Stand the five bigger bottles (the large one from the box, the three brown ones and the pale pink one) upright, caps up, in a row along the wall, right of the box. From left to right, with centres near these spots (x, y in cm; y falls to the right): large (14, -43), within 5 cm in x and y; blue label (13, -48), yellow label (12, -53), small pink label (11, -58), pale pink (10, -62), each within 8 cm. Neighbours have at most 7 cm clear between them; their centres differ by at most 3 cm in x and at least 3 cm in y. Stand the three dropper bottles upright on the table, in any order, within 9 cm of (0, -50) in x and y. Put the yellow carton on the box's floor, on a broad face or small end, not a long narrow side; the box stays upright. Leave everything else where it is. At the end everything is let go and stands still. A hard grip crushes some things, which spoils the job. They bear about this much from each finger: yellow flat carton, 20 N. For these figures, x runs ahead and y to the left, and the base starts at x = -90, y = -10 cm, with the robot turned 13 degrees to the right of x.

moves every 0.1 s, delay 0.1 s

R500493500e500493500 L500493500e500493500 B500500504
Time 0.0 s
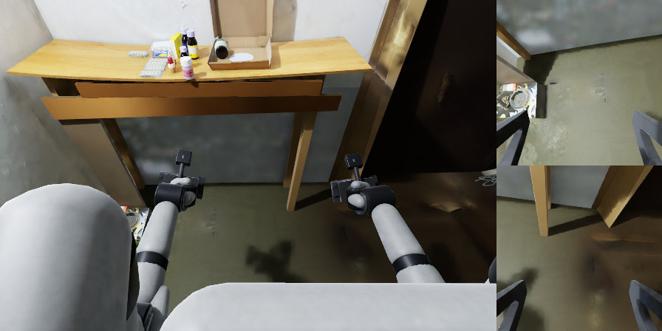C546 R584662384513568572598480501089e574604269 L446660387490566574598519497089e455604270

R500486500e500486500 L497486500e500486500
R499480500e500480500 L497480500e500480500
R499478500e500478500 L498477500e500478500
R500477501e500477500 L498477500e500477500
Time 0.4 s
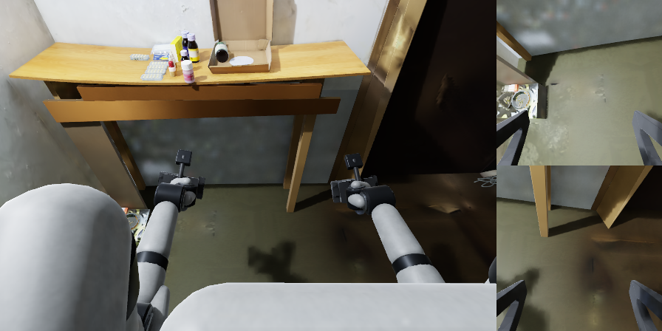C547 R588662377513568572598480502089e578605262 L450659379489566574598519498089e459605262

R500478500e500477500 L498478500e500477500
R500478500e500477500 L498477500e501478500
R500478500e500477500 L498477500e500478500
R500478500e500477500 L499478500e500478500
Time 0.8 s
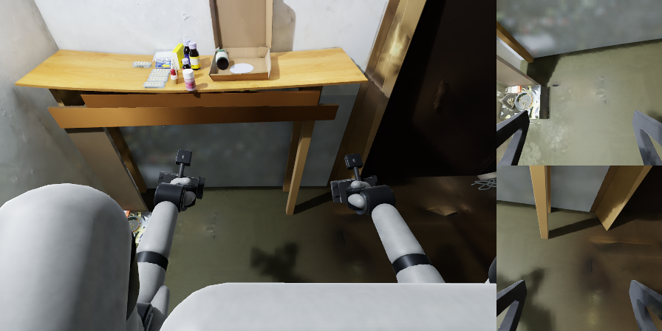C546 R584657384513568572598480501089e574600268 L446655386489566574598519497089e455600269

R500478500e500477500 L498478500e500478500
R500478500e500477500 L498477500e500478500
R499478500e500477500 L498477500e500478500
R500478500e500477500 L498477500e500478500
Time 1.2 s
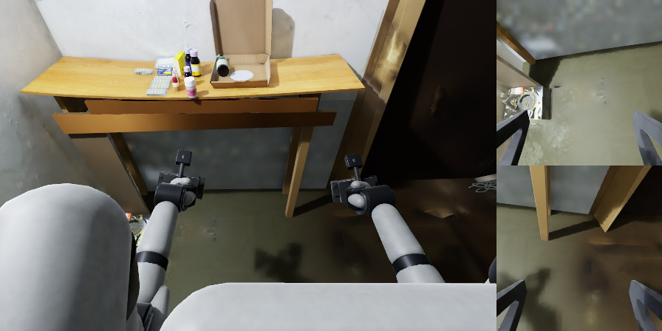C546 R583658381513568572598480501089e573601266 L446656384490566574598519497089e454601267

R500478500e500477500 L498478499e500478500
R500478500e500477500 L499478499e500478500
R500478500e500478500 L499478500e500477500
R500478500e500478500 L498478500e500477501
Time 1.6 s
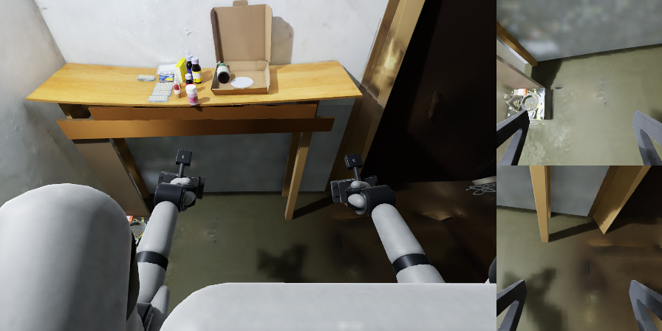C545 R583656383513568572598480501089e573599268 L445654386489566574598519497089e454599269

R500478500e500477500 L499477500e500477500
R500479499e500477500 L499477500e501478500
R500478500e500478500 L499477500e501478500
R500478500e500478500 L499478500e500478500
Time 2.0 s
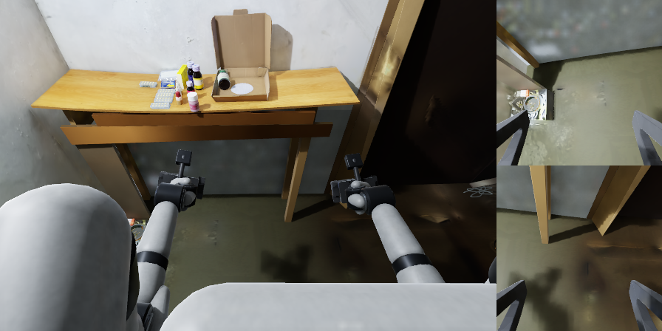C547 R585661380514568572598480500089e574604265 L447659384490566574598519496089e455604267

R500478500e500478500 L499478500e500477500
R500478500e500477500 L499478500e500477500
R500478500e500477500 L499478500e500477500
R500478500e500477500 L499477500e500477500
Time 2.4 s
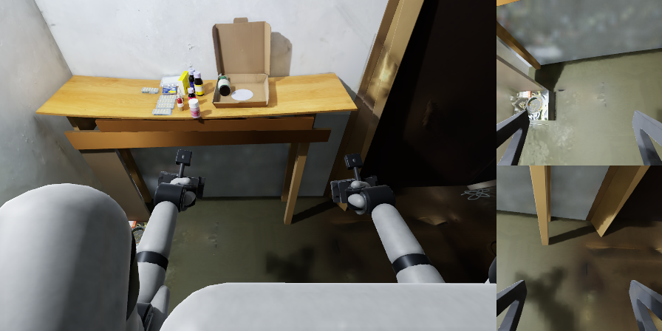C547 R581662379513568572598480502089e572605264 L444660381489566574598519498089e453605264

R500478500e500478500 L499477500e500478500
R500479499e500478500 L499478500e500478500
R500487499e500485500 L499486500e500485500
R500493500e500492500 L498492500e500492500
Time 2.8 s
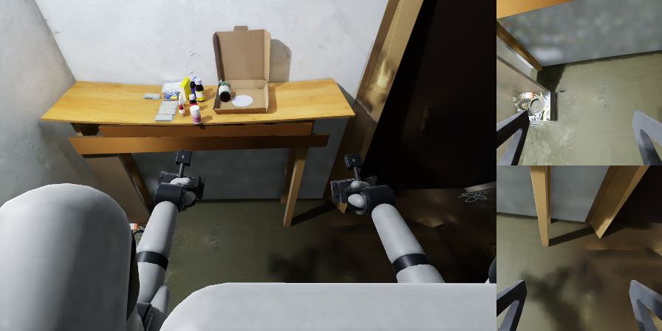C546 R585659384513568572598480501089e574602269 L447656388490566574598519497089e455602270

R500497500e500497500 L498497500e500497500
Re500499500 Le500499500
Re500499500 Le500499500
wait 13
R491492498500498501500 L499492497500502499500
R483486496500496501500 L499486494501503499500
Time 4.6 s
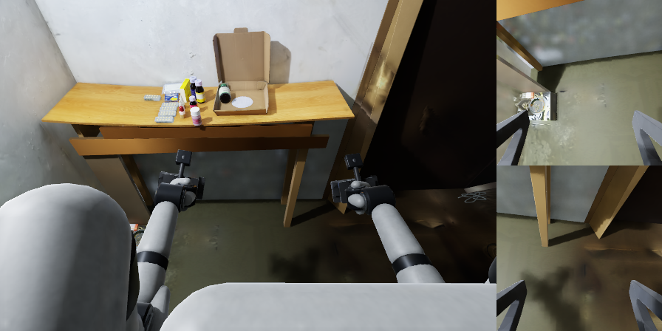C547 R585662378513568572598480502089e575605263 L448660381490566574598518497089e456605264

R469476493500492503500 L497478491501505499500
R464474489500491503500 L495479486500506498500
R456468487500489504500 L492474482500507498500
R451465485499488504500 L492468480500508497500
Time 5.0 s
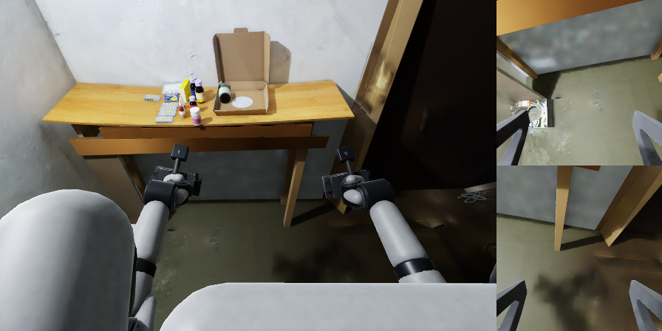C547 R570650376501567574598483514089e577606259 L447649378499564577598515489089e450604257

R448460485500486504500e503499492 L493463478500510497500
R448459485500486505500e502498496 L493460477501511497500
R448461484500487504500 L495459476501512496500
R449460485500487504500 L495460475500512496500
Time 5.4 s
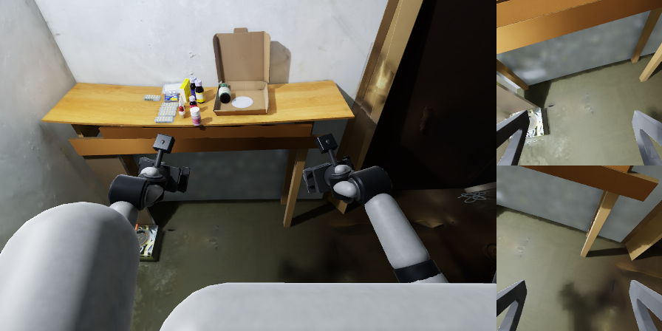C547 R551636370485567573595488530089e578606257 L445634371512561578597510477089e441602249

R447459486500486505500 L496460475500512497500
R448454489501486504500 L497460476501512497500
R447455488501486504500 L499461476501512496500
R447455487501486505500 L499463476500512496500
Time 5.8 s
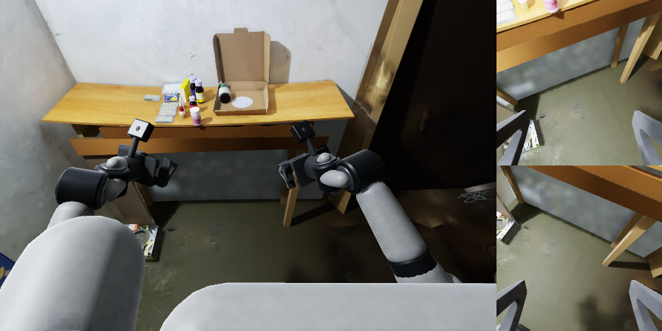C547 R529621364468566568588493548089e578604261 L442616363528557577592505462089e434598242

R447454488501487505500 L500466479500511497500
R447454488501487505500 L499469481500509497500
R454459490501488504500e491486527 L500475484500508497500
R461464491501490504500e492486525 L500479486500507498500e489487493
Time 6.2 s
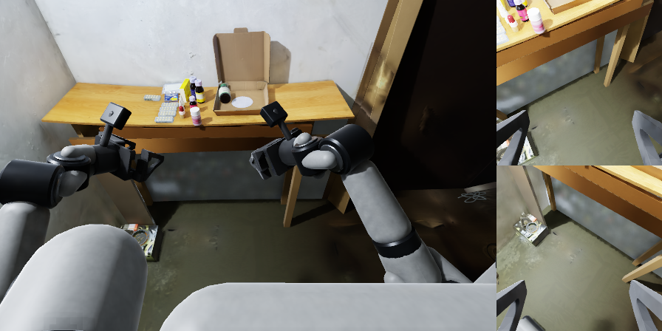C547 R505603358449563559575500566089e573601271 L440600355543553573586501449089e429594237

R473474495501494502500 L502484489499506499500e489487494
R479482496500495501500 L501486492499505500500
R489491497 L502493495
R496497499 L502497497
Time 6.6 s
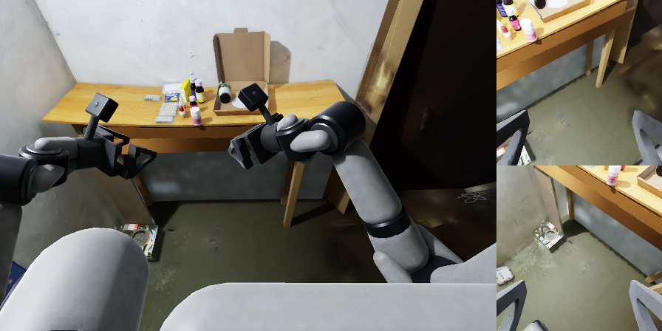C547 R497595356444561556571500571089e571598277 L440594352548552571583500444089e427592236

L502500498
L502501498
R499498499 L502501498
R499499499 L502500498
L502500498
hold
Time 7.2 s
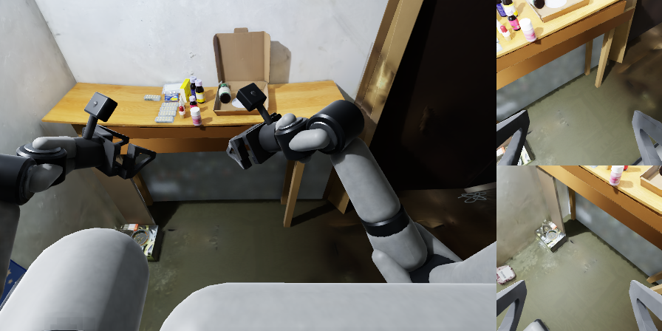C547 R497595356444561556571500571089e571598277 L440595352548553570583499444089e427592236

R499498500
hold
B505501500
B510502500
B514503500
B517504501
B518505501
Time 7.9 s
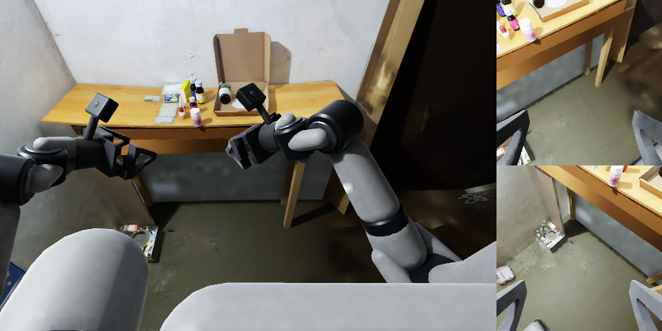C546 R492596356444561556570500571089e566599277 L436596351548553570583499444089e422593235

B518505501
B518505501
B518504501
B518504501
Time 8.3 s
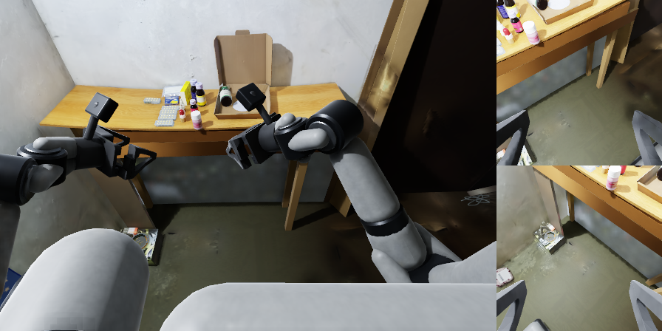C546 R497593359443561555569500572089e572596281 L441593353547553571584499445089e429590237

B519504501
B519505501
B519505501
B518505501
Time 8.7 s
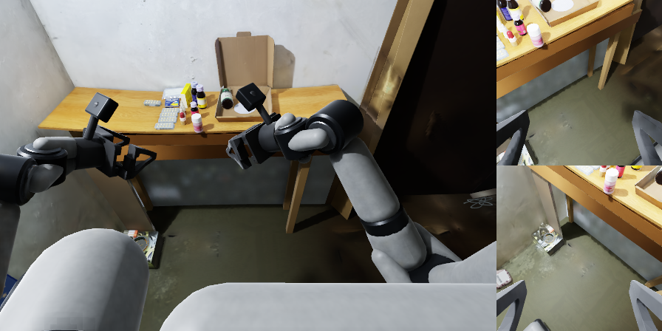C546 R495595360444561556571500571089e569597281 L439594355548553570582499443089e425591239

B518505501
B518504501
B518504501
B518504501
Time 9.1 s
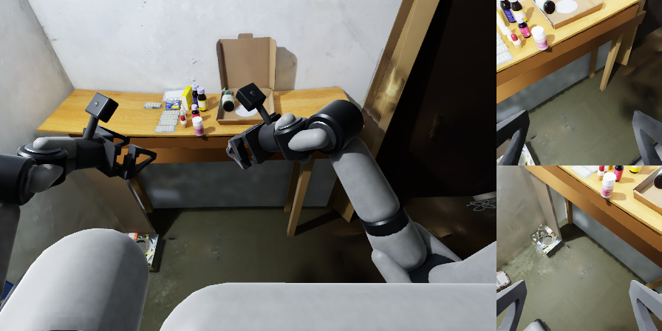C545 R495594360444561555570500571089e569596282 L439593355548553570583499444089e426590239

B518505501
B518505501
B518505501
B519505501
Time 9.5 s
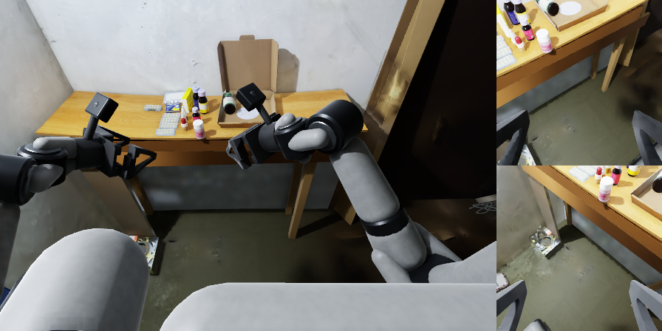C546 R497593361444561556571500571089e571595281 L441592356548553570582499443089e427589240

B519504501
B519504501
B518504501
B518505501
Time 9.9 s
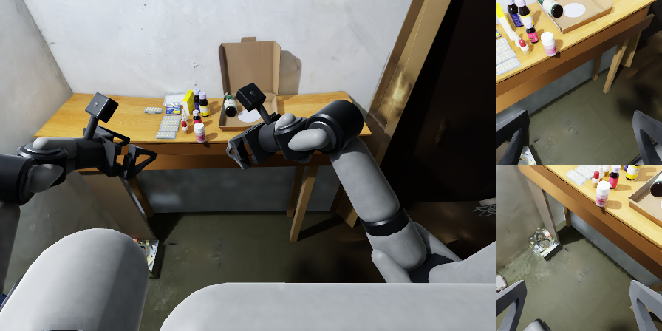C545 R501595358444561556571500571089e574597279 L445594354548553570583499444089e430591238

B518505501
B518505501
B518505501
B518504501
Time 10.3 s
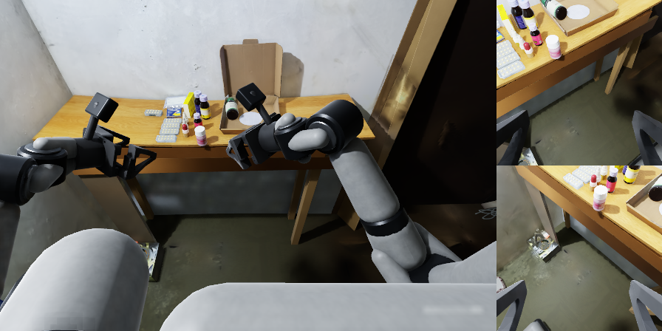C545 R498594363444561556571500571089e571597284 L442594359549553570582499443089e427591243

B518504501
B518504501
B518505501
B519505501
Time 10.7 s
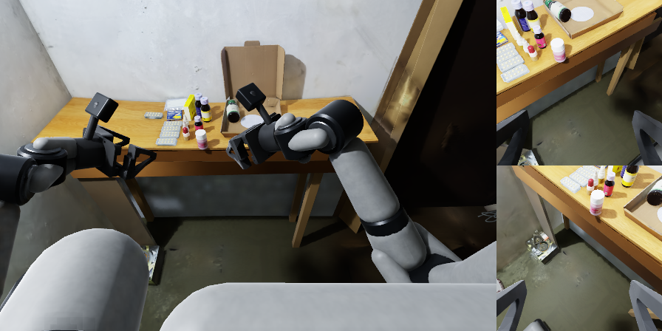C546 R499598362444561555570500571089e573600283 L443597357548553570583499444089e429594241

B519505501
B519505501
B518504501
B518504501
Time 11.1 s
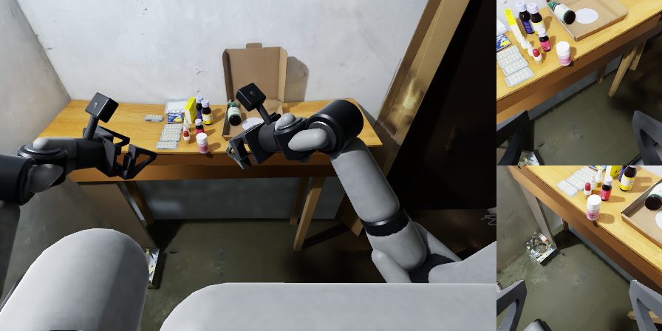C546 R498596358444561556571500571089e572598279 L442595354548553570583499444089e428592238

B518504501
B518505501
B518505501
B518505501
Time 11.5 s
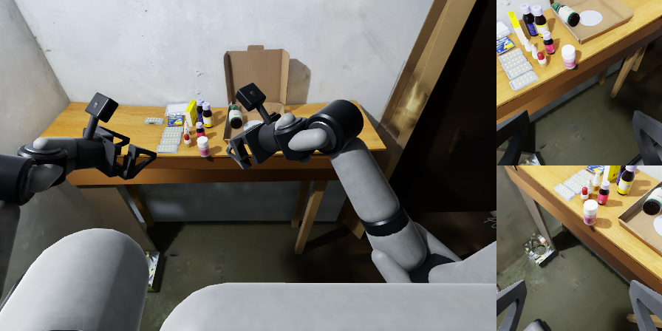C546 R494594360444561555570500571089e568596282 L438593355548553570583499444089e425590239

B518505501
B518504501
B519504501
B519504501
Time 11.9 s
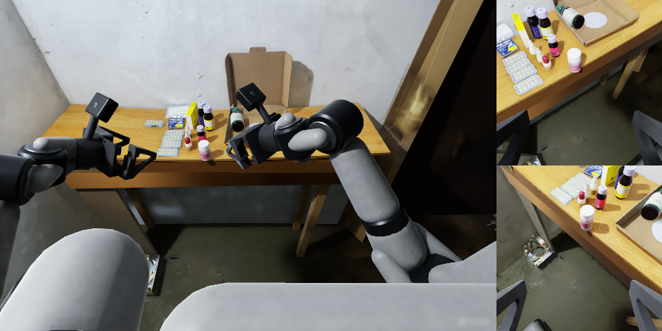C546 R496592361443561555570500571089e570595282 L440592356548553570583499444089e426589239

B519505501
B518505501
B518505501
B518505501
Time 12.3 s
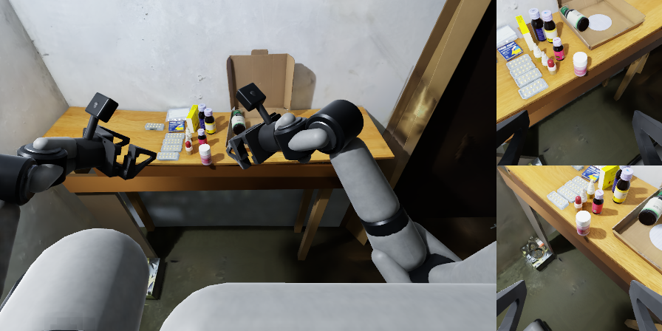C546 R495594359444561555570500571089e569597281 L439594354548553570583499444089e425591238

B518504501
B518504501
B518504501
B518505501
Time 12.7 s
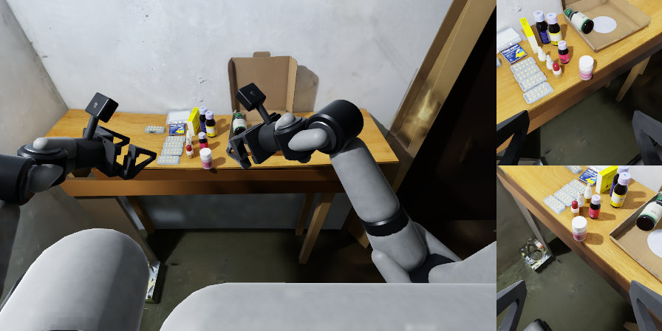C546 R496591359445561557572500570089e568593278 L440590355549553569582499442089e423587239

B518505501
B519505501
B519505501
B519505501
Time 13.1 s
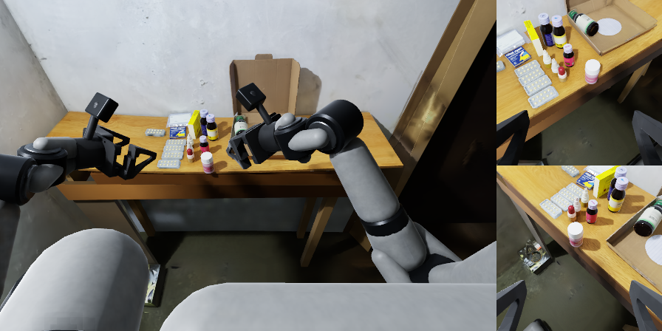C546 R494594358444561555570500571089e568596280 L438593353548553570583499444089e425590237

B518504501
B518504501
B518504501
B518505501
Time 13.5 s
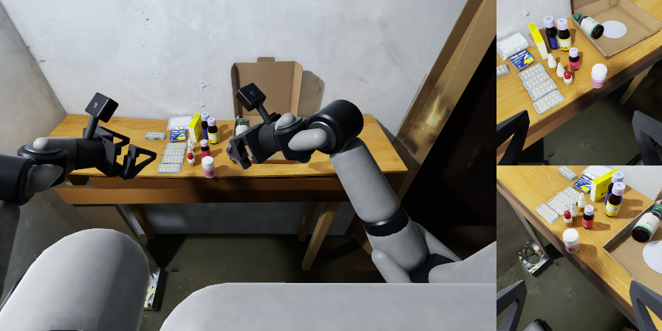C546 R495592362444561556571500571089e568594283 L439591358548553570582499443089e424588241

B518505501
B518505501
B518505501
B518504501
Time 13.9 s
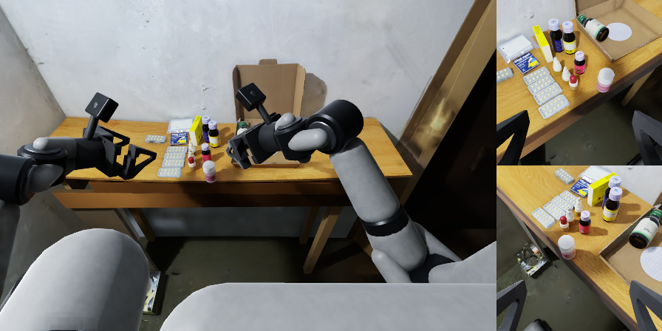C546 R496595359444561556571500571089e569598280 L439595354548553570582499443089e425592238

B519504501
B519504501
B519505501
B518505501
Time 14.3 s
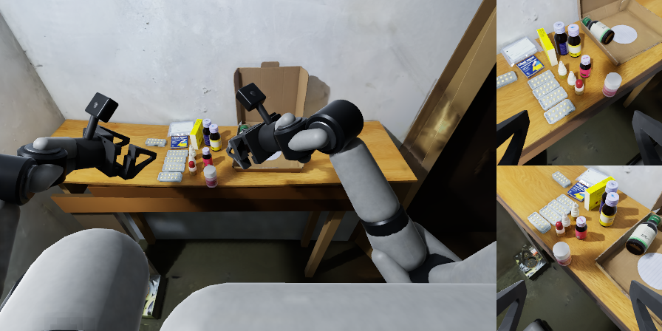C546 R496592361444561556571500571089e569595282 L439592356548553570583499444089e425589240

B518505501
B518505501
B518504501
B518504501
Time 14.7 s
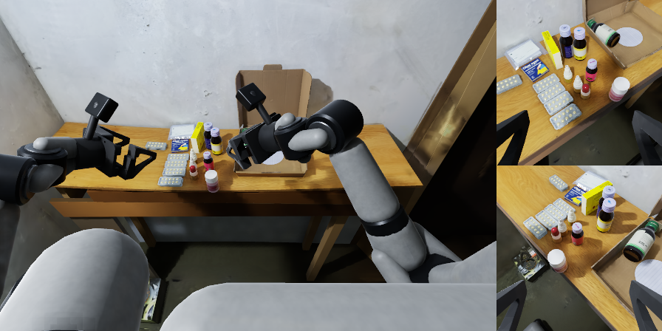C546 R498596357444561555570500571089e572599279 L442596353548553570583499444089e428593236

B518504501
B518505501
B519505501
B519505501
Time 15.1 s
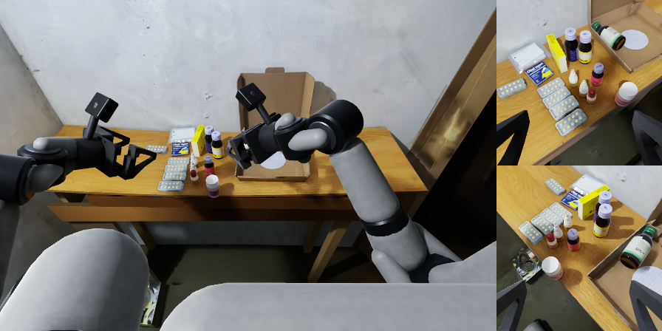C546 R495593360444561556570500571089e568595281 L438592356548553570583499444089e425589239

B519505501
B518504501
B518504501
B518504501
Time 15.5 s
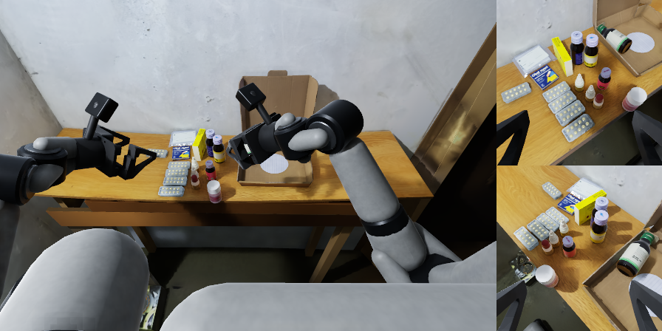C546 R495593360444561556571500571089e568595281 L439592355548553570582499443089e424589239

B513504501
B509503501
hold
hold
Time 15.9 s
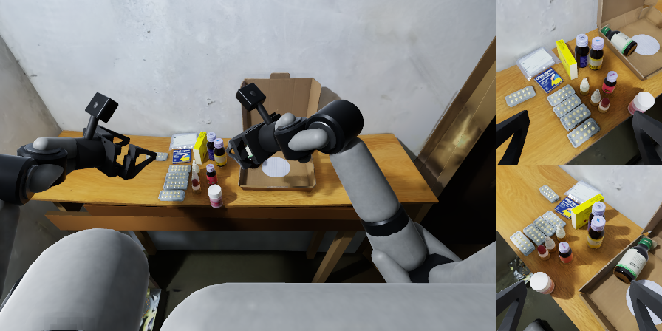C546 R496593358443561555570500572089e571596280 L440593353547553570583499445089e427590236

hold
hold
hold
R496503508500501500462
R492509515499501500462
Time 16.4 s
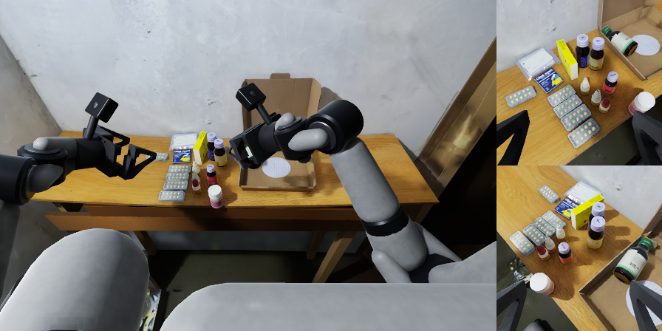C546 R498596361445562555571501570075e570597282 L442595356549553570582499443089e427592240

R485515525499501499476
R480516533499501499500
R475519540499501499500
R472520543499501499500
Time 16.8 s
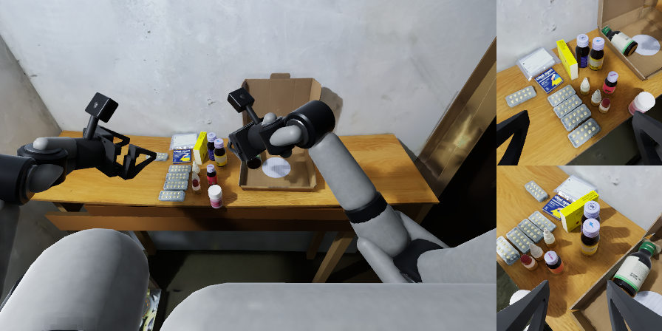C546 R492606374448565555573501568049e565593288 L442595356549553570582499443089e427592240

R474518539
R476513533499500500500
R482508525
R486504519500500500500
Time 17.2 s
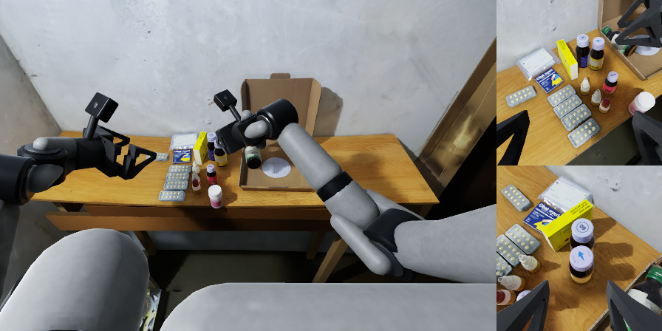C546 R483615387450568554574501567049e557588295 L442595356548553570582499443089e427592240

R493499510
R496496503
R498496501
R499497501
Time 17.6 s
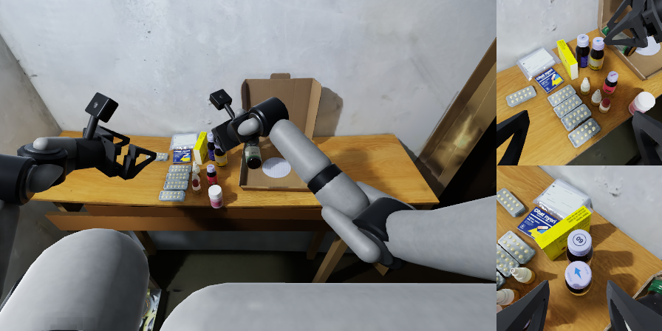C546 R482616390451568555575500567049e554585297 L442595356549553570582499443089e427592240

R498496501
R499496501
R499497500
R500498500
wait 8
R497505503
R495512507
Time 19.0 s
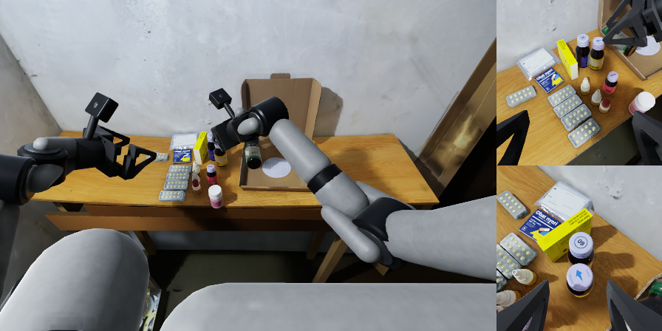C546 R481615390450567555574500567049e553585297 L442595356549553570582499443089e427592240

R493521508
R492521508
R492515506
R493510505
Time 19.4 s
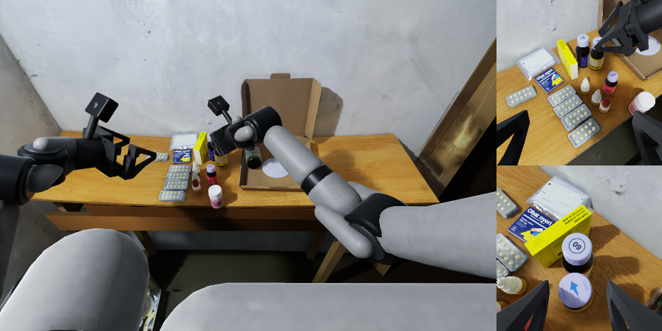C546 R479623394450567555574500567049e551584298 L442595356549553570582499443089e427592240

R495504503
R497501500
R498498500
hold
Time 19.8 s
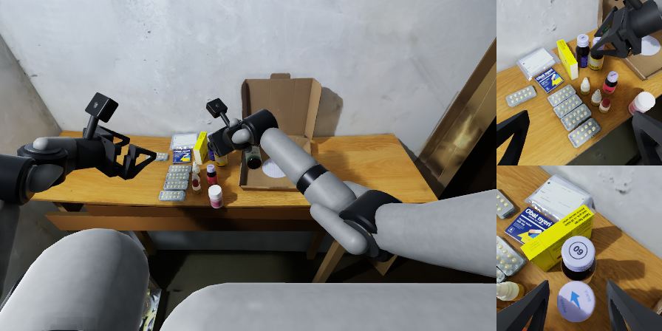C546 R478625395450567555574500567049e549583299 L442595356549553570582499443089e427592240

hold
hold
hold
hold
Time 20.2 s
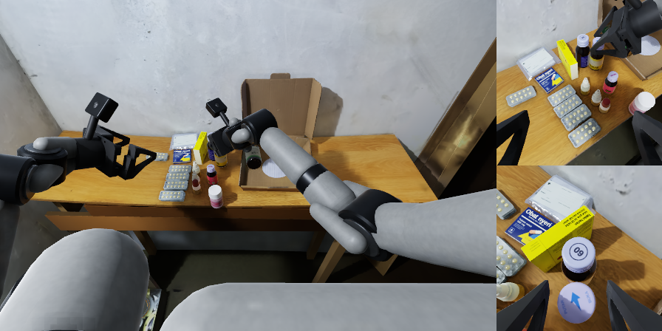C546 R478625395450567555574501567049e549582299 L442595356549553570582499443089e427592240

hold
hold
R501499500500500500467
R500499500500500500467
R500499500500500500480
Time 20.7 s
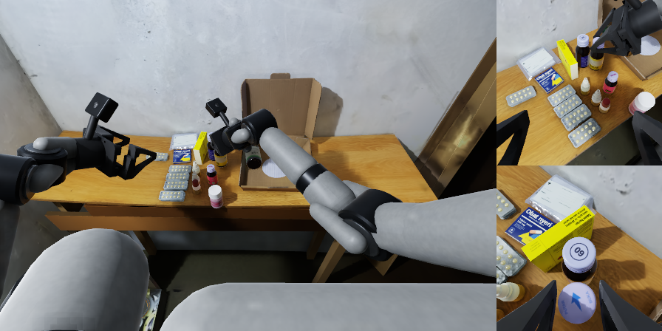C546 R478625395450567555574501567032e549582299 L442595356549553570582499443089e427592240

R500499500500500500490
R500499500500500500490
R500499500500500500490
R502490500
R504482500
R505468502
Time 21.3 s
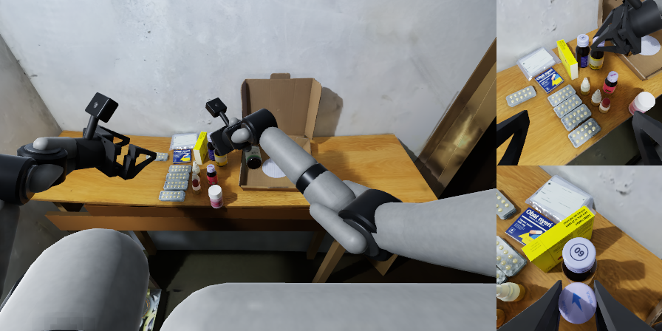C546 R478623395450567555574500567027e549582300 L442595356549553570582499443089e427592240

R506460503
R510464503
R512471502501501500490
R509485500
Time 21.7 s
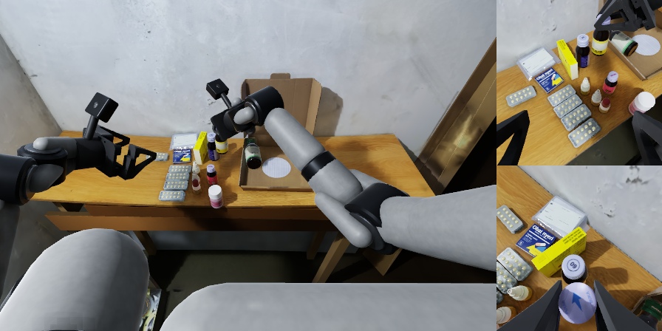C546 R481610396450566556574500567027e551581301 L442595356549553570582499443089e427592240

R504494500
R501498499
R501497499
R501497499
R501497499
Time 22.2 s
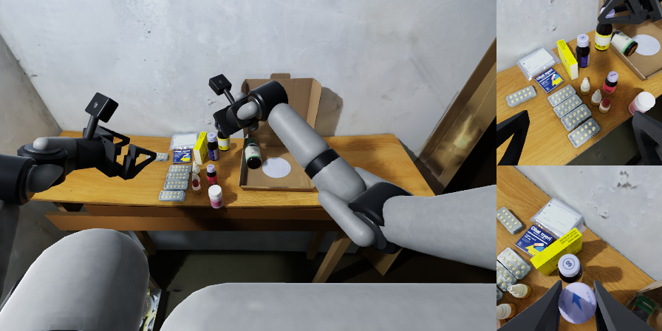C546 R482609395450566556574500567027e552580301 L442595356549553570582499443089e427592240

R500497500
R500498500
hold
hold
R500498500
R500498500
R500498500
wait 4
R511493500501502501490
R522487501501503501490
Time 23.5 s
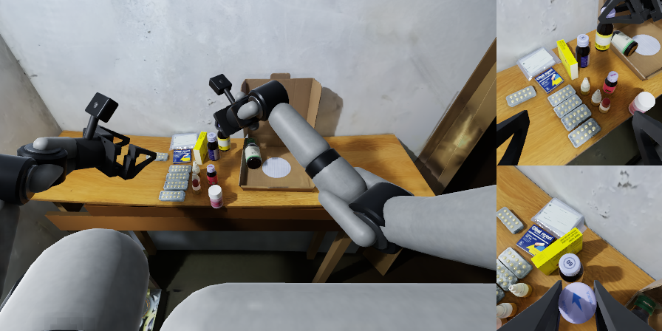C546 R482607395449566556574501567027e554581300 L442595356548553570582499443089e427592240

R539492502502506500490
R551500501502508500490
R563505500503510501490
R570510499502511500490
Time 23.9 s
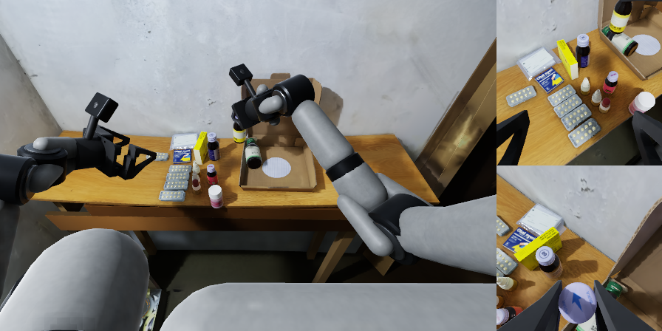C546 R500602396453561564580499560027e563586296 L442595356549553570582499443089e427592240

R573508499502512500490
R570507498502511500490
R569504498503510500490
R569504498502509499490
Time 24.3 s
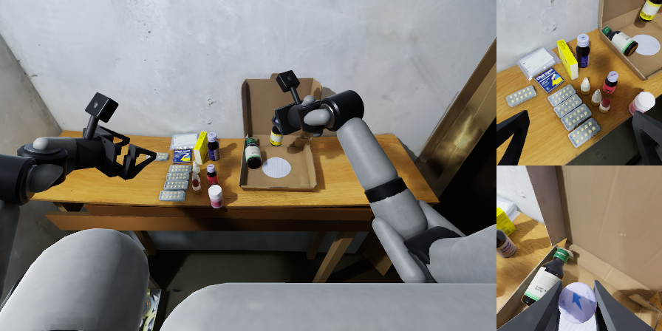C546 R529604396464559572589498546027e575592287 L442595356549553570582499443089e427592240

R569504498501509499490
R566503498501508500490
R565502500501507500490
R566503500500506499490
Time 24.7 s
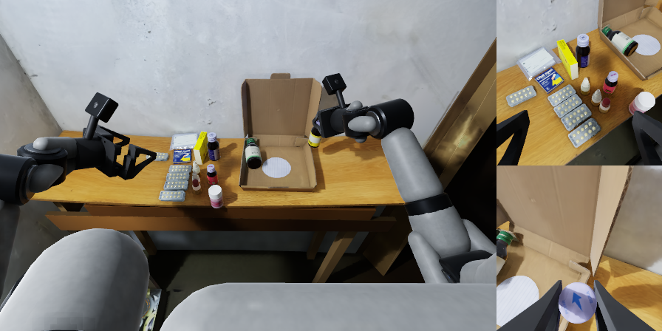C546 R558605395474558577594496534027e585593280 L442595356549553570582499443089e427592240

R566503503498507498490
R567504507497507498490
R561507517493506498490
R556506525491506497490
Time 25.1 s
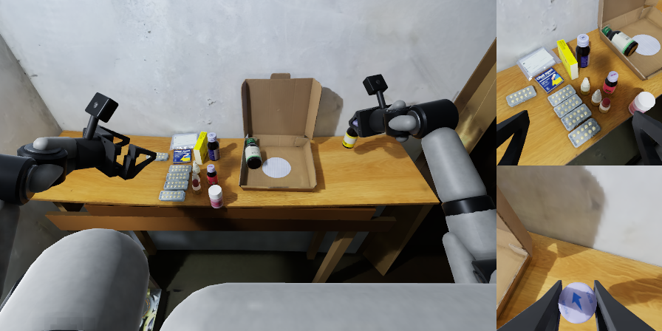C546 R584609397483563575597496526027e592588280 L442595356549553570582499443089e427592240

R538507527494504497490
R521512525497502497490
R506519517
R501519511
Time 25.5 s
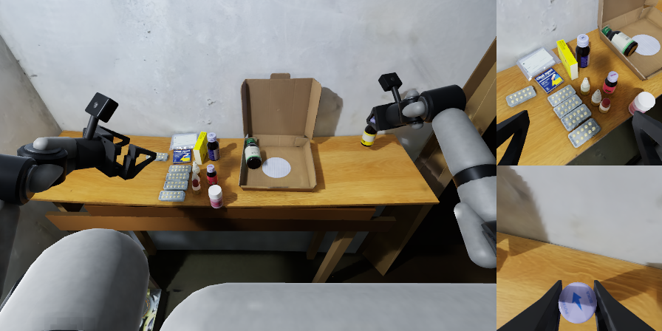C546 R596613406489569571598494521027e594580288 L442595356549553570582499443089e427592240

R496514507
R497510506
R499508504
R499508502
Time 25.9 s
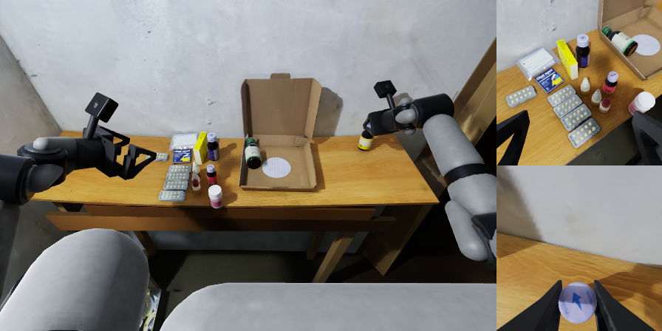C546 R596619408489569571598494521027e592579290 L442595356549553570582499443089e427592240

R498504501
R498502500
R498502500
R499503500
R499503500
R498501500
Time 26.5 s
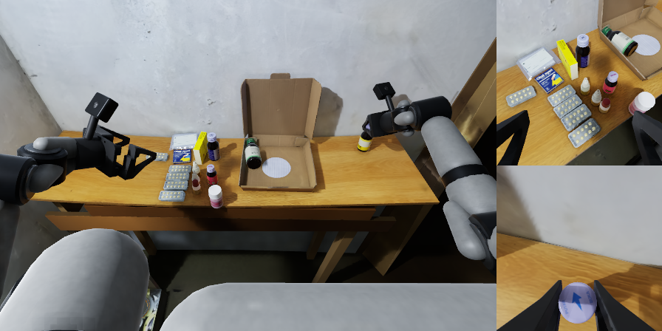C546 R596620408489569571598494521027e591580290 L442595356549553570582499443089e427592240

hold
hold
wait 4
R500499500500500500516
R500499500500500500516
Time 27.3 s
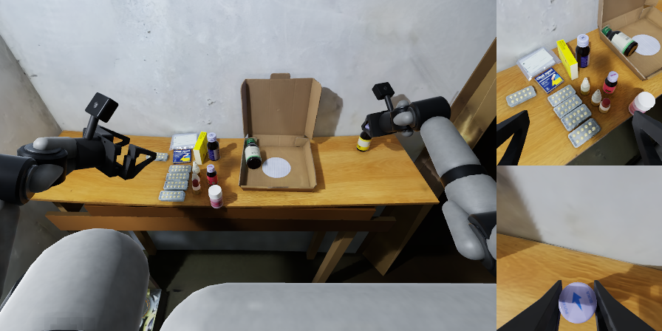C546 R596620409488569571597494522029e591580290 L442595356549553570582499443089e427592240

R500499500500500500512
hold
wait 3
R502492493
R503484485
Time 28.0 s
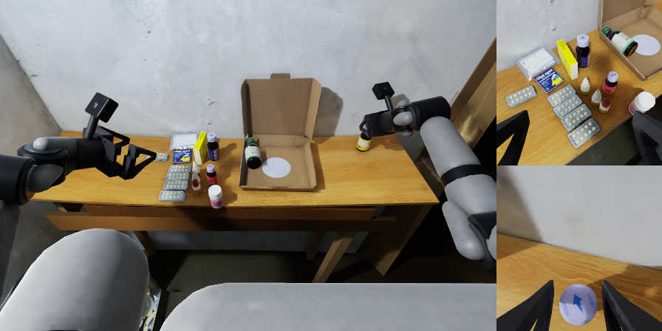C546 R595619409488568572597494522041e592580289 L442595356549553570582499443089e427592239

R505471475
R514467467
R489475468500499500500
R465485472500496500500
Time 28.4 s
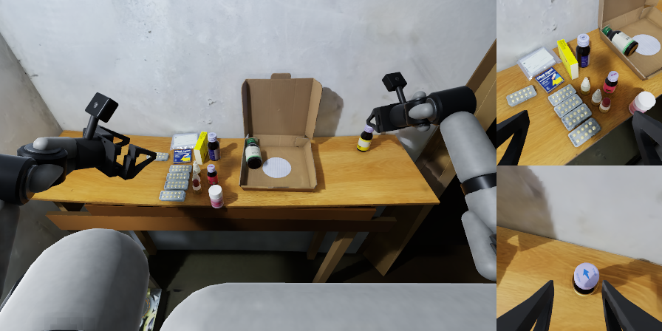C546 R595608400487567573597494523041e596583283 L442595356549553570582499443089e427592240

R442501482500494502500
R434510491501494502500
R430511495501493502500
R432508496502493502500
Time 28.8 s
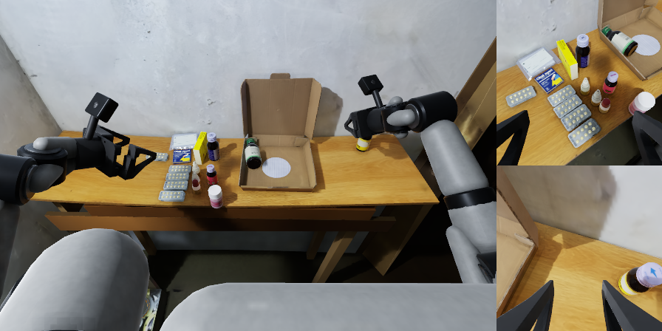C546 R568610393477566571594496533041e590590280 L442595356549553570582499443089e427592240

R435503498502493501500
R434501499502493501500
R433500500502493501500
R435499501501493501500
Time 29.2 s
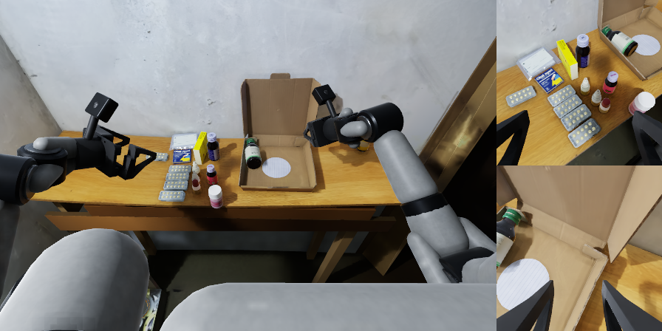C546 R540614391468565569590498544041e580593283 L442595356549553570582499443089e427592240

R434495503501493501500
R434493505501493501500
R433493506500492501500
R433494508500492500500
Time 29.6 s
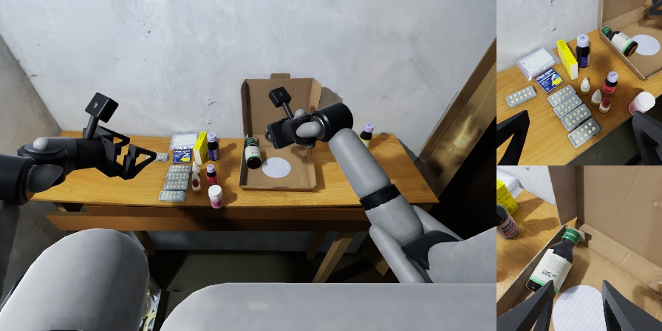C546 R512615392459566563584500555041e568591290 L442595356549553570582499443089e427592240

R435493510500492500500
R435493510500492500500
R444493509500493500500
R450493507499494501500
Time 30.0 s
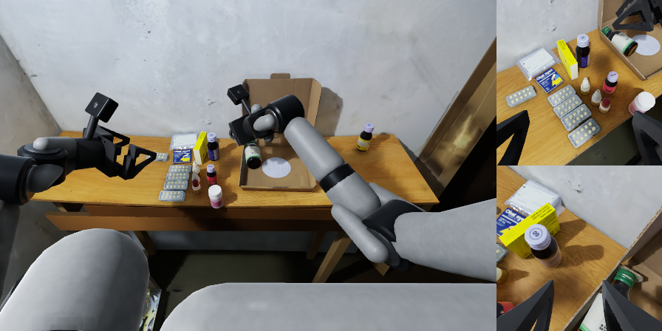C546 R487615396453567558578500563041e555584298 L442595356549553570582499443089e427592240

R464494506499496500500
R473495504500496500500
R486495503
R496497501
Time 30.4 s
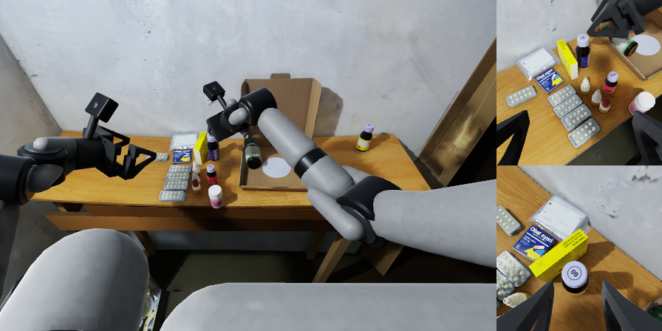C546 R477614397450567555574501567041e547578302 L442595356549553570582499443089e427592240

R501498501
R501498501
R501498501
R501498501
R501498501
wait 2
R497506503500500500510
R495514506500500500510
R492520506499500500505
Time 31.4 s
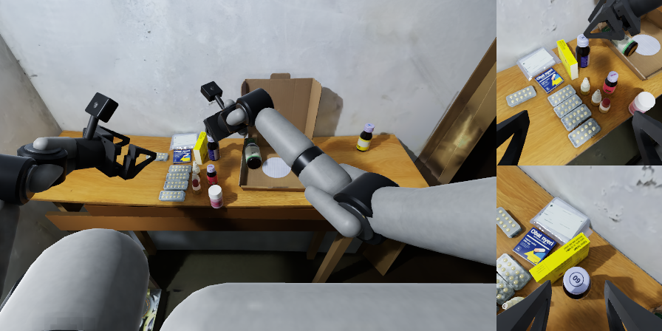C546 R475616399450567555574500567048e545576303 L442595356549553570582499443089e427592240

R490520508
R489514506
R490508504
R493501503
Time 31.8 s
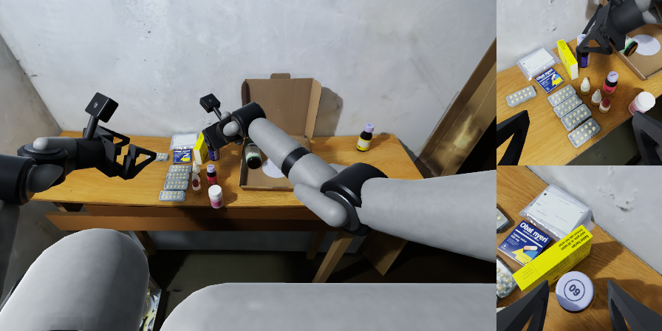C546 R473626401451568554574500567050e540573304 L442595356549553570582499443089e427592240

R496497501
R498496501
R499497501
R499497500
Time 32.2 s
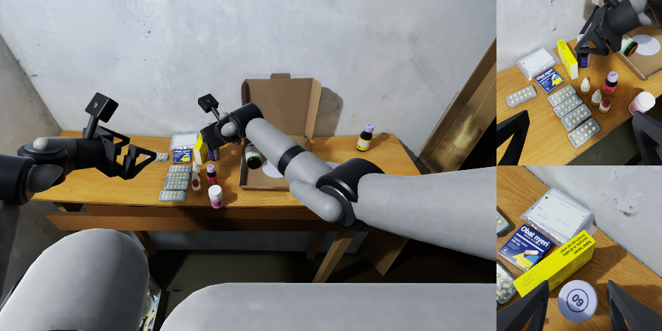C546 R472626402450568554574500567050e539571305 L442595356549553570582499443089e427592240

R499497500
R500498500
hold
R500499499500501500466
R500499500500501500466
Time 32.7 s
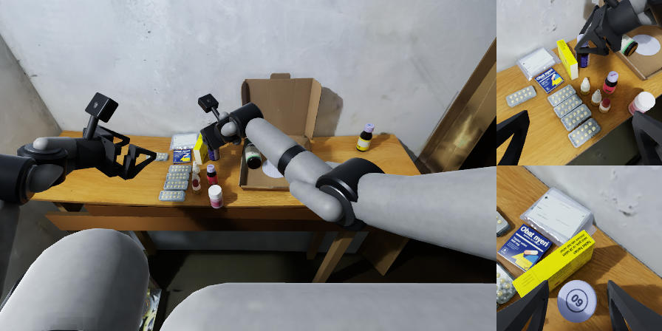C546 R472626402450568554574500567043e539571305 L442595356549553570582499443089e427592240

R500497501500500500480
R500498500500500500490
R500499500500500500490
R500499500500500500490
R501490498
R502482497
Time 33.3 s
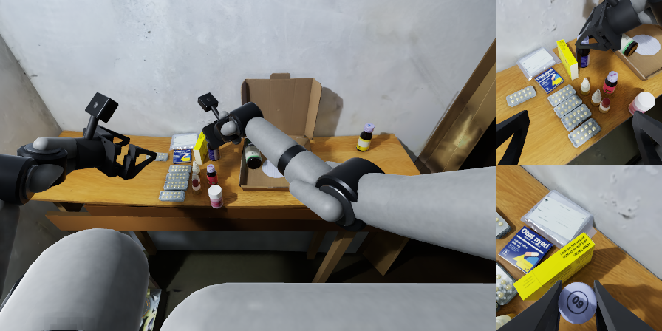C546 R471625402450567554574501567027e539571305 L442595356549553570582499443089e427592240

R504470497
R507464498
R511469498
R513475498501501499490
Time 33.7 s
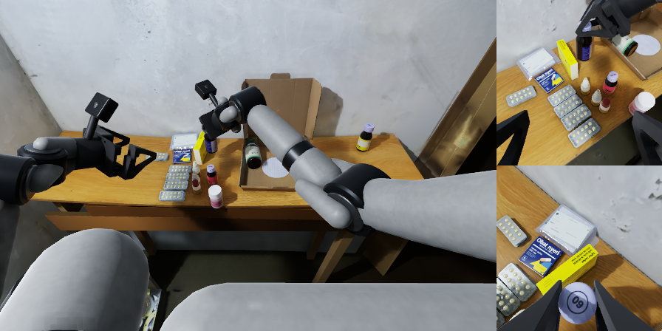C546 R471613400448566554573502568027e542574304 L442595356549553570582499443089e427592240

R510486500
R504494501
hold
R502499500
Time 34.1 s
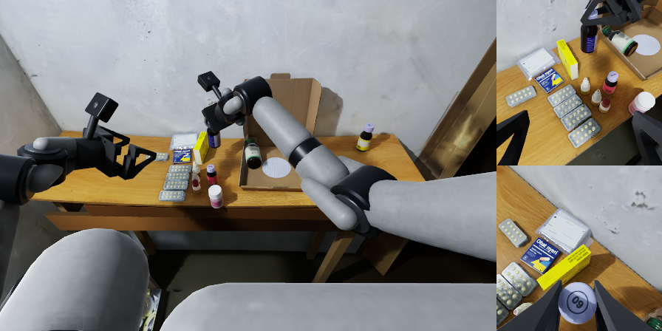C546 R474609399449567555574501567027e545574304 L442595356549553570582499443089e427592240

R502499500
R501498501
R500497500
R500497500
R500497500
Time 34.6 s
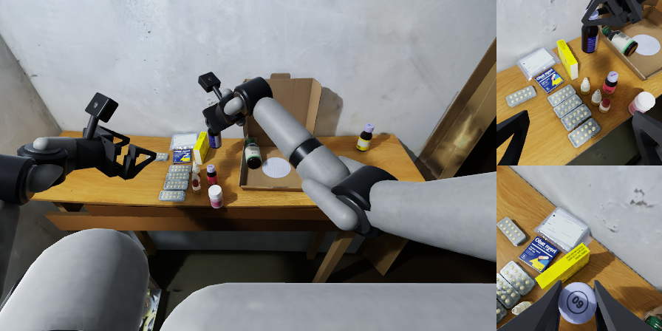C546 R474609399449567555574501567027e545575304 L442595356549553570582499443089e427592240

hold
hold
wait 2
R511493499501502501490 L500499500500500500472
R523488497501503501490 L500499500500500500472
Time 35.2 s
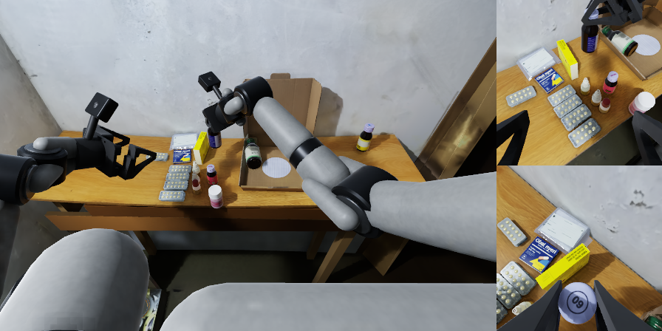C546 R475607399449566556575501567027e547576303 L442595356548553570582499443076e427592239

R542493497502505500490 L500499500500500500486
R555502497502507500490
R568508496502509501490 L509502506500497501500
R576511495501510501490 L518505511499495502500e497497510
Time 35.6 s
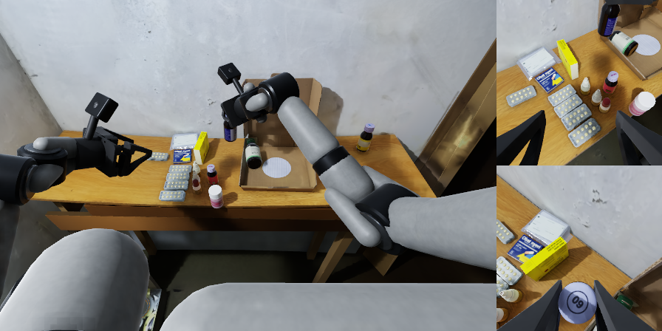C546 R494603398453562563579499561027e558583298 L442595356547553571583500445060e427592241

R577508495502510500490 L533507518498493503500e498499520
R575507495502509500490 L537507523498491505500
R573504496502509500490 L549507529499489505500
R573504496502509500490 L550507535499486506500
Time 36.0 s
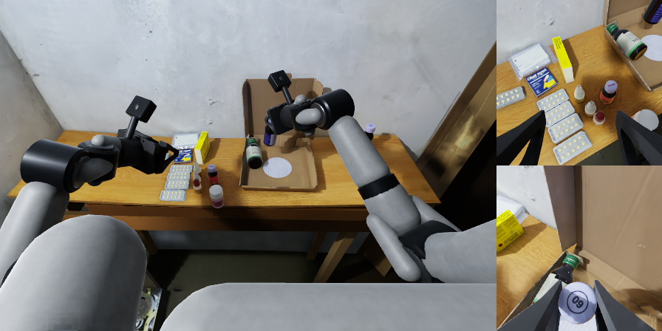C546 R521605397461559570587498550027e572591289 L456602363537559572589502454060e429593249

R571505495501508500490 L555506537498486506500
R571505495500509500490 L552505540499485506500
R571505499499509499490 L555507539499485505500
R569504503498508499490 L558509537498485505500
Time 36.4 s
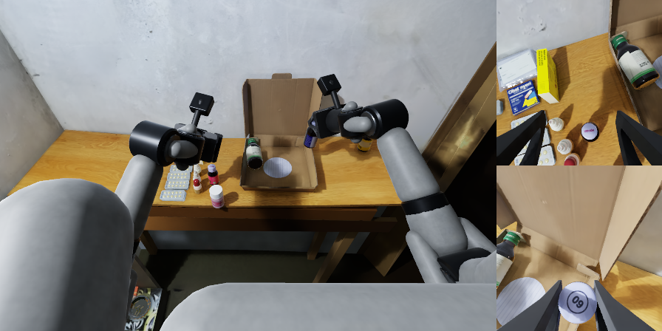C546 R555606395473559576593496536027e584592282 L481609378512565575596511475060e452599271

R565505513495507498490 L558511535497485505500
R563508522491507497490 L558513533497485504500
R546511526492505497490 L551518524497486503500
R532512528495503497490 L545520516498487502500
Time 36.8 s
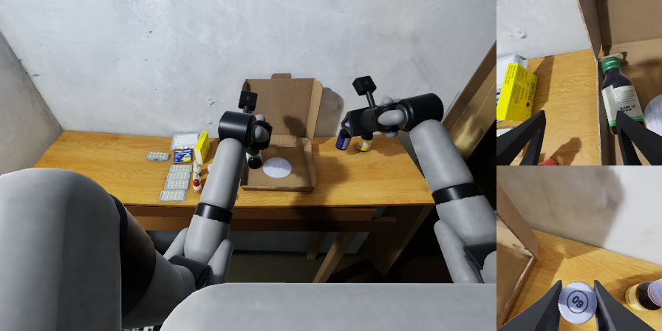C546 R580611402483568572596497526027e590587284 L501616392488567573598521497060e483599282

R514517521 L531522507497490502500
R503518514 L523519502497493501500
R495515509 L510506502499496500500
R496512506 L504500501
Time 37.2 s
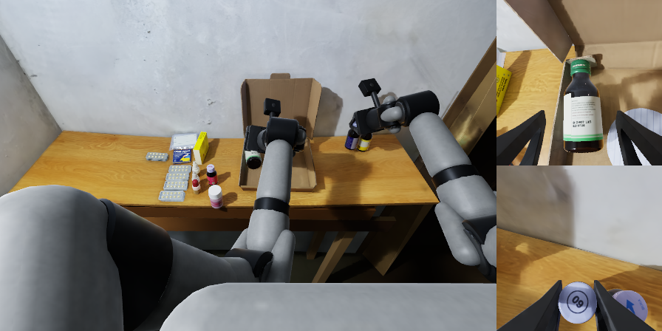C546 R584619408485570570597495525027e589582290 L510623393477569569597525506060e503595283

R499509503 Le513495497
R498506502 Le514495496
R497504501 L502500500
R498503500
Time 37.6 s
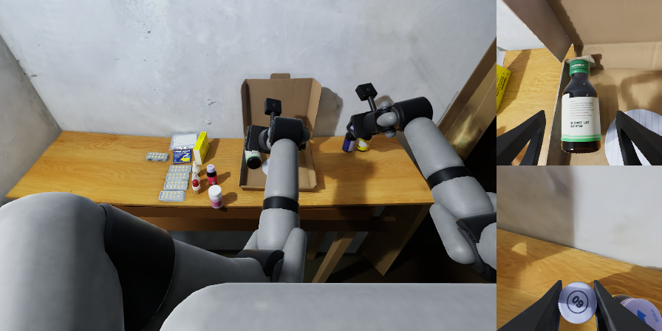C546 R584621408485569571597495525027e588582290 L510624393478569569597524506060e507593283

R498502500 L499498501
L499498500
hold
hold
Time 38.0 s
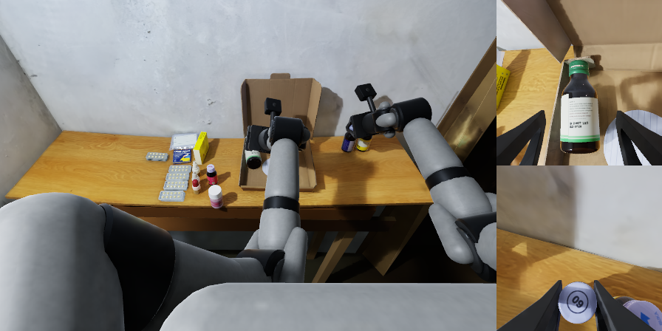C546 R583621409484569571596495526027e588582290 L510624393478569569597524506060e507593282

hold
hold
hold
hold
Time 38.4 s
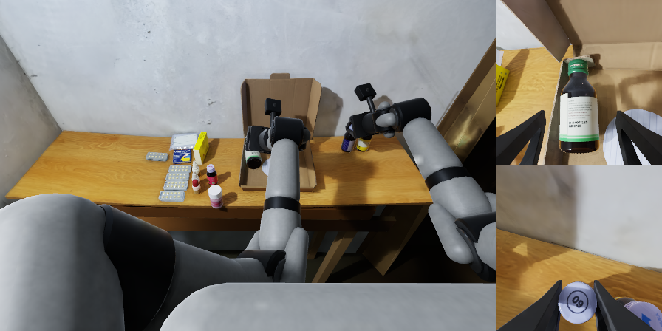C546 R583621409484569571596495526027e588582290 L510624393478569569597524506060e507593282

R501499500500500500516 L498506500
R500499500500500500516 L497513500500499500500
R501491497500500500512 L494522499
R502483494 L494527498499498500500
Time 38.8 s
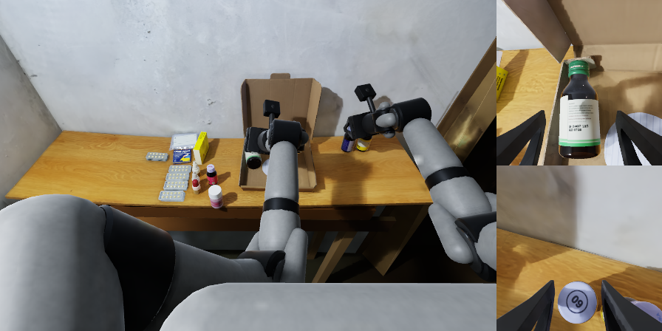C546 R583621409484569571596495527041e588582290 L509628394478569569597524507060e507594282

R503474490 L493523499
R508470487 L493521498
R507473487 L495515499e504498498
R505478488 L496512498e505497498
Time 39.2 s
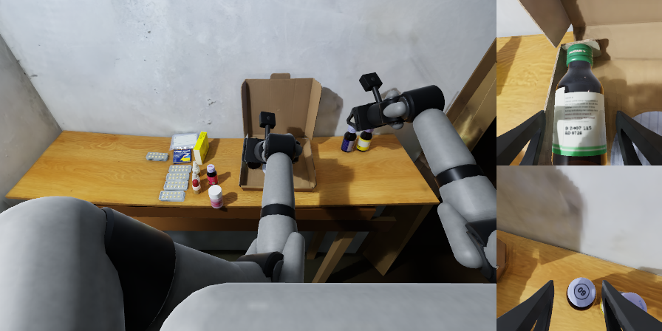C546 R583611406483568571596496527041e591582288 L507635394477568569597524509060e507594281

R504489492 L500508498
R504496497 L500504499
R502500498 L500503498
R502499498 L499502498
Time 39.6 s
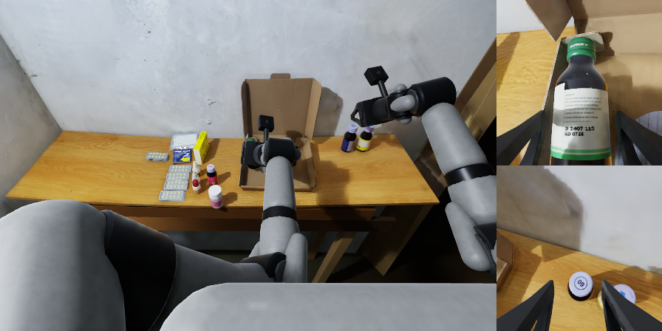C546 R583607404483568572596496527041e592582287 L506637394476568569597524509060e508594281

R502499498 L499502498
R502500498 L499502498
R502499499 L499502498
R501498499 L499502499
R501498500
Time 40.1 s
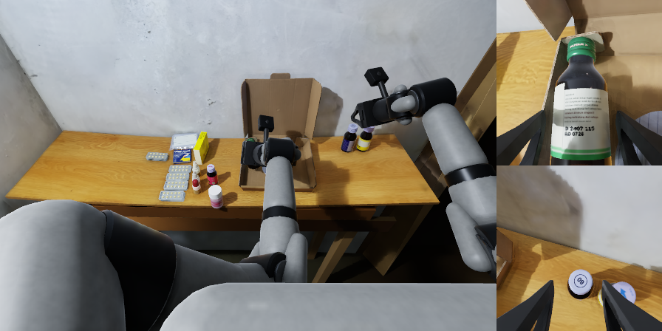C546 R583607403483568571596496527041e593582287 L506637394476568569597524509060e508594281

R501498500
R500498500
R500498500
R500498500
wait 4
R500498500500500500516 L499499499500499500475
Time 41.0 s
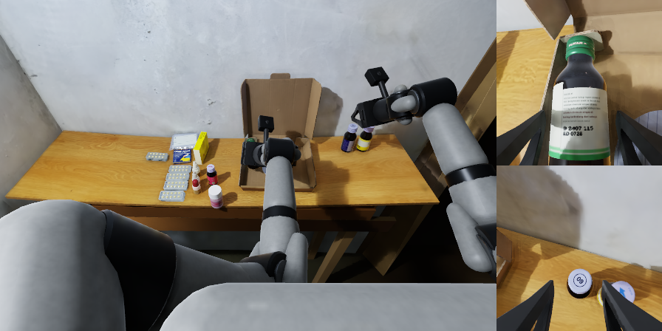C546 R583607403483568571596496527041e593582287 L506638394477568569597524509060e508594281

R500499500500500500516 L499499499500499500475
R500498500500500500509 L502496500500500500488
L502496501500500500489
L503496501501500500489
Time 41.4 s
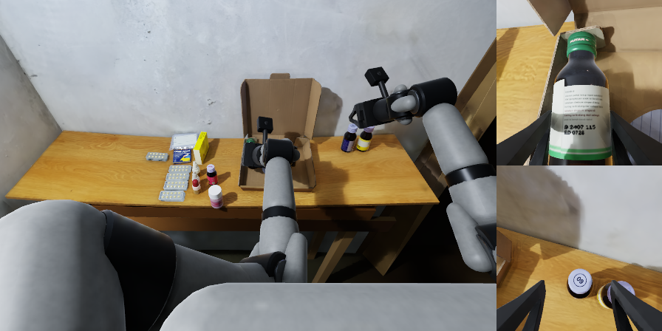C546 R583607403483568571596496527056e593582287 L506638394476569569597524509047e508595280

L502496501501500500489
R495497499500498502500 L503489496500502500490
R490495497500496504500 L506480493500504500490
R484493495500493507500 L509469490502508499490
R479493493500491509500 L509459490505511499490
R474491491500489512500 L506460493512515498490
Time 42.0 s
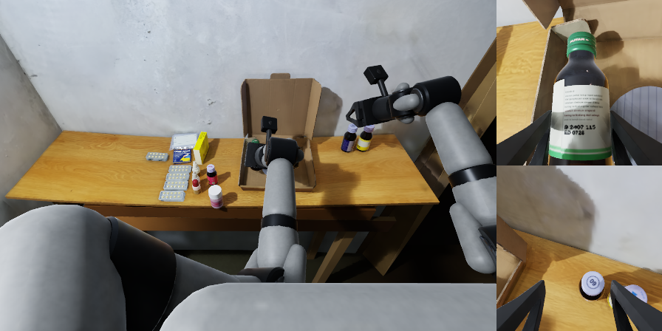C546 R579605402475567570594502533056e594582286 L509633389483570569597523501047e506598276

R483494494500492508500e503499497 L501478497509511499490e478514485
R494498498500497502500e501499499 L497495498503504501490e485506495
Re500499500 L501497501e491500503
R485494496500494506500 L502482500508508498490
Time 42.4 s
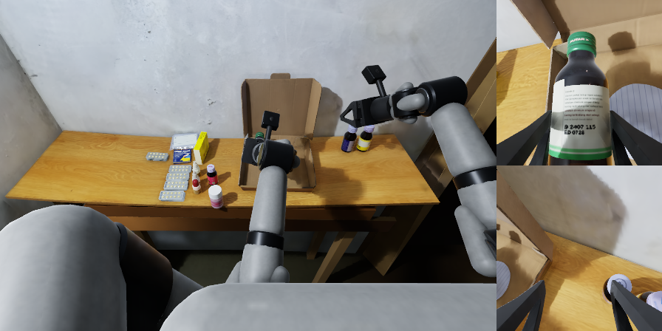C546 R574604400464565567591510540056e595582285 L510629386492566575597522491047e497604271

R486494496500494506500e502499498 L500478502509508498490e480507493
R479491493501490509500 L501477501513512498490
R470488490501487513500 L504478499516516496490
R464486488501485516500 L502477496519519496490
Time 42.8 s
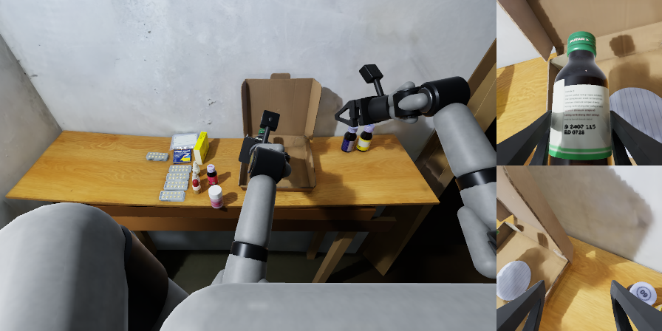C546 R565601396447559561583522551056e595582284 L511621386508553585596520478047e488607266

R464485488501484516500 L502481496518520496490
R465486488500484516500 L500483496518520496490
R466487488500485515500 L499481496519519495490
R465488488500485515500 L503478495519519495490
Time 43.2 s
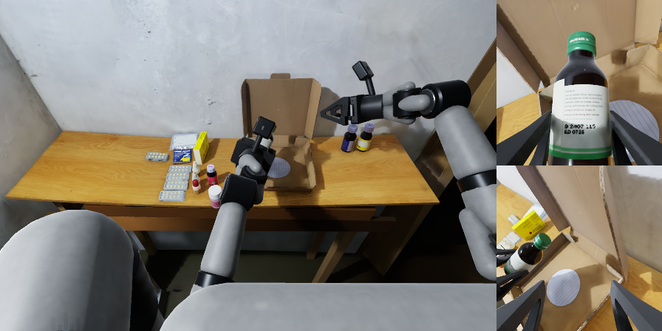C546 R552597391424545547564538567056e595582284 L512618383536530588588521457047e476611257

R464485488501484516500 L503478495518519495490
R466486489500485515500 L502480495518519495490
R468486490500486514500 L501481495517518496490
R473486492501489512500 L502482496515516497490
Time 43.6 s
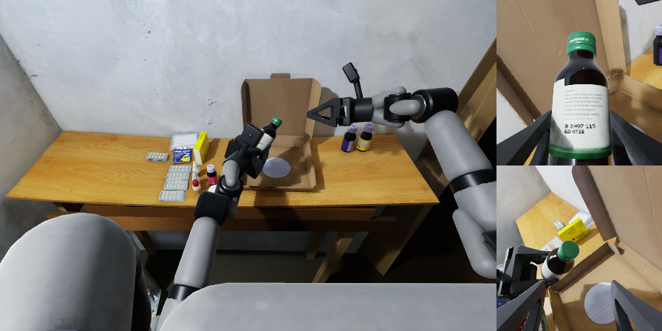C546 R541593387410530532543548577056e594582285 L512612381557508582578526443047e469611254

R477488494501491510500 L502481498514514497490
R481491495501492508500 L501480499512510497490
R485492496501494506500 L501482500509507498490
R491494498501497504500 L501485501506504499490
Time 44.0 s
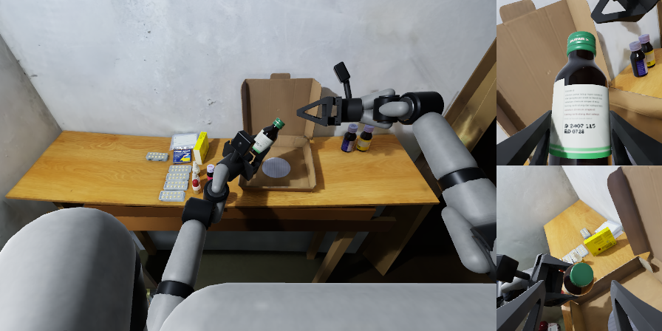C546 R533590384404519522529551581056e592582287 L513611379570495571569531435047e466610256

R495495499 L500486502504502500490
R496497499 L500487502
R497497499 L501487501
R497497499 L501487501
R497497500 L501487501
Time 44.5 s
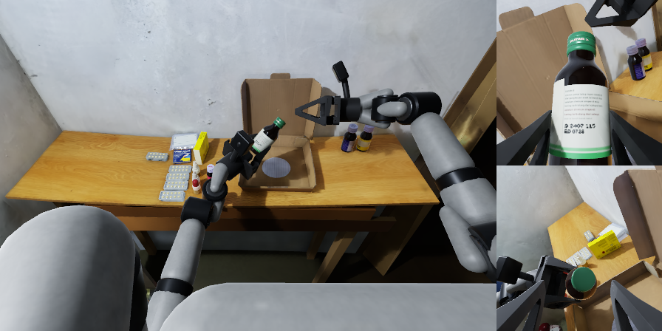C546 R532589384404517521527551581056e591582288 L513610380571493570568533434047e465610257

R497498500 L500489501
R498498500 L500492501
R500497500 L500496500
R500498500 L500497500
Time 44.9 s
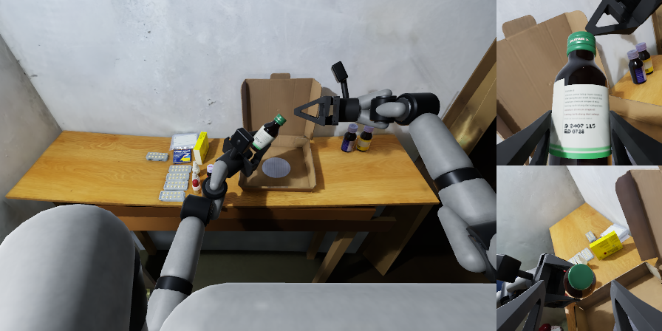C546 R531589384403516520526552582056e591582288 L513608380572492569567534434047e465610258

L500497500
L500498500
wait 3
R492503500
R484507501500500501500
R476511501501501503500
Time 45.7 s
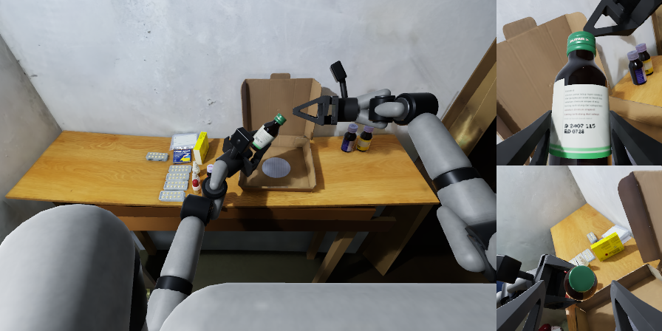C546 R528589384403514518523551583056e589583288 L513607380572491569567534434047e465610258

R475514502501502503500
R479514500
R484512501499502501500
R494505502
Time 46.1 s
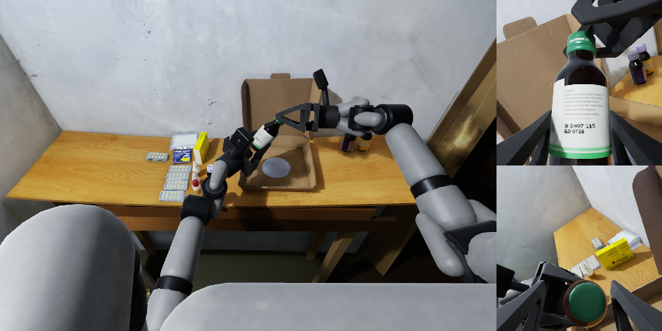C546 R519593384402510520522551583056e585586288 L513607380572491569567534434047e465610258

R499502502
R501501501
R501501501
R502502501
R502502501
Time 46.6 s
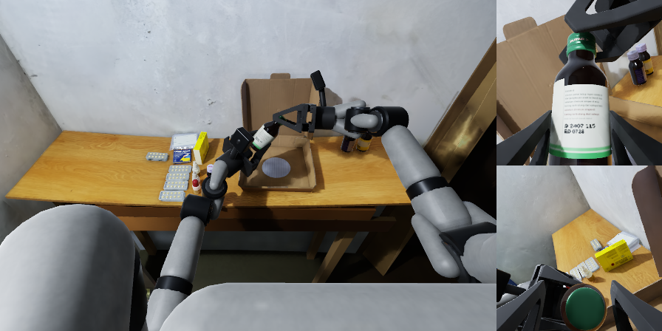C546 R519593384403510520522551583056e584587288 L513607380572491569567534434047e465610258

hold
hold
hold
R501501500500500500460
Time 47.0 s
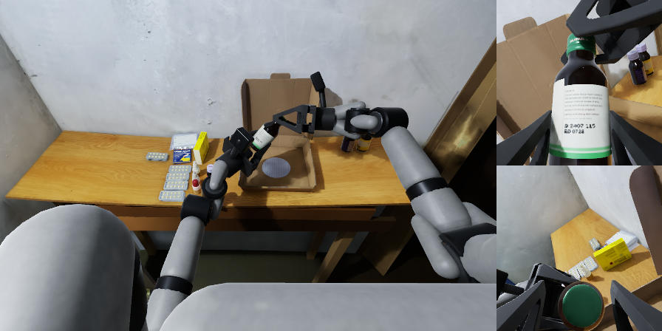C546 R519594384403510521523551583056e584587288 L513607380572491569567534434047e465610258

R502503500500500500460
R501501500500500500474
R501500500500500500489
R501500500500499500490
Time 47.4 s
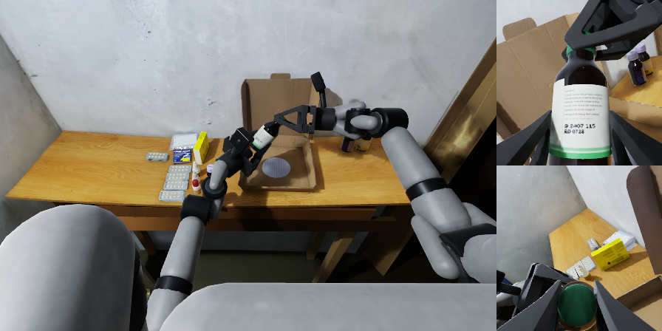C546 R519595385403511522524551583028e584587288 L513607380572491569567534434047e465610258

R500500499500499501490
hold
hold
hold
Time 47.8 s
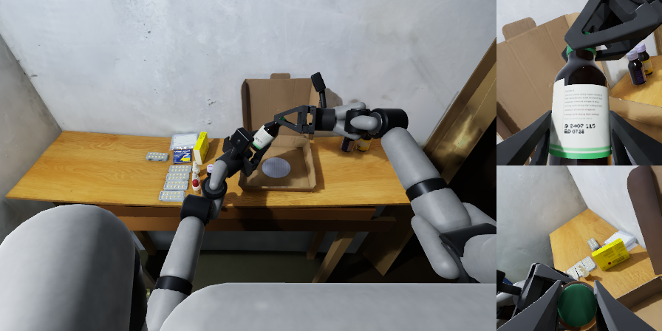C546 R519595385403510521524551583028e584587288 L513607380572491569567534434047e465610258

L500499500499500500521
L500499500500500500521
R500498500 L500499500500500500516
R499493499 L500503500
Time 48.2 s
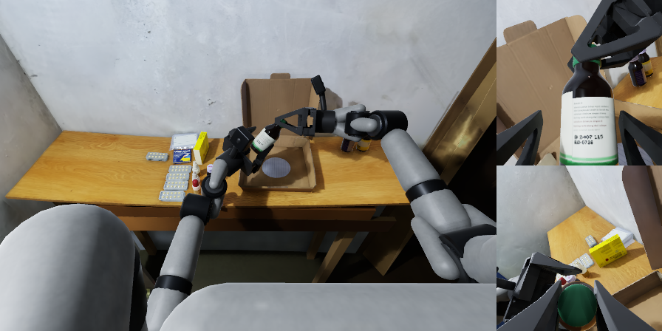C546 R520598385403512522525552582028e584588288 L513606380572491569567534434067e465610258

R499492500
R498492499
R498494500
R499495500 L492498492
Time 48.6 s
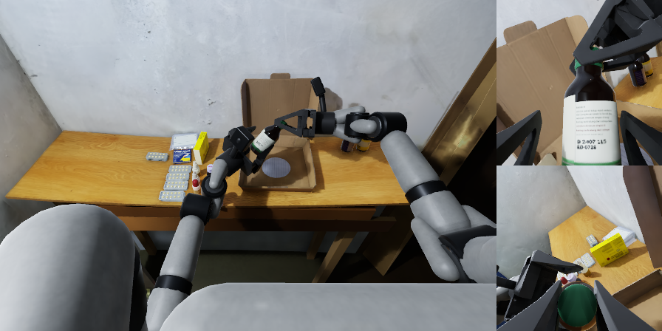C546 R520597384403511521524552582028e584588287 L513606380572491569567534434067e464610257

R500497500 L485496485
R506499502500503497490 L472497476498499501500
R511499505500506493490 L465500470496500501500
R521502509499510489490 L451500472491499502500
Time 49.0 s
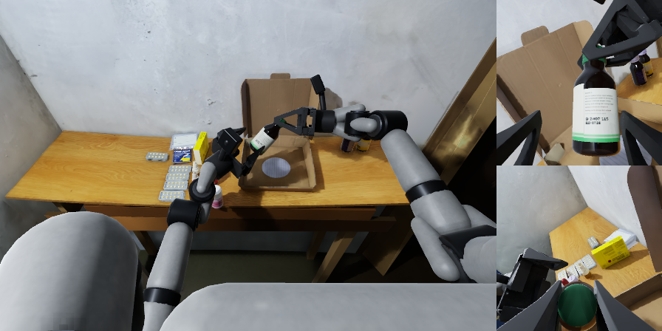C546 R519595385403512522525550583028e584588287 L504603374571490570568534435067e461610251

R529506511498513486490 L442502478486497503500
R535507513499516483490 L437499485483496504500
R537508514499518481490 L438499489481497503500
R539508514499519480490 L437499491481497503500e470485495
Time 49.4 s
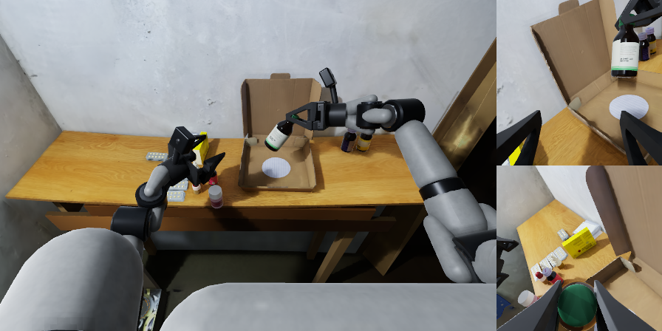C546 R532596390415533542553542574028e588587286 L474603367566510574572521434067e450607241

R540508514498519479490 L437498492481496504500e468482500
R540507514498519479490 L438497493481496504500
R541504515499519479490 L439494494483497504500
R541501516500519480490 L447494496485497503500
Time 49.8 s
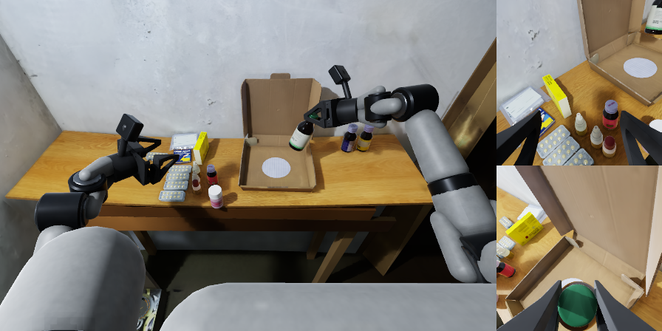C546 R547600395441556559579525556028e589586286 L448602364560533573575508434067e439602241

R541501516500519479490 L452498496486496503500
R539507518500518480490 L467497497490498502500
R538511521500517482490 L474497498493499501500
R528523520499512488490 L488499499496500500500
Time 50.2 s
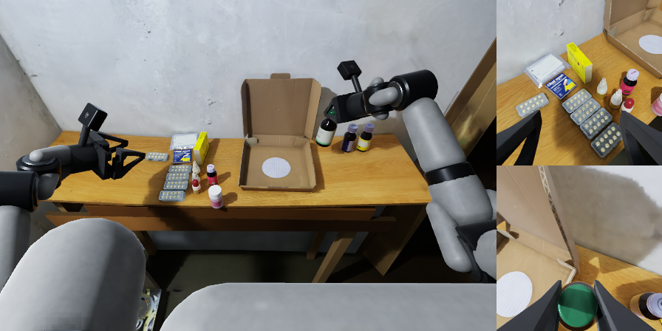C546 R561602401470567568593504537028e587584289 L433602363556545570578501437067e432596244

R519528520500507493490 L496499500
R510524516500503497490
R507518512
R504510508
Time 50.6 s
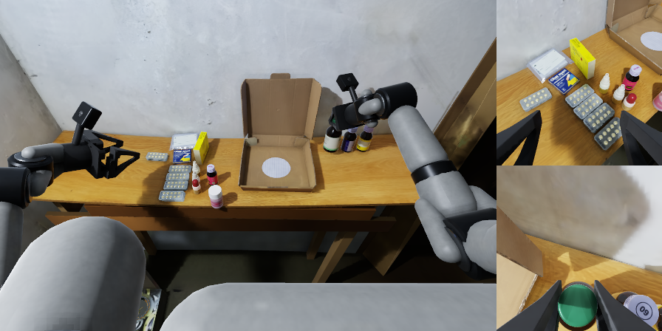C546 R568615407482570569596497528028e584583292 L431602363556546569578500437067e431595245

R502507506
R501508503
R502508502
R503505501
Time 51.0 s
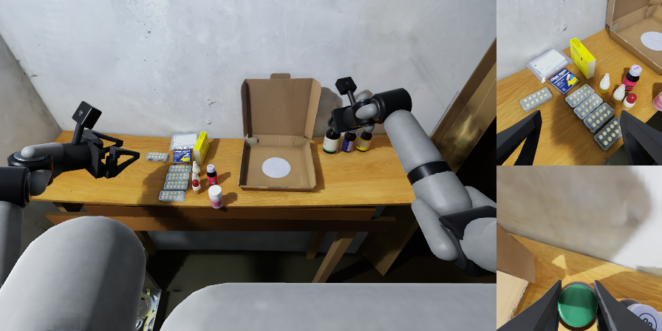C546 R568617409482569570596497528028e583583292 L431602363556547569578500437067e431595245

R502503500
hold
hold
hold
hold
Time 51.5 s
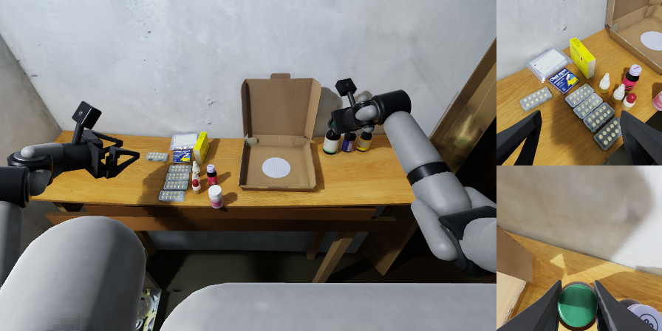C546 R569618409482569570596496528028e583583292 L431602363556547569578500437067e431595245

hold
hold
hold
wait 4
R500498500500500500516
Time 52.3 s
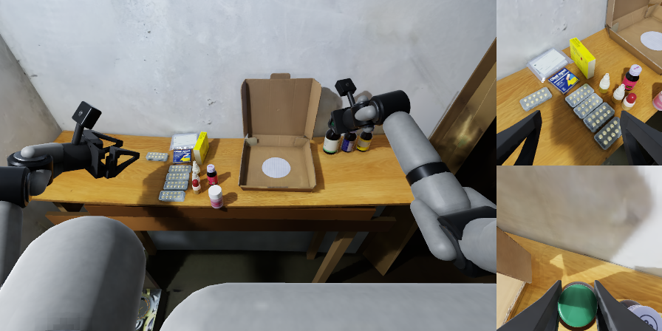C546 R569618409483569570596496528028e583583292 L431602363556547569578500437067e431595245

R500498500500500500516
R500499500500500500511
hold
hold
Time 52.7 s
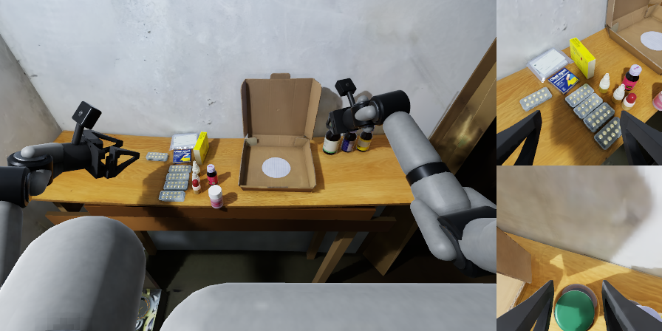C546 R569618409483569570596496528041e583583292 L431602363556547569578500437067e431595245

hold
R502490492
R504482485
R506470474
R516466466
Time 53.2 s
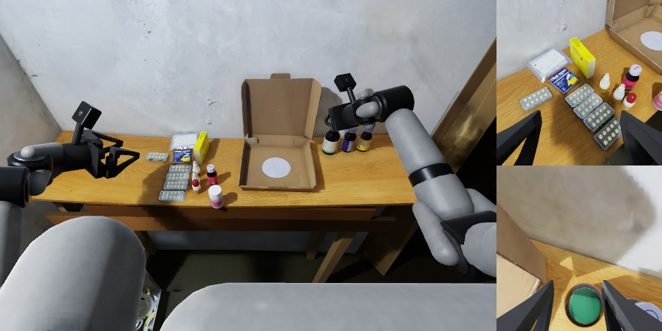C546 R567611406480568571595496530041e585585290 L431602363556547569578500437067e431595245

R491484460501496500500
R466503458502492501500
R445524462499489502500
R438528472499489502500
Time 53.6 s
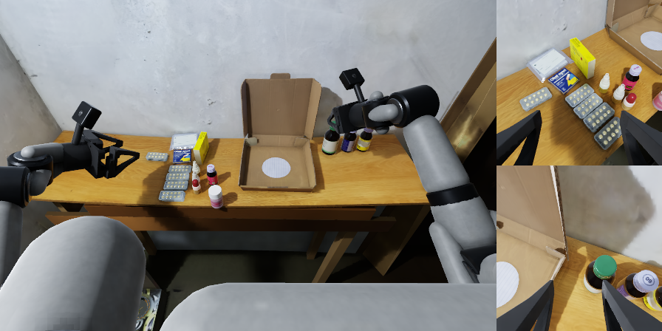C546 R556607389473565571592496539041e587591281 L431602363556547569578500437067e431595245

R435517485501491502500
R431504493502492502500
R429498497501492502500
R432498499500493501500
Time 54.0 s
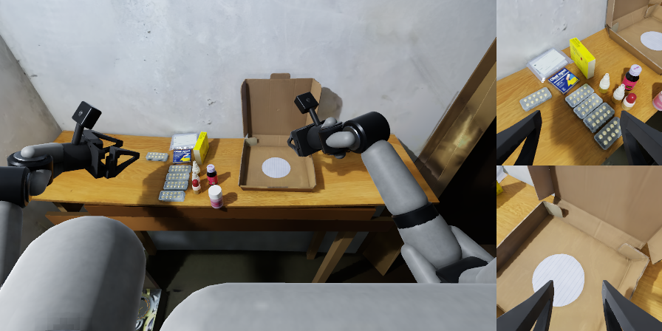C546 R527614384462565566586499551041e579596280 L431602363556547569578500437067e431595245

R433499494500493501500
R431500489500492501500
R434505483499492500500
R437508480498493499500
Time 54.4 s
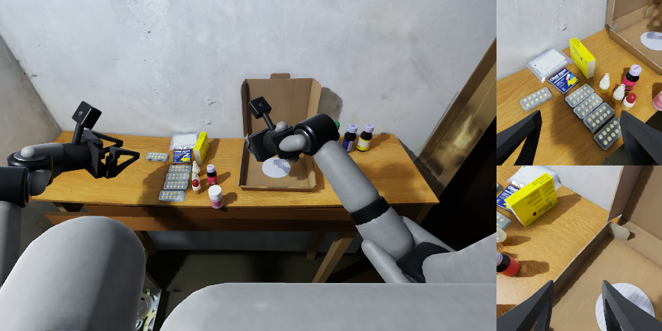C546 R502616380455566561580500560041e568596284 L431602363556547569578500437067e431595245

R447507480499495500500
R455506481499496500500
R469505486499497500500
R478507488498497500500
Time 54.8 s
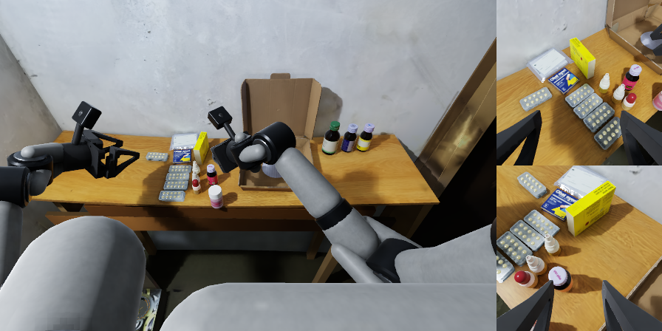C546 R481618372450566556575500566041e558596286 L431602363556547569578500437067e431595245

R491503496e489503495
Re492503495
R498501497
hold
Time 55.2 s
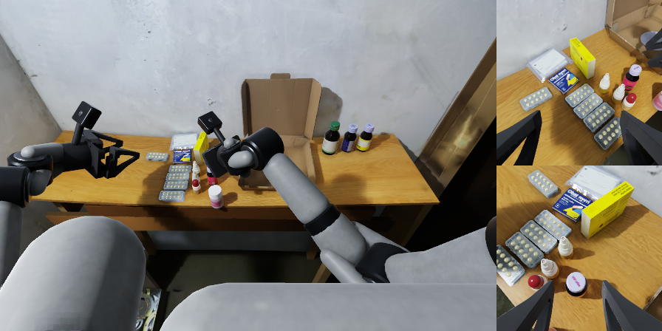C546 R477619371450566556574499567041e554597285 L431602363556547569578500437067e431595245

hold
hold
hold
hold
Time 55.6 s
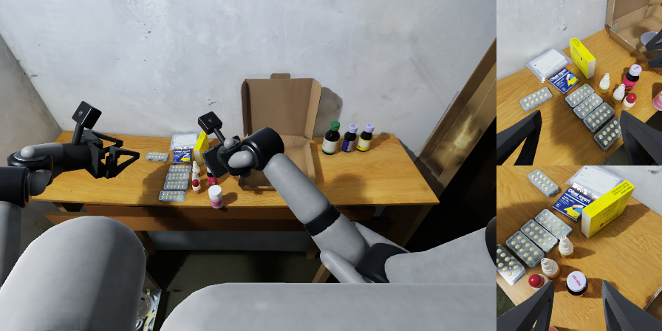C546 R477619371450567555574500567041e554597285 L431602363556547569578500437067e430595245

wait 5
R497506502
R495514505
R493523507
R493524508
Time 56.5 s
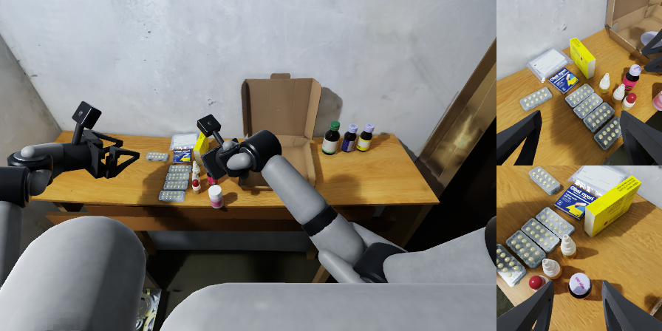C546 R475624372449567554574501568041e553597285 L431602363556547569578500437067e430595245

R493519506
R495513505
R498506504
R500501502
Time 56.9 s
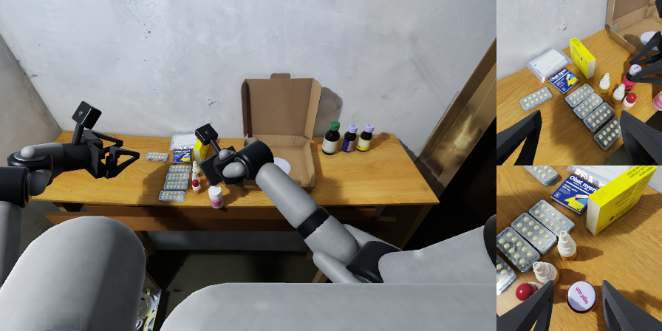C546 R473631373449567554574501568041e551597285 L431602363556547569578500437067e430595245

R500499502e497500497
R500499502
hold
hold
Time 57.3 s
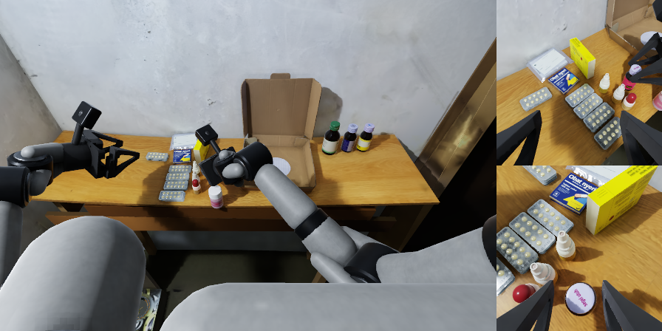C546 R473631373450567554574501568041e550597285 L431602363556547569578500437067e430595245

hold
hold
hold
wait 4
R500498500501500500468
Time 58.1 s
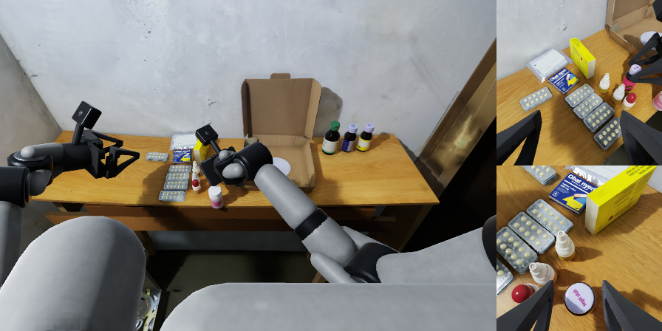C546 R473631374450567554574501567041e550597285 L431602363556547569578500437067e430595245

R500498500501500500468
R500500500500500500482
R500499500500501500489
R500499500500500500489
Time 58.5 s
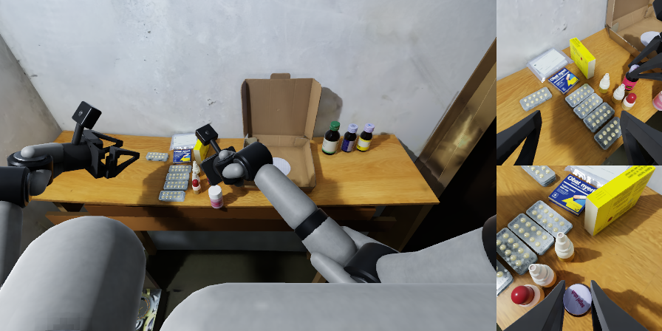C546 R473631374450567555574500567021e550597285 L431602363556547569578500437067e430595245

R500499499500500500489
R502491500
R504483500
R505470501
R506463502
R509464504
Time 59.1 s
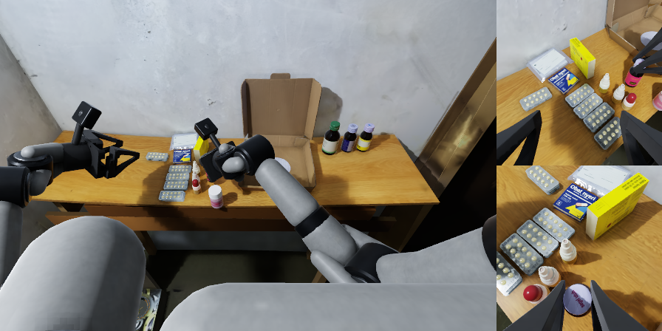C546 R473624373449567554574501568021e550597285 L431602363556547569578500437067e430595245

R513471504
R509486502
R504495501
R501499499
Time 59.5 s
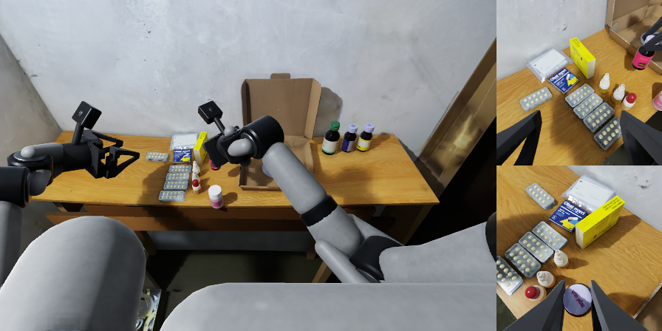C546 R477615375449566556574500567021e552595287 L431602363556547569578500437067e430595245

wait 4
R501498500
R500498500
R500498500
R500497500
R500498500
R500498500
R500498500
hold
R511493502500502500490
R523488504500504500490
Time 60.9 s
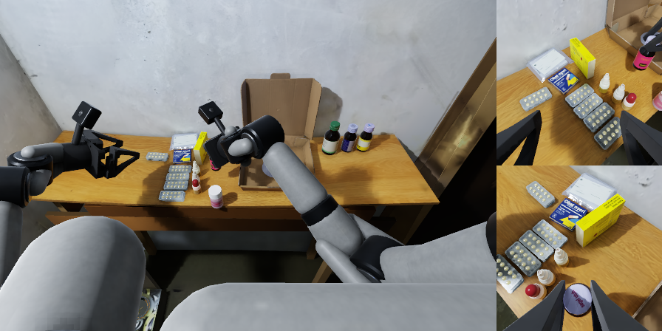C546 R478614374450566555574501567021e553595287 L431602363556547569578500437067e430595245

R541490508501507500490
R552499507501508499490
R565504508501510499490
R570508506500511499490
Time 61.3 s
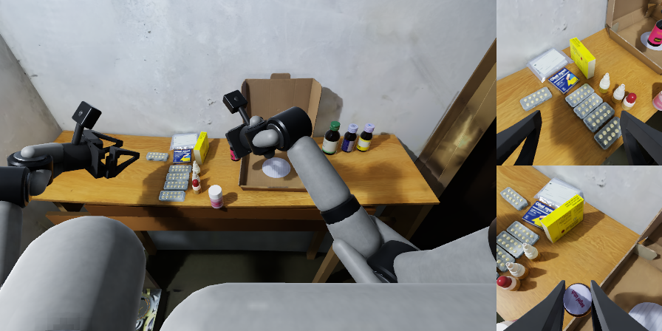C546 R495609378455564562581499559021e559597285 L431602363556547569578500437067e431595245

R572505507500510499490
R569504505500509500490
R570503504500509499490
R569504502500508499490
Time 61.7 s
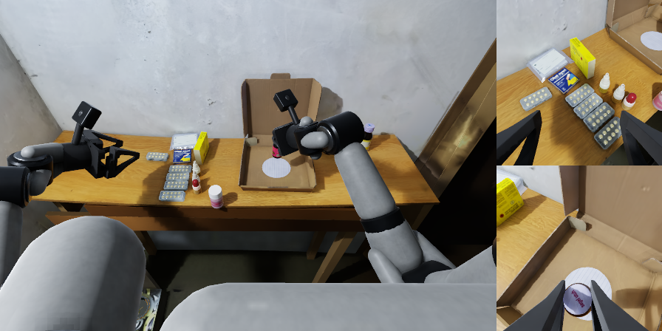C546 R525610382466563570589497546021e571600278 L431602363556547569578500437067e431595245

R569504501500507499490
R569504501500507499490
R568503500500506499490
R568501499500506500490
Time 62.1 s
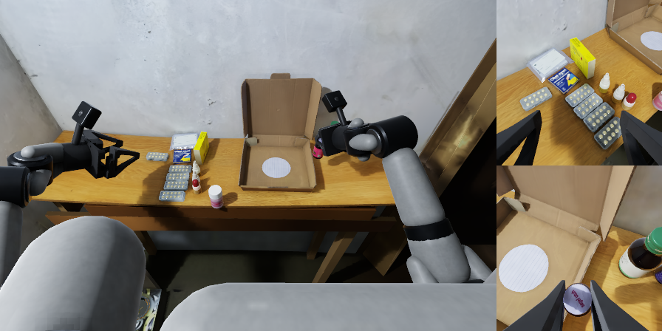C546 R555611383475564573594496535021e582600272 L431602363556547569578500437067e431595245

R569501501500506499490
R568502503500506499490e528486490
R568505509498506499490e526482499
R571504515498507498490
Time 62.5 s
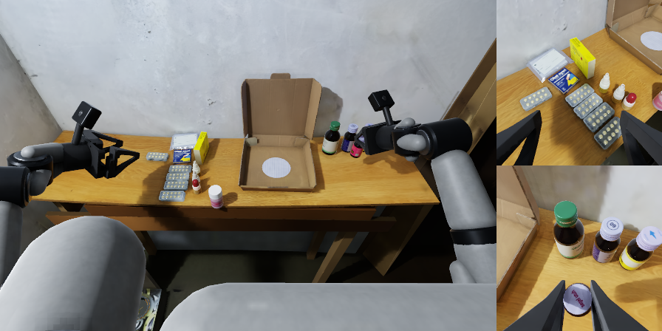C546 R586613384483565574597497525021e593595270 L431602363556547569578500437067e431595245

R558502532498506498490
R549500546497506497490
R528506547498503498490
R514509543
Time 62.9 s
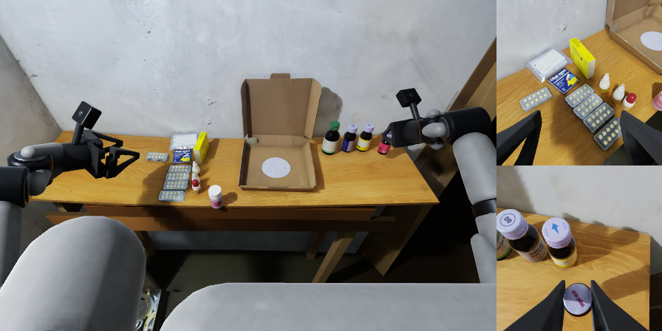C546 R606617396491569572598494518021e597587278 L431602363556547569578500437067e431595245

R499514531
R496516520
R497513512
R497513508
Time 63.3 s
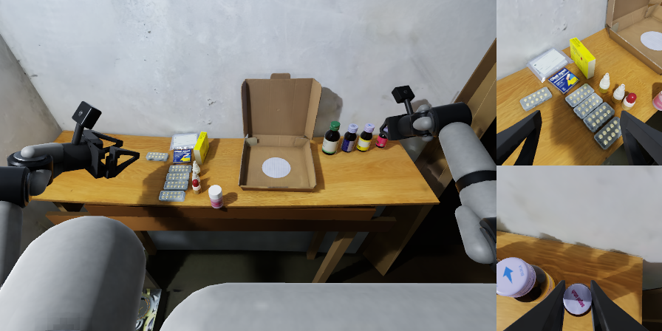C546 R609623406492569572598494517021e593580288 L431602363556547569578500437067e431595245

R496508506
R496506503
R497505501
R498503500
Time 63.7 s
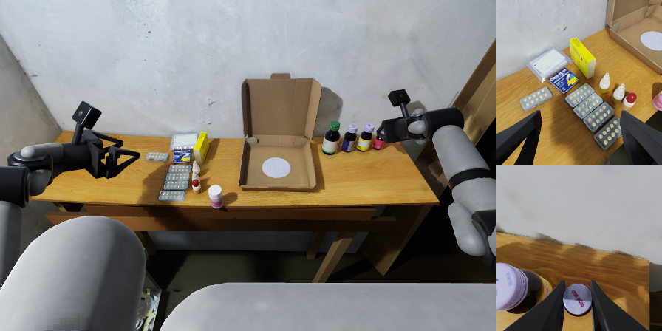C546 R609626408492568573598494517021e591579290 L431602363556547569578500437067e431595245

R498503499
R498502499
R498502500
R498503499
R498502499
R498501500
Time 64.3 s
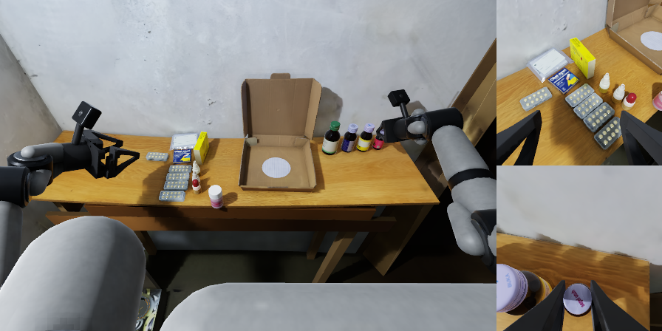C546 R609626409492568573598494517021e591579291 L431602363556547569578500437067e431595245

hold
hold
hold
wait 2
R500499500499501500515
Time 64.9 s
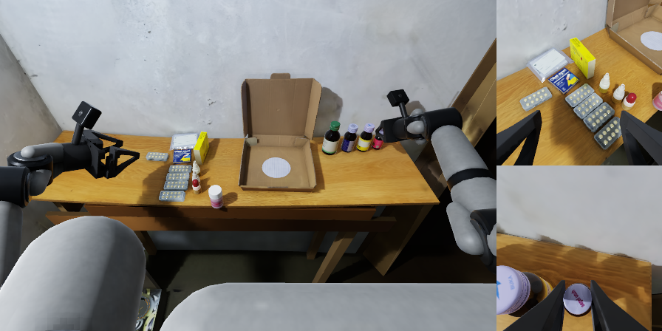C546 R608626409491568573598494518021e591579291 L431602363556547569578500437067e431595245

R500499500499501500515
R500499500500500500512
R502498500
R502497500
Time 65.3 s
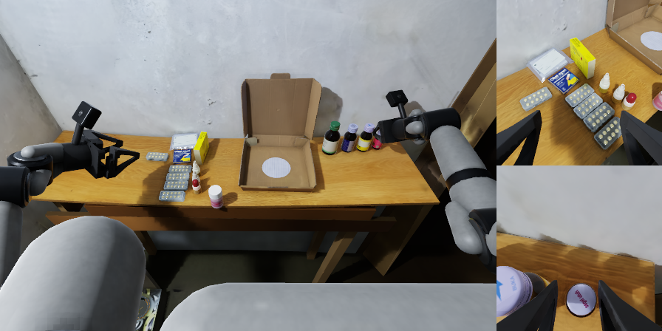C546 R608626409491568573598494518035e591579291 L431602363556547569578500437067e431595245

R502497500
R501497500
R501490493
R502482486
R504470476
R505467467
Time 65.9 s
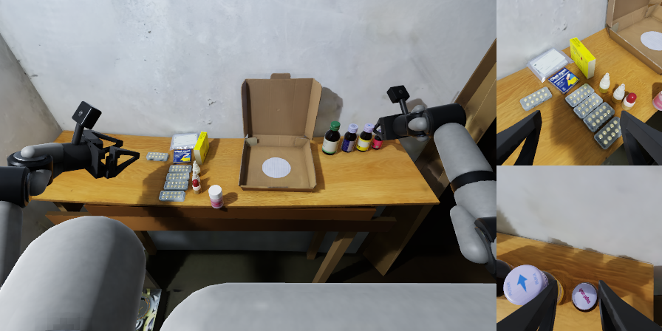C546 R606618405489567573598495519035e593582286 L431602363556547569578500437067e431595245

R478479469499498500500
R452494473499496500500
R433508478499494501500
R428513482499493502500
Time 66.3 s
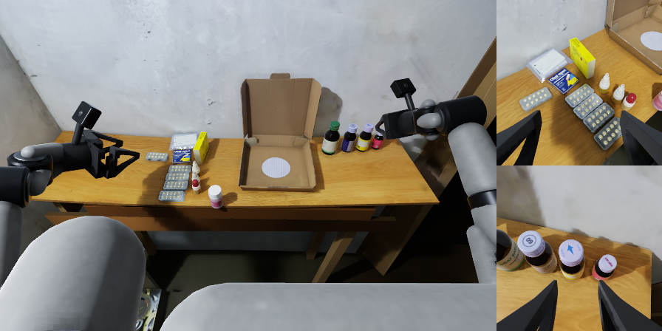C546 R596612395488567573597493522035e596587278 L431602363556547569578500437067e431595245

R431510484499494502500
R433506486500494501500
R431504488500493502500
R432505488500494502500
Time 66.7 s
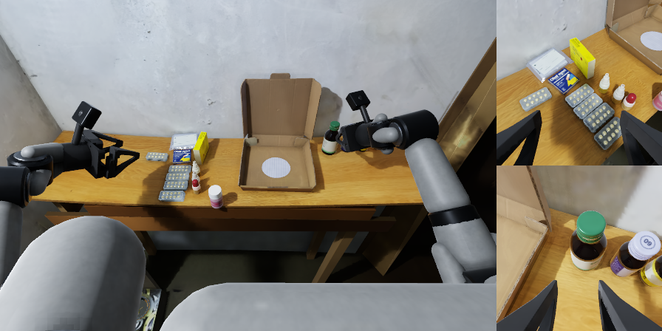C546 R566616389479568570595496532035e588595276 L431602363556547569578500437067e431595245

R432502491500494501500
R430501493500492501500
R432499496500492501500
R434498499500492501500
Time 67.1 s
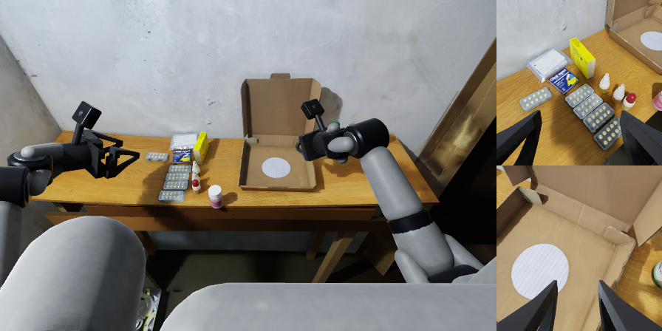C546 R534620384469569566590498544035e576598278 L431602363556547569578500437067e431595245

R433495492501491501500
R434494485501491501500
R440498472501492502500
R445501463500492501500
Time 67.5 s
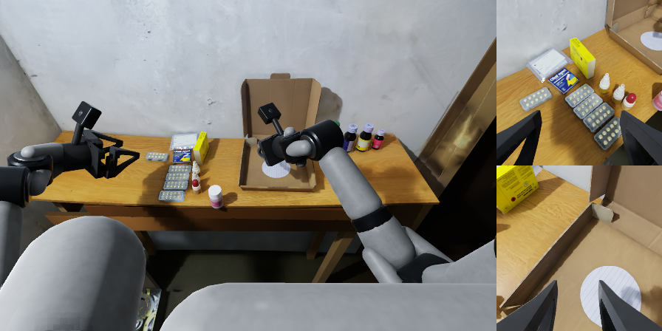C546 R507619378459568562583499556035e568599280 L431602363556547569578500437067e431595245

R452503454500493501500
R457501451500493501500
R466501456500495501500
R472502462499496501500
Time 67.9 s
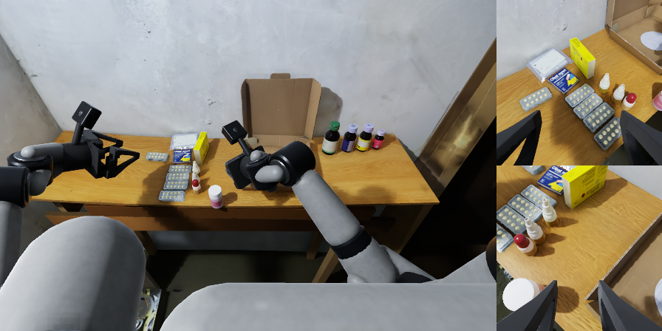C546 R488621359452567557576500565035e563603274 L431602363556547569578500437067e431595245

R481500474500497501500
R486499481e489505485
R495498492e491504490
R495498494
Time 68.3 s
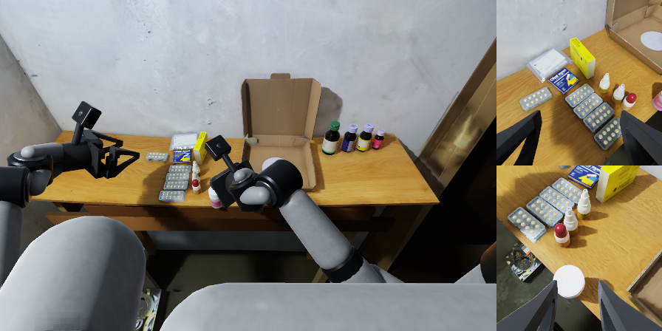C546 R483622351451567557575499566035e560605269 L431602363556547569578500437067e431595245

R498497498
R498496499
R498497499
R498497499
R499497499
R499497499
R499498499
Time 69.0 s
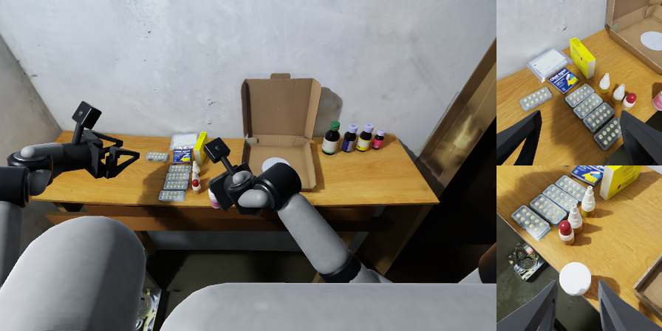C546 R482622351451567556575500566035e559606268 L431602363556547569578500437067e431595245

hold
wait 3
R497506503500499500523
R494514505500499500523
R493522508500500499512
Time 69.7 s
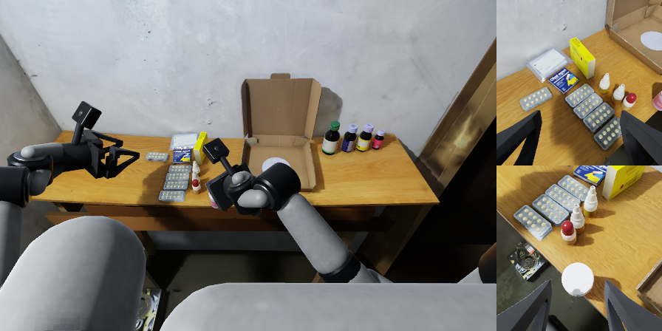C546 R481625351450567555574501567056e559606268 L431602363556547569578500437067e430595245

R493523509
R494518509e489501497
R496513507e490501496
R497505504
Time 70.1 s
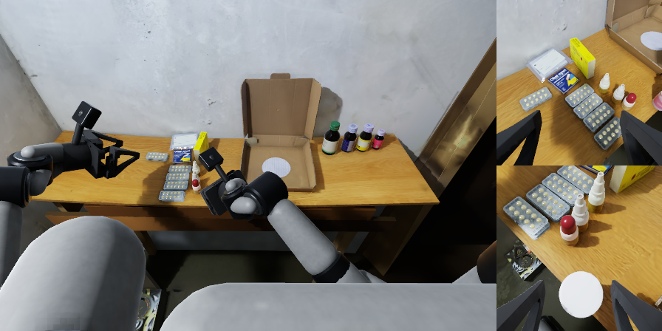C546 R478631354450567555574499568057e557606268 L431602363556547569578500437067e430595245

R501504502
R501500502
R502500502
R501500502
R502500502
hold
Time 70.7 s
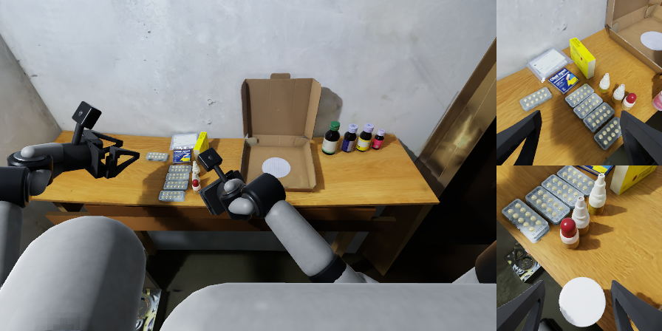C546 R477632354450567555574500567057e556606268 L431602363556547569578500437067e430595245

hold
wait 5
R500500500500500500466
R500499500500500500466
R500499500500500500480
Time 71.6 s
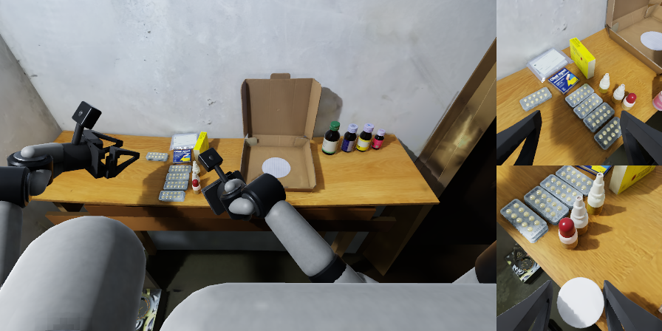C546 R477633354450567555574500567039e556606268 L431602363556547569578500437068e431595245

R500499500500500500489
R500499500500500500489
R500499500500500500489
R502490500
R504482501
R505469502
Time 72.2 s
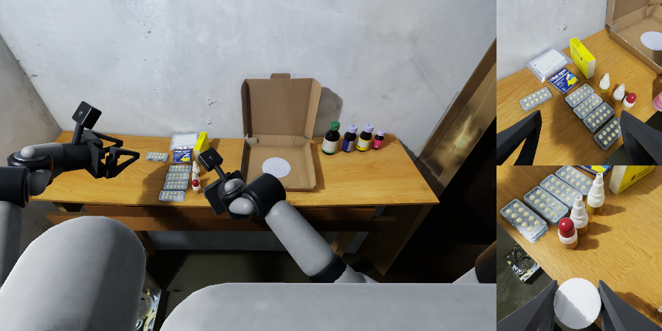C546 R478632354450567555574500567035e556606268 L431602363556547569578500437068e430595245

R506463502
R507463504
R508467506501501501490
R505481503
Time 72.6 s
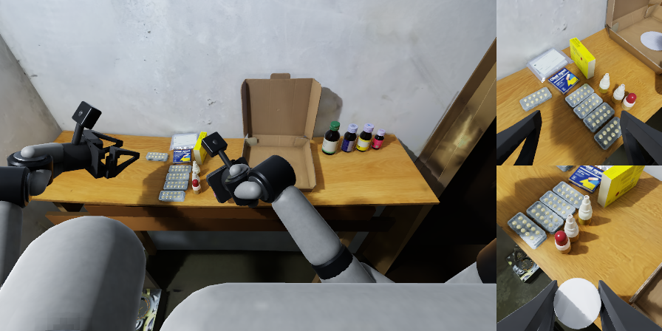C546 R481621355451567556575499566035e556605270 L431602363556547569578500437068e431595245

R499490501
R498496499
R498496499
R498495499
R498495500
R499496500
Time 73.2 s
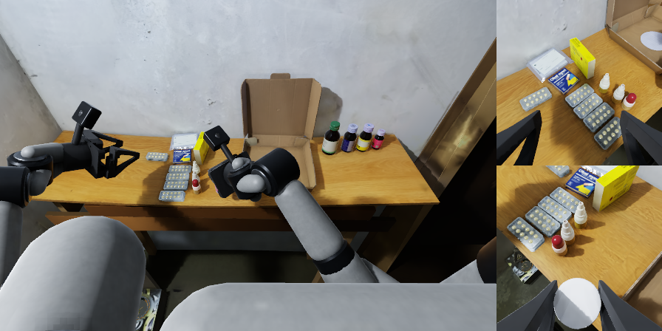C546 R482618355451567556575500566035e556605271 L431602363556547569578500437068e431595245

R500497500
R500497500
R500498500
R500498500
R500498500
R500498500
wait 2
R510493506500501500490
R520488512500503500490
R535489523501506499490
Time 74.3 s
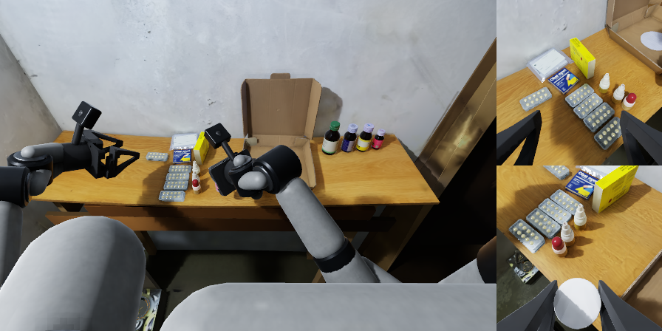C546 R484615357451566557576500565035e556605272 L431602363556547569578500437068e431595245

R542497526500507499490
R553503532500508499490
R556502534501509499490
R559501535501510498490
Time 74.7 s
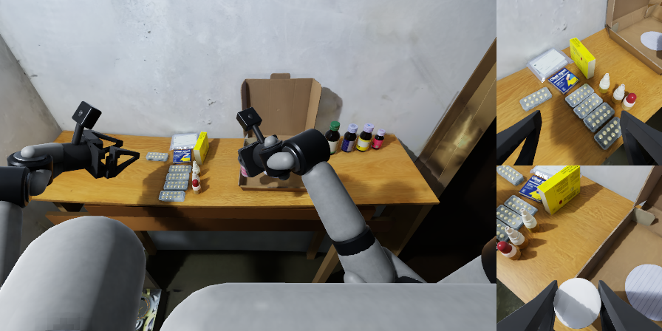C546 R506614371460567563584499554035e563603275 L431602363556547569578500437068e431595245

R558500534501509499490
R561500530501508499490
R564502526500508499490
R565503520500508499490
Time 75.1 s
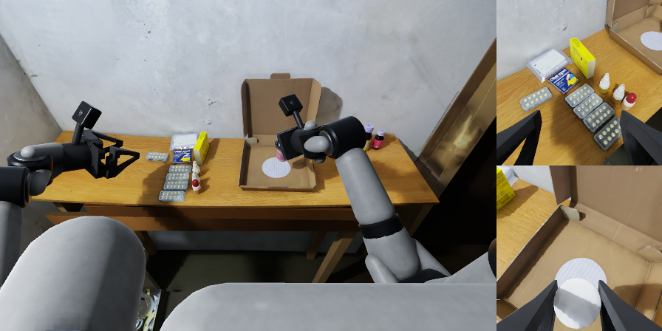C546 R532613383469566569591498542035e571601276 L431602363556547569578500437068e431595245

R567502516500508499490
R568503510500506498490e531491495
R569502507500506498490e533490493
R571502503500506498490
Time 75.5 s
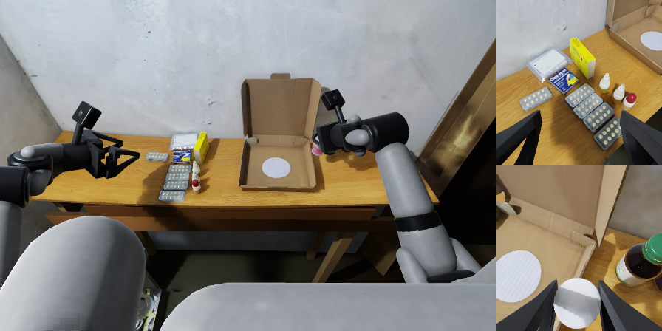C546 R556614388476565572594497534035e579599276 L431602363556547569578500437068e431595245

R571502500500505499490
R570503500499505499490
R571506501498506498490
R569505507498506499490
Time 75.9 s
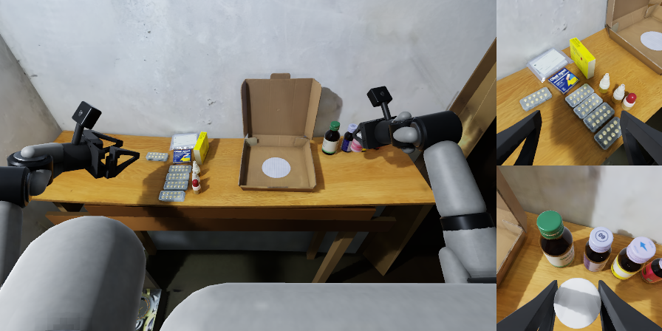C546 R584613389483565574597496526035e590595273 L431602363556547569578500437068e431595245

R569503512499506499490
R562499526499505498490
R555498536498505498490
R537503537499504498490
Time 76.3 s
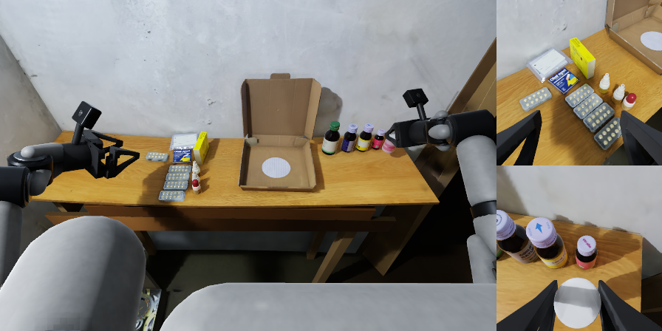C546 R611617396490568573598496517035e595587278 L431602363556547569578500437068e431595245

R523508534500503498490
R505516523
R497518514
R498516507
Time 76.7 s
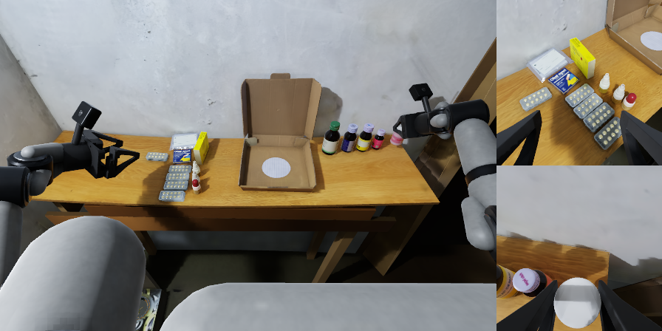C546 R621621407495568573599494513035e593577291 L431602363556547569578500437068e431595245

R499517503
R500509502
R499506502
R500504501
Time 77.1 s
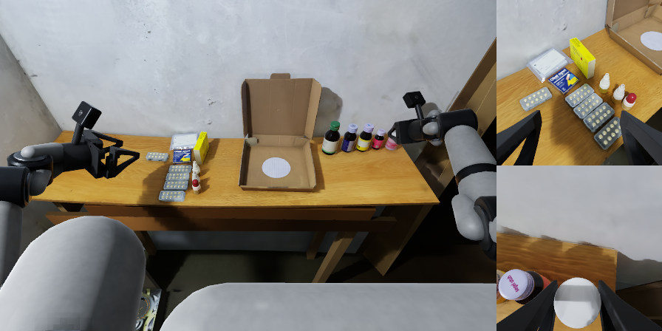C546 R620627408494568573599494514035e591575293 L431602363556547569578500437068e431595245

R501503499
R501503498
R501503498
R501502499
R501502499
R501502498
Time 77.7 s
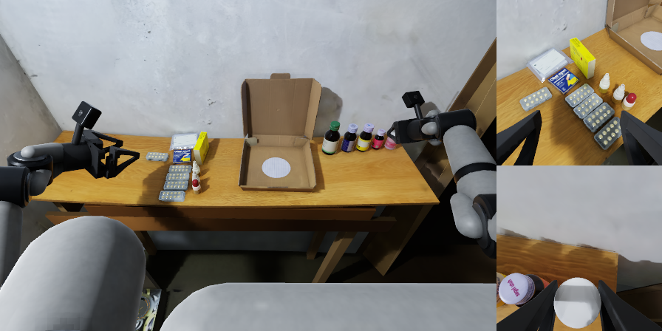C546 R620627409494568573599494514035e591575294 L431602363556547569578500437068e431595245

R501502498
hold
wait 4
R500499500500500500515
R500499500500500500515
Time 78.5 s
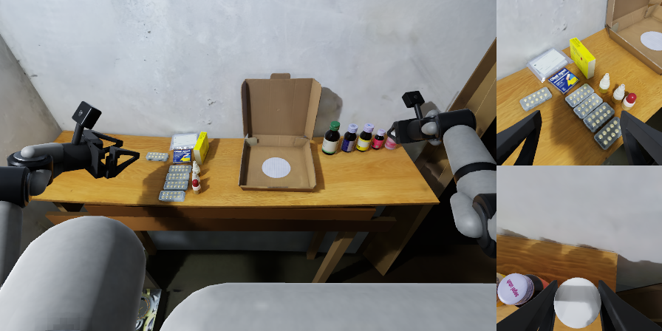C546 R620627409494568573599494514037e591575294 L431602363556547569578500437068e431595245

R500498500500500500512
hold
hold
hold
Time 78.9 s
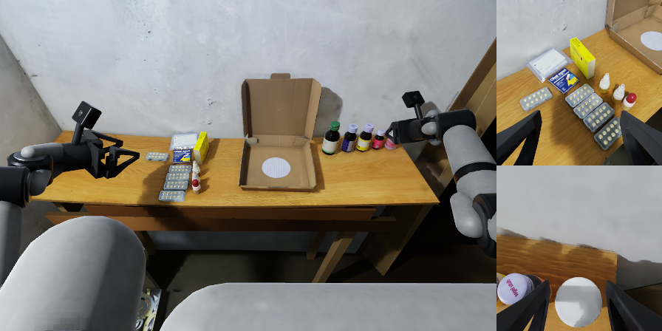C546 R620627409494568573599494514048e592576292 L431602363556547569578500437068e431595245

hold
R501491493
R501484485
R504473474
R507469465
R487471465501500500500
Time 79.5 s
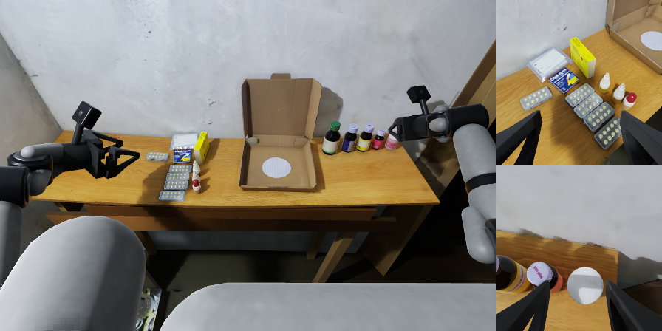C546 R619616401493567574599494514048e595582284 L431602363556547569578500437068e431595245

R464476469501499501500
R441490478502498502500
R433497486502498502500
R427499489502498503500
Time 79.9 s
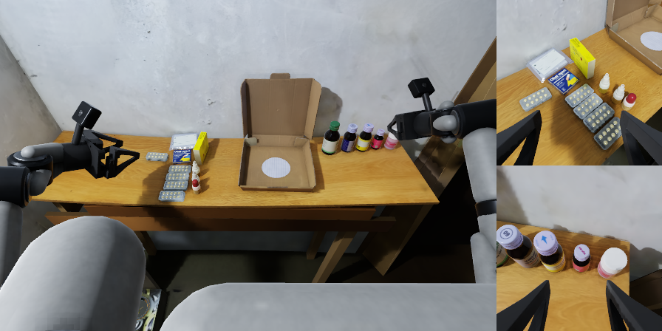C546 R601609392492565576598493516048e593591275 L431602363556547569578500437068e431595245

R428496491503498503500
R431494491504499502500
R431495491503499502500
R431495491503499502500
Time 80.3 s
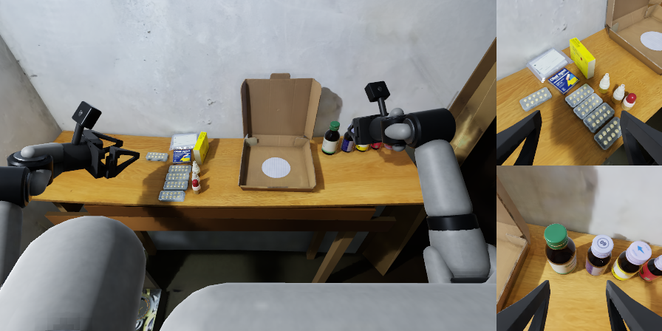C546 R571608388488561578598495519048e580599274 L431602363556547569578500437068e431595245

R432493493503499502500
R432494494502499502500
R433494496502499502500
R432495497501498502500
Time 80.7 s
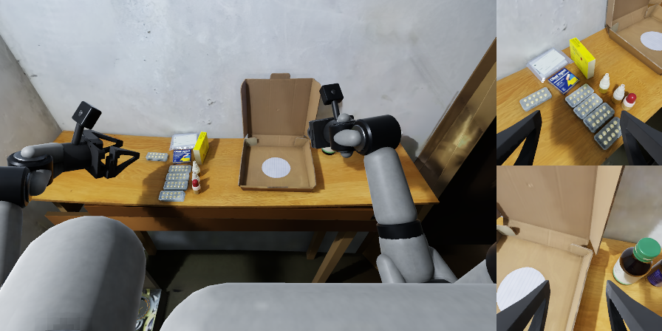C546 R546606386485558580598496521048e568603274 L431602363556547569578500437068e431595245

R432498499500498502500
R433503495499498502500
R433505492500498502500
R436512485e455500486
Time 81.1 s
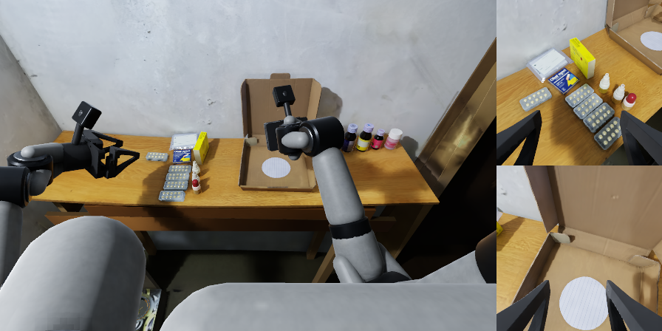C546 R517607384481558579597498525048e553603276 L431602363556547569578500437068e431595245

R438517481499499501500e455501480
R439522474498498503500
R465513484e487500489 Le500499500
R493504495e501499499 Le500499500
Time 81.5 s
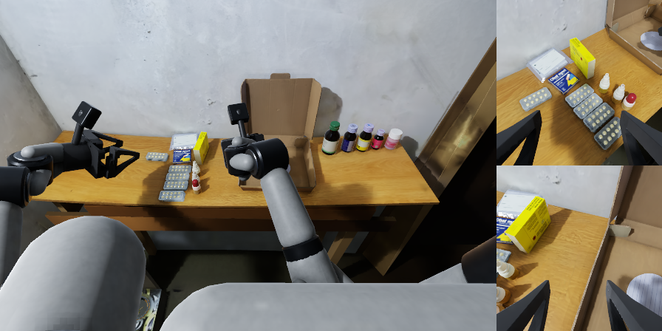C546 R492615376478559578596500528048e539604270 L431602363556547569578500437068e430595245

R504497503e507498505 Le500499500
R501494503e507498506 Le500499500
R502498501
R502498501
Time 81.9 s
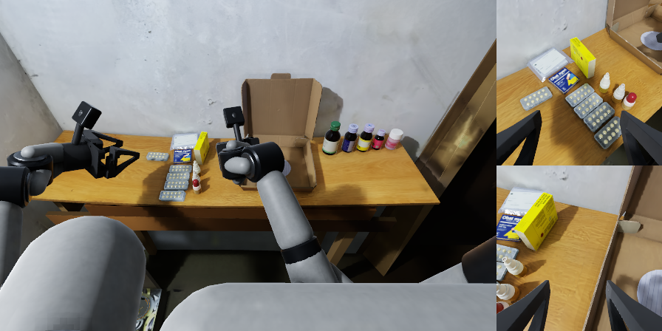C546 R491615375478559578596501527048e539604270 L431602363556547569578500437068e430595245

hold
hold
R501498501
R501498501
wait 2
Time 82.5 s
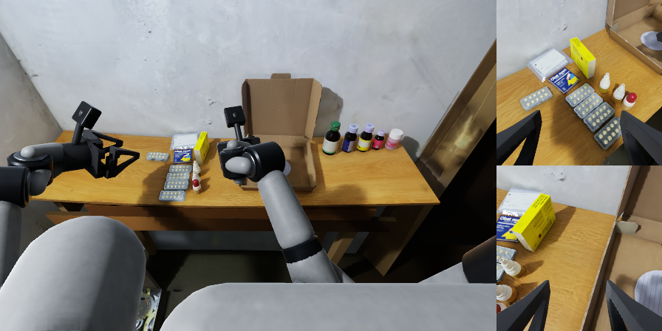C546 R492615376478559578596500527048e539604270 L431602363556547569578500437068e430595245

hold
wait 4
R493503496500500500491
R485506492500499500491
R488506492500499499494e493499494 Le500499500
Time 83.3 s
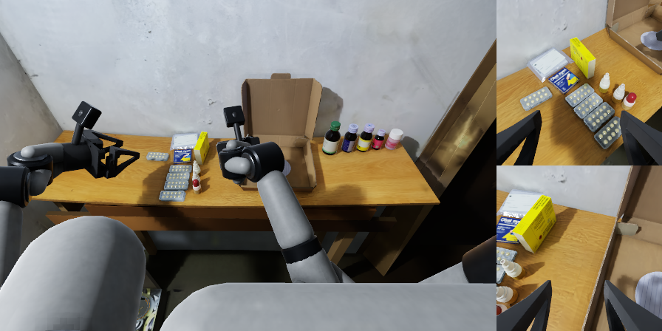C546 R491615375478558578596500527042e539604270 L431602363556547569578500437068e430595245

R496502496
R500497501
R499497501
R499497501
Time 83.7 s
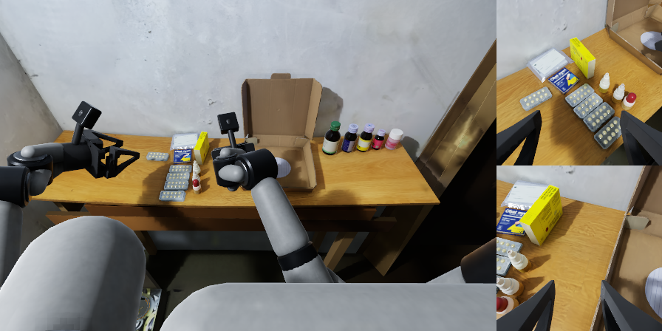C546 R489618373478559578596499528039e538605269 L431602363556547569578500437068e430595245

R499497501
R499497501
R499498500
hold
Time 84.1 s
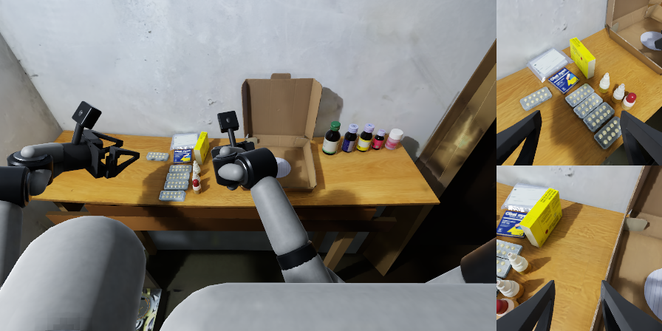C546 R489617374478558578596499528039e538604269 L431602363556547569578500437068e430595245

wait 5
R492504495496498499500
R483508490493496498500
R471514481489493496500
R463517477487491496500
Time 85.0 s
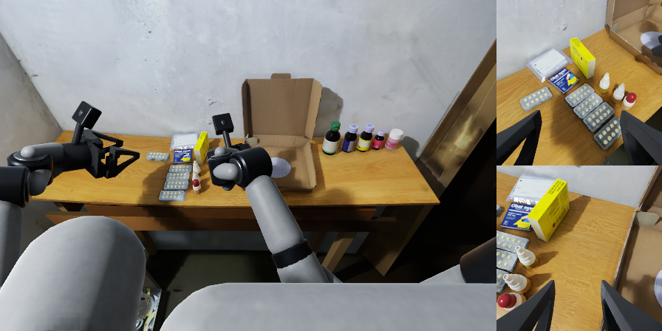C546 R482620370476565572595499532039e535603270 L431602363556547569578500437068e430595245

R462518476486491496500
R464516477486491495500
R471511482489493497500
R479506488493495498500e480489499
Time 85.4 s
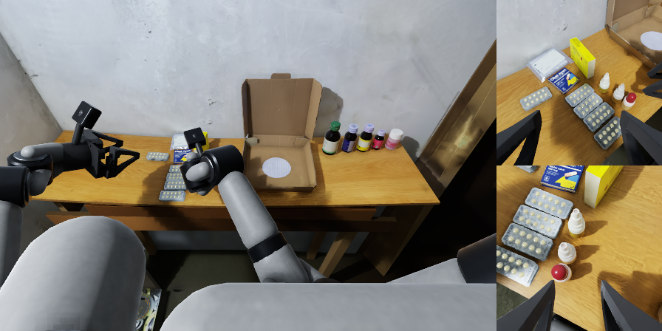C546 R469628362473578557590500543039e528599272 L431602363556547569578500437068e430595245

R490502493496497499500e486494496
R493501494497498501500
R499500497
hold
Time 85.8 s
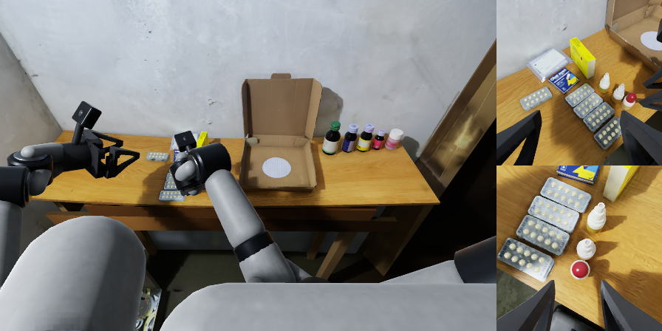C546 R466629360473580553589500545039e524597272 L431602363556547569578500437068e430595245

hold
R499507502
R498515506
R496522509
R495520511e493493504
R495514510e491493502
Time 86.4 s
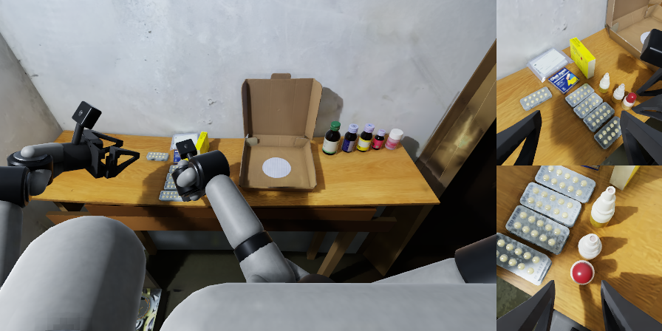C546 R465638363474581552589499546039e523596273 L431602363556547569578500437068e430595245

R495509508
R496506503
hold
R499496502
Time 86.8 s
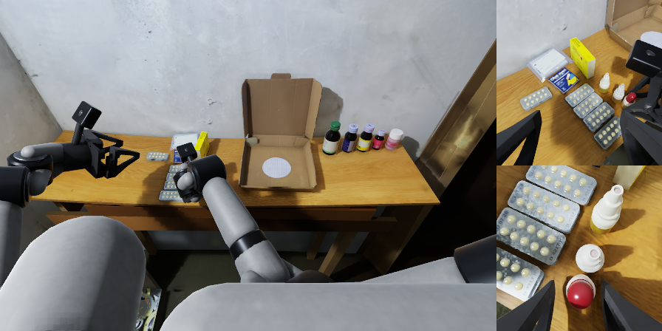C546 R464642364473582551589500546039e522595274 L431602363556547569578500437068e430595245

R499496502
R499497501
R499497501
R500498501
R500498501
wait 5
R499499499500500499471
R498499499500500499471
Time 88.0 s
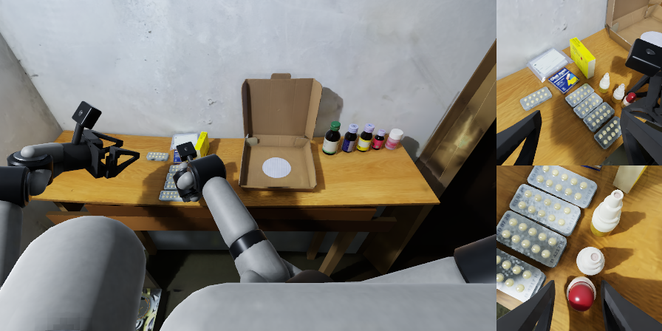C546 R464641364473581552589500546026e522595274 L431602363556547569578500437068e430595245

R498498499500500499484
R499498499500500500490
R502490499500500500491
R504482498500500500491
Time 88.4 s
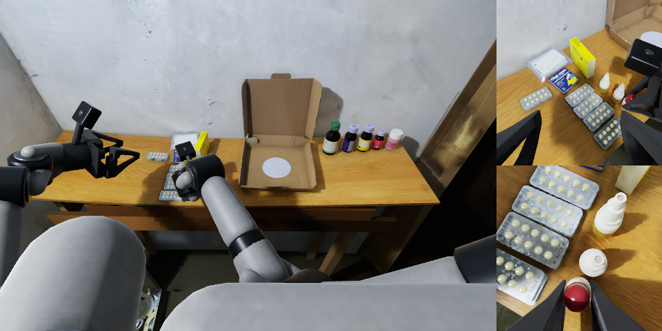C546 R463641364473581552589501546020e521595274 L431602363556547569578500437068e430595245

R505472498
R507468497
R509470497
R510474499e498498498
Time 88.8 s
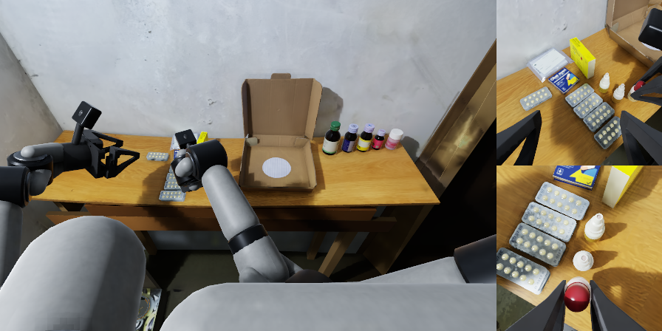C546 R465629364473581553589501545020e521595274 L431602363556547569578500437068e430595245

R506487498e498498497
R503497498
R500501496
R500501497
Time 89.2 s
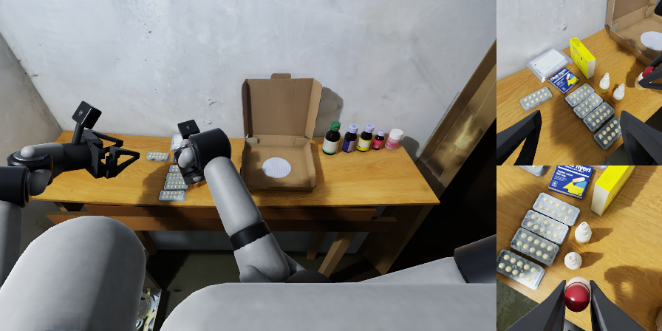C546 R468624365473580553589500545020e521595274 L431602363556547569578500437068e430595245

R499501497
R499501497
R500500497
R500499498
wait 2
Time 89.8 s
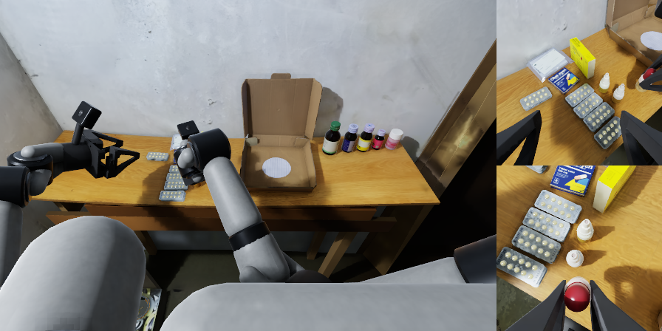C546 R468625364473581553589500546020e522595274 L431602363556547569578500437068e430595245

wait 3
R510494503501501500490
R521488505502502500490
R538490511502503500490
R549496515503503500490
R562500519504504499490
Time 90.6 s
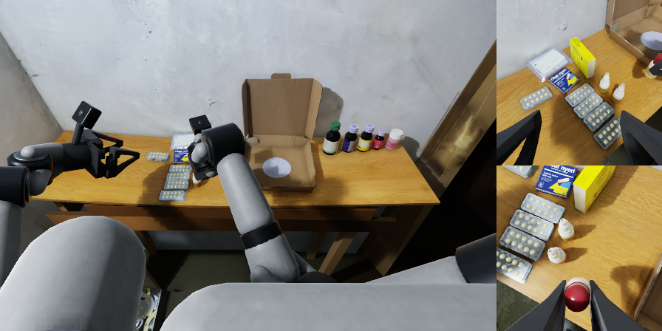C546 R481621368474579556591500542020e528598274 L431602363556547569578500437068e430595245

R566501518504504499490
R570499520504504499490
R568498519504504500490
R568497518504504499490
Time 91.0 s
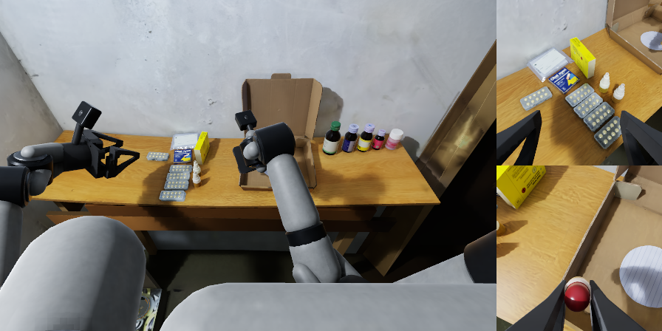C546 R508622375477576561593499536020e543603274 L431602363556547569578500437068e430595245

R568497517504504499490
R568497515504503499490
R569496514504503499490
R569496510503503499490
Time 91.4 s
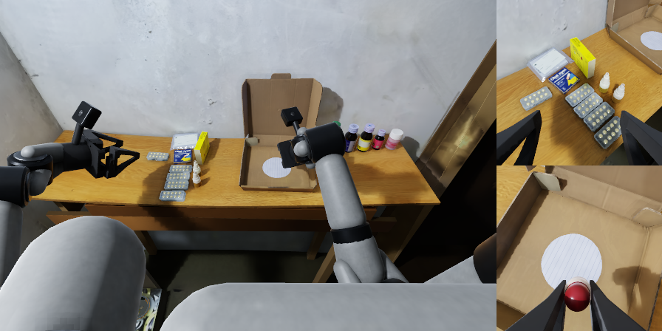C546 R536623380481575564595498530020e558605274 L431602363556547569578500437068e430595245

R570495508503504499490
R569494505503503498490
R568495502502503498490
R569496502500503498490
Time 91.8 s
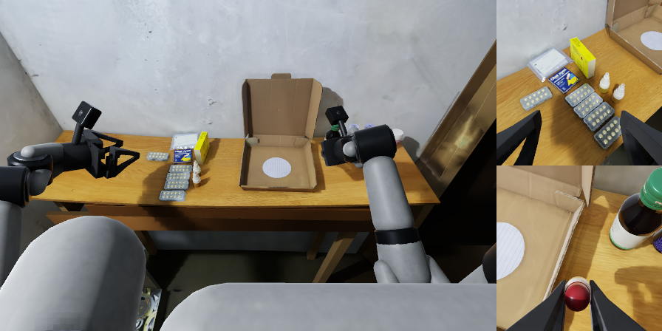C546 R565623381486574566597496524020e572604272 L431602363556547569578500437068e431595245

R569496503499503497490e538486500
R567497505495502497490e540478508
R568498505492503496490
R554504507492502496490
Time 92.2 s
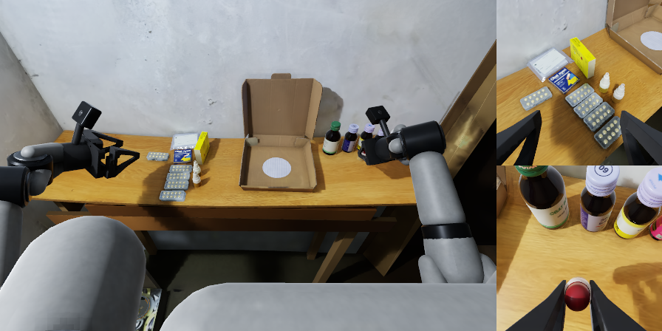C546 R592624382491579561598496521020e584599273 L431602363556547569578500437068e431595245

R540511507493502497490
R518517504496500499490
R505517502
R500516500
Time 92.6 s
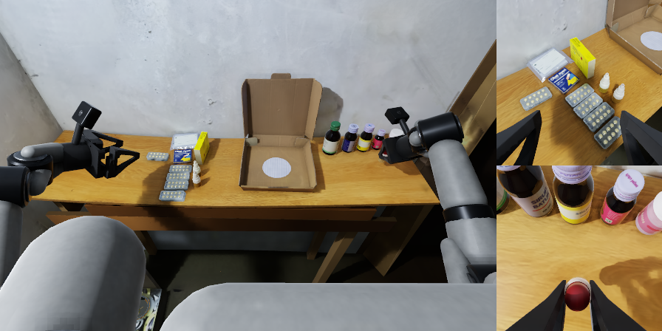C546 R602629384494582556598494519020e589594276 L431602363556547569578500437068e431595245

R501515500
R501511501
R501507501
R501502501
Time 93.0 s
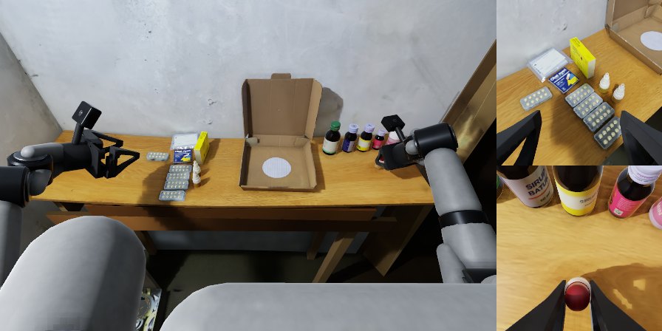C546 R602635383493583556598495520020e588595276 L431602363556547569578500437068e431595245

hold
R502498502
R502498502
R502498502
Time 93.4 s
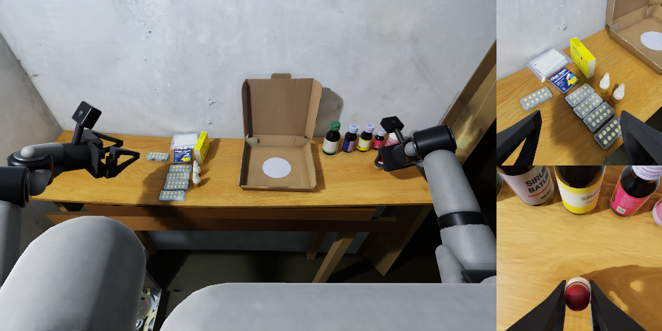C546 R602635383493583556598495520020e588595275 L431602363556547569578500437068e431595245

R502498501
R501498500
hold
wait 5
R500499500500500500517
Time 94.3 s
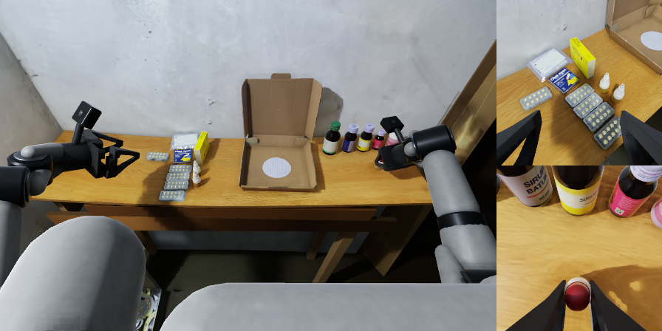C546 R602635383493583556598494520020e588595275 L431602363556547569578500437068e431595245

R500500500500500500517
R500499500500500500513
hold
hold
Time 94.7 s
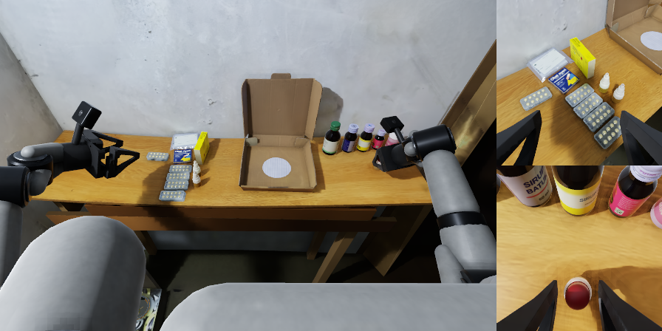C546 R602635383493583556598494520035e588595275 L431602363556547569578500437068e431595245

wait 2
R501491493
R502482486
R501470477
R501464470
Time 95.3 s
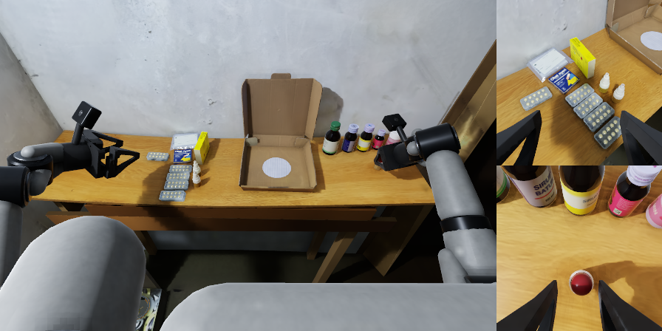C546 R602630380494582557598493520035e589596273 L431602363556547569578500437068e431595245

R472472483503496502500
R447484498505493503500
R429495507504492505500
R431496512505494504500
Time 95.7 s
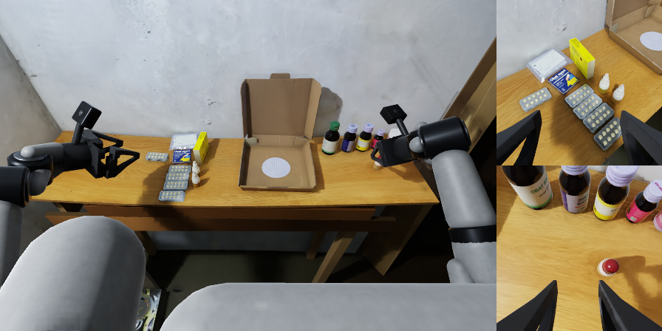C546 R588621376489579561596494526035e589598269 L431602363556547569578500437068e431595245

R434494515506494503500
R431492515506493504500
R431493514505493503500
R432493513505493503500
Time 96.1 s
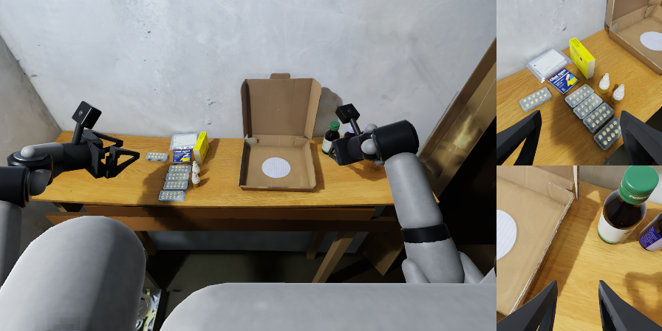C546 R557621381478574564593497536035e576602273 L431602363556547569578500437068e431595245

R432495509503492503500
R432495507502492502500
R431496504501491501500
R431496501501491501500
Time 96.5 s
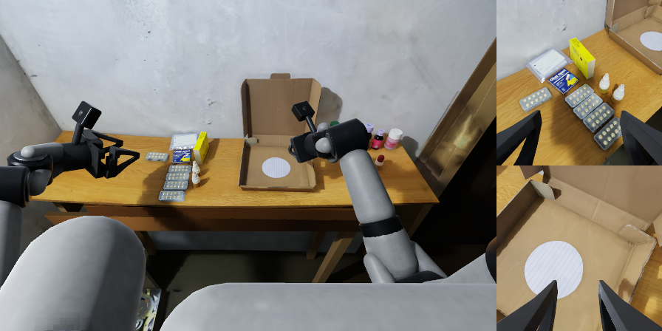C546 R528621383468571562588499547035e564602277 L431602363556547569578500437068e430595245

R432500495500492501500
R432502490499492501500e476493509
R433506484498492500500e477493506
R435507481498492500500
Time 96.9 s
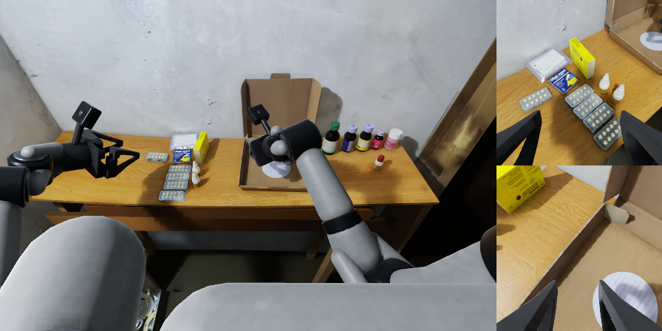C546 R500623379461572557582499557035e553600280 L431602363556547569578500437068e430595245

R436508478498493500500
R439509477498494499500
R448512477497495499500
R456509481498496500500
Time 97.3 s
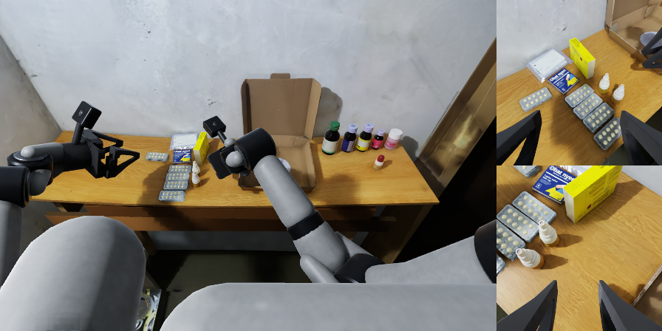C546 R475627370457574551576500565035e543599281 L431602363556547569578500437068e430595245

R468505488499497500500
R477504490
R489501495
R496500498
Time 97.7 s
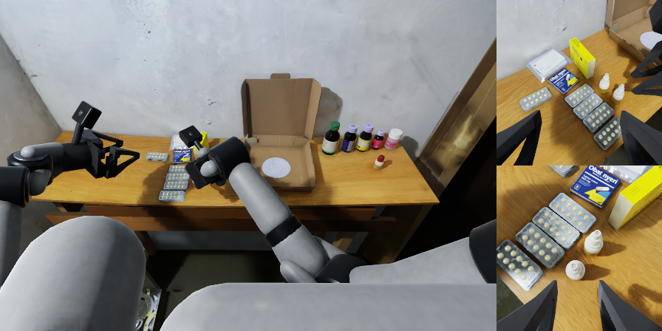C546 R466629367455574550575501567035e537598280 L431602363556547569578500437068e430595245

hold
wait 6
R497506503
R494514507500499500500
R493520510
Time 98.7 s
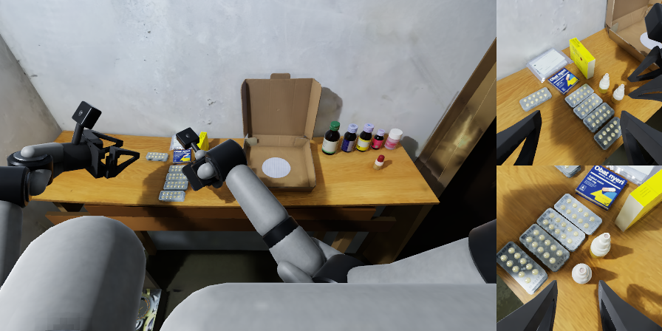C546 R464633367455575549574501567035e536597281 L431602363556547569578500437068e430595245

R493522511
R492514510
R493509508
R495502505
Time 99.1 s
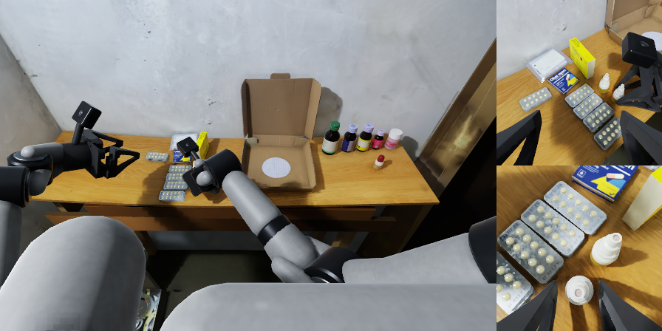C546 R462641371456575549574500567035e534595282 L431602363556547569578500437068e430595245

R498498502
R499496501
R500497501
R500496501
R500497501
R500498500
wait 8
R500499500500500500475
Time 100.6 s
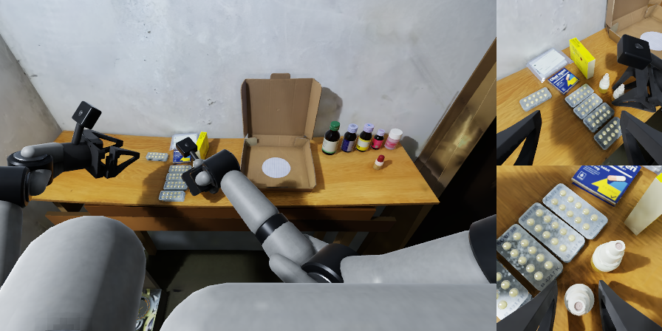C546 R461642371455575549574500567035e533594283 L431602363556547569578500437068e430595245

R500499500500500500475
R500499500500500500486
R500499500500500500491
R500499500500500500491
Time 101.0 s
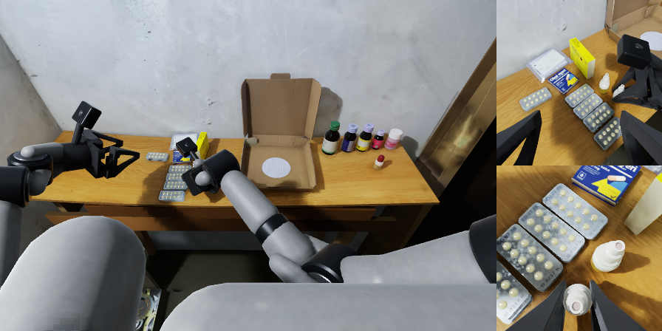C546 R461642371455575549574500567020e533594283 L431602363556547569578500437068e430595245

R500499500500500500491
R502490500
R503482501
R505470502
R505465500
R507468501
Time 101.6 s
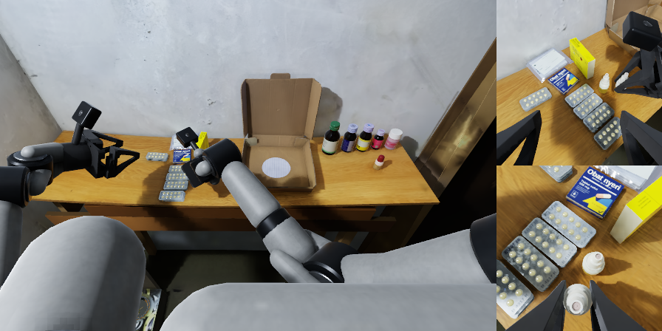C546 R463632373456574550575500566020e534594284 L431602363556547569578500437068e430595245

R510475501
R506489498
R502498498
R499501497
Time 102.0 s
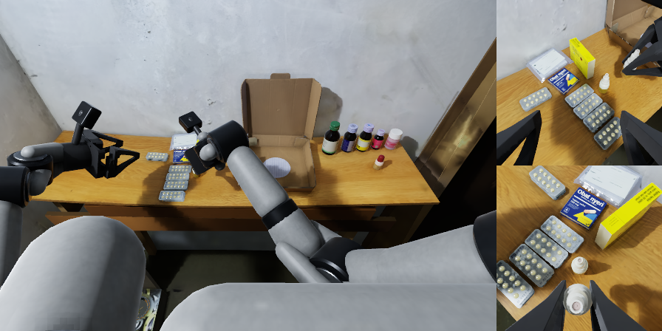C546 R466623374455573551575500566020e536594285 L431602363556547569578500437068e430595245

R499502497
R498501497
R498501497
R499500498
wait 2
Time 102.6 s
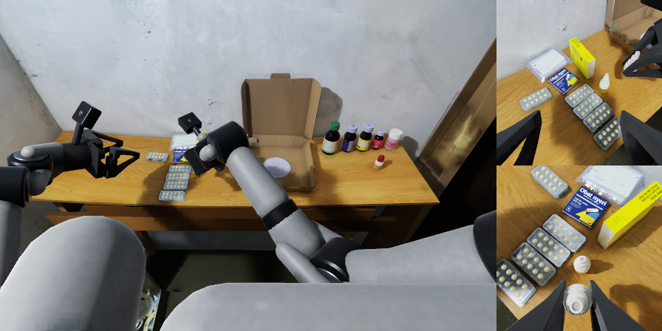C546 R466624374455574550575500567020e536594285 L431602363556547569578500437068e430595245

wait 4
R511494501500502500490
R522488503
R540489507501505500490
R553494510502507500490
R565500510501508500490
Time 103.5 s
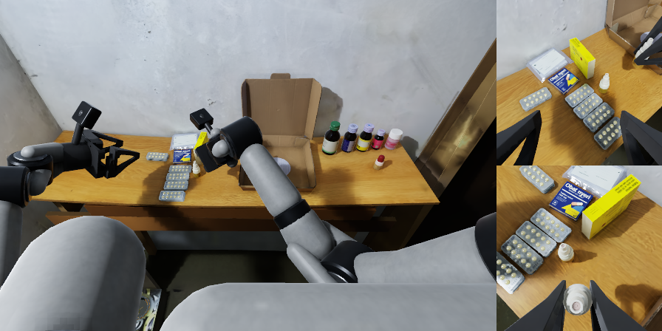C546 R476621375457573552577500564020e541596284 L431602363556547569578500437068e430595245

R569502509501508499490
R572501510501508499490
R571501509501508500490
R572500509501508499490
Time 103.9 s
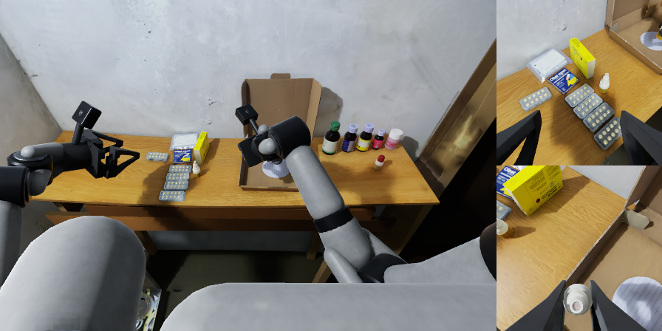C546 R504620379463573558584499555020e555600281 L431602363556547569578500437068e430595245

R570500507501508499490
R570500505501508499490
R571500504501508499490
R570500503501508499490
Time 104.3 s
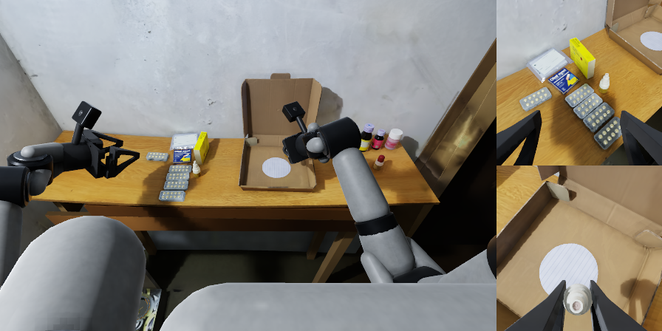C546 R537621382472573563590497543020e569602276 L431602363556547569578500437068e430595245

R570499502502509499490
R568499501501508499490e529495489
R568500500500508498490e529493491
R569500504499508497490
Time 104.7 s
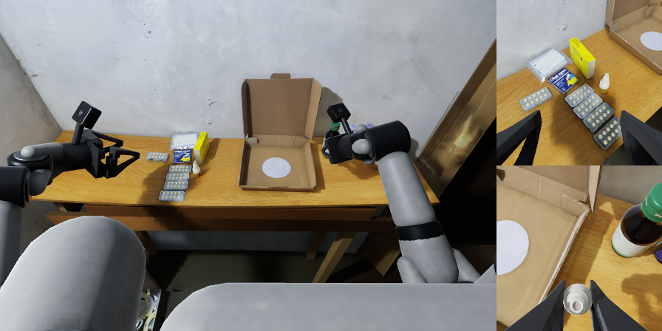C546 R565622382480573565595497532020e580601273 L431602363556547569578500437068e431595245

R568503507498507497490
R550512507497504498490
R539514508499503498490
R518518504
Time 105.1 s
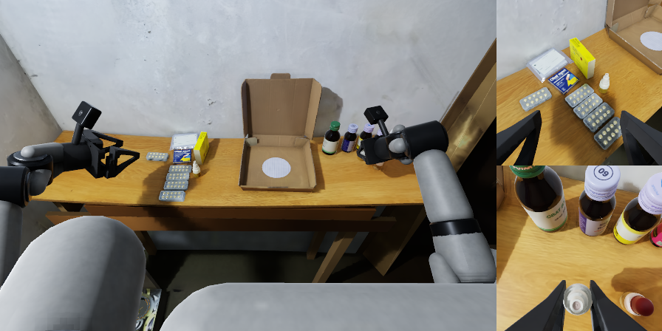C546 R587627384487576564597495525020e586598272 L431602363556547569578500437068e431595245

R507519501
R501515501
R502516499
R500510500
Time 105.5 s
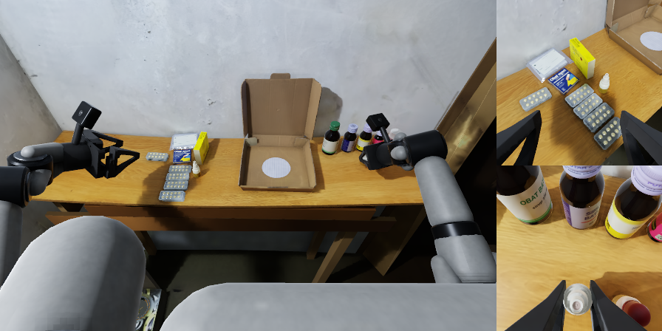C546 R589633385487576563597496525020e587598272 L431602363556547569578500437068e431595245

R501507501
R501503502
R502501501
R501499501
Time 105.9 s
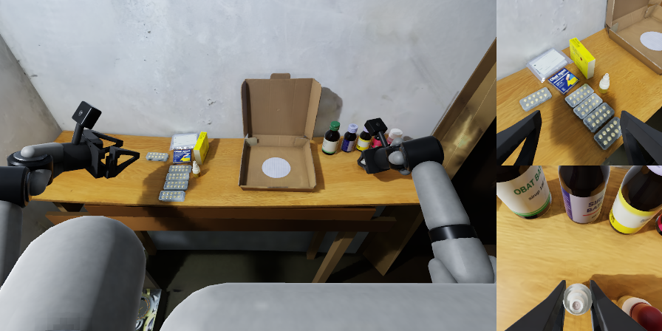C546 R589636385486576563597496525020e586599271 L431602363556547569578500437068e431595245

R501498501
R501498501
R501498501
hold
hold
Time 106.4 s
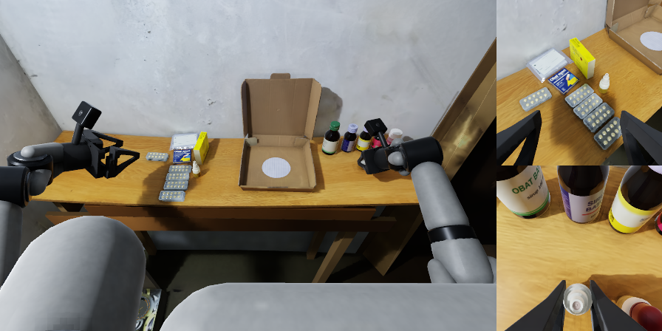C546 R589636385487576563597495525020e586599271 L431602363556547569578500437068e431595245

R501498501
hold
hold
R500498500
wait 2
R500499500500500500517
R500499500500500500517
R500499500500500500512
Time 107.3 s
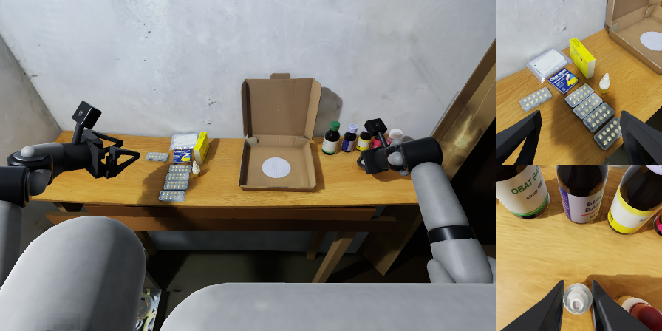C546 R589636385488576564597495525034e586599271 L431602363556547569578500437068e431595245

hold
hold
hold
R501490493
R503482486
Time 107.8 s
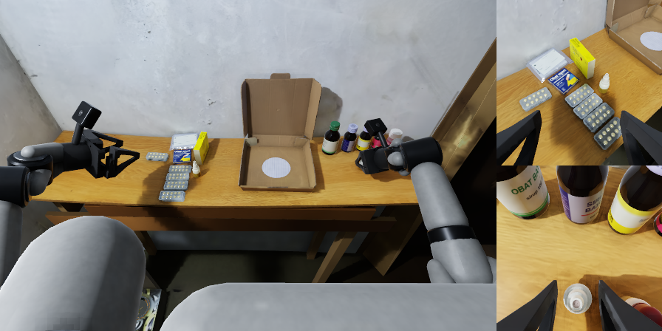C546 R589635385487576564597495525035e586599271 L431602363556547569578500437068e431595245

R502470477
R503465470
R472472484501495502500
R446483500502492502500
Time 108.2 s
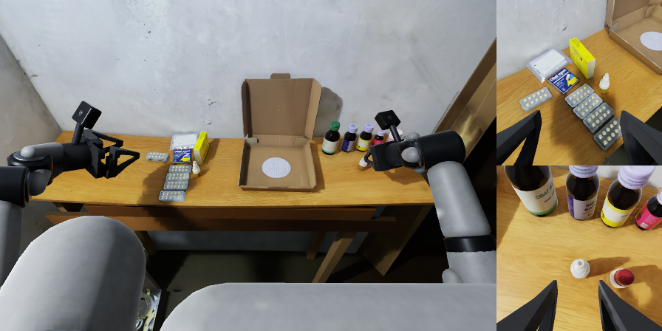C546 R588621377488574566596493525035e587600267 L431602363556547569578500437068e431595245

R430492510501491504500
R432490516503492503500
R435488518504493502500
R433492515502493503500
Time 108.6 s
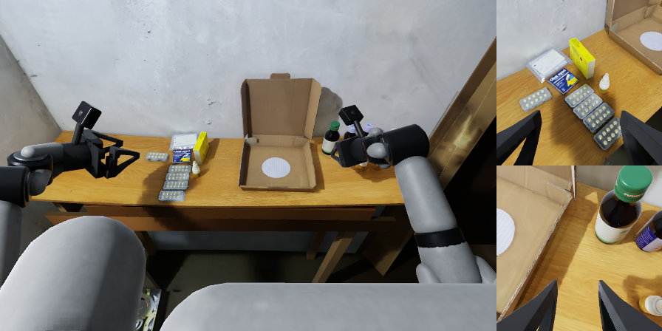C546 R562621380477573565593497536035e582601270 L431602363556547569578500437068e431595245

R432494511501492502500
R431493509502492502500
R430494506501492502500
R431497502500492502500e476492518
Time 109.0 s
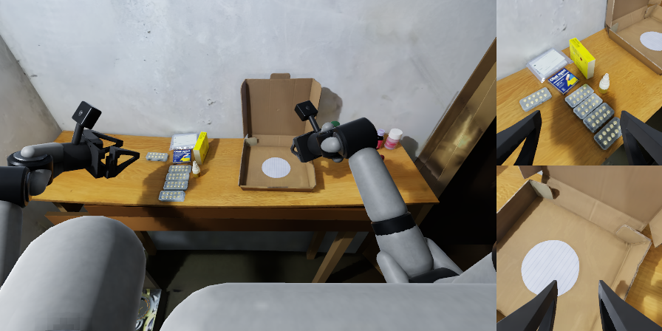C546 R530621384467571562588499548035e569600278 L431602363556547569578500437068e430595245

R431498499501492501500e475492515
R430500497501492501500
R429504494500492502500
R431506493500493502500
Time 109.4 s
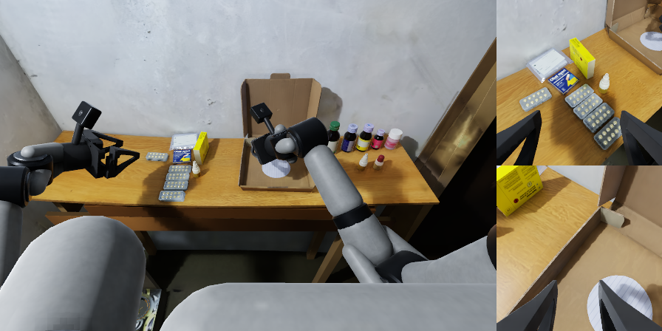C546 R501623382459570558582500558035e558598283 L431602363556547569578500437068e430595245

R433506492501493502500
R433508490501493502500
R444508491501495502500
R452507492501496501500
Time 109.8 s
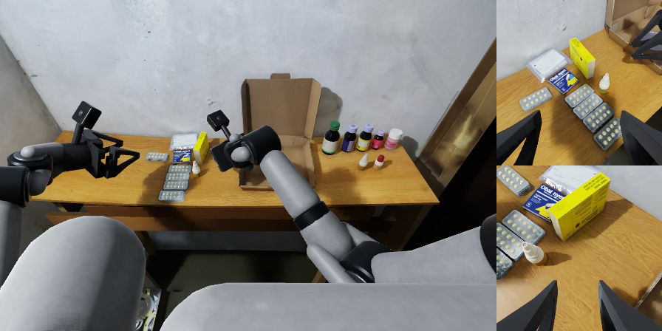C546 R478625380453568556577500564035e547596285 L431602363556547569578500437068e430595245

R465506494500497501500
R473503495500497501500
R488500498
R496500498
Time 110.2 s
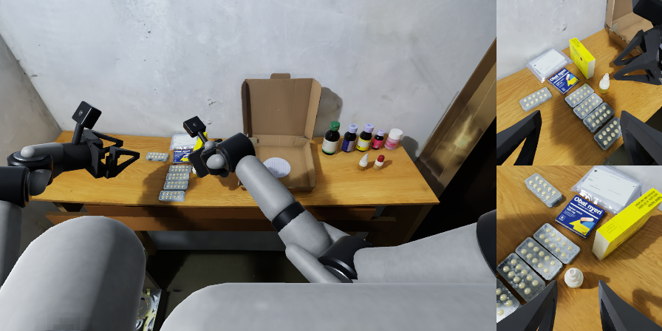C546 R465628378450567555574501567035e540594286 L431602363556547569578500437068e430595245

hold
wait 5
R497507502
R494515505
R492520508
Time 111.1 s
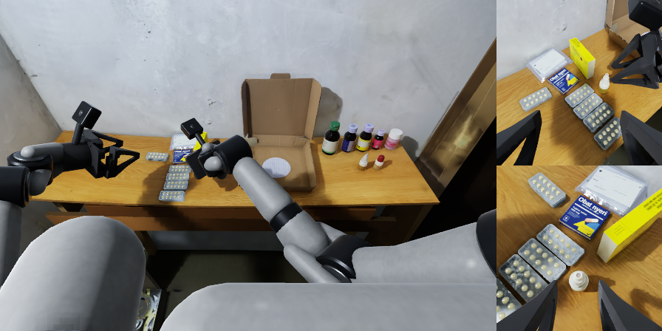C546 R463632378450567554573500568035e538593287 L431602363556547569578500437068e430595245

R492519511
R491514508
R492507507
R495499505
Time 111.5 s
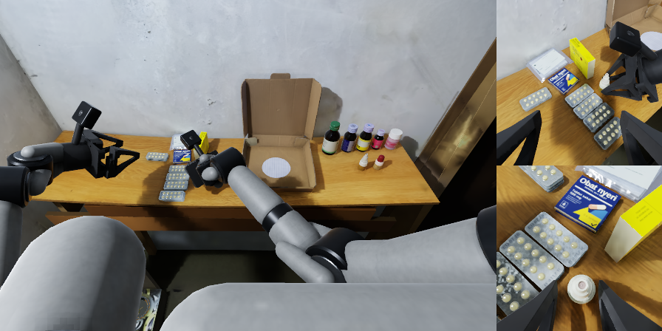C546 R461641380450568554574501567035e535591288 L431602363556547569578500437068e430595245

R498496503
R499496502
R499495502
R499495502
R499496502
R500496502
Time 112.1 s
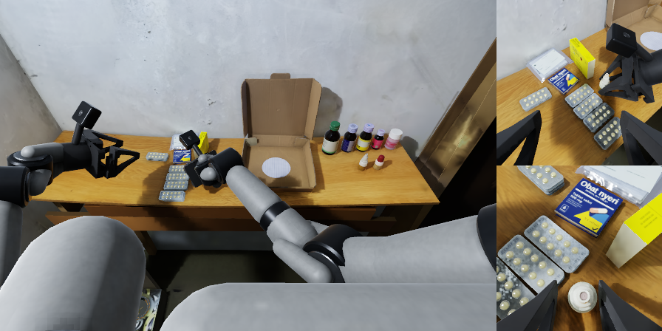C546 R460641381450567554574501567035e534590289 L431602363556547569578500437068e430595245

R500498501
hold
hold
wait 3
R500499500500500500475
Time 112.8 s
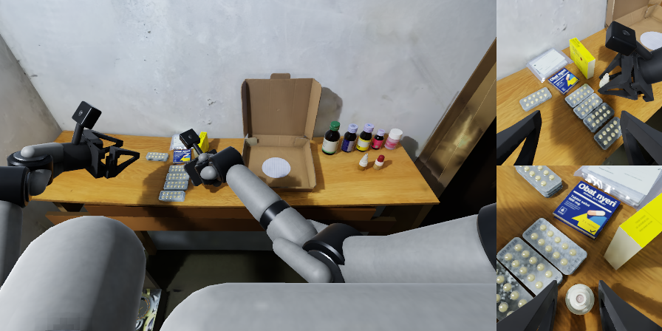C546 R460640381450567554574501567035e534590289 L431602363556547569578500437068e430595245

R500498500500500500475
R500498500500500500487
R500499500500500500490
R500498500500500500491
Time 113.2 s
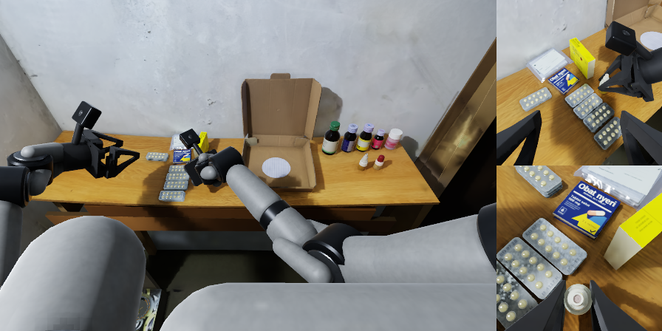C546 R460640381450567555574501567020e534590289 L431602363556547569578500437068e430595245

R500498500500500500491
R502490500
R503482500
R505470502
R506466500
R510471500
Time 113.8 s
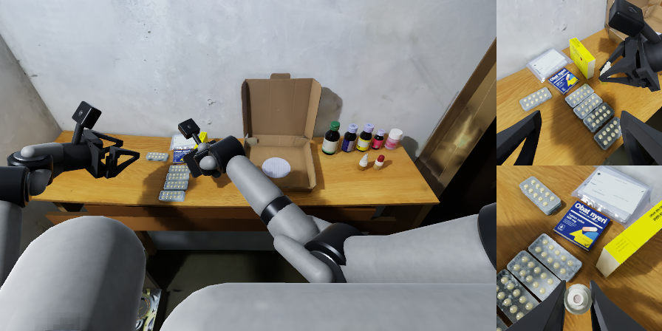C546 R461631383450566556575500567020e535590289 L431602363556547569578500437068e430595245

R511477499
R507490497
R503499497
R500503496
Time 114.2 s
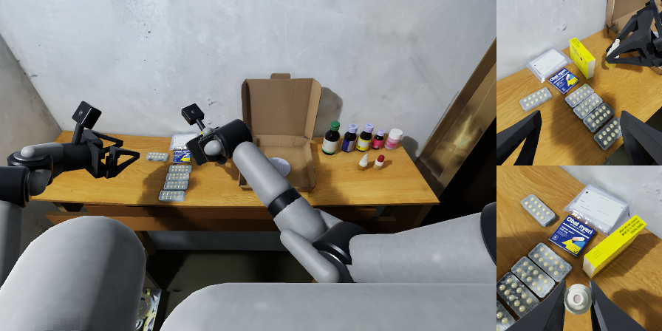C546 R464622384450566557575500566020e538590290 L431602363556547569578500437068e430595245

R500504496
R500503496
R500502496
R500502497
hold
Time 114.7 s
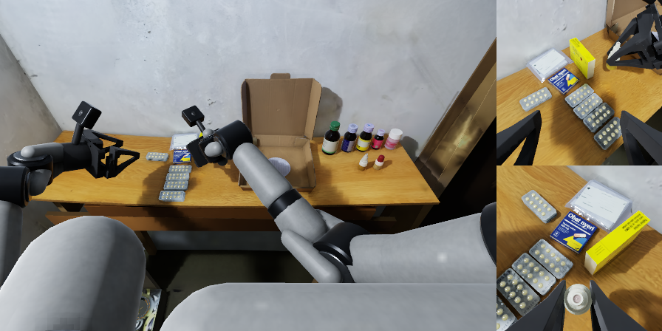C546 R465623383450566556574500567020e538591290 L431602363556547569578500437068e430595245

hold
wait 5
R512493501500502500490 L500499500500500500472
R523488502500503499490 L500498500500500500472
R541491504500505499490 L500498500500500500485
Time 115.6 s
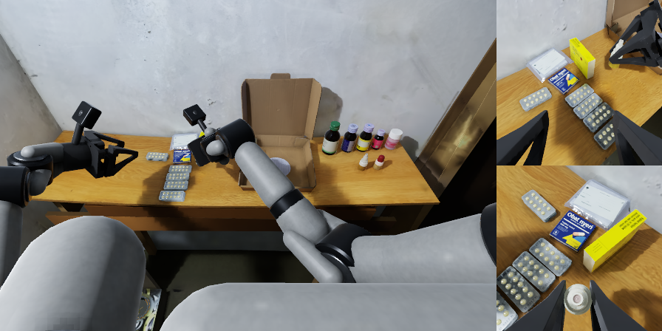C546 R468620383451566556575500566020e541592289 L431602363556547569578500437038e431595245

R554499503500506499490
R569503505500507498490 L506503506500497500500
R572508501499507498490 L512507511500494500500
R576505502499508498490 L521512519500491499500
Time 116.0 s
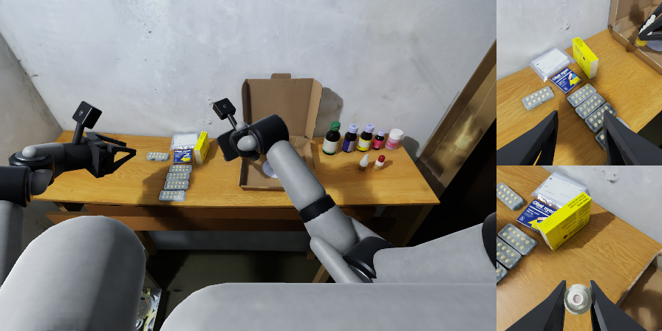C546 R488618384455566560580499560020e551596286 L431603364554547570580499440039e431596246

R574504502499508498490 L525513523500488500500
R573503502500508498490 L531516530501485500500
R573503501500508498490 L535518534501483500500
R572504500499508498490 L537520535501482499500
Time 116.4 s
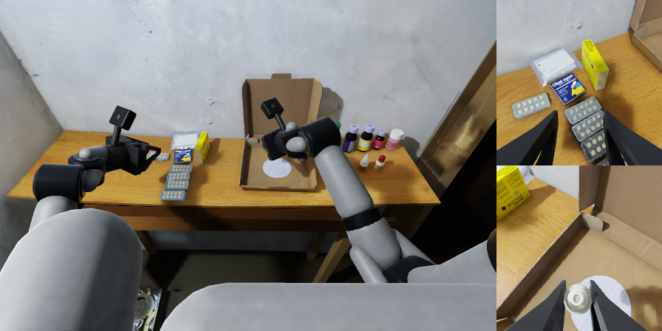C546 R522619385464567565587498550020e566600279 L445613376537548579591499458039e441601252

R573503501499509498490 L534517535501482499500
R572502500500510498490 L528514531501485499500
R572502499500511498490 L524514525500487499500
R569505499499510499490 L517508519501490500500
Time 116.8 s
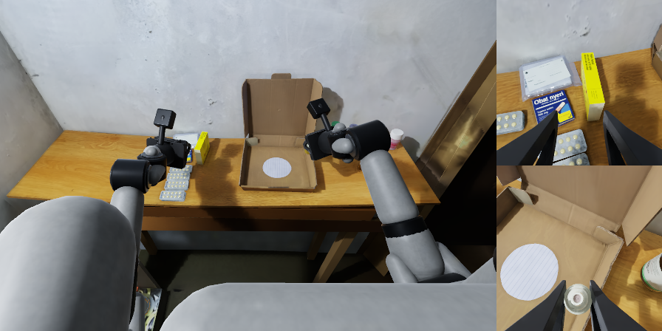C546 R548619386474568569592496539020e576601274 L456620387521547586597499476039e452606260

R567507500500508499490 L515505515501493499500
R554514500500506499490 L505500509501496500500
R541522500500504499490 L503498504
R520527499e507499492 L500497502
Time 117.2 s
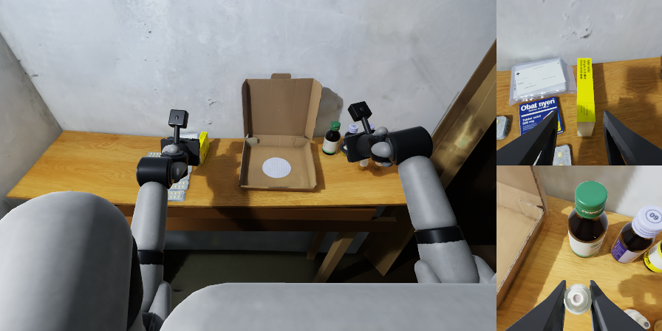C546 R575624386483568571596495528020e582601270 L461623391514547587599499484039e459607265

R507526498e503500494 L500498501
R505519500 L500498501
R502516501 L500498501
R503512501
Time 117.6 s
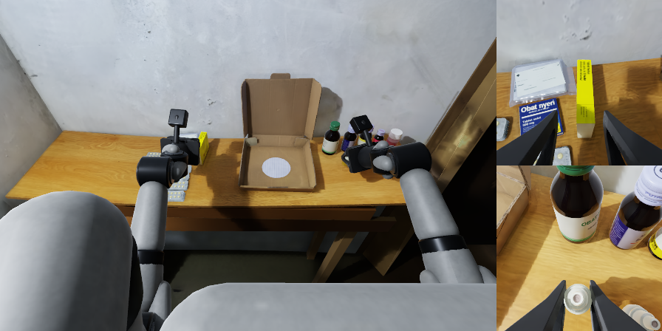C546 R575632385481568570596496529020e583602268 L461622391514547587599499485039e459607265

R503509501 L501498501
R503504501 L501498500
R504502500 L500498500
R503500501
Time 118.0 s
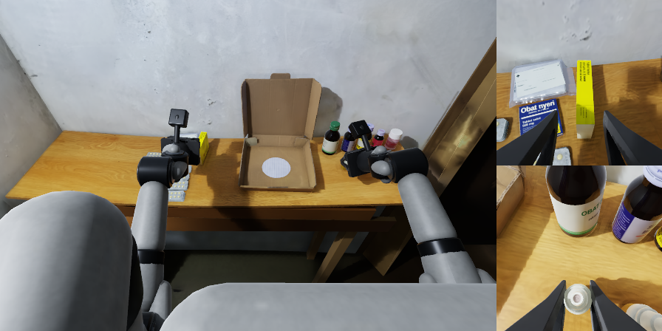C546 R576635385481569570596497529020e583602267 L461622392514547587599499485039e459607265

R503500501
R503500501
R503499501
R502500501
hold
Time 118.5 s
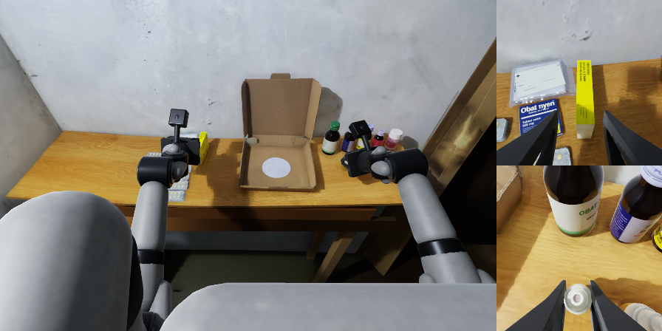C546 R576635385482569571596496529020e583602267 L461622392514547587599499485039e459607265

hold
R500498500
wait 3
R500498500
hold
hold
R500499500499500500517 L501504504
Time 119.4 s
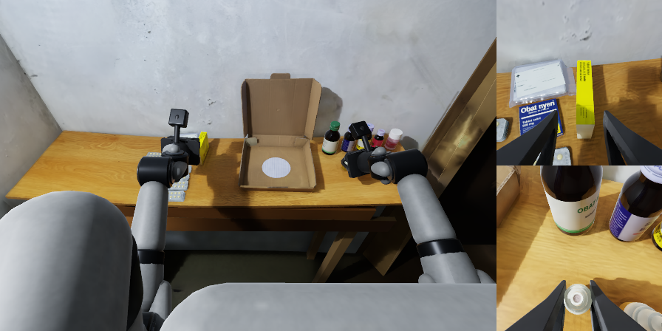C546 R577636385483569571596495528020e583602267 L461622392514547587599499485039e459607265

R500499500500500500517 L502510508
R501491497500500500512 L504517511500499500500
R502484493 L505517513
R503473488 L505516513
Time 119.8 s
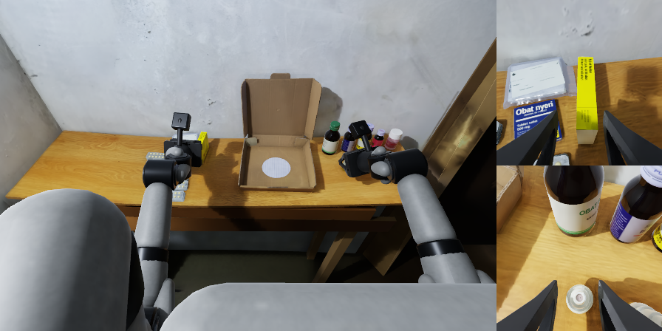C546 R576632384482568571596495528035e584602266 L462629395513547588599499486039e461606268

R506470484 L504514513500499500500
R505470482 L504510511
R503473482 L504507508
R501479486 L502501505
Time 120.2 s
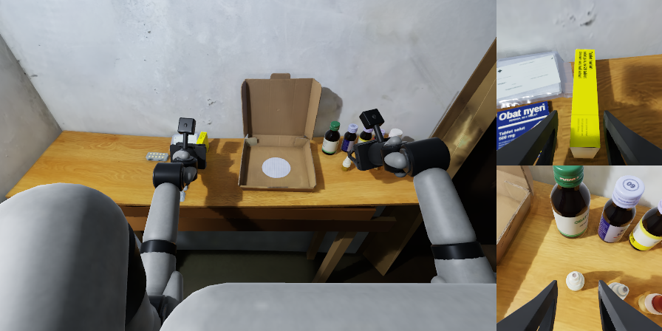C546 R578620378484568572596494527035e586602264 L463634399512547588599499487039e463605271

R501485490 L501499502
R499493493 L501498502
R500498496 L501498501
R499501498 L501498501
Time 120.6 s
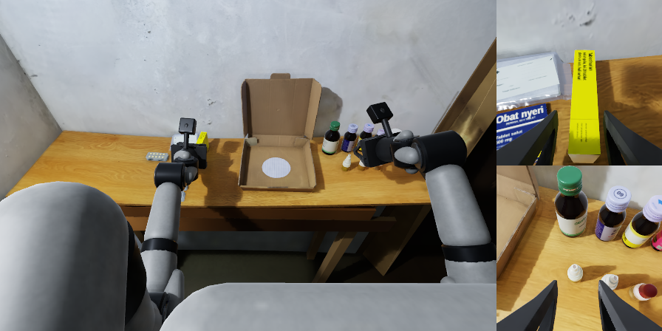C546 R579616376484567572596494527035e587601263 L463634400512547588599499487039e463605271

R499501498 L501498501
R499500498 L501498501
R499500498
hold
hold
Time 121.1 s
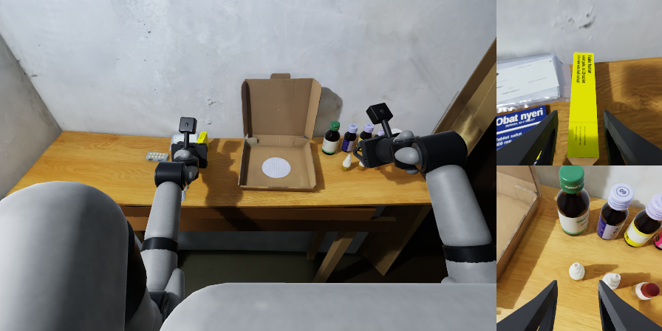C546 R579616376483568571596495528035e588601263 L463634400512546588599499487039e463605272

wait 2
L500499500500500499495
L500499500500500499495
L500499500500500500495
L500499499500500500495
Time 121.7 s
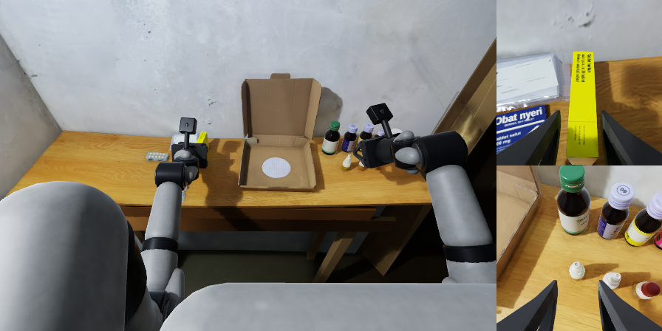C546 R579616376483568571596495528035e588601263 L463634400512546588599499487034e463605272

L500499500500500500495
L500498500500500500495
L500499499500500500495
L500499500500500500495
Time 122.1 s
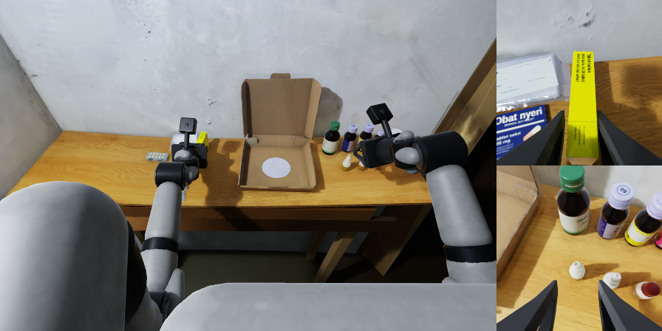C546 R579616376483568571596495528035e588601263 L463634400512547588599499487024e463605272

L500499500500500500495
L500498500500500500495
hold
hold
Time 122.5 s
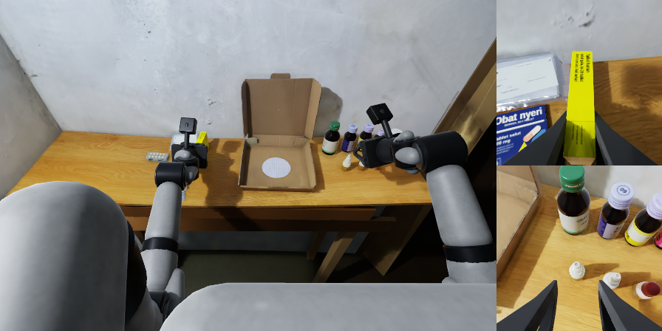C546 R579616376483568571596495528035e588601263 L463634400512547588599499487018e463605272

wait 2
L499491496
L499482492
L497470488
L496467484
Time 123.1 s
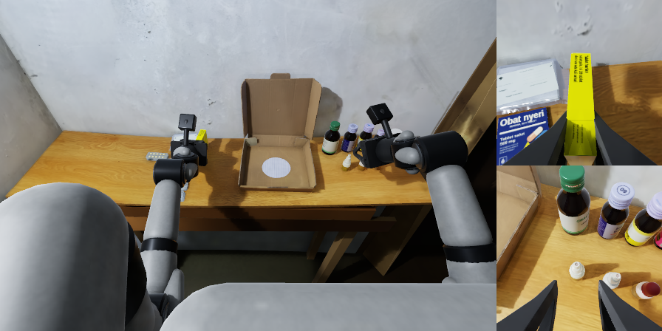C546 R579616376483568571596495528035e588601263 L463629398512546588599499487018e463606271

L497472484
L496476487
L494488492
L496496496
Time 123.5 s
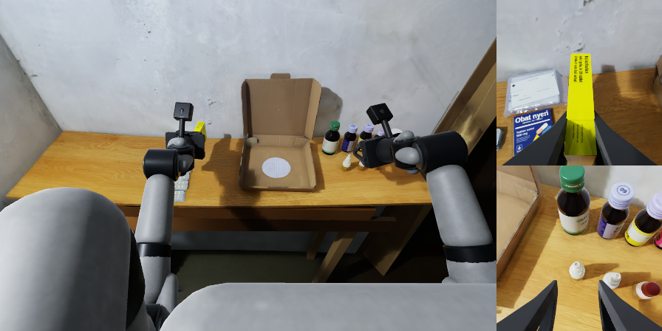C546 R579616376483568571596495528035e588601263 L464617393513546588599500486018e461606268

L497501498
L497502498
L497500499
L497500499
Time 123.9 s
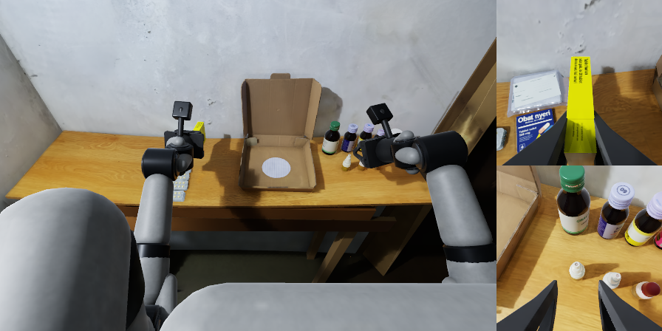C546 R579616376483568571596495528035e588601263 L464618393513546588599499486018e461606267

L497500499
hold
hold
hold
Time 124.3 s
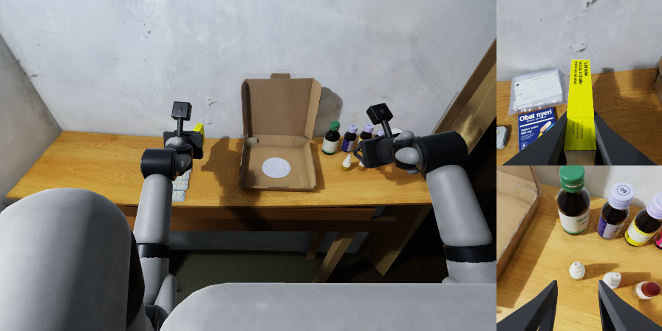C546 R579616376483568571596495528035e588601263 L463618393512546588599500486018e461606267

hold
hold
hold
hold
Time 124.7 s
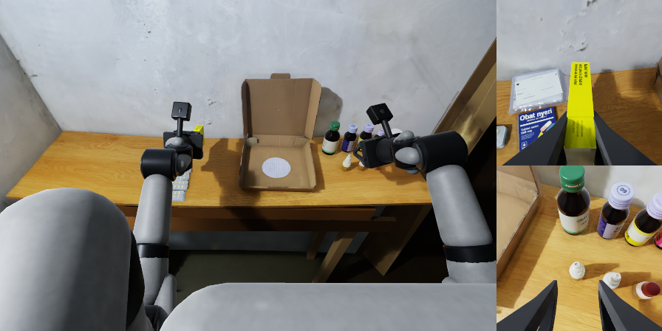C546 R579616376483568571596495528035e588601263 L463618393512547588599500486018e461606267

hold
hold
hold
hold
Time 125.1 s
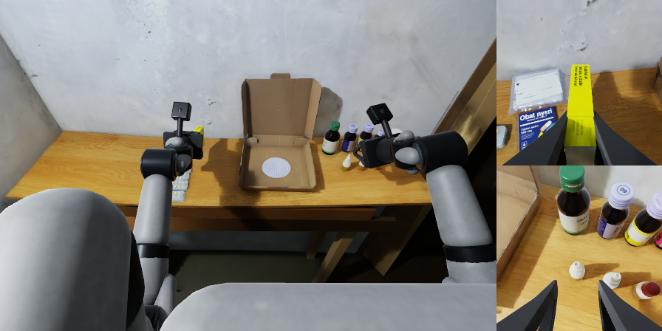C546 R579616376483568571596495528035e588601263 L463618393512547588599500486018e461606267

hold
hold
hold
hold
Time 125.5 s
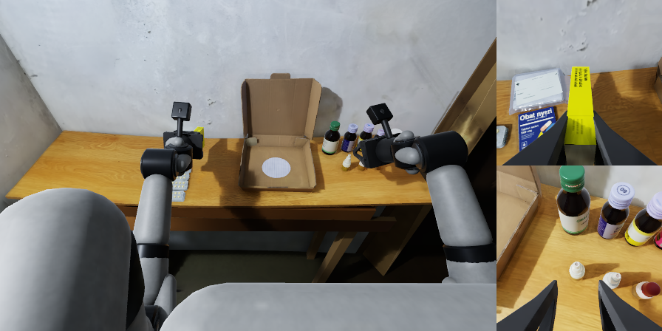C546 R579616376483568571596495528035e588601263 L463618393512547588599500486018e461606267

hold
hold
hold
hold
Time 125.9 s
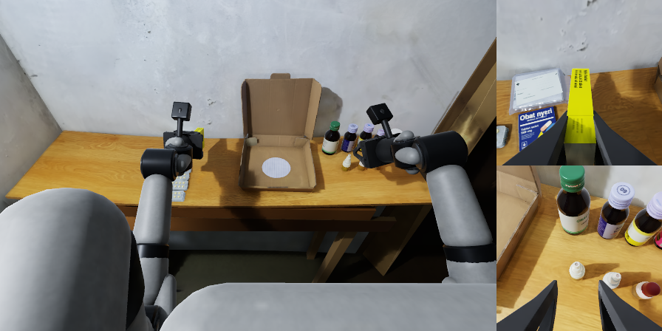C546 R579616376483568571596495528035e588601263 L463618393512547588599500486018e461606267

hold
hold
hold
hold
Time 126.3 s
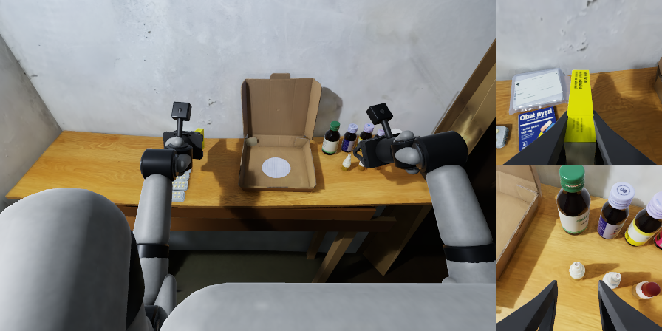C546 R579616376483568571596495528035e588601263 L463618393512547588599500486018e460606267

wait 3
L506496498498503503500
L511493496495506506500
L517487495493511510500
L525480497493515513500
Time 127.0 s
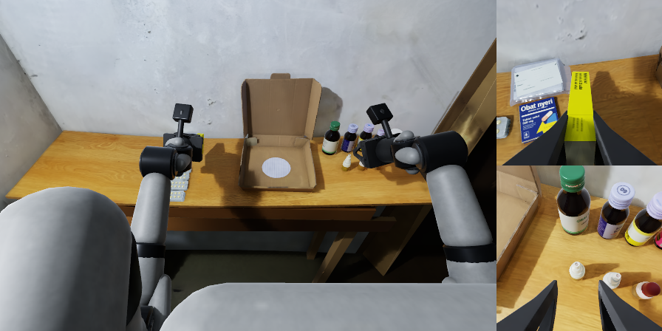C546 R579616376483568571596495528035e588601263 L464619390513553584598503482018e457605268

L525478495491517516500
L526479494489518517500
L526480494489519518500
L525480495490519518500
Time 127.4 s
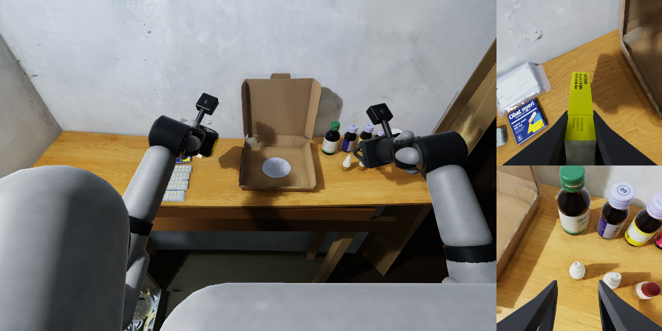C546 R579616376483568571596495528035e588601263 L475614387519569570588519457018e446594276

L524483494490518518500
L522487494489517518500
L523487494489518518500
L522486496489518517500
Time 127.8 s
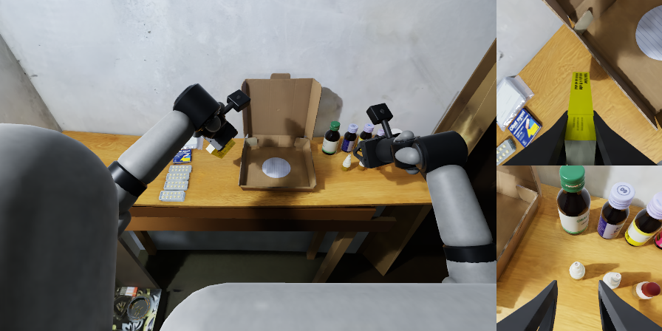C546 R579616376483568571596495528035e588601263 L489611381516586549564529429018e439572291

L521487496490517517500
L523488497490517518500
L529490496490519517500e529440527
L533489497490520516500
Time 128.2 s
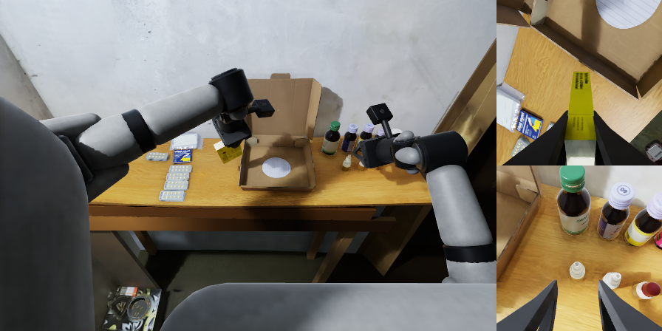C546 R579616376483568571596495528035e588601263 L495611377501595530537528411018e445550302

L533490496490519515500
L535494494489520516500
L535499493489520516500
L534500493489520516500
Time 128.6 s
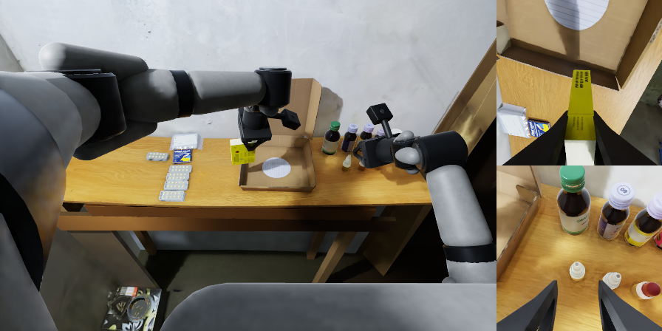C546 R579616376483568571596495528035e588601263 L504612374487598516512517402018e459536308

L531501494490518514500
L528502493491516513500
L521501495493512510500
L517501495495510508500
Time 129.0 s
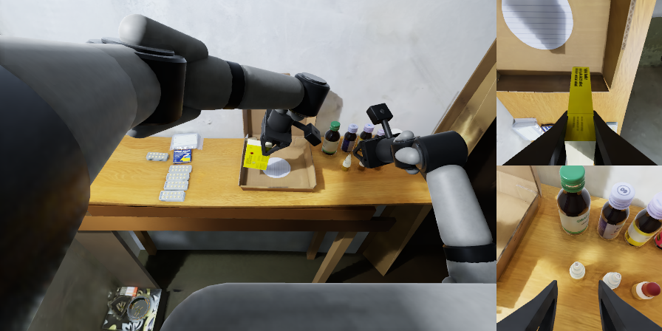C546 R579616376483568571596495528035e588601263 L515614371470595506486502401018e476531310

L509499498498506505500
L505498498499503502500
L501498500
L500498500
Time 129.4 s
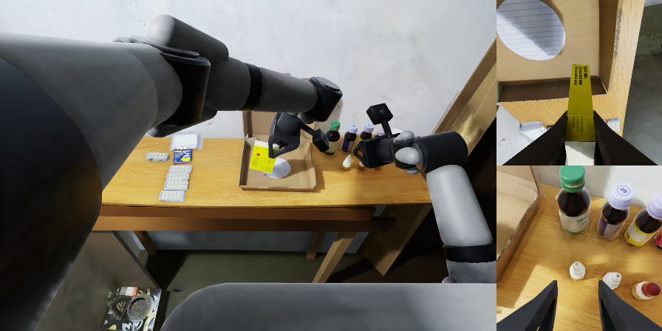C546 R579616376483568571596495528035e588601263 L517615370467594505482499402018e480531310

L500498500
L500498500
L500498500
hold
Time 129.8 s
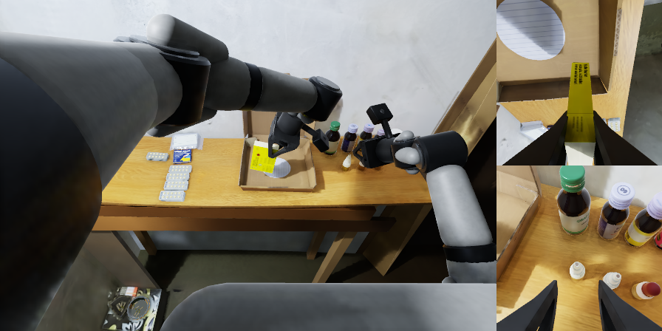C546 R579616376483568571596495528035e588601263 L517614371467594505482499402018e480531310

hold
L501498500
hold
hold
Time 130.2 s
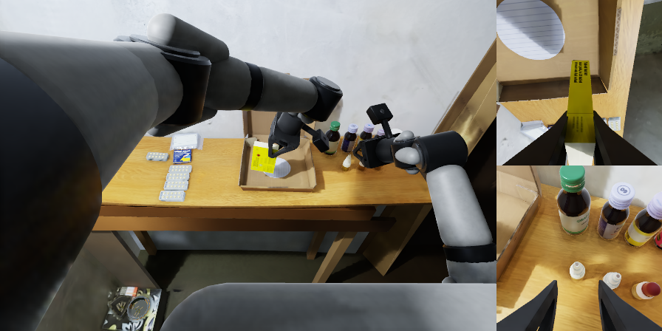C546 R579616376483568571596495528035e588601263 L517614371467594505481499402018e480531310

hold
hold
hold
hold
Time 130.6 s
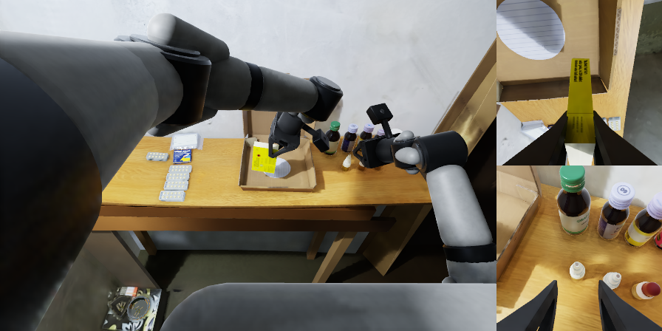C546 R579616376483568571596495528035e588601263 L517614371467594505481499402018e480531310

hold
hold
hold
hold
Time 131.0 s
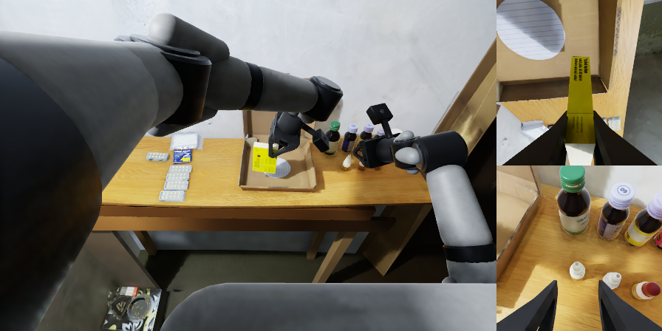C546 R579616376483568571596495528035e588601263 L517614371467594505481499402018e480531310

hold
hold
hold
hold
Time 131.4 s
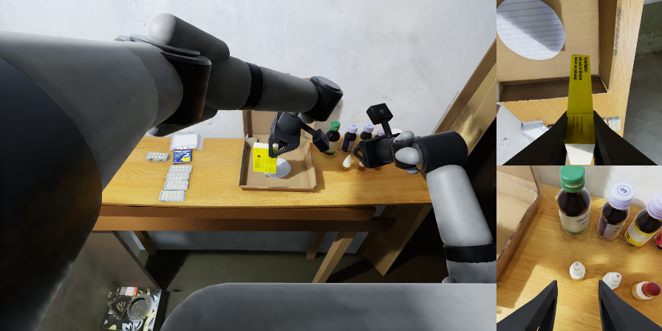C546 R579616376483568571596495528035e588601263 L517614371467594505481499402018e480531310

hold
hold
hold
hold
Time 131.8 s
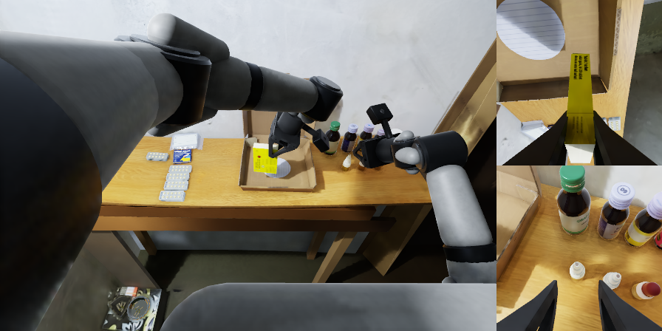C546 R579616376483568571596495528035e588601263 L517614371467594505481499402018e480531310

hold
hold
hold
hold
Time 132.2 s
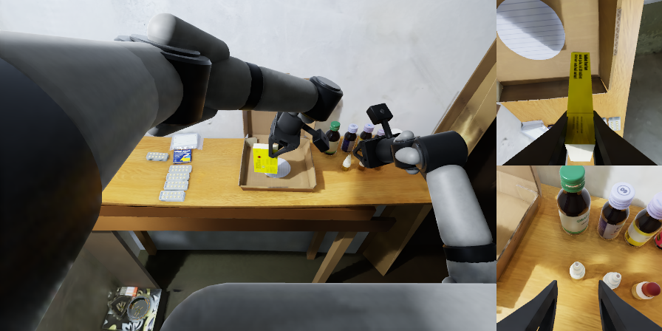C546 R579617376483568571596495528035e588601263 L517614371467594505481499402018e480531310

hold
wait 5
L501510500499500498500
L501521500499500495500
L501528499499500495500
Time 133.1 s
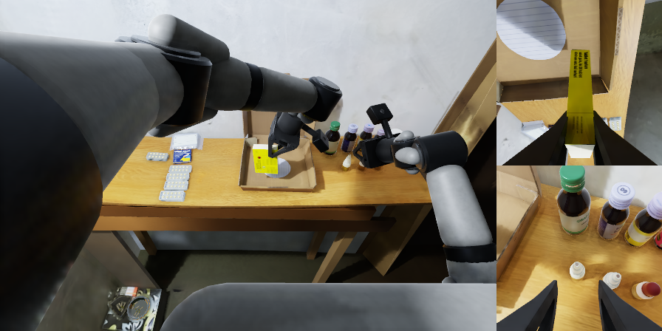C546 R579617376483568571596495528035e588601263 L517618371468594506480499402018e480533310

L501526498499500497500
L499519501
L502515500
L505512499
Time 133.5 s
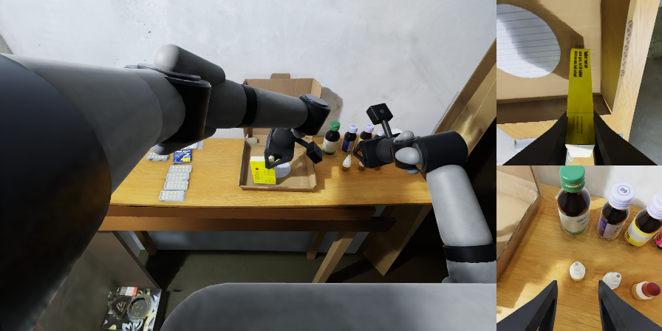C546 R579617376483568571596495528035e588601263 L516626370469595504481498402018e480538310

L503510499
L500506500
L500502501
hold
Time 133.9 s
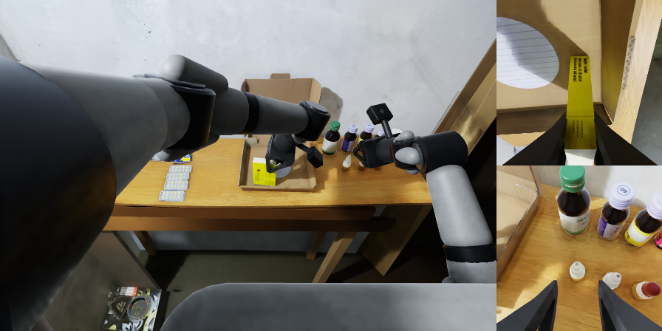C546 R579617376483568571596495528035e588601263 L517629370469595504480498402018e480540310

hold
L502500500
L502500500
hold
hold
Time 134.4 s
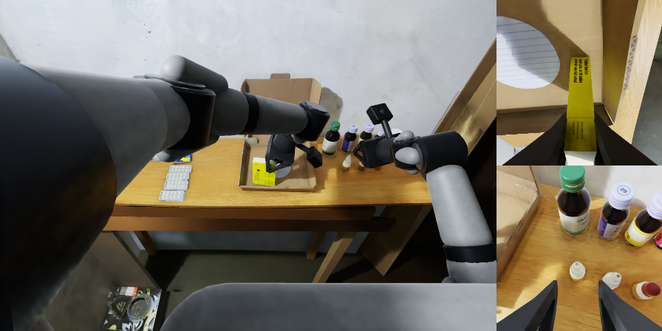C546 R579617376483568571596495528035e588601263 L517629370470595505480499402018e480541310

hold
L501499500500500500527
L501499500500500500527
L500498500500499500515
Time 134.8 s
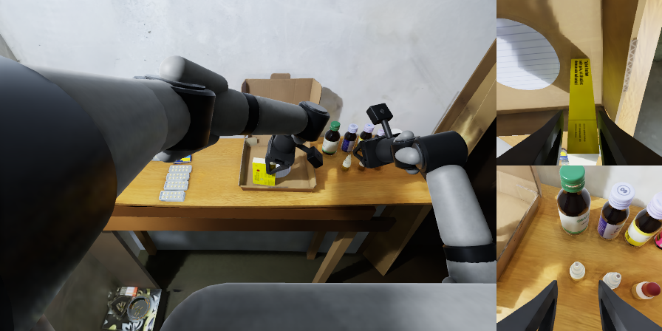C546 R579617376483568571596495528035e588601263 L517629370470595505480498402042e480541310

L499498500
L499499500
hold
hold
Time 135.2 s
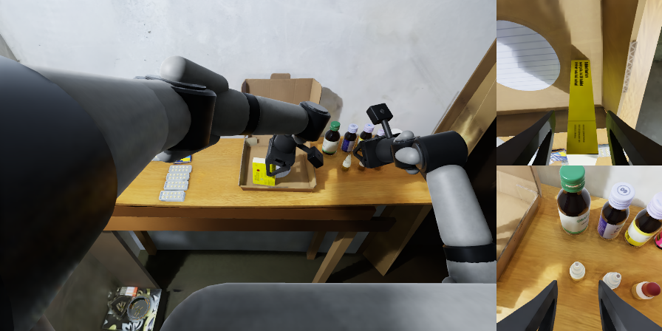C546 R579617376483568571596495528035e588601263 L517629370470595504481499402044e481540310

L501487500
L502475499
L503461500
L503453500
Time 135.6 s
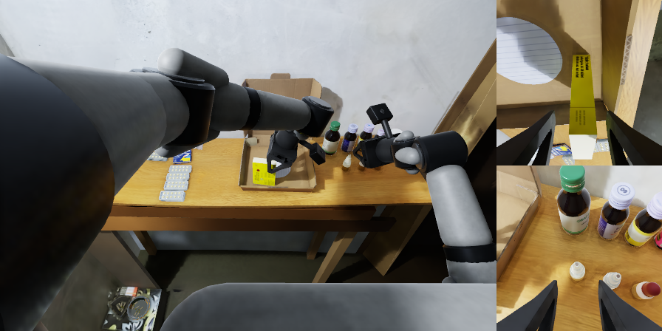C546 R579617376483568571596495528035e588601263 L518624370470595505480499402044e480538310

L500459502
L499468502
L498484500
L498494498
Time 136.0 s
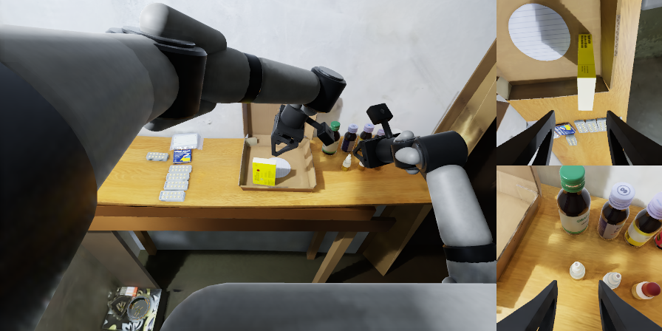C546 R579617376483568571596495528035e588601263 L520610371470595506480500402044e479529310

L498498498
L498499498
L498499498
L498499498
L498499499
hold
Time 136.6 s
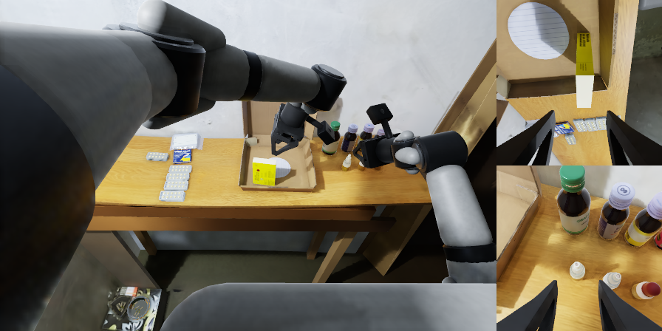C546 R579617376483568571596495528035e588601263 L519609371470595506481500402044e479528310

hold
hold
hold
hold
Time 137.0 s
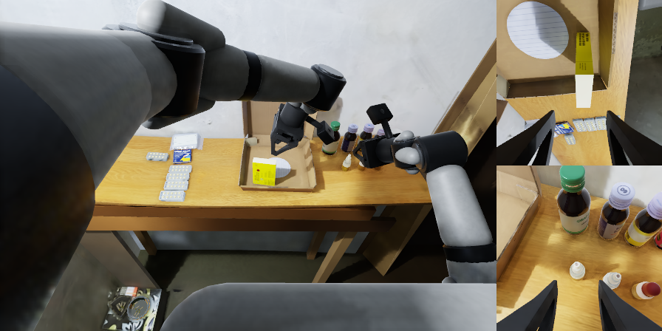C546 R579617376483568571596495528035e588601263 L519609371470595505481500402044e479528310

hold
hold
hold
hold
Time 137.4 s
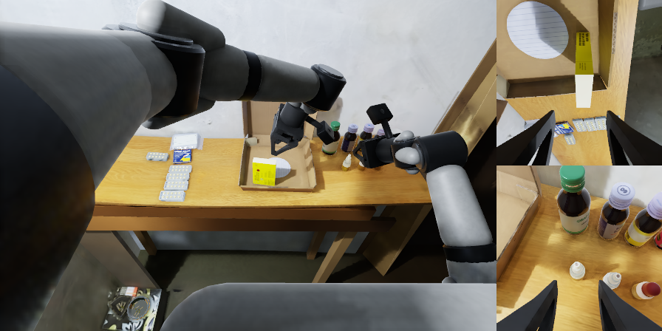C546 R579617376483568571596495528035e588601263 L519609371470595505481499402044e479528310

hold
hold
hold
hold
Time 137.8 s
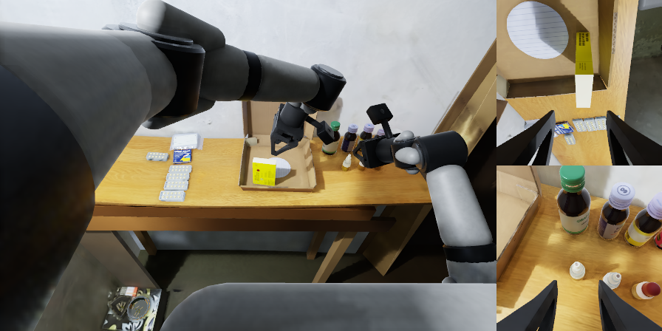C546 R579617376483568571596495528035e588601263 L519609371470595505481499402044e479528310

done
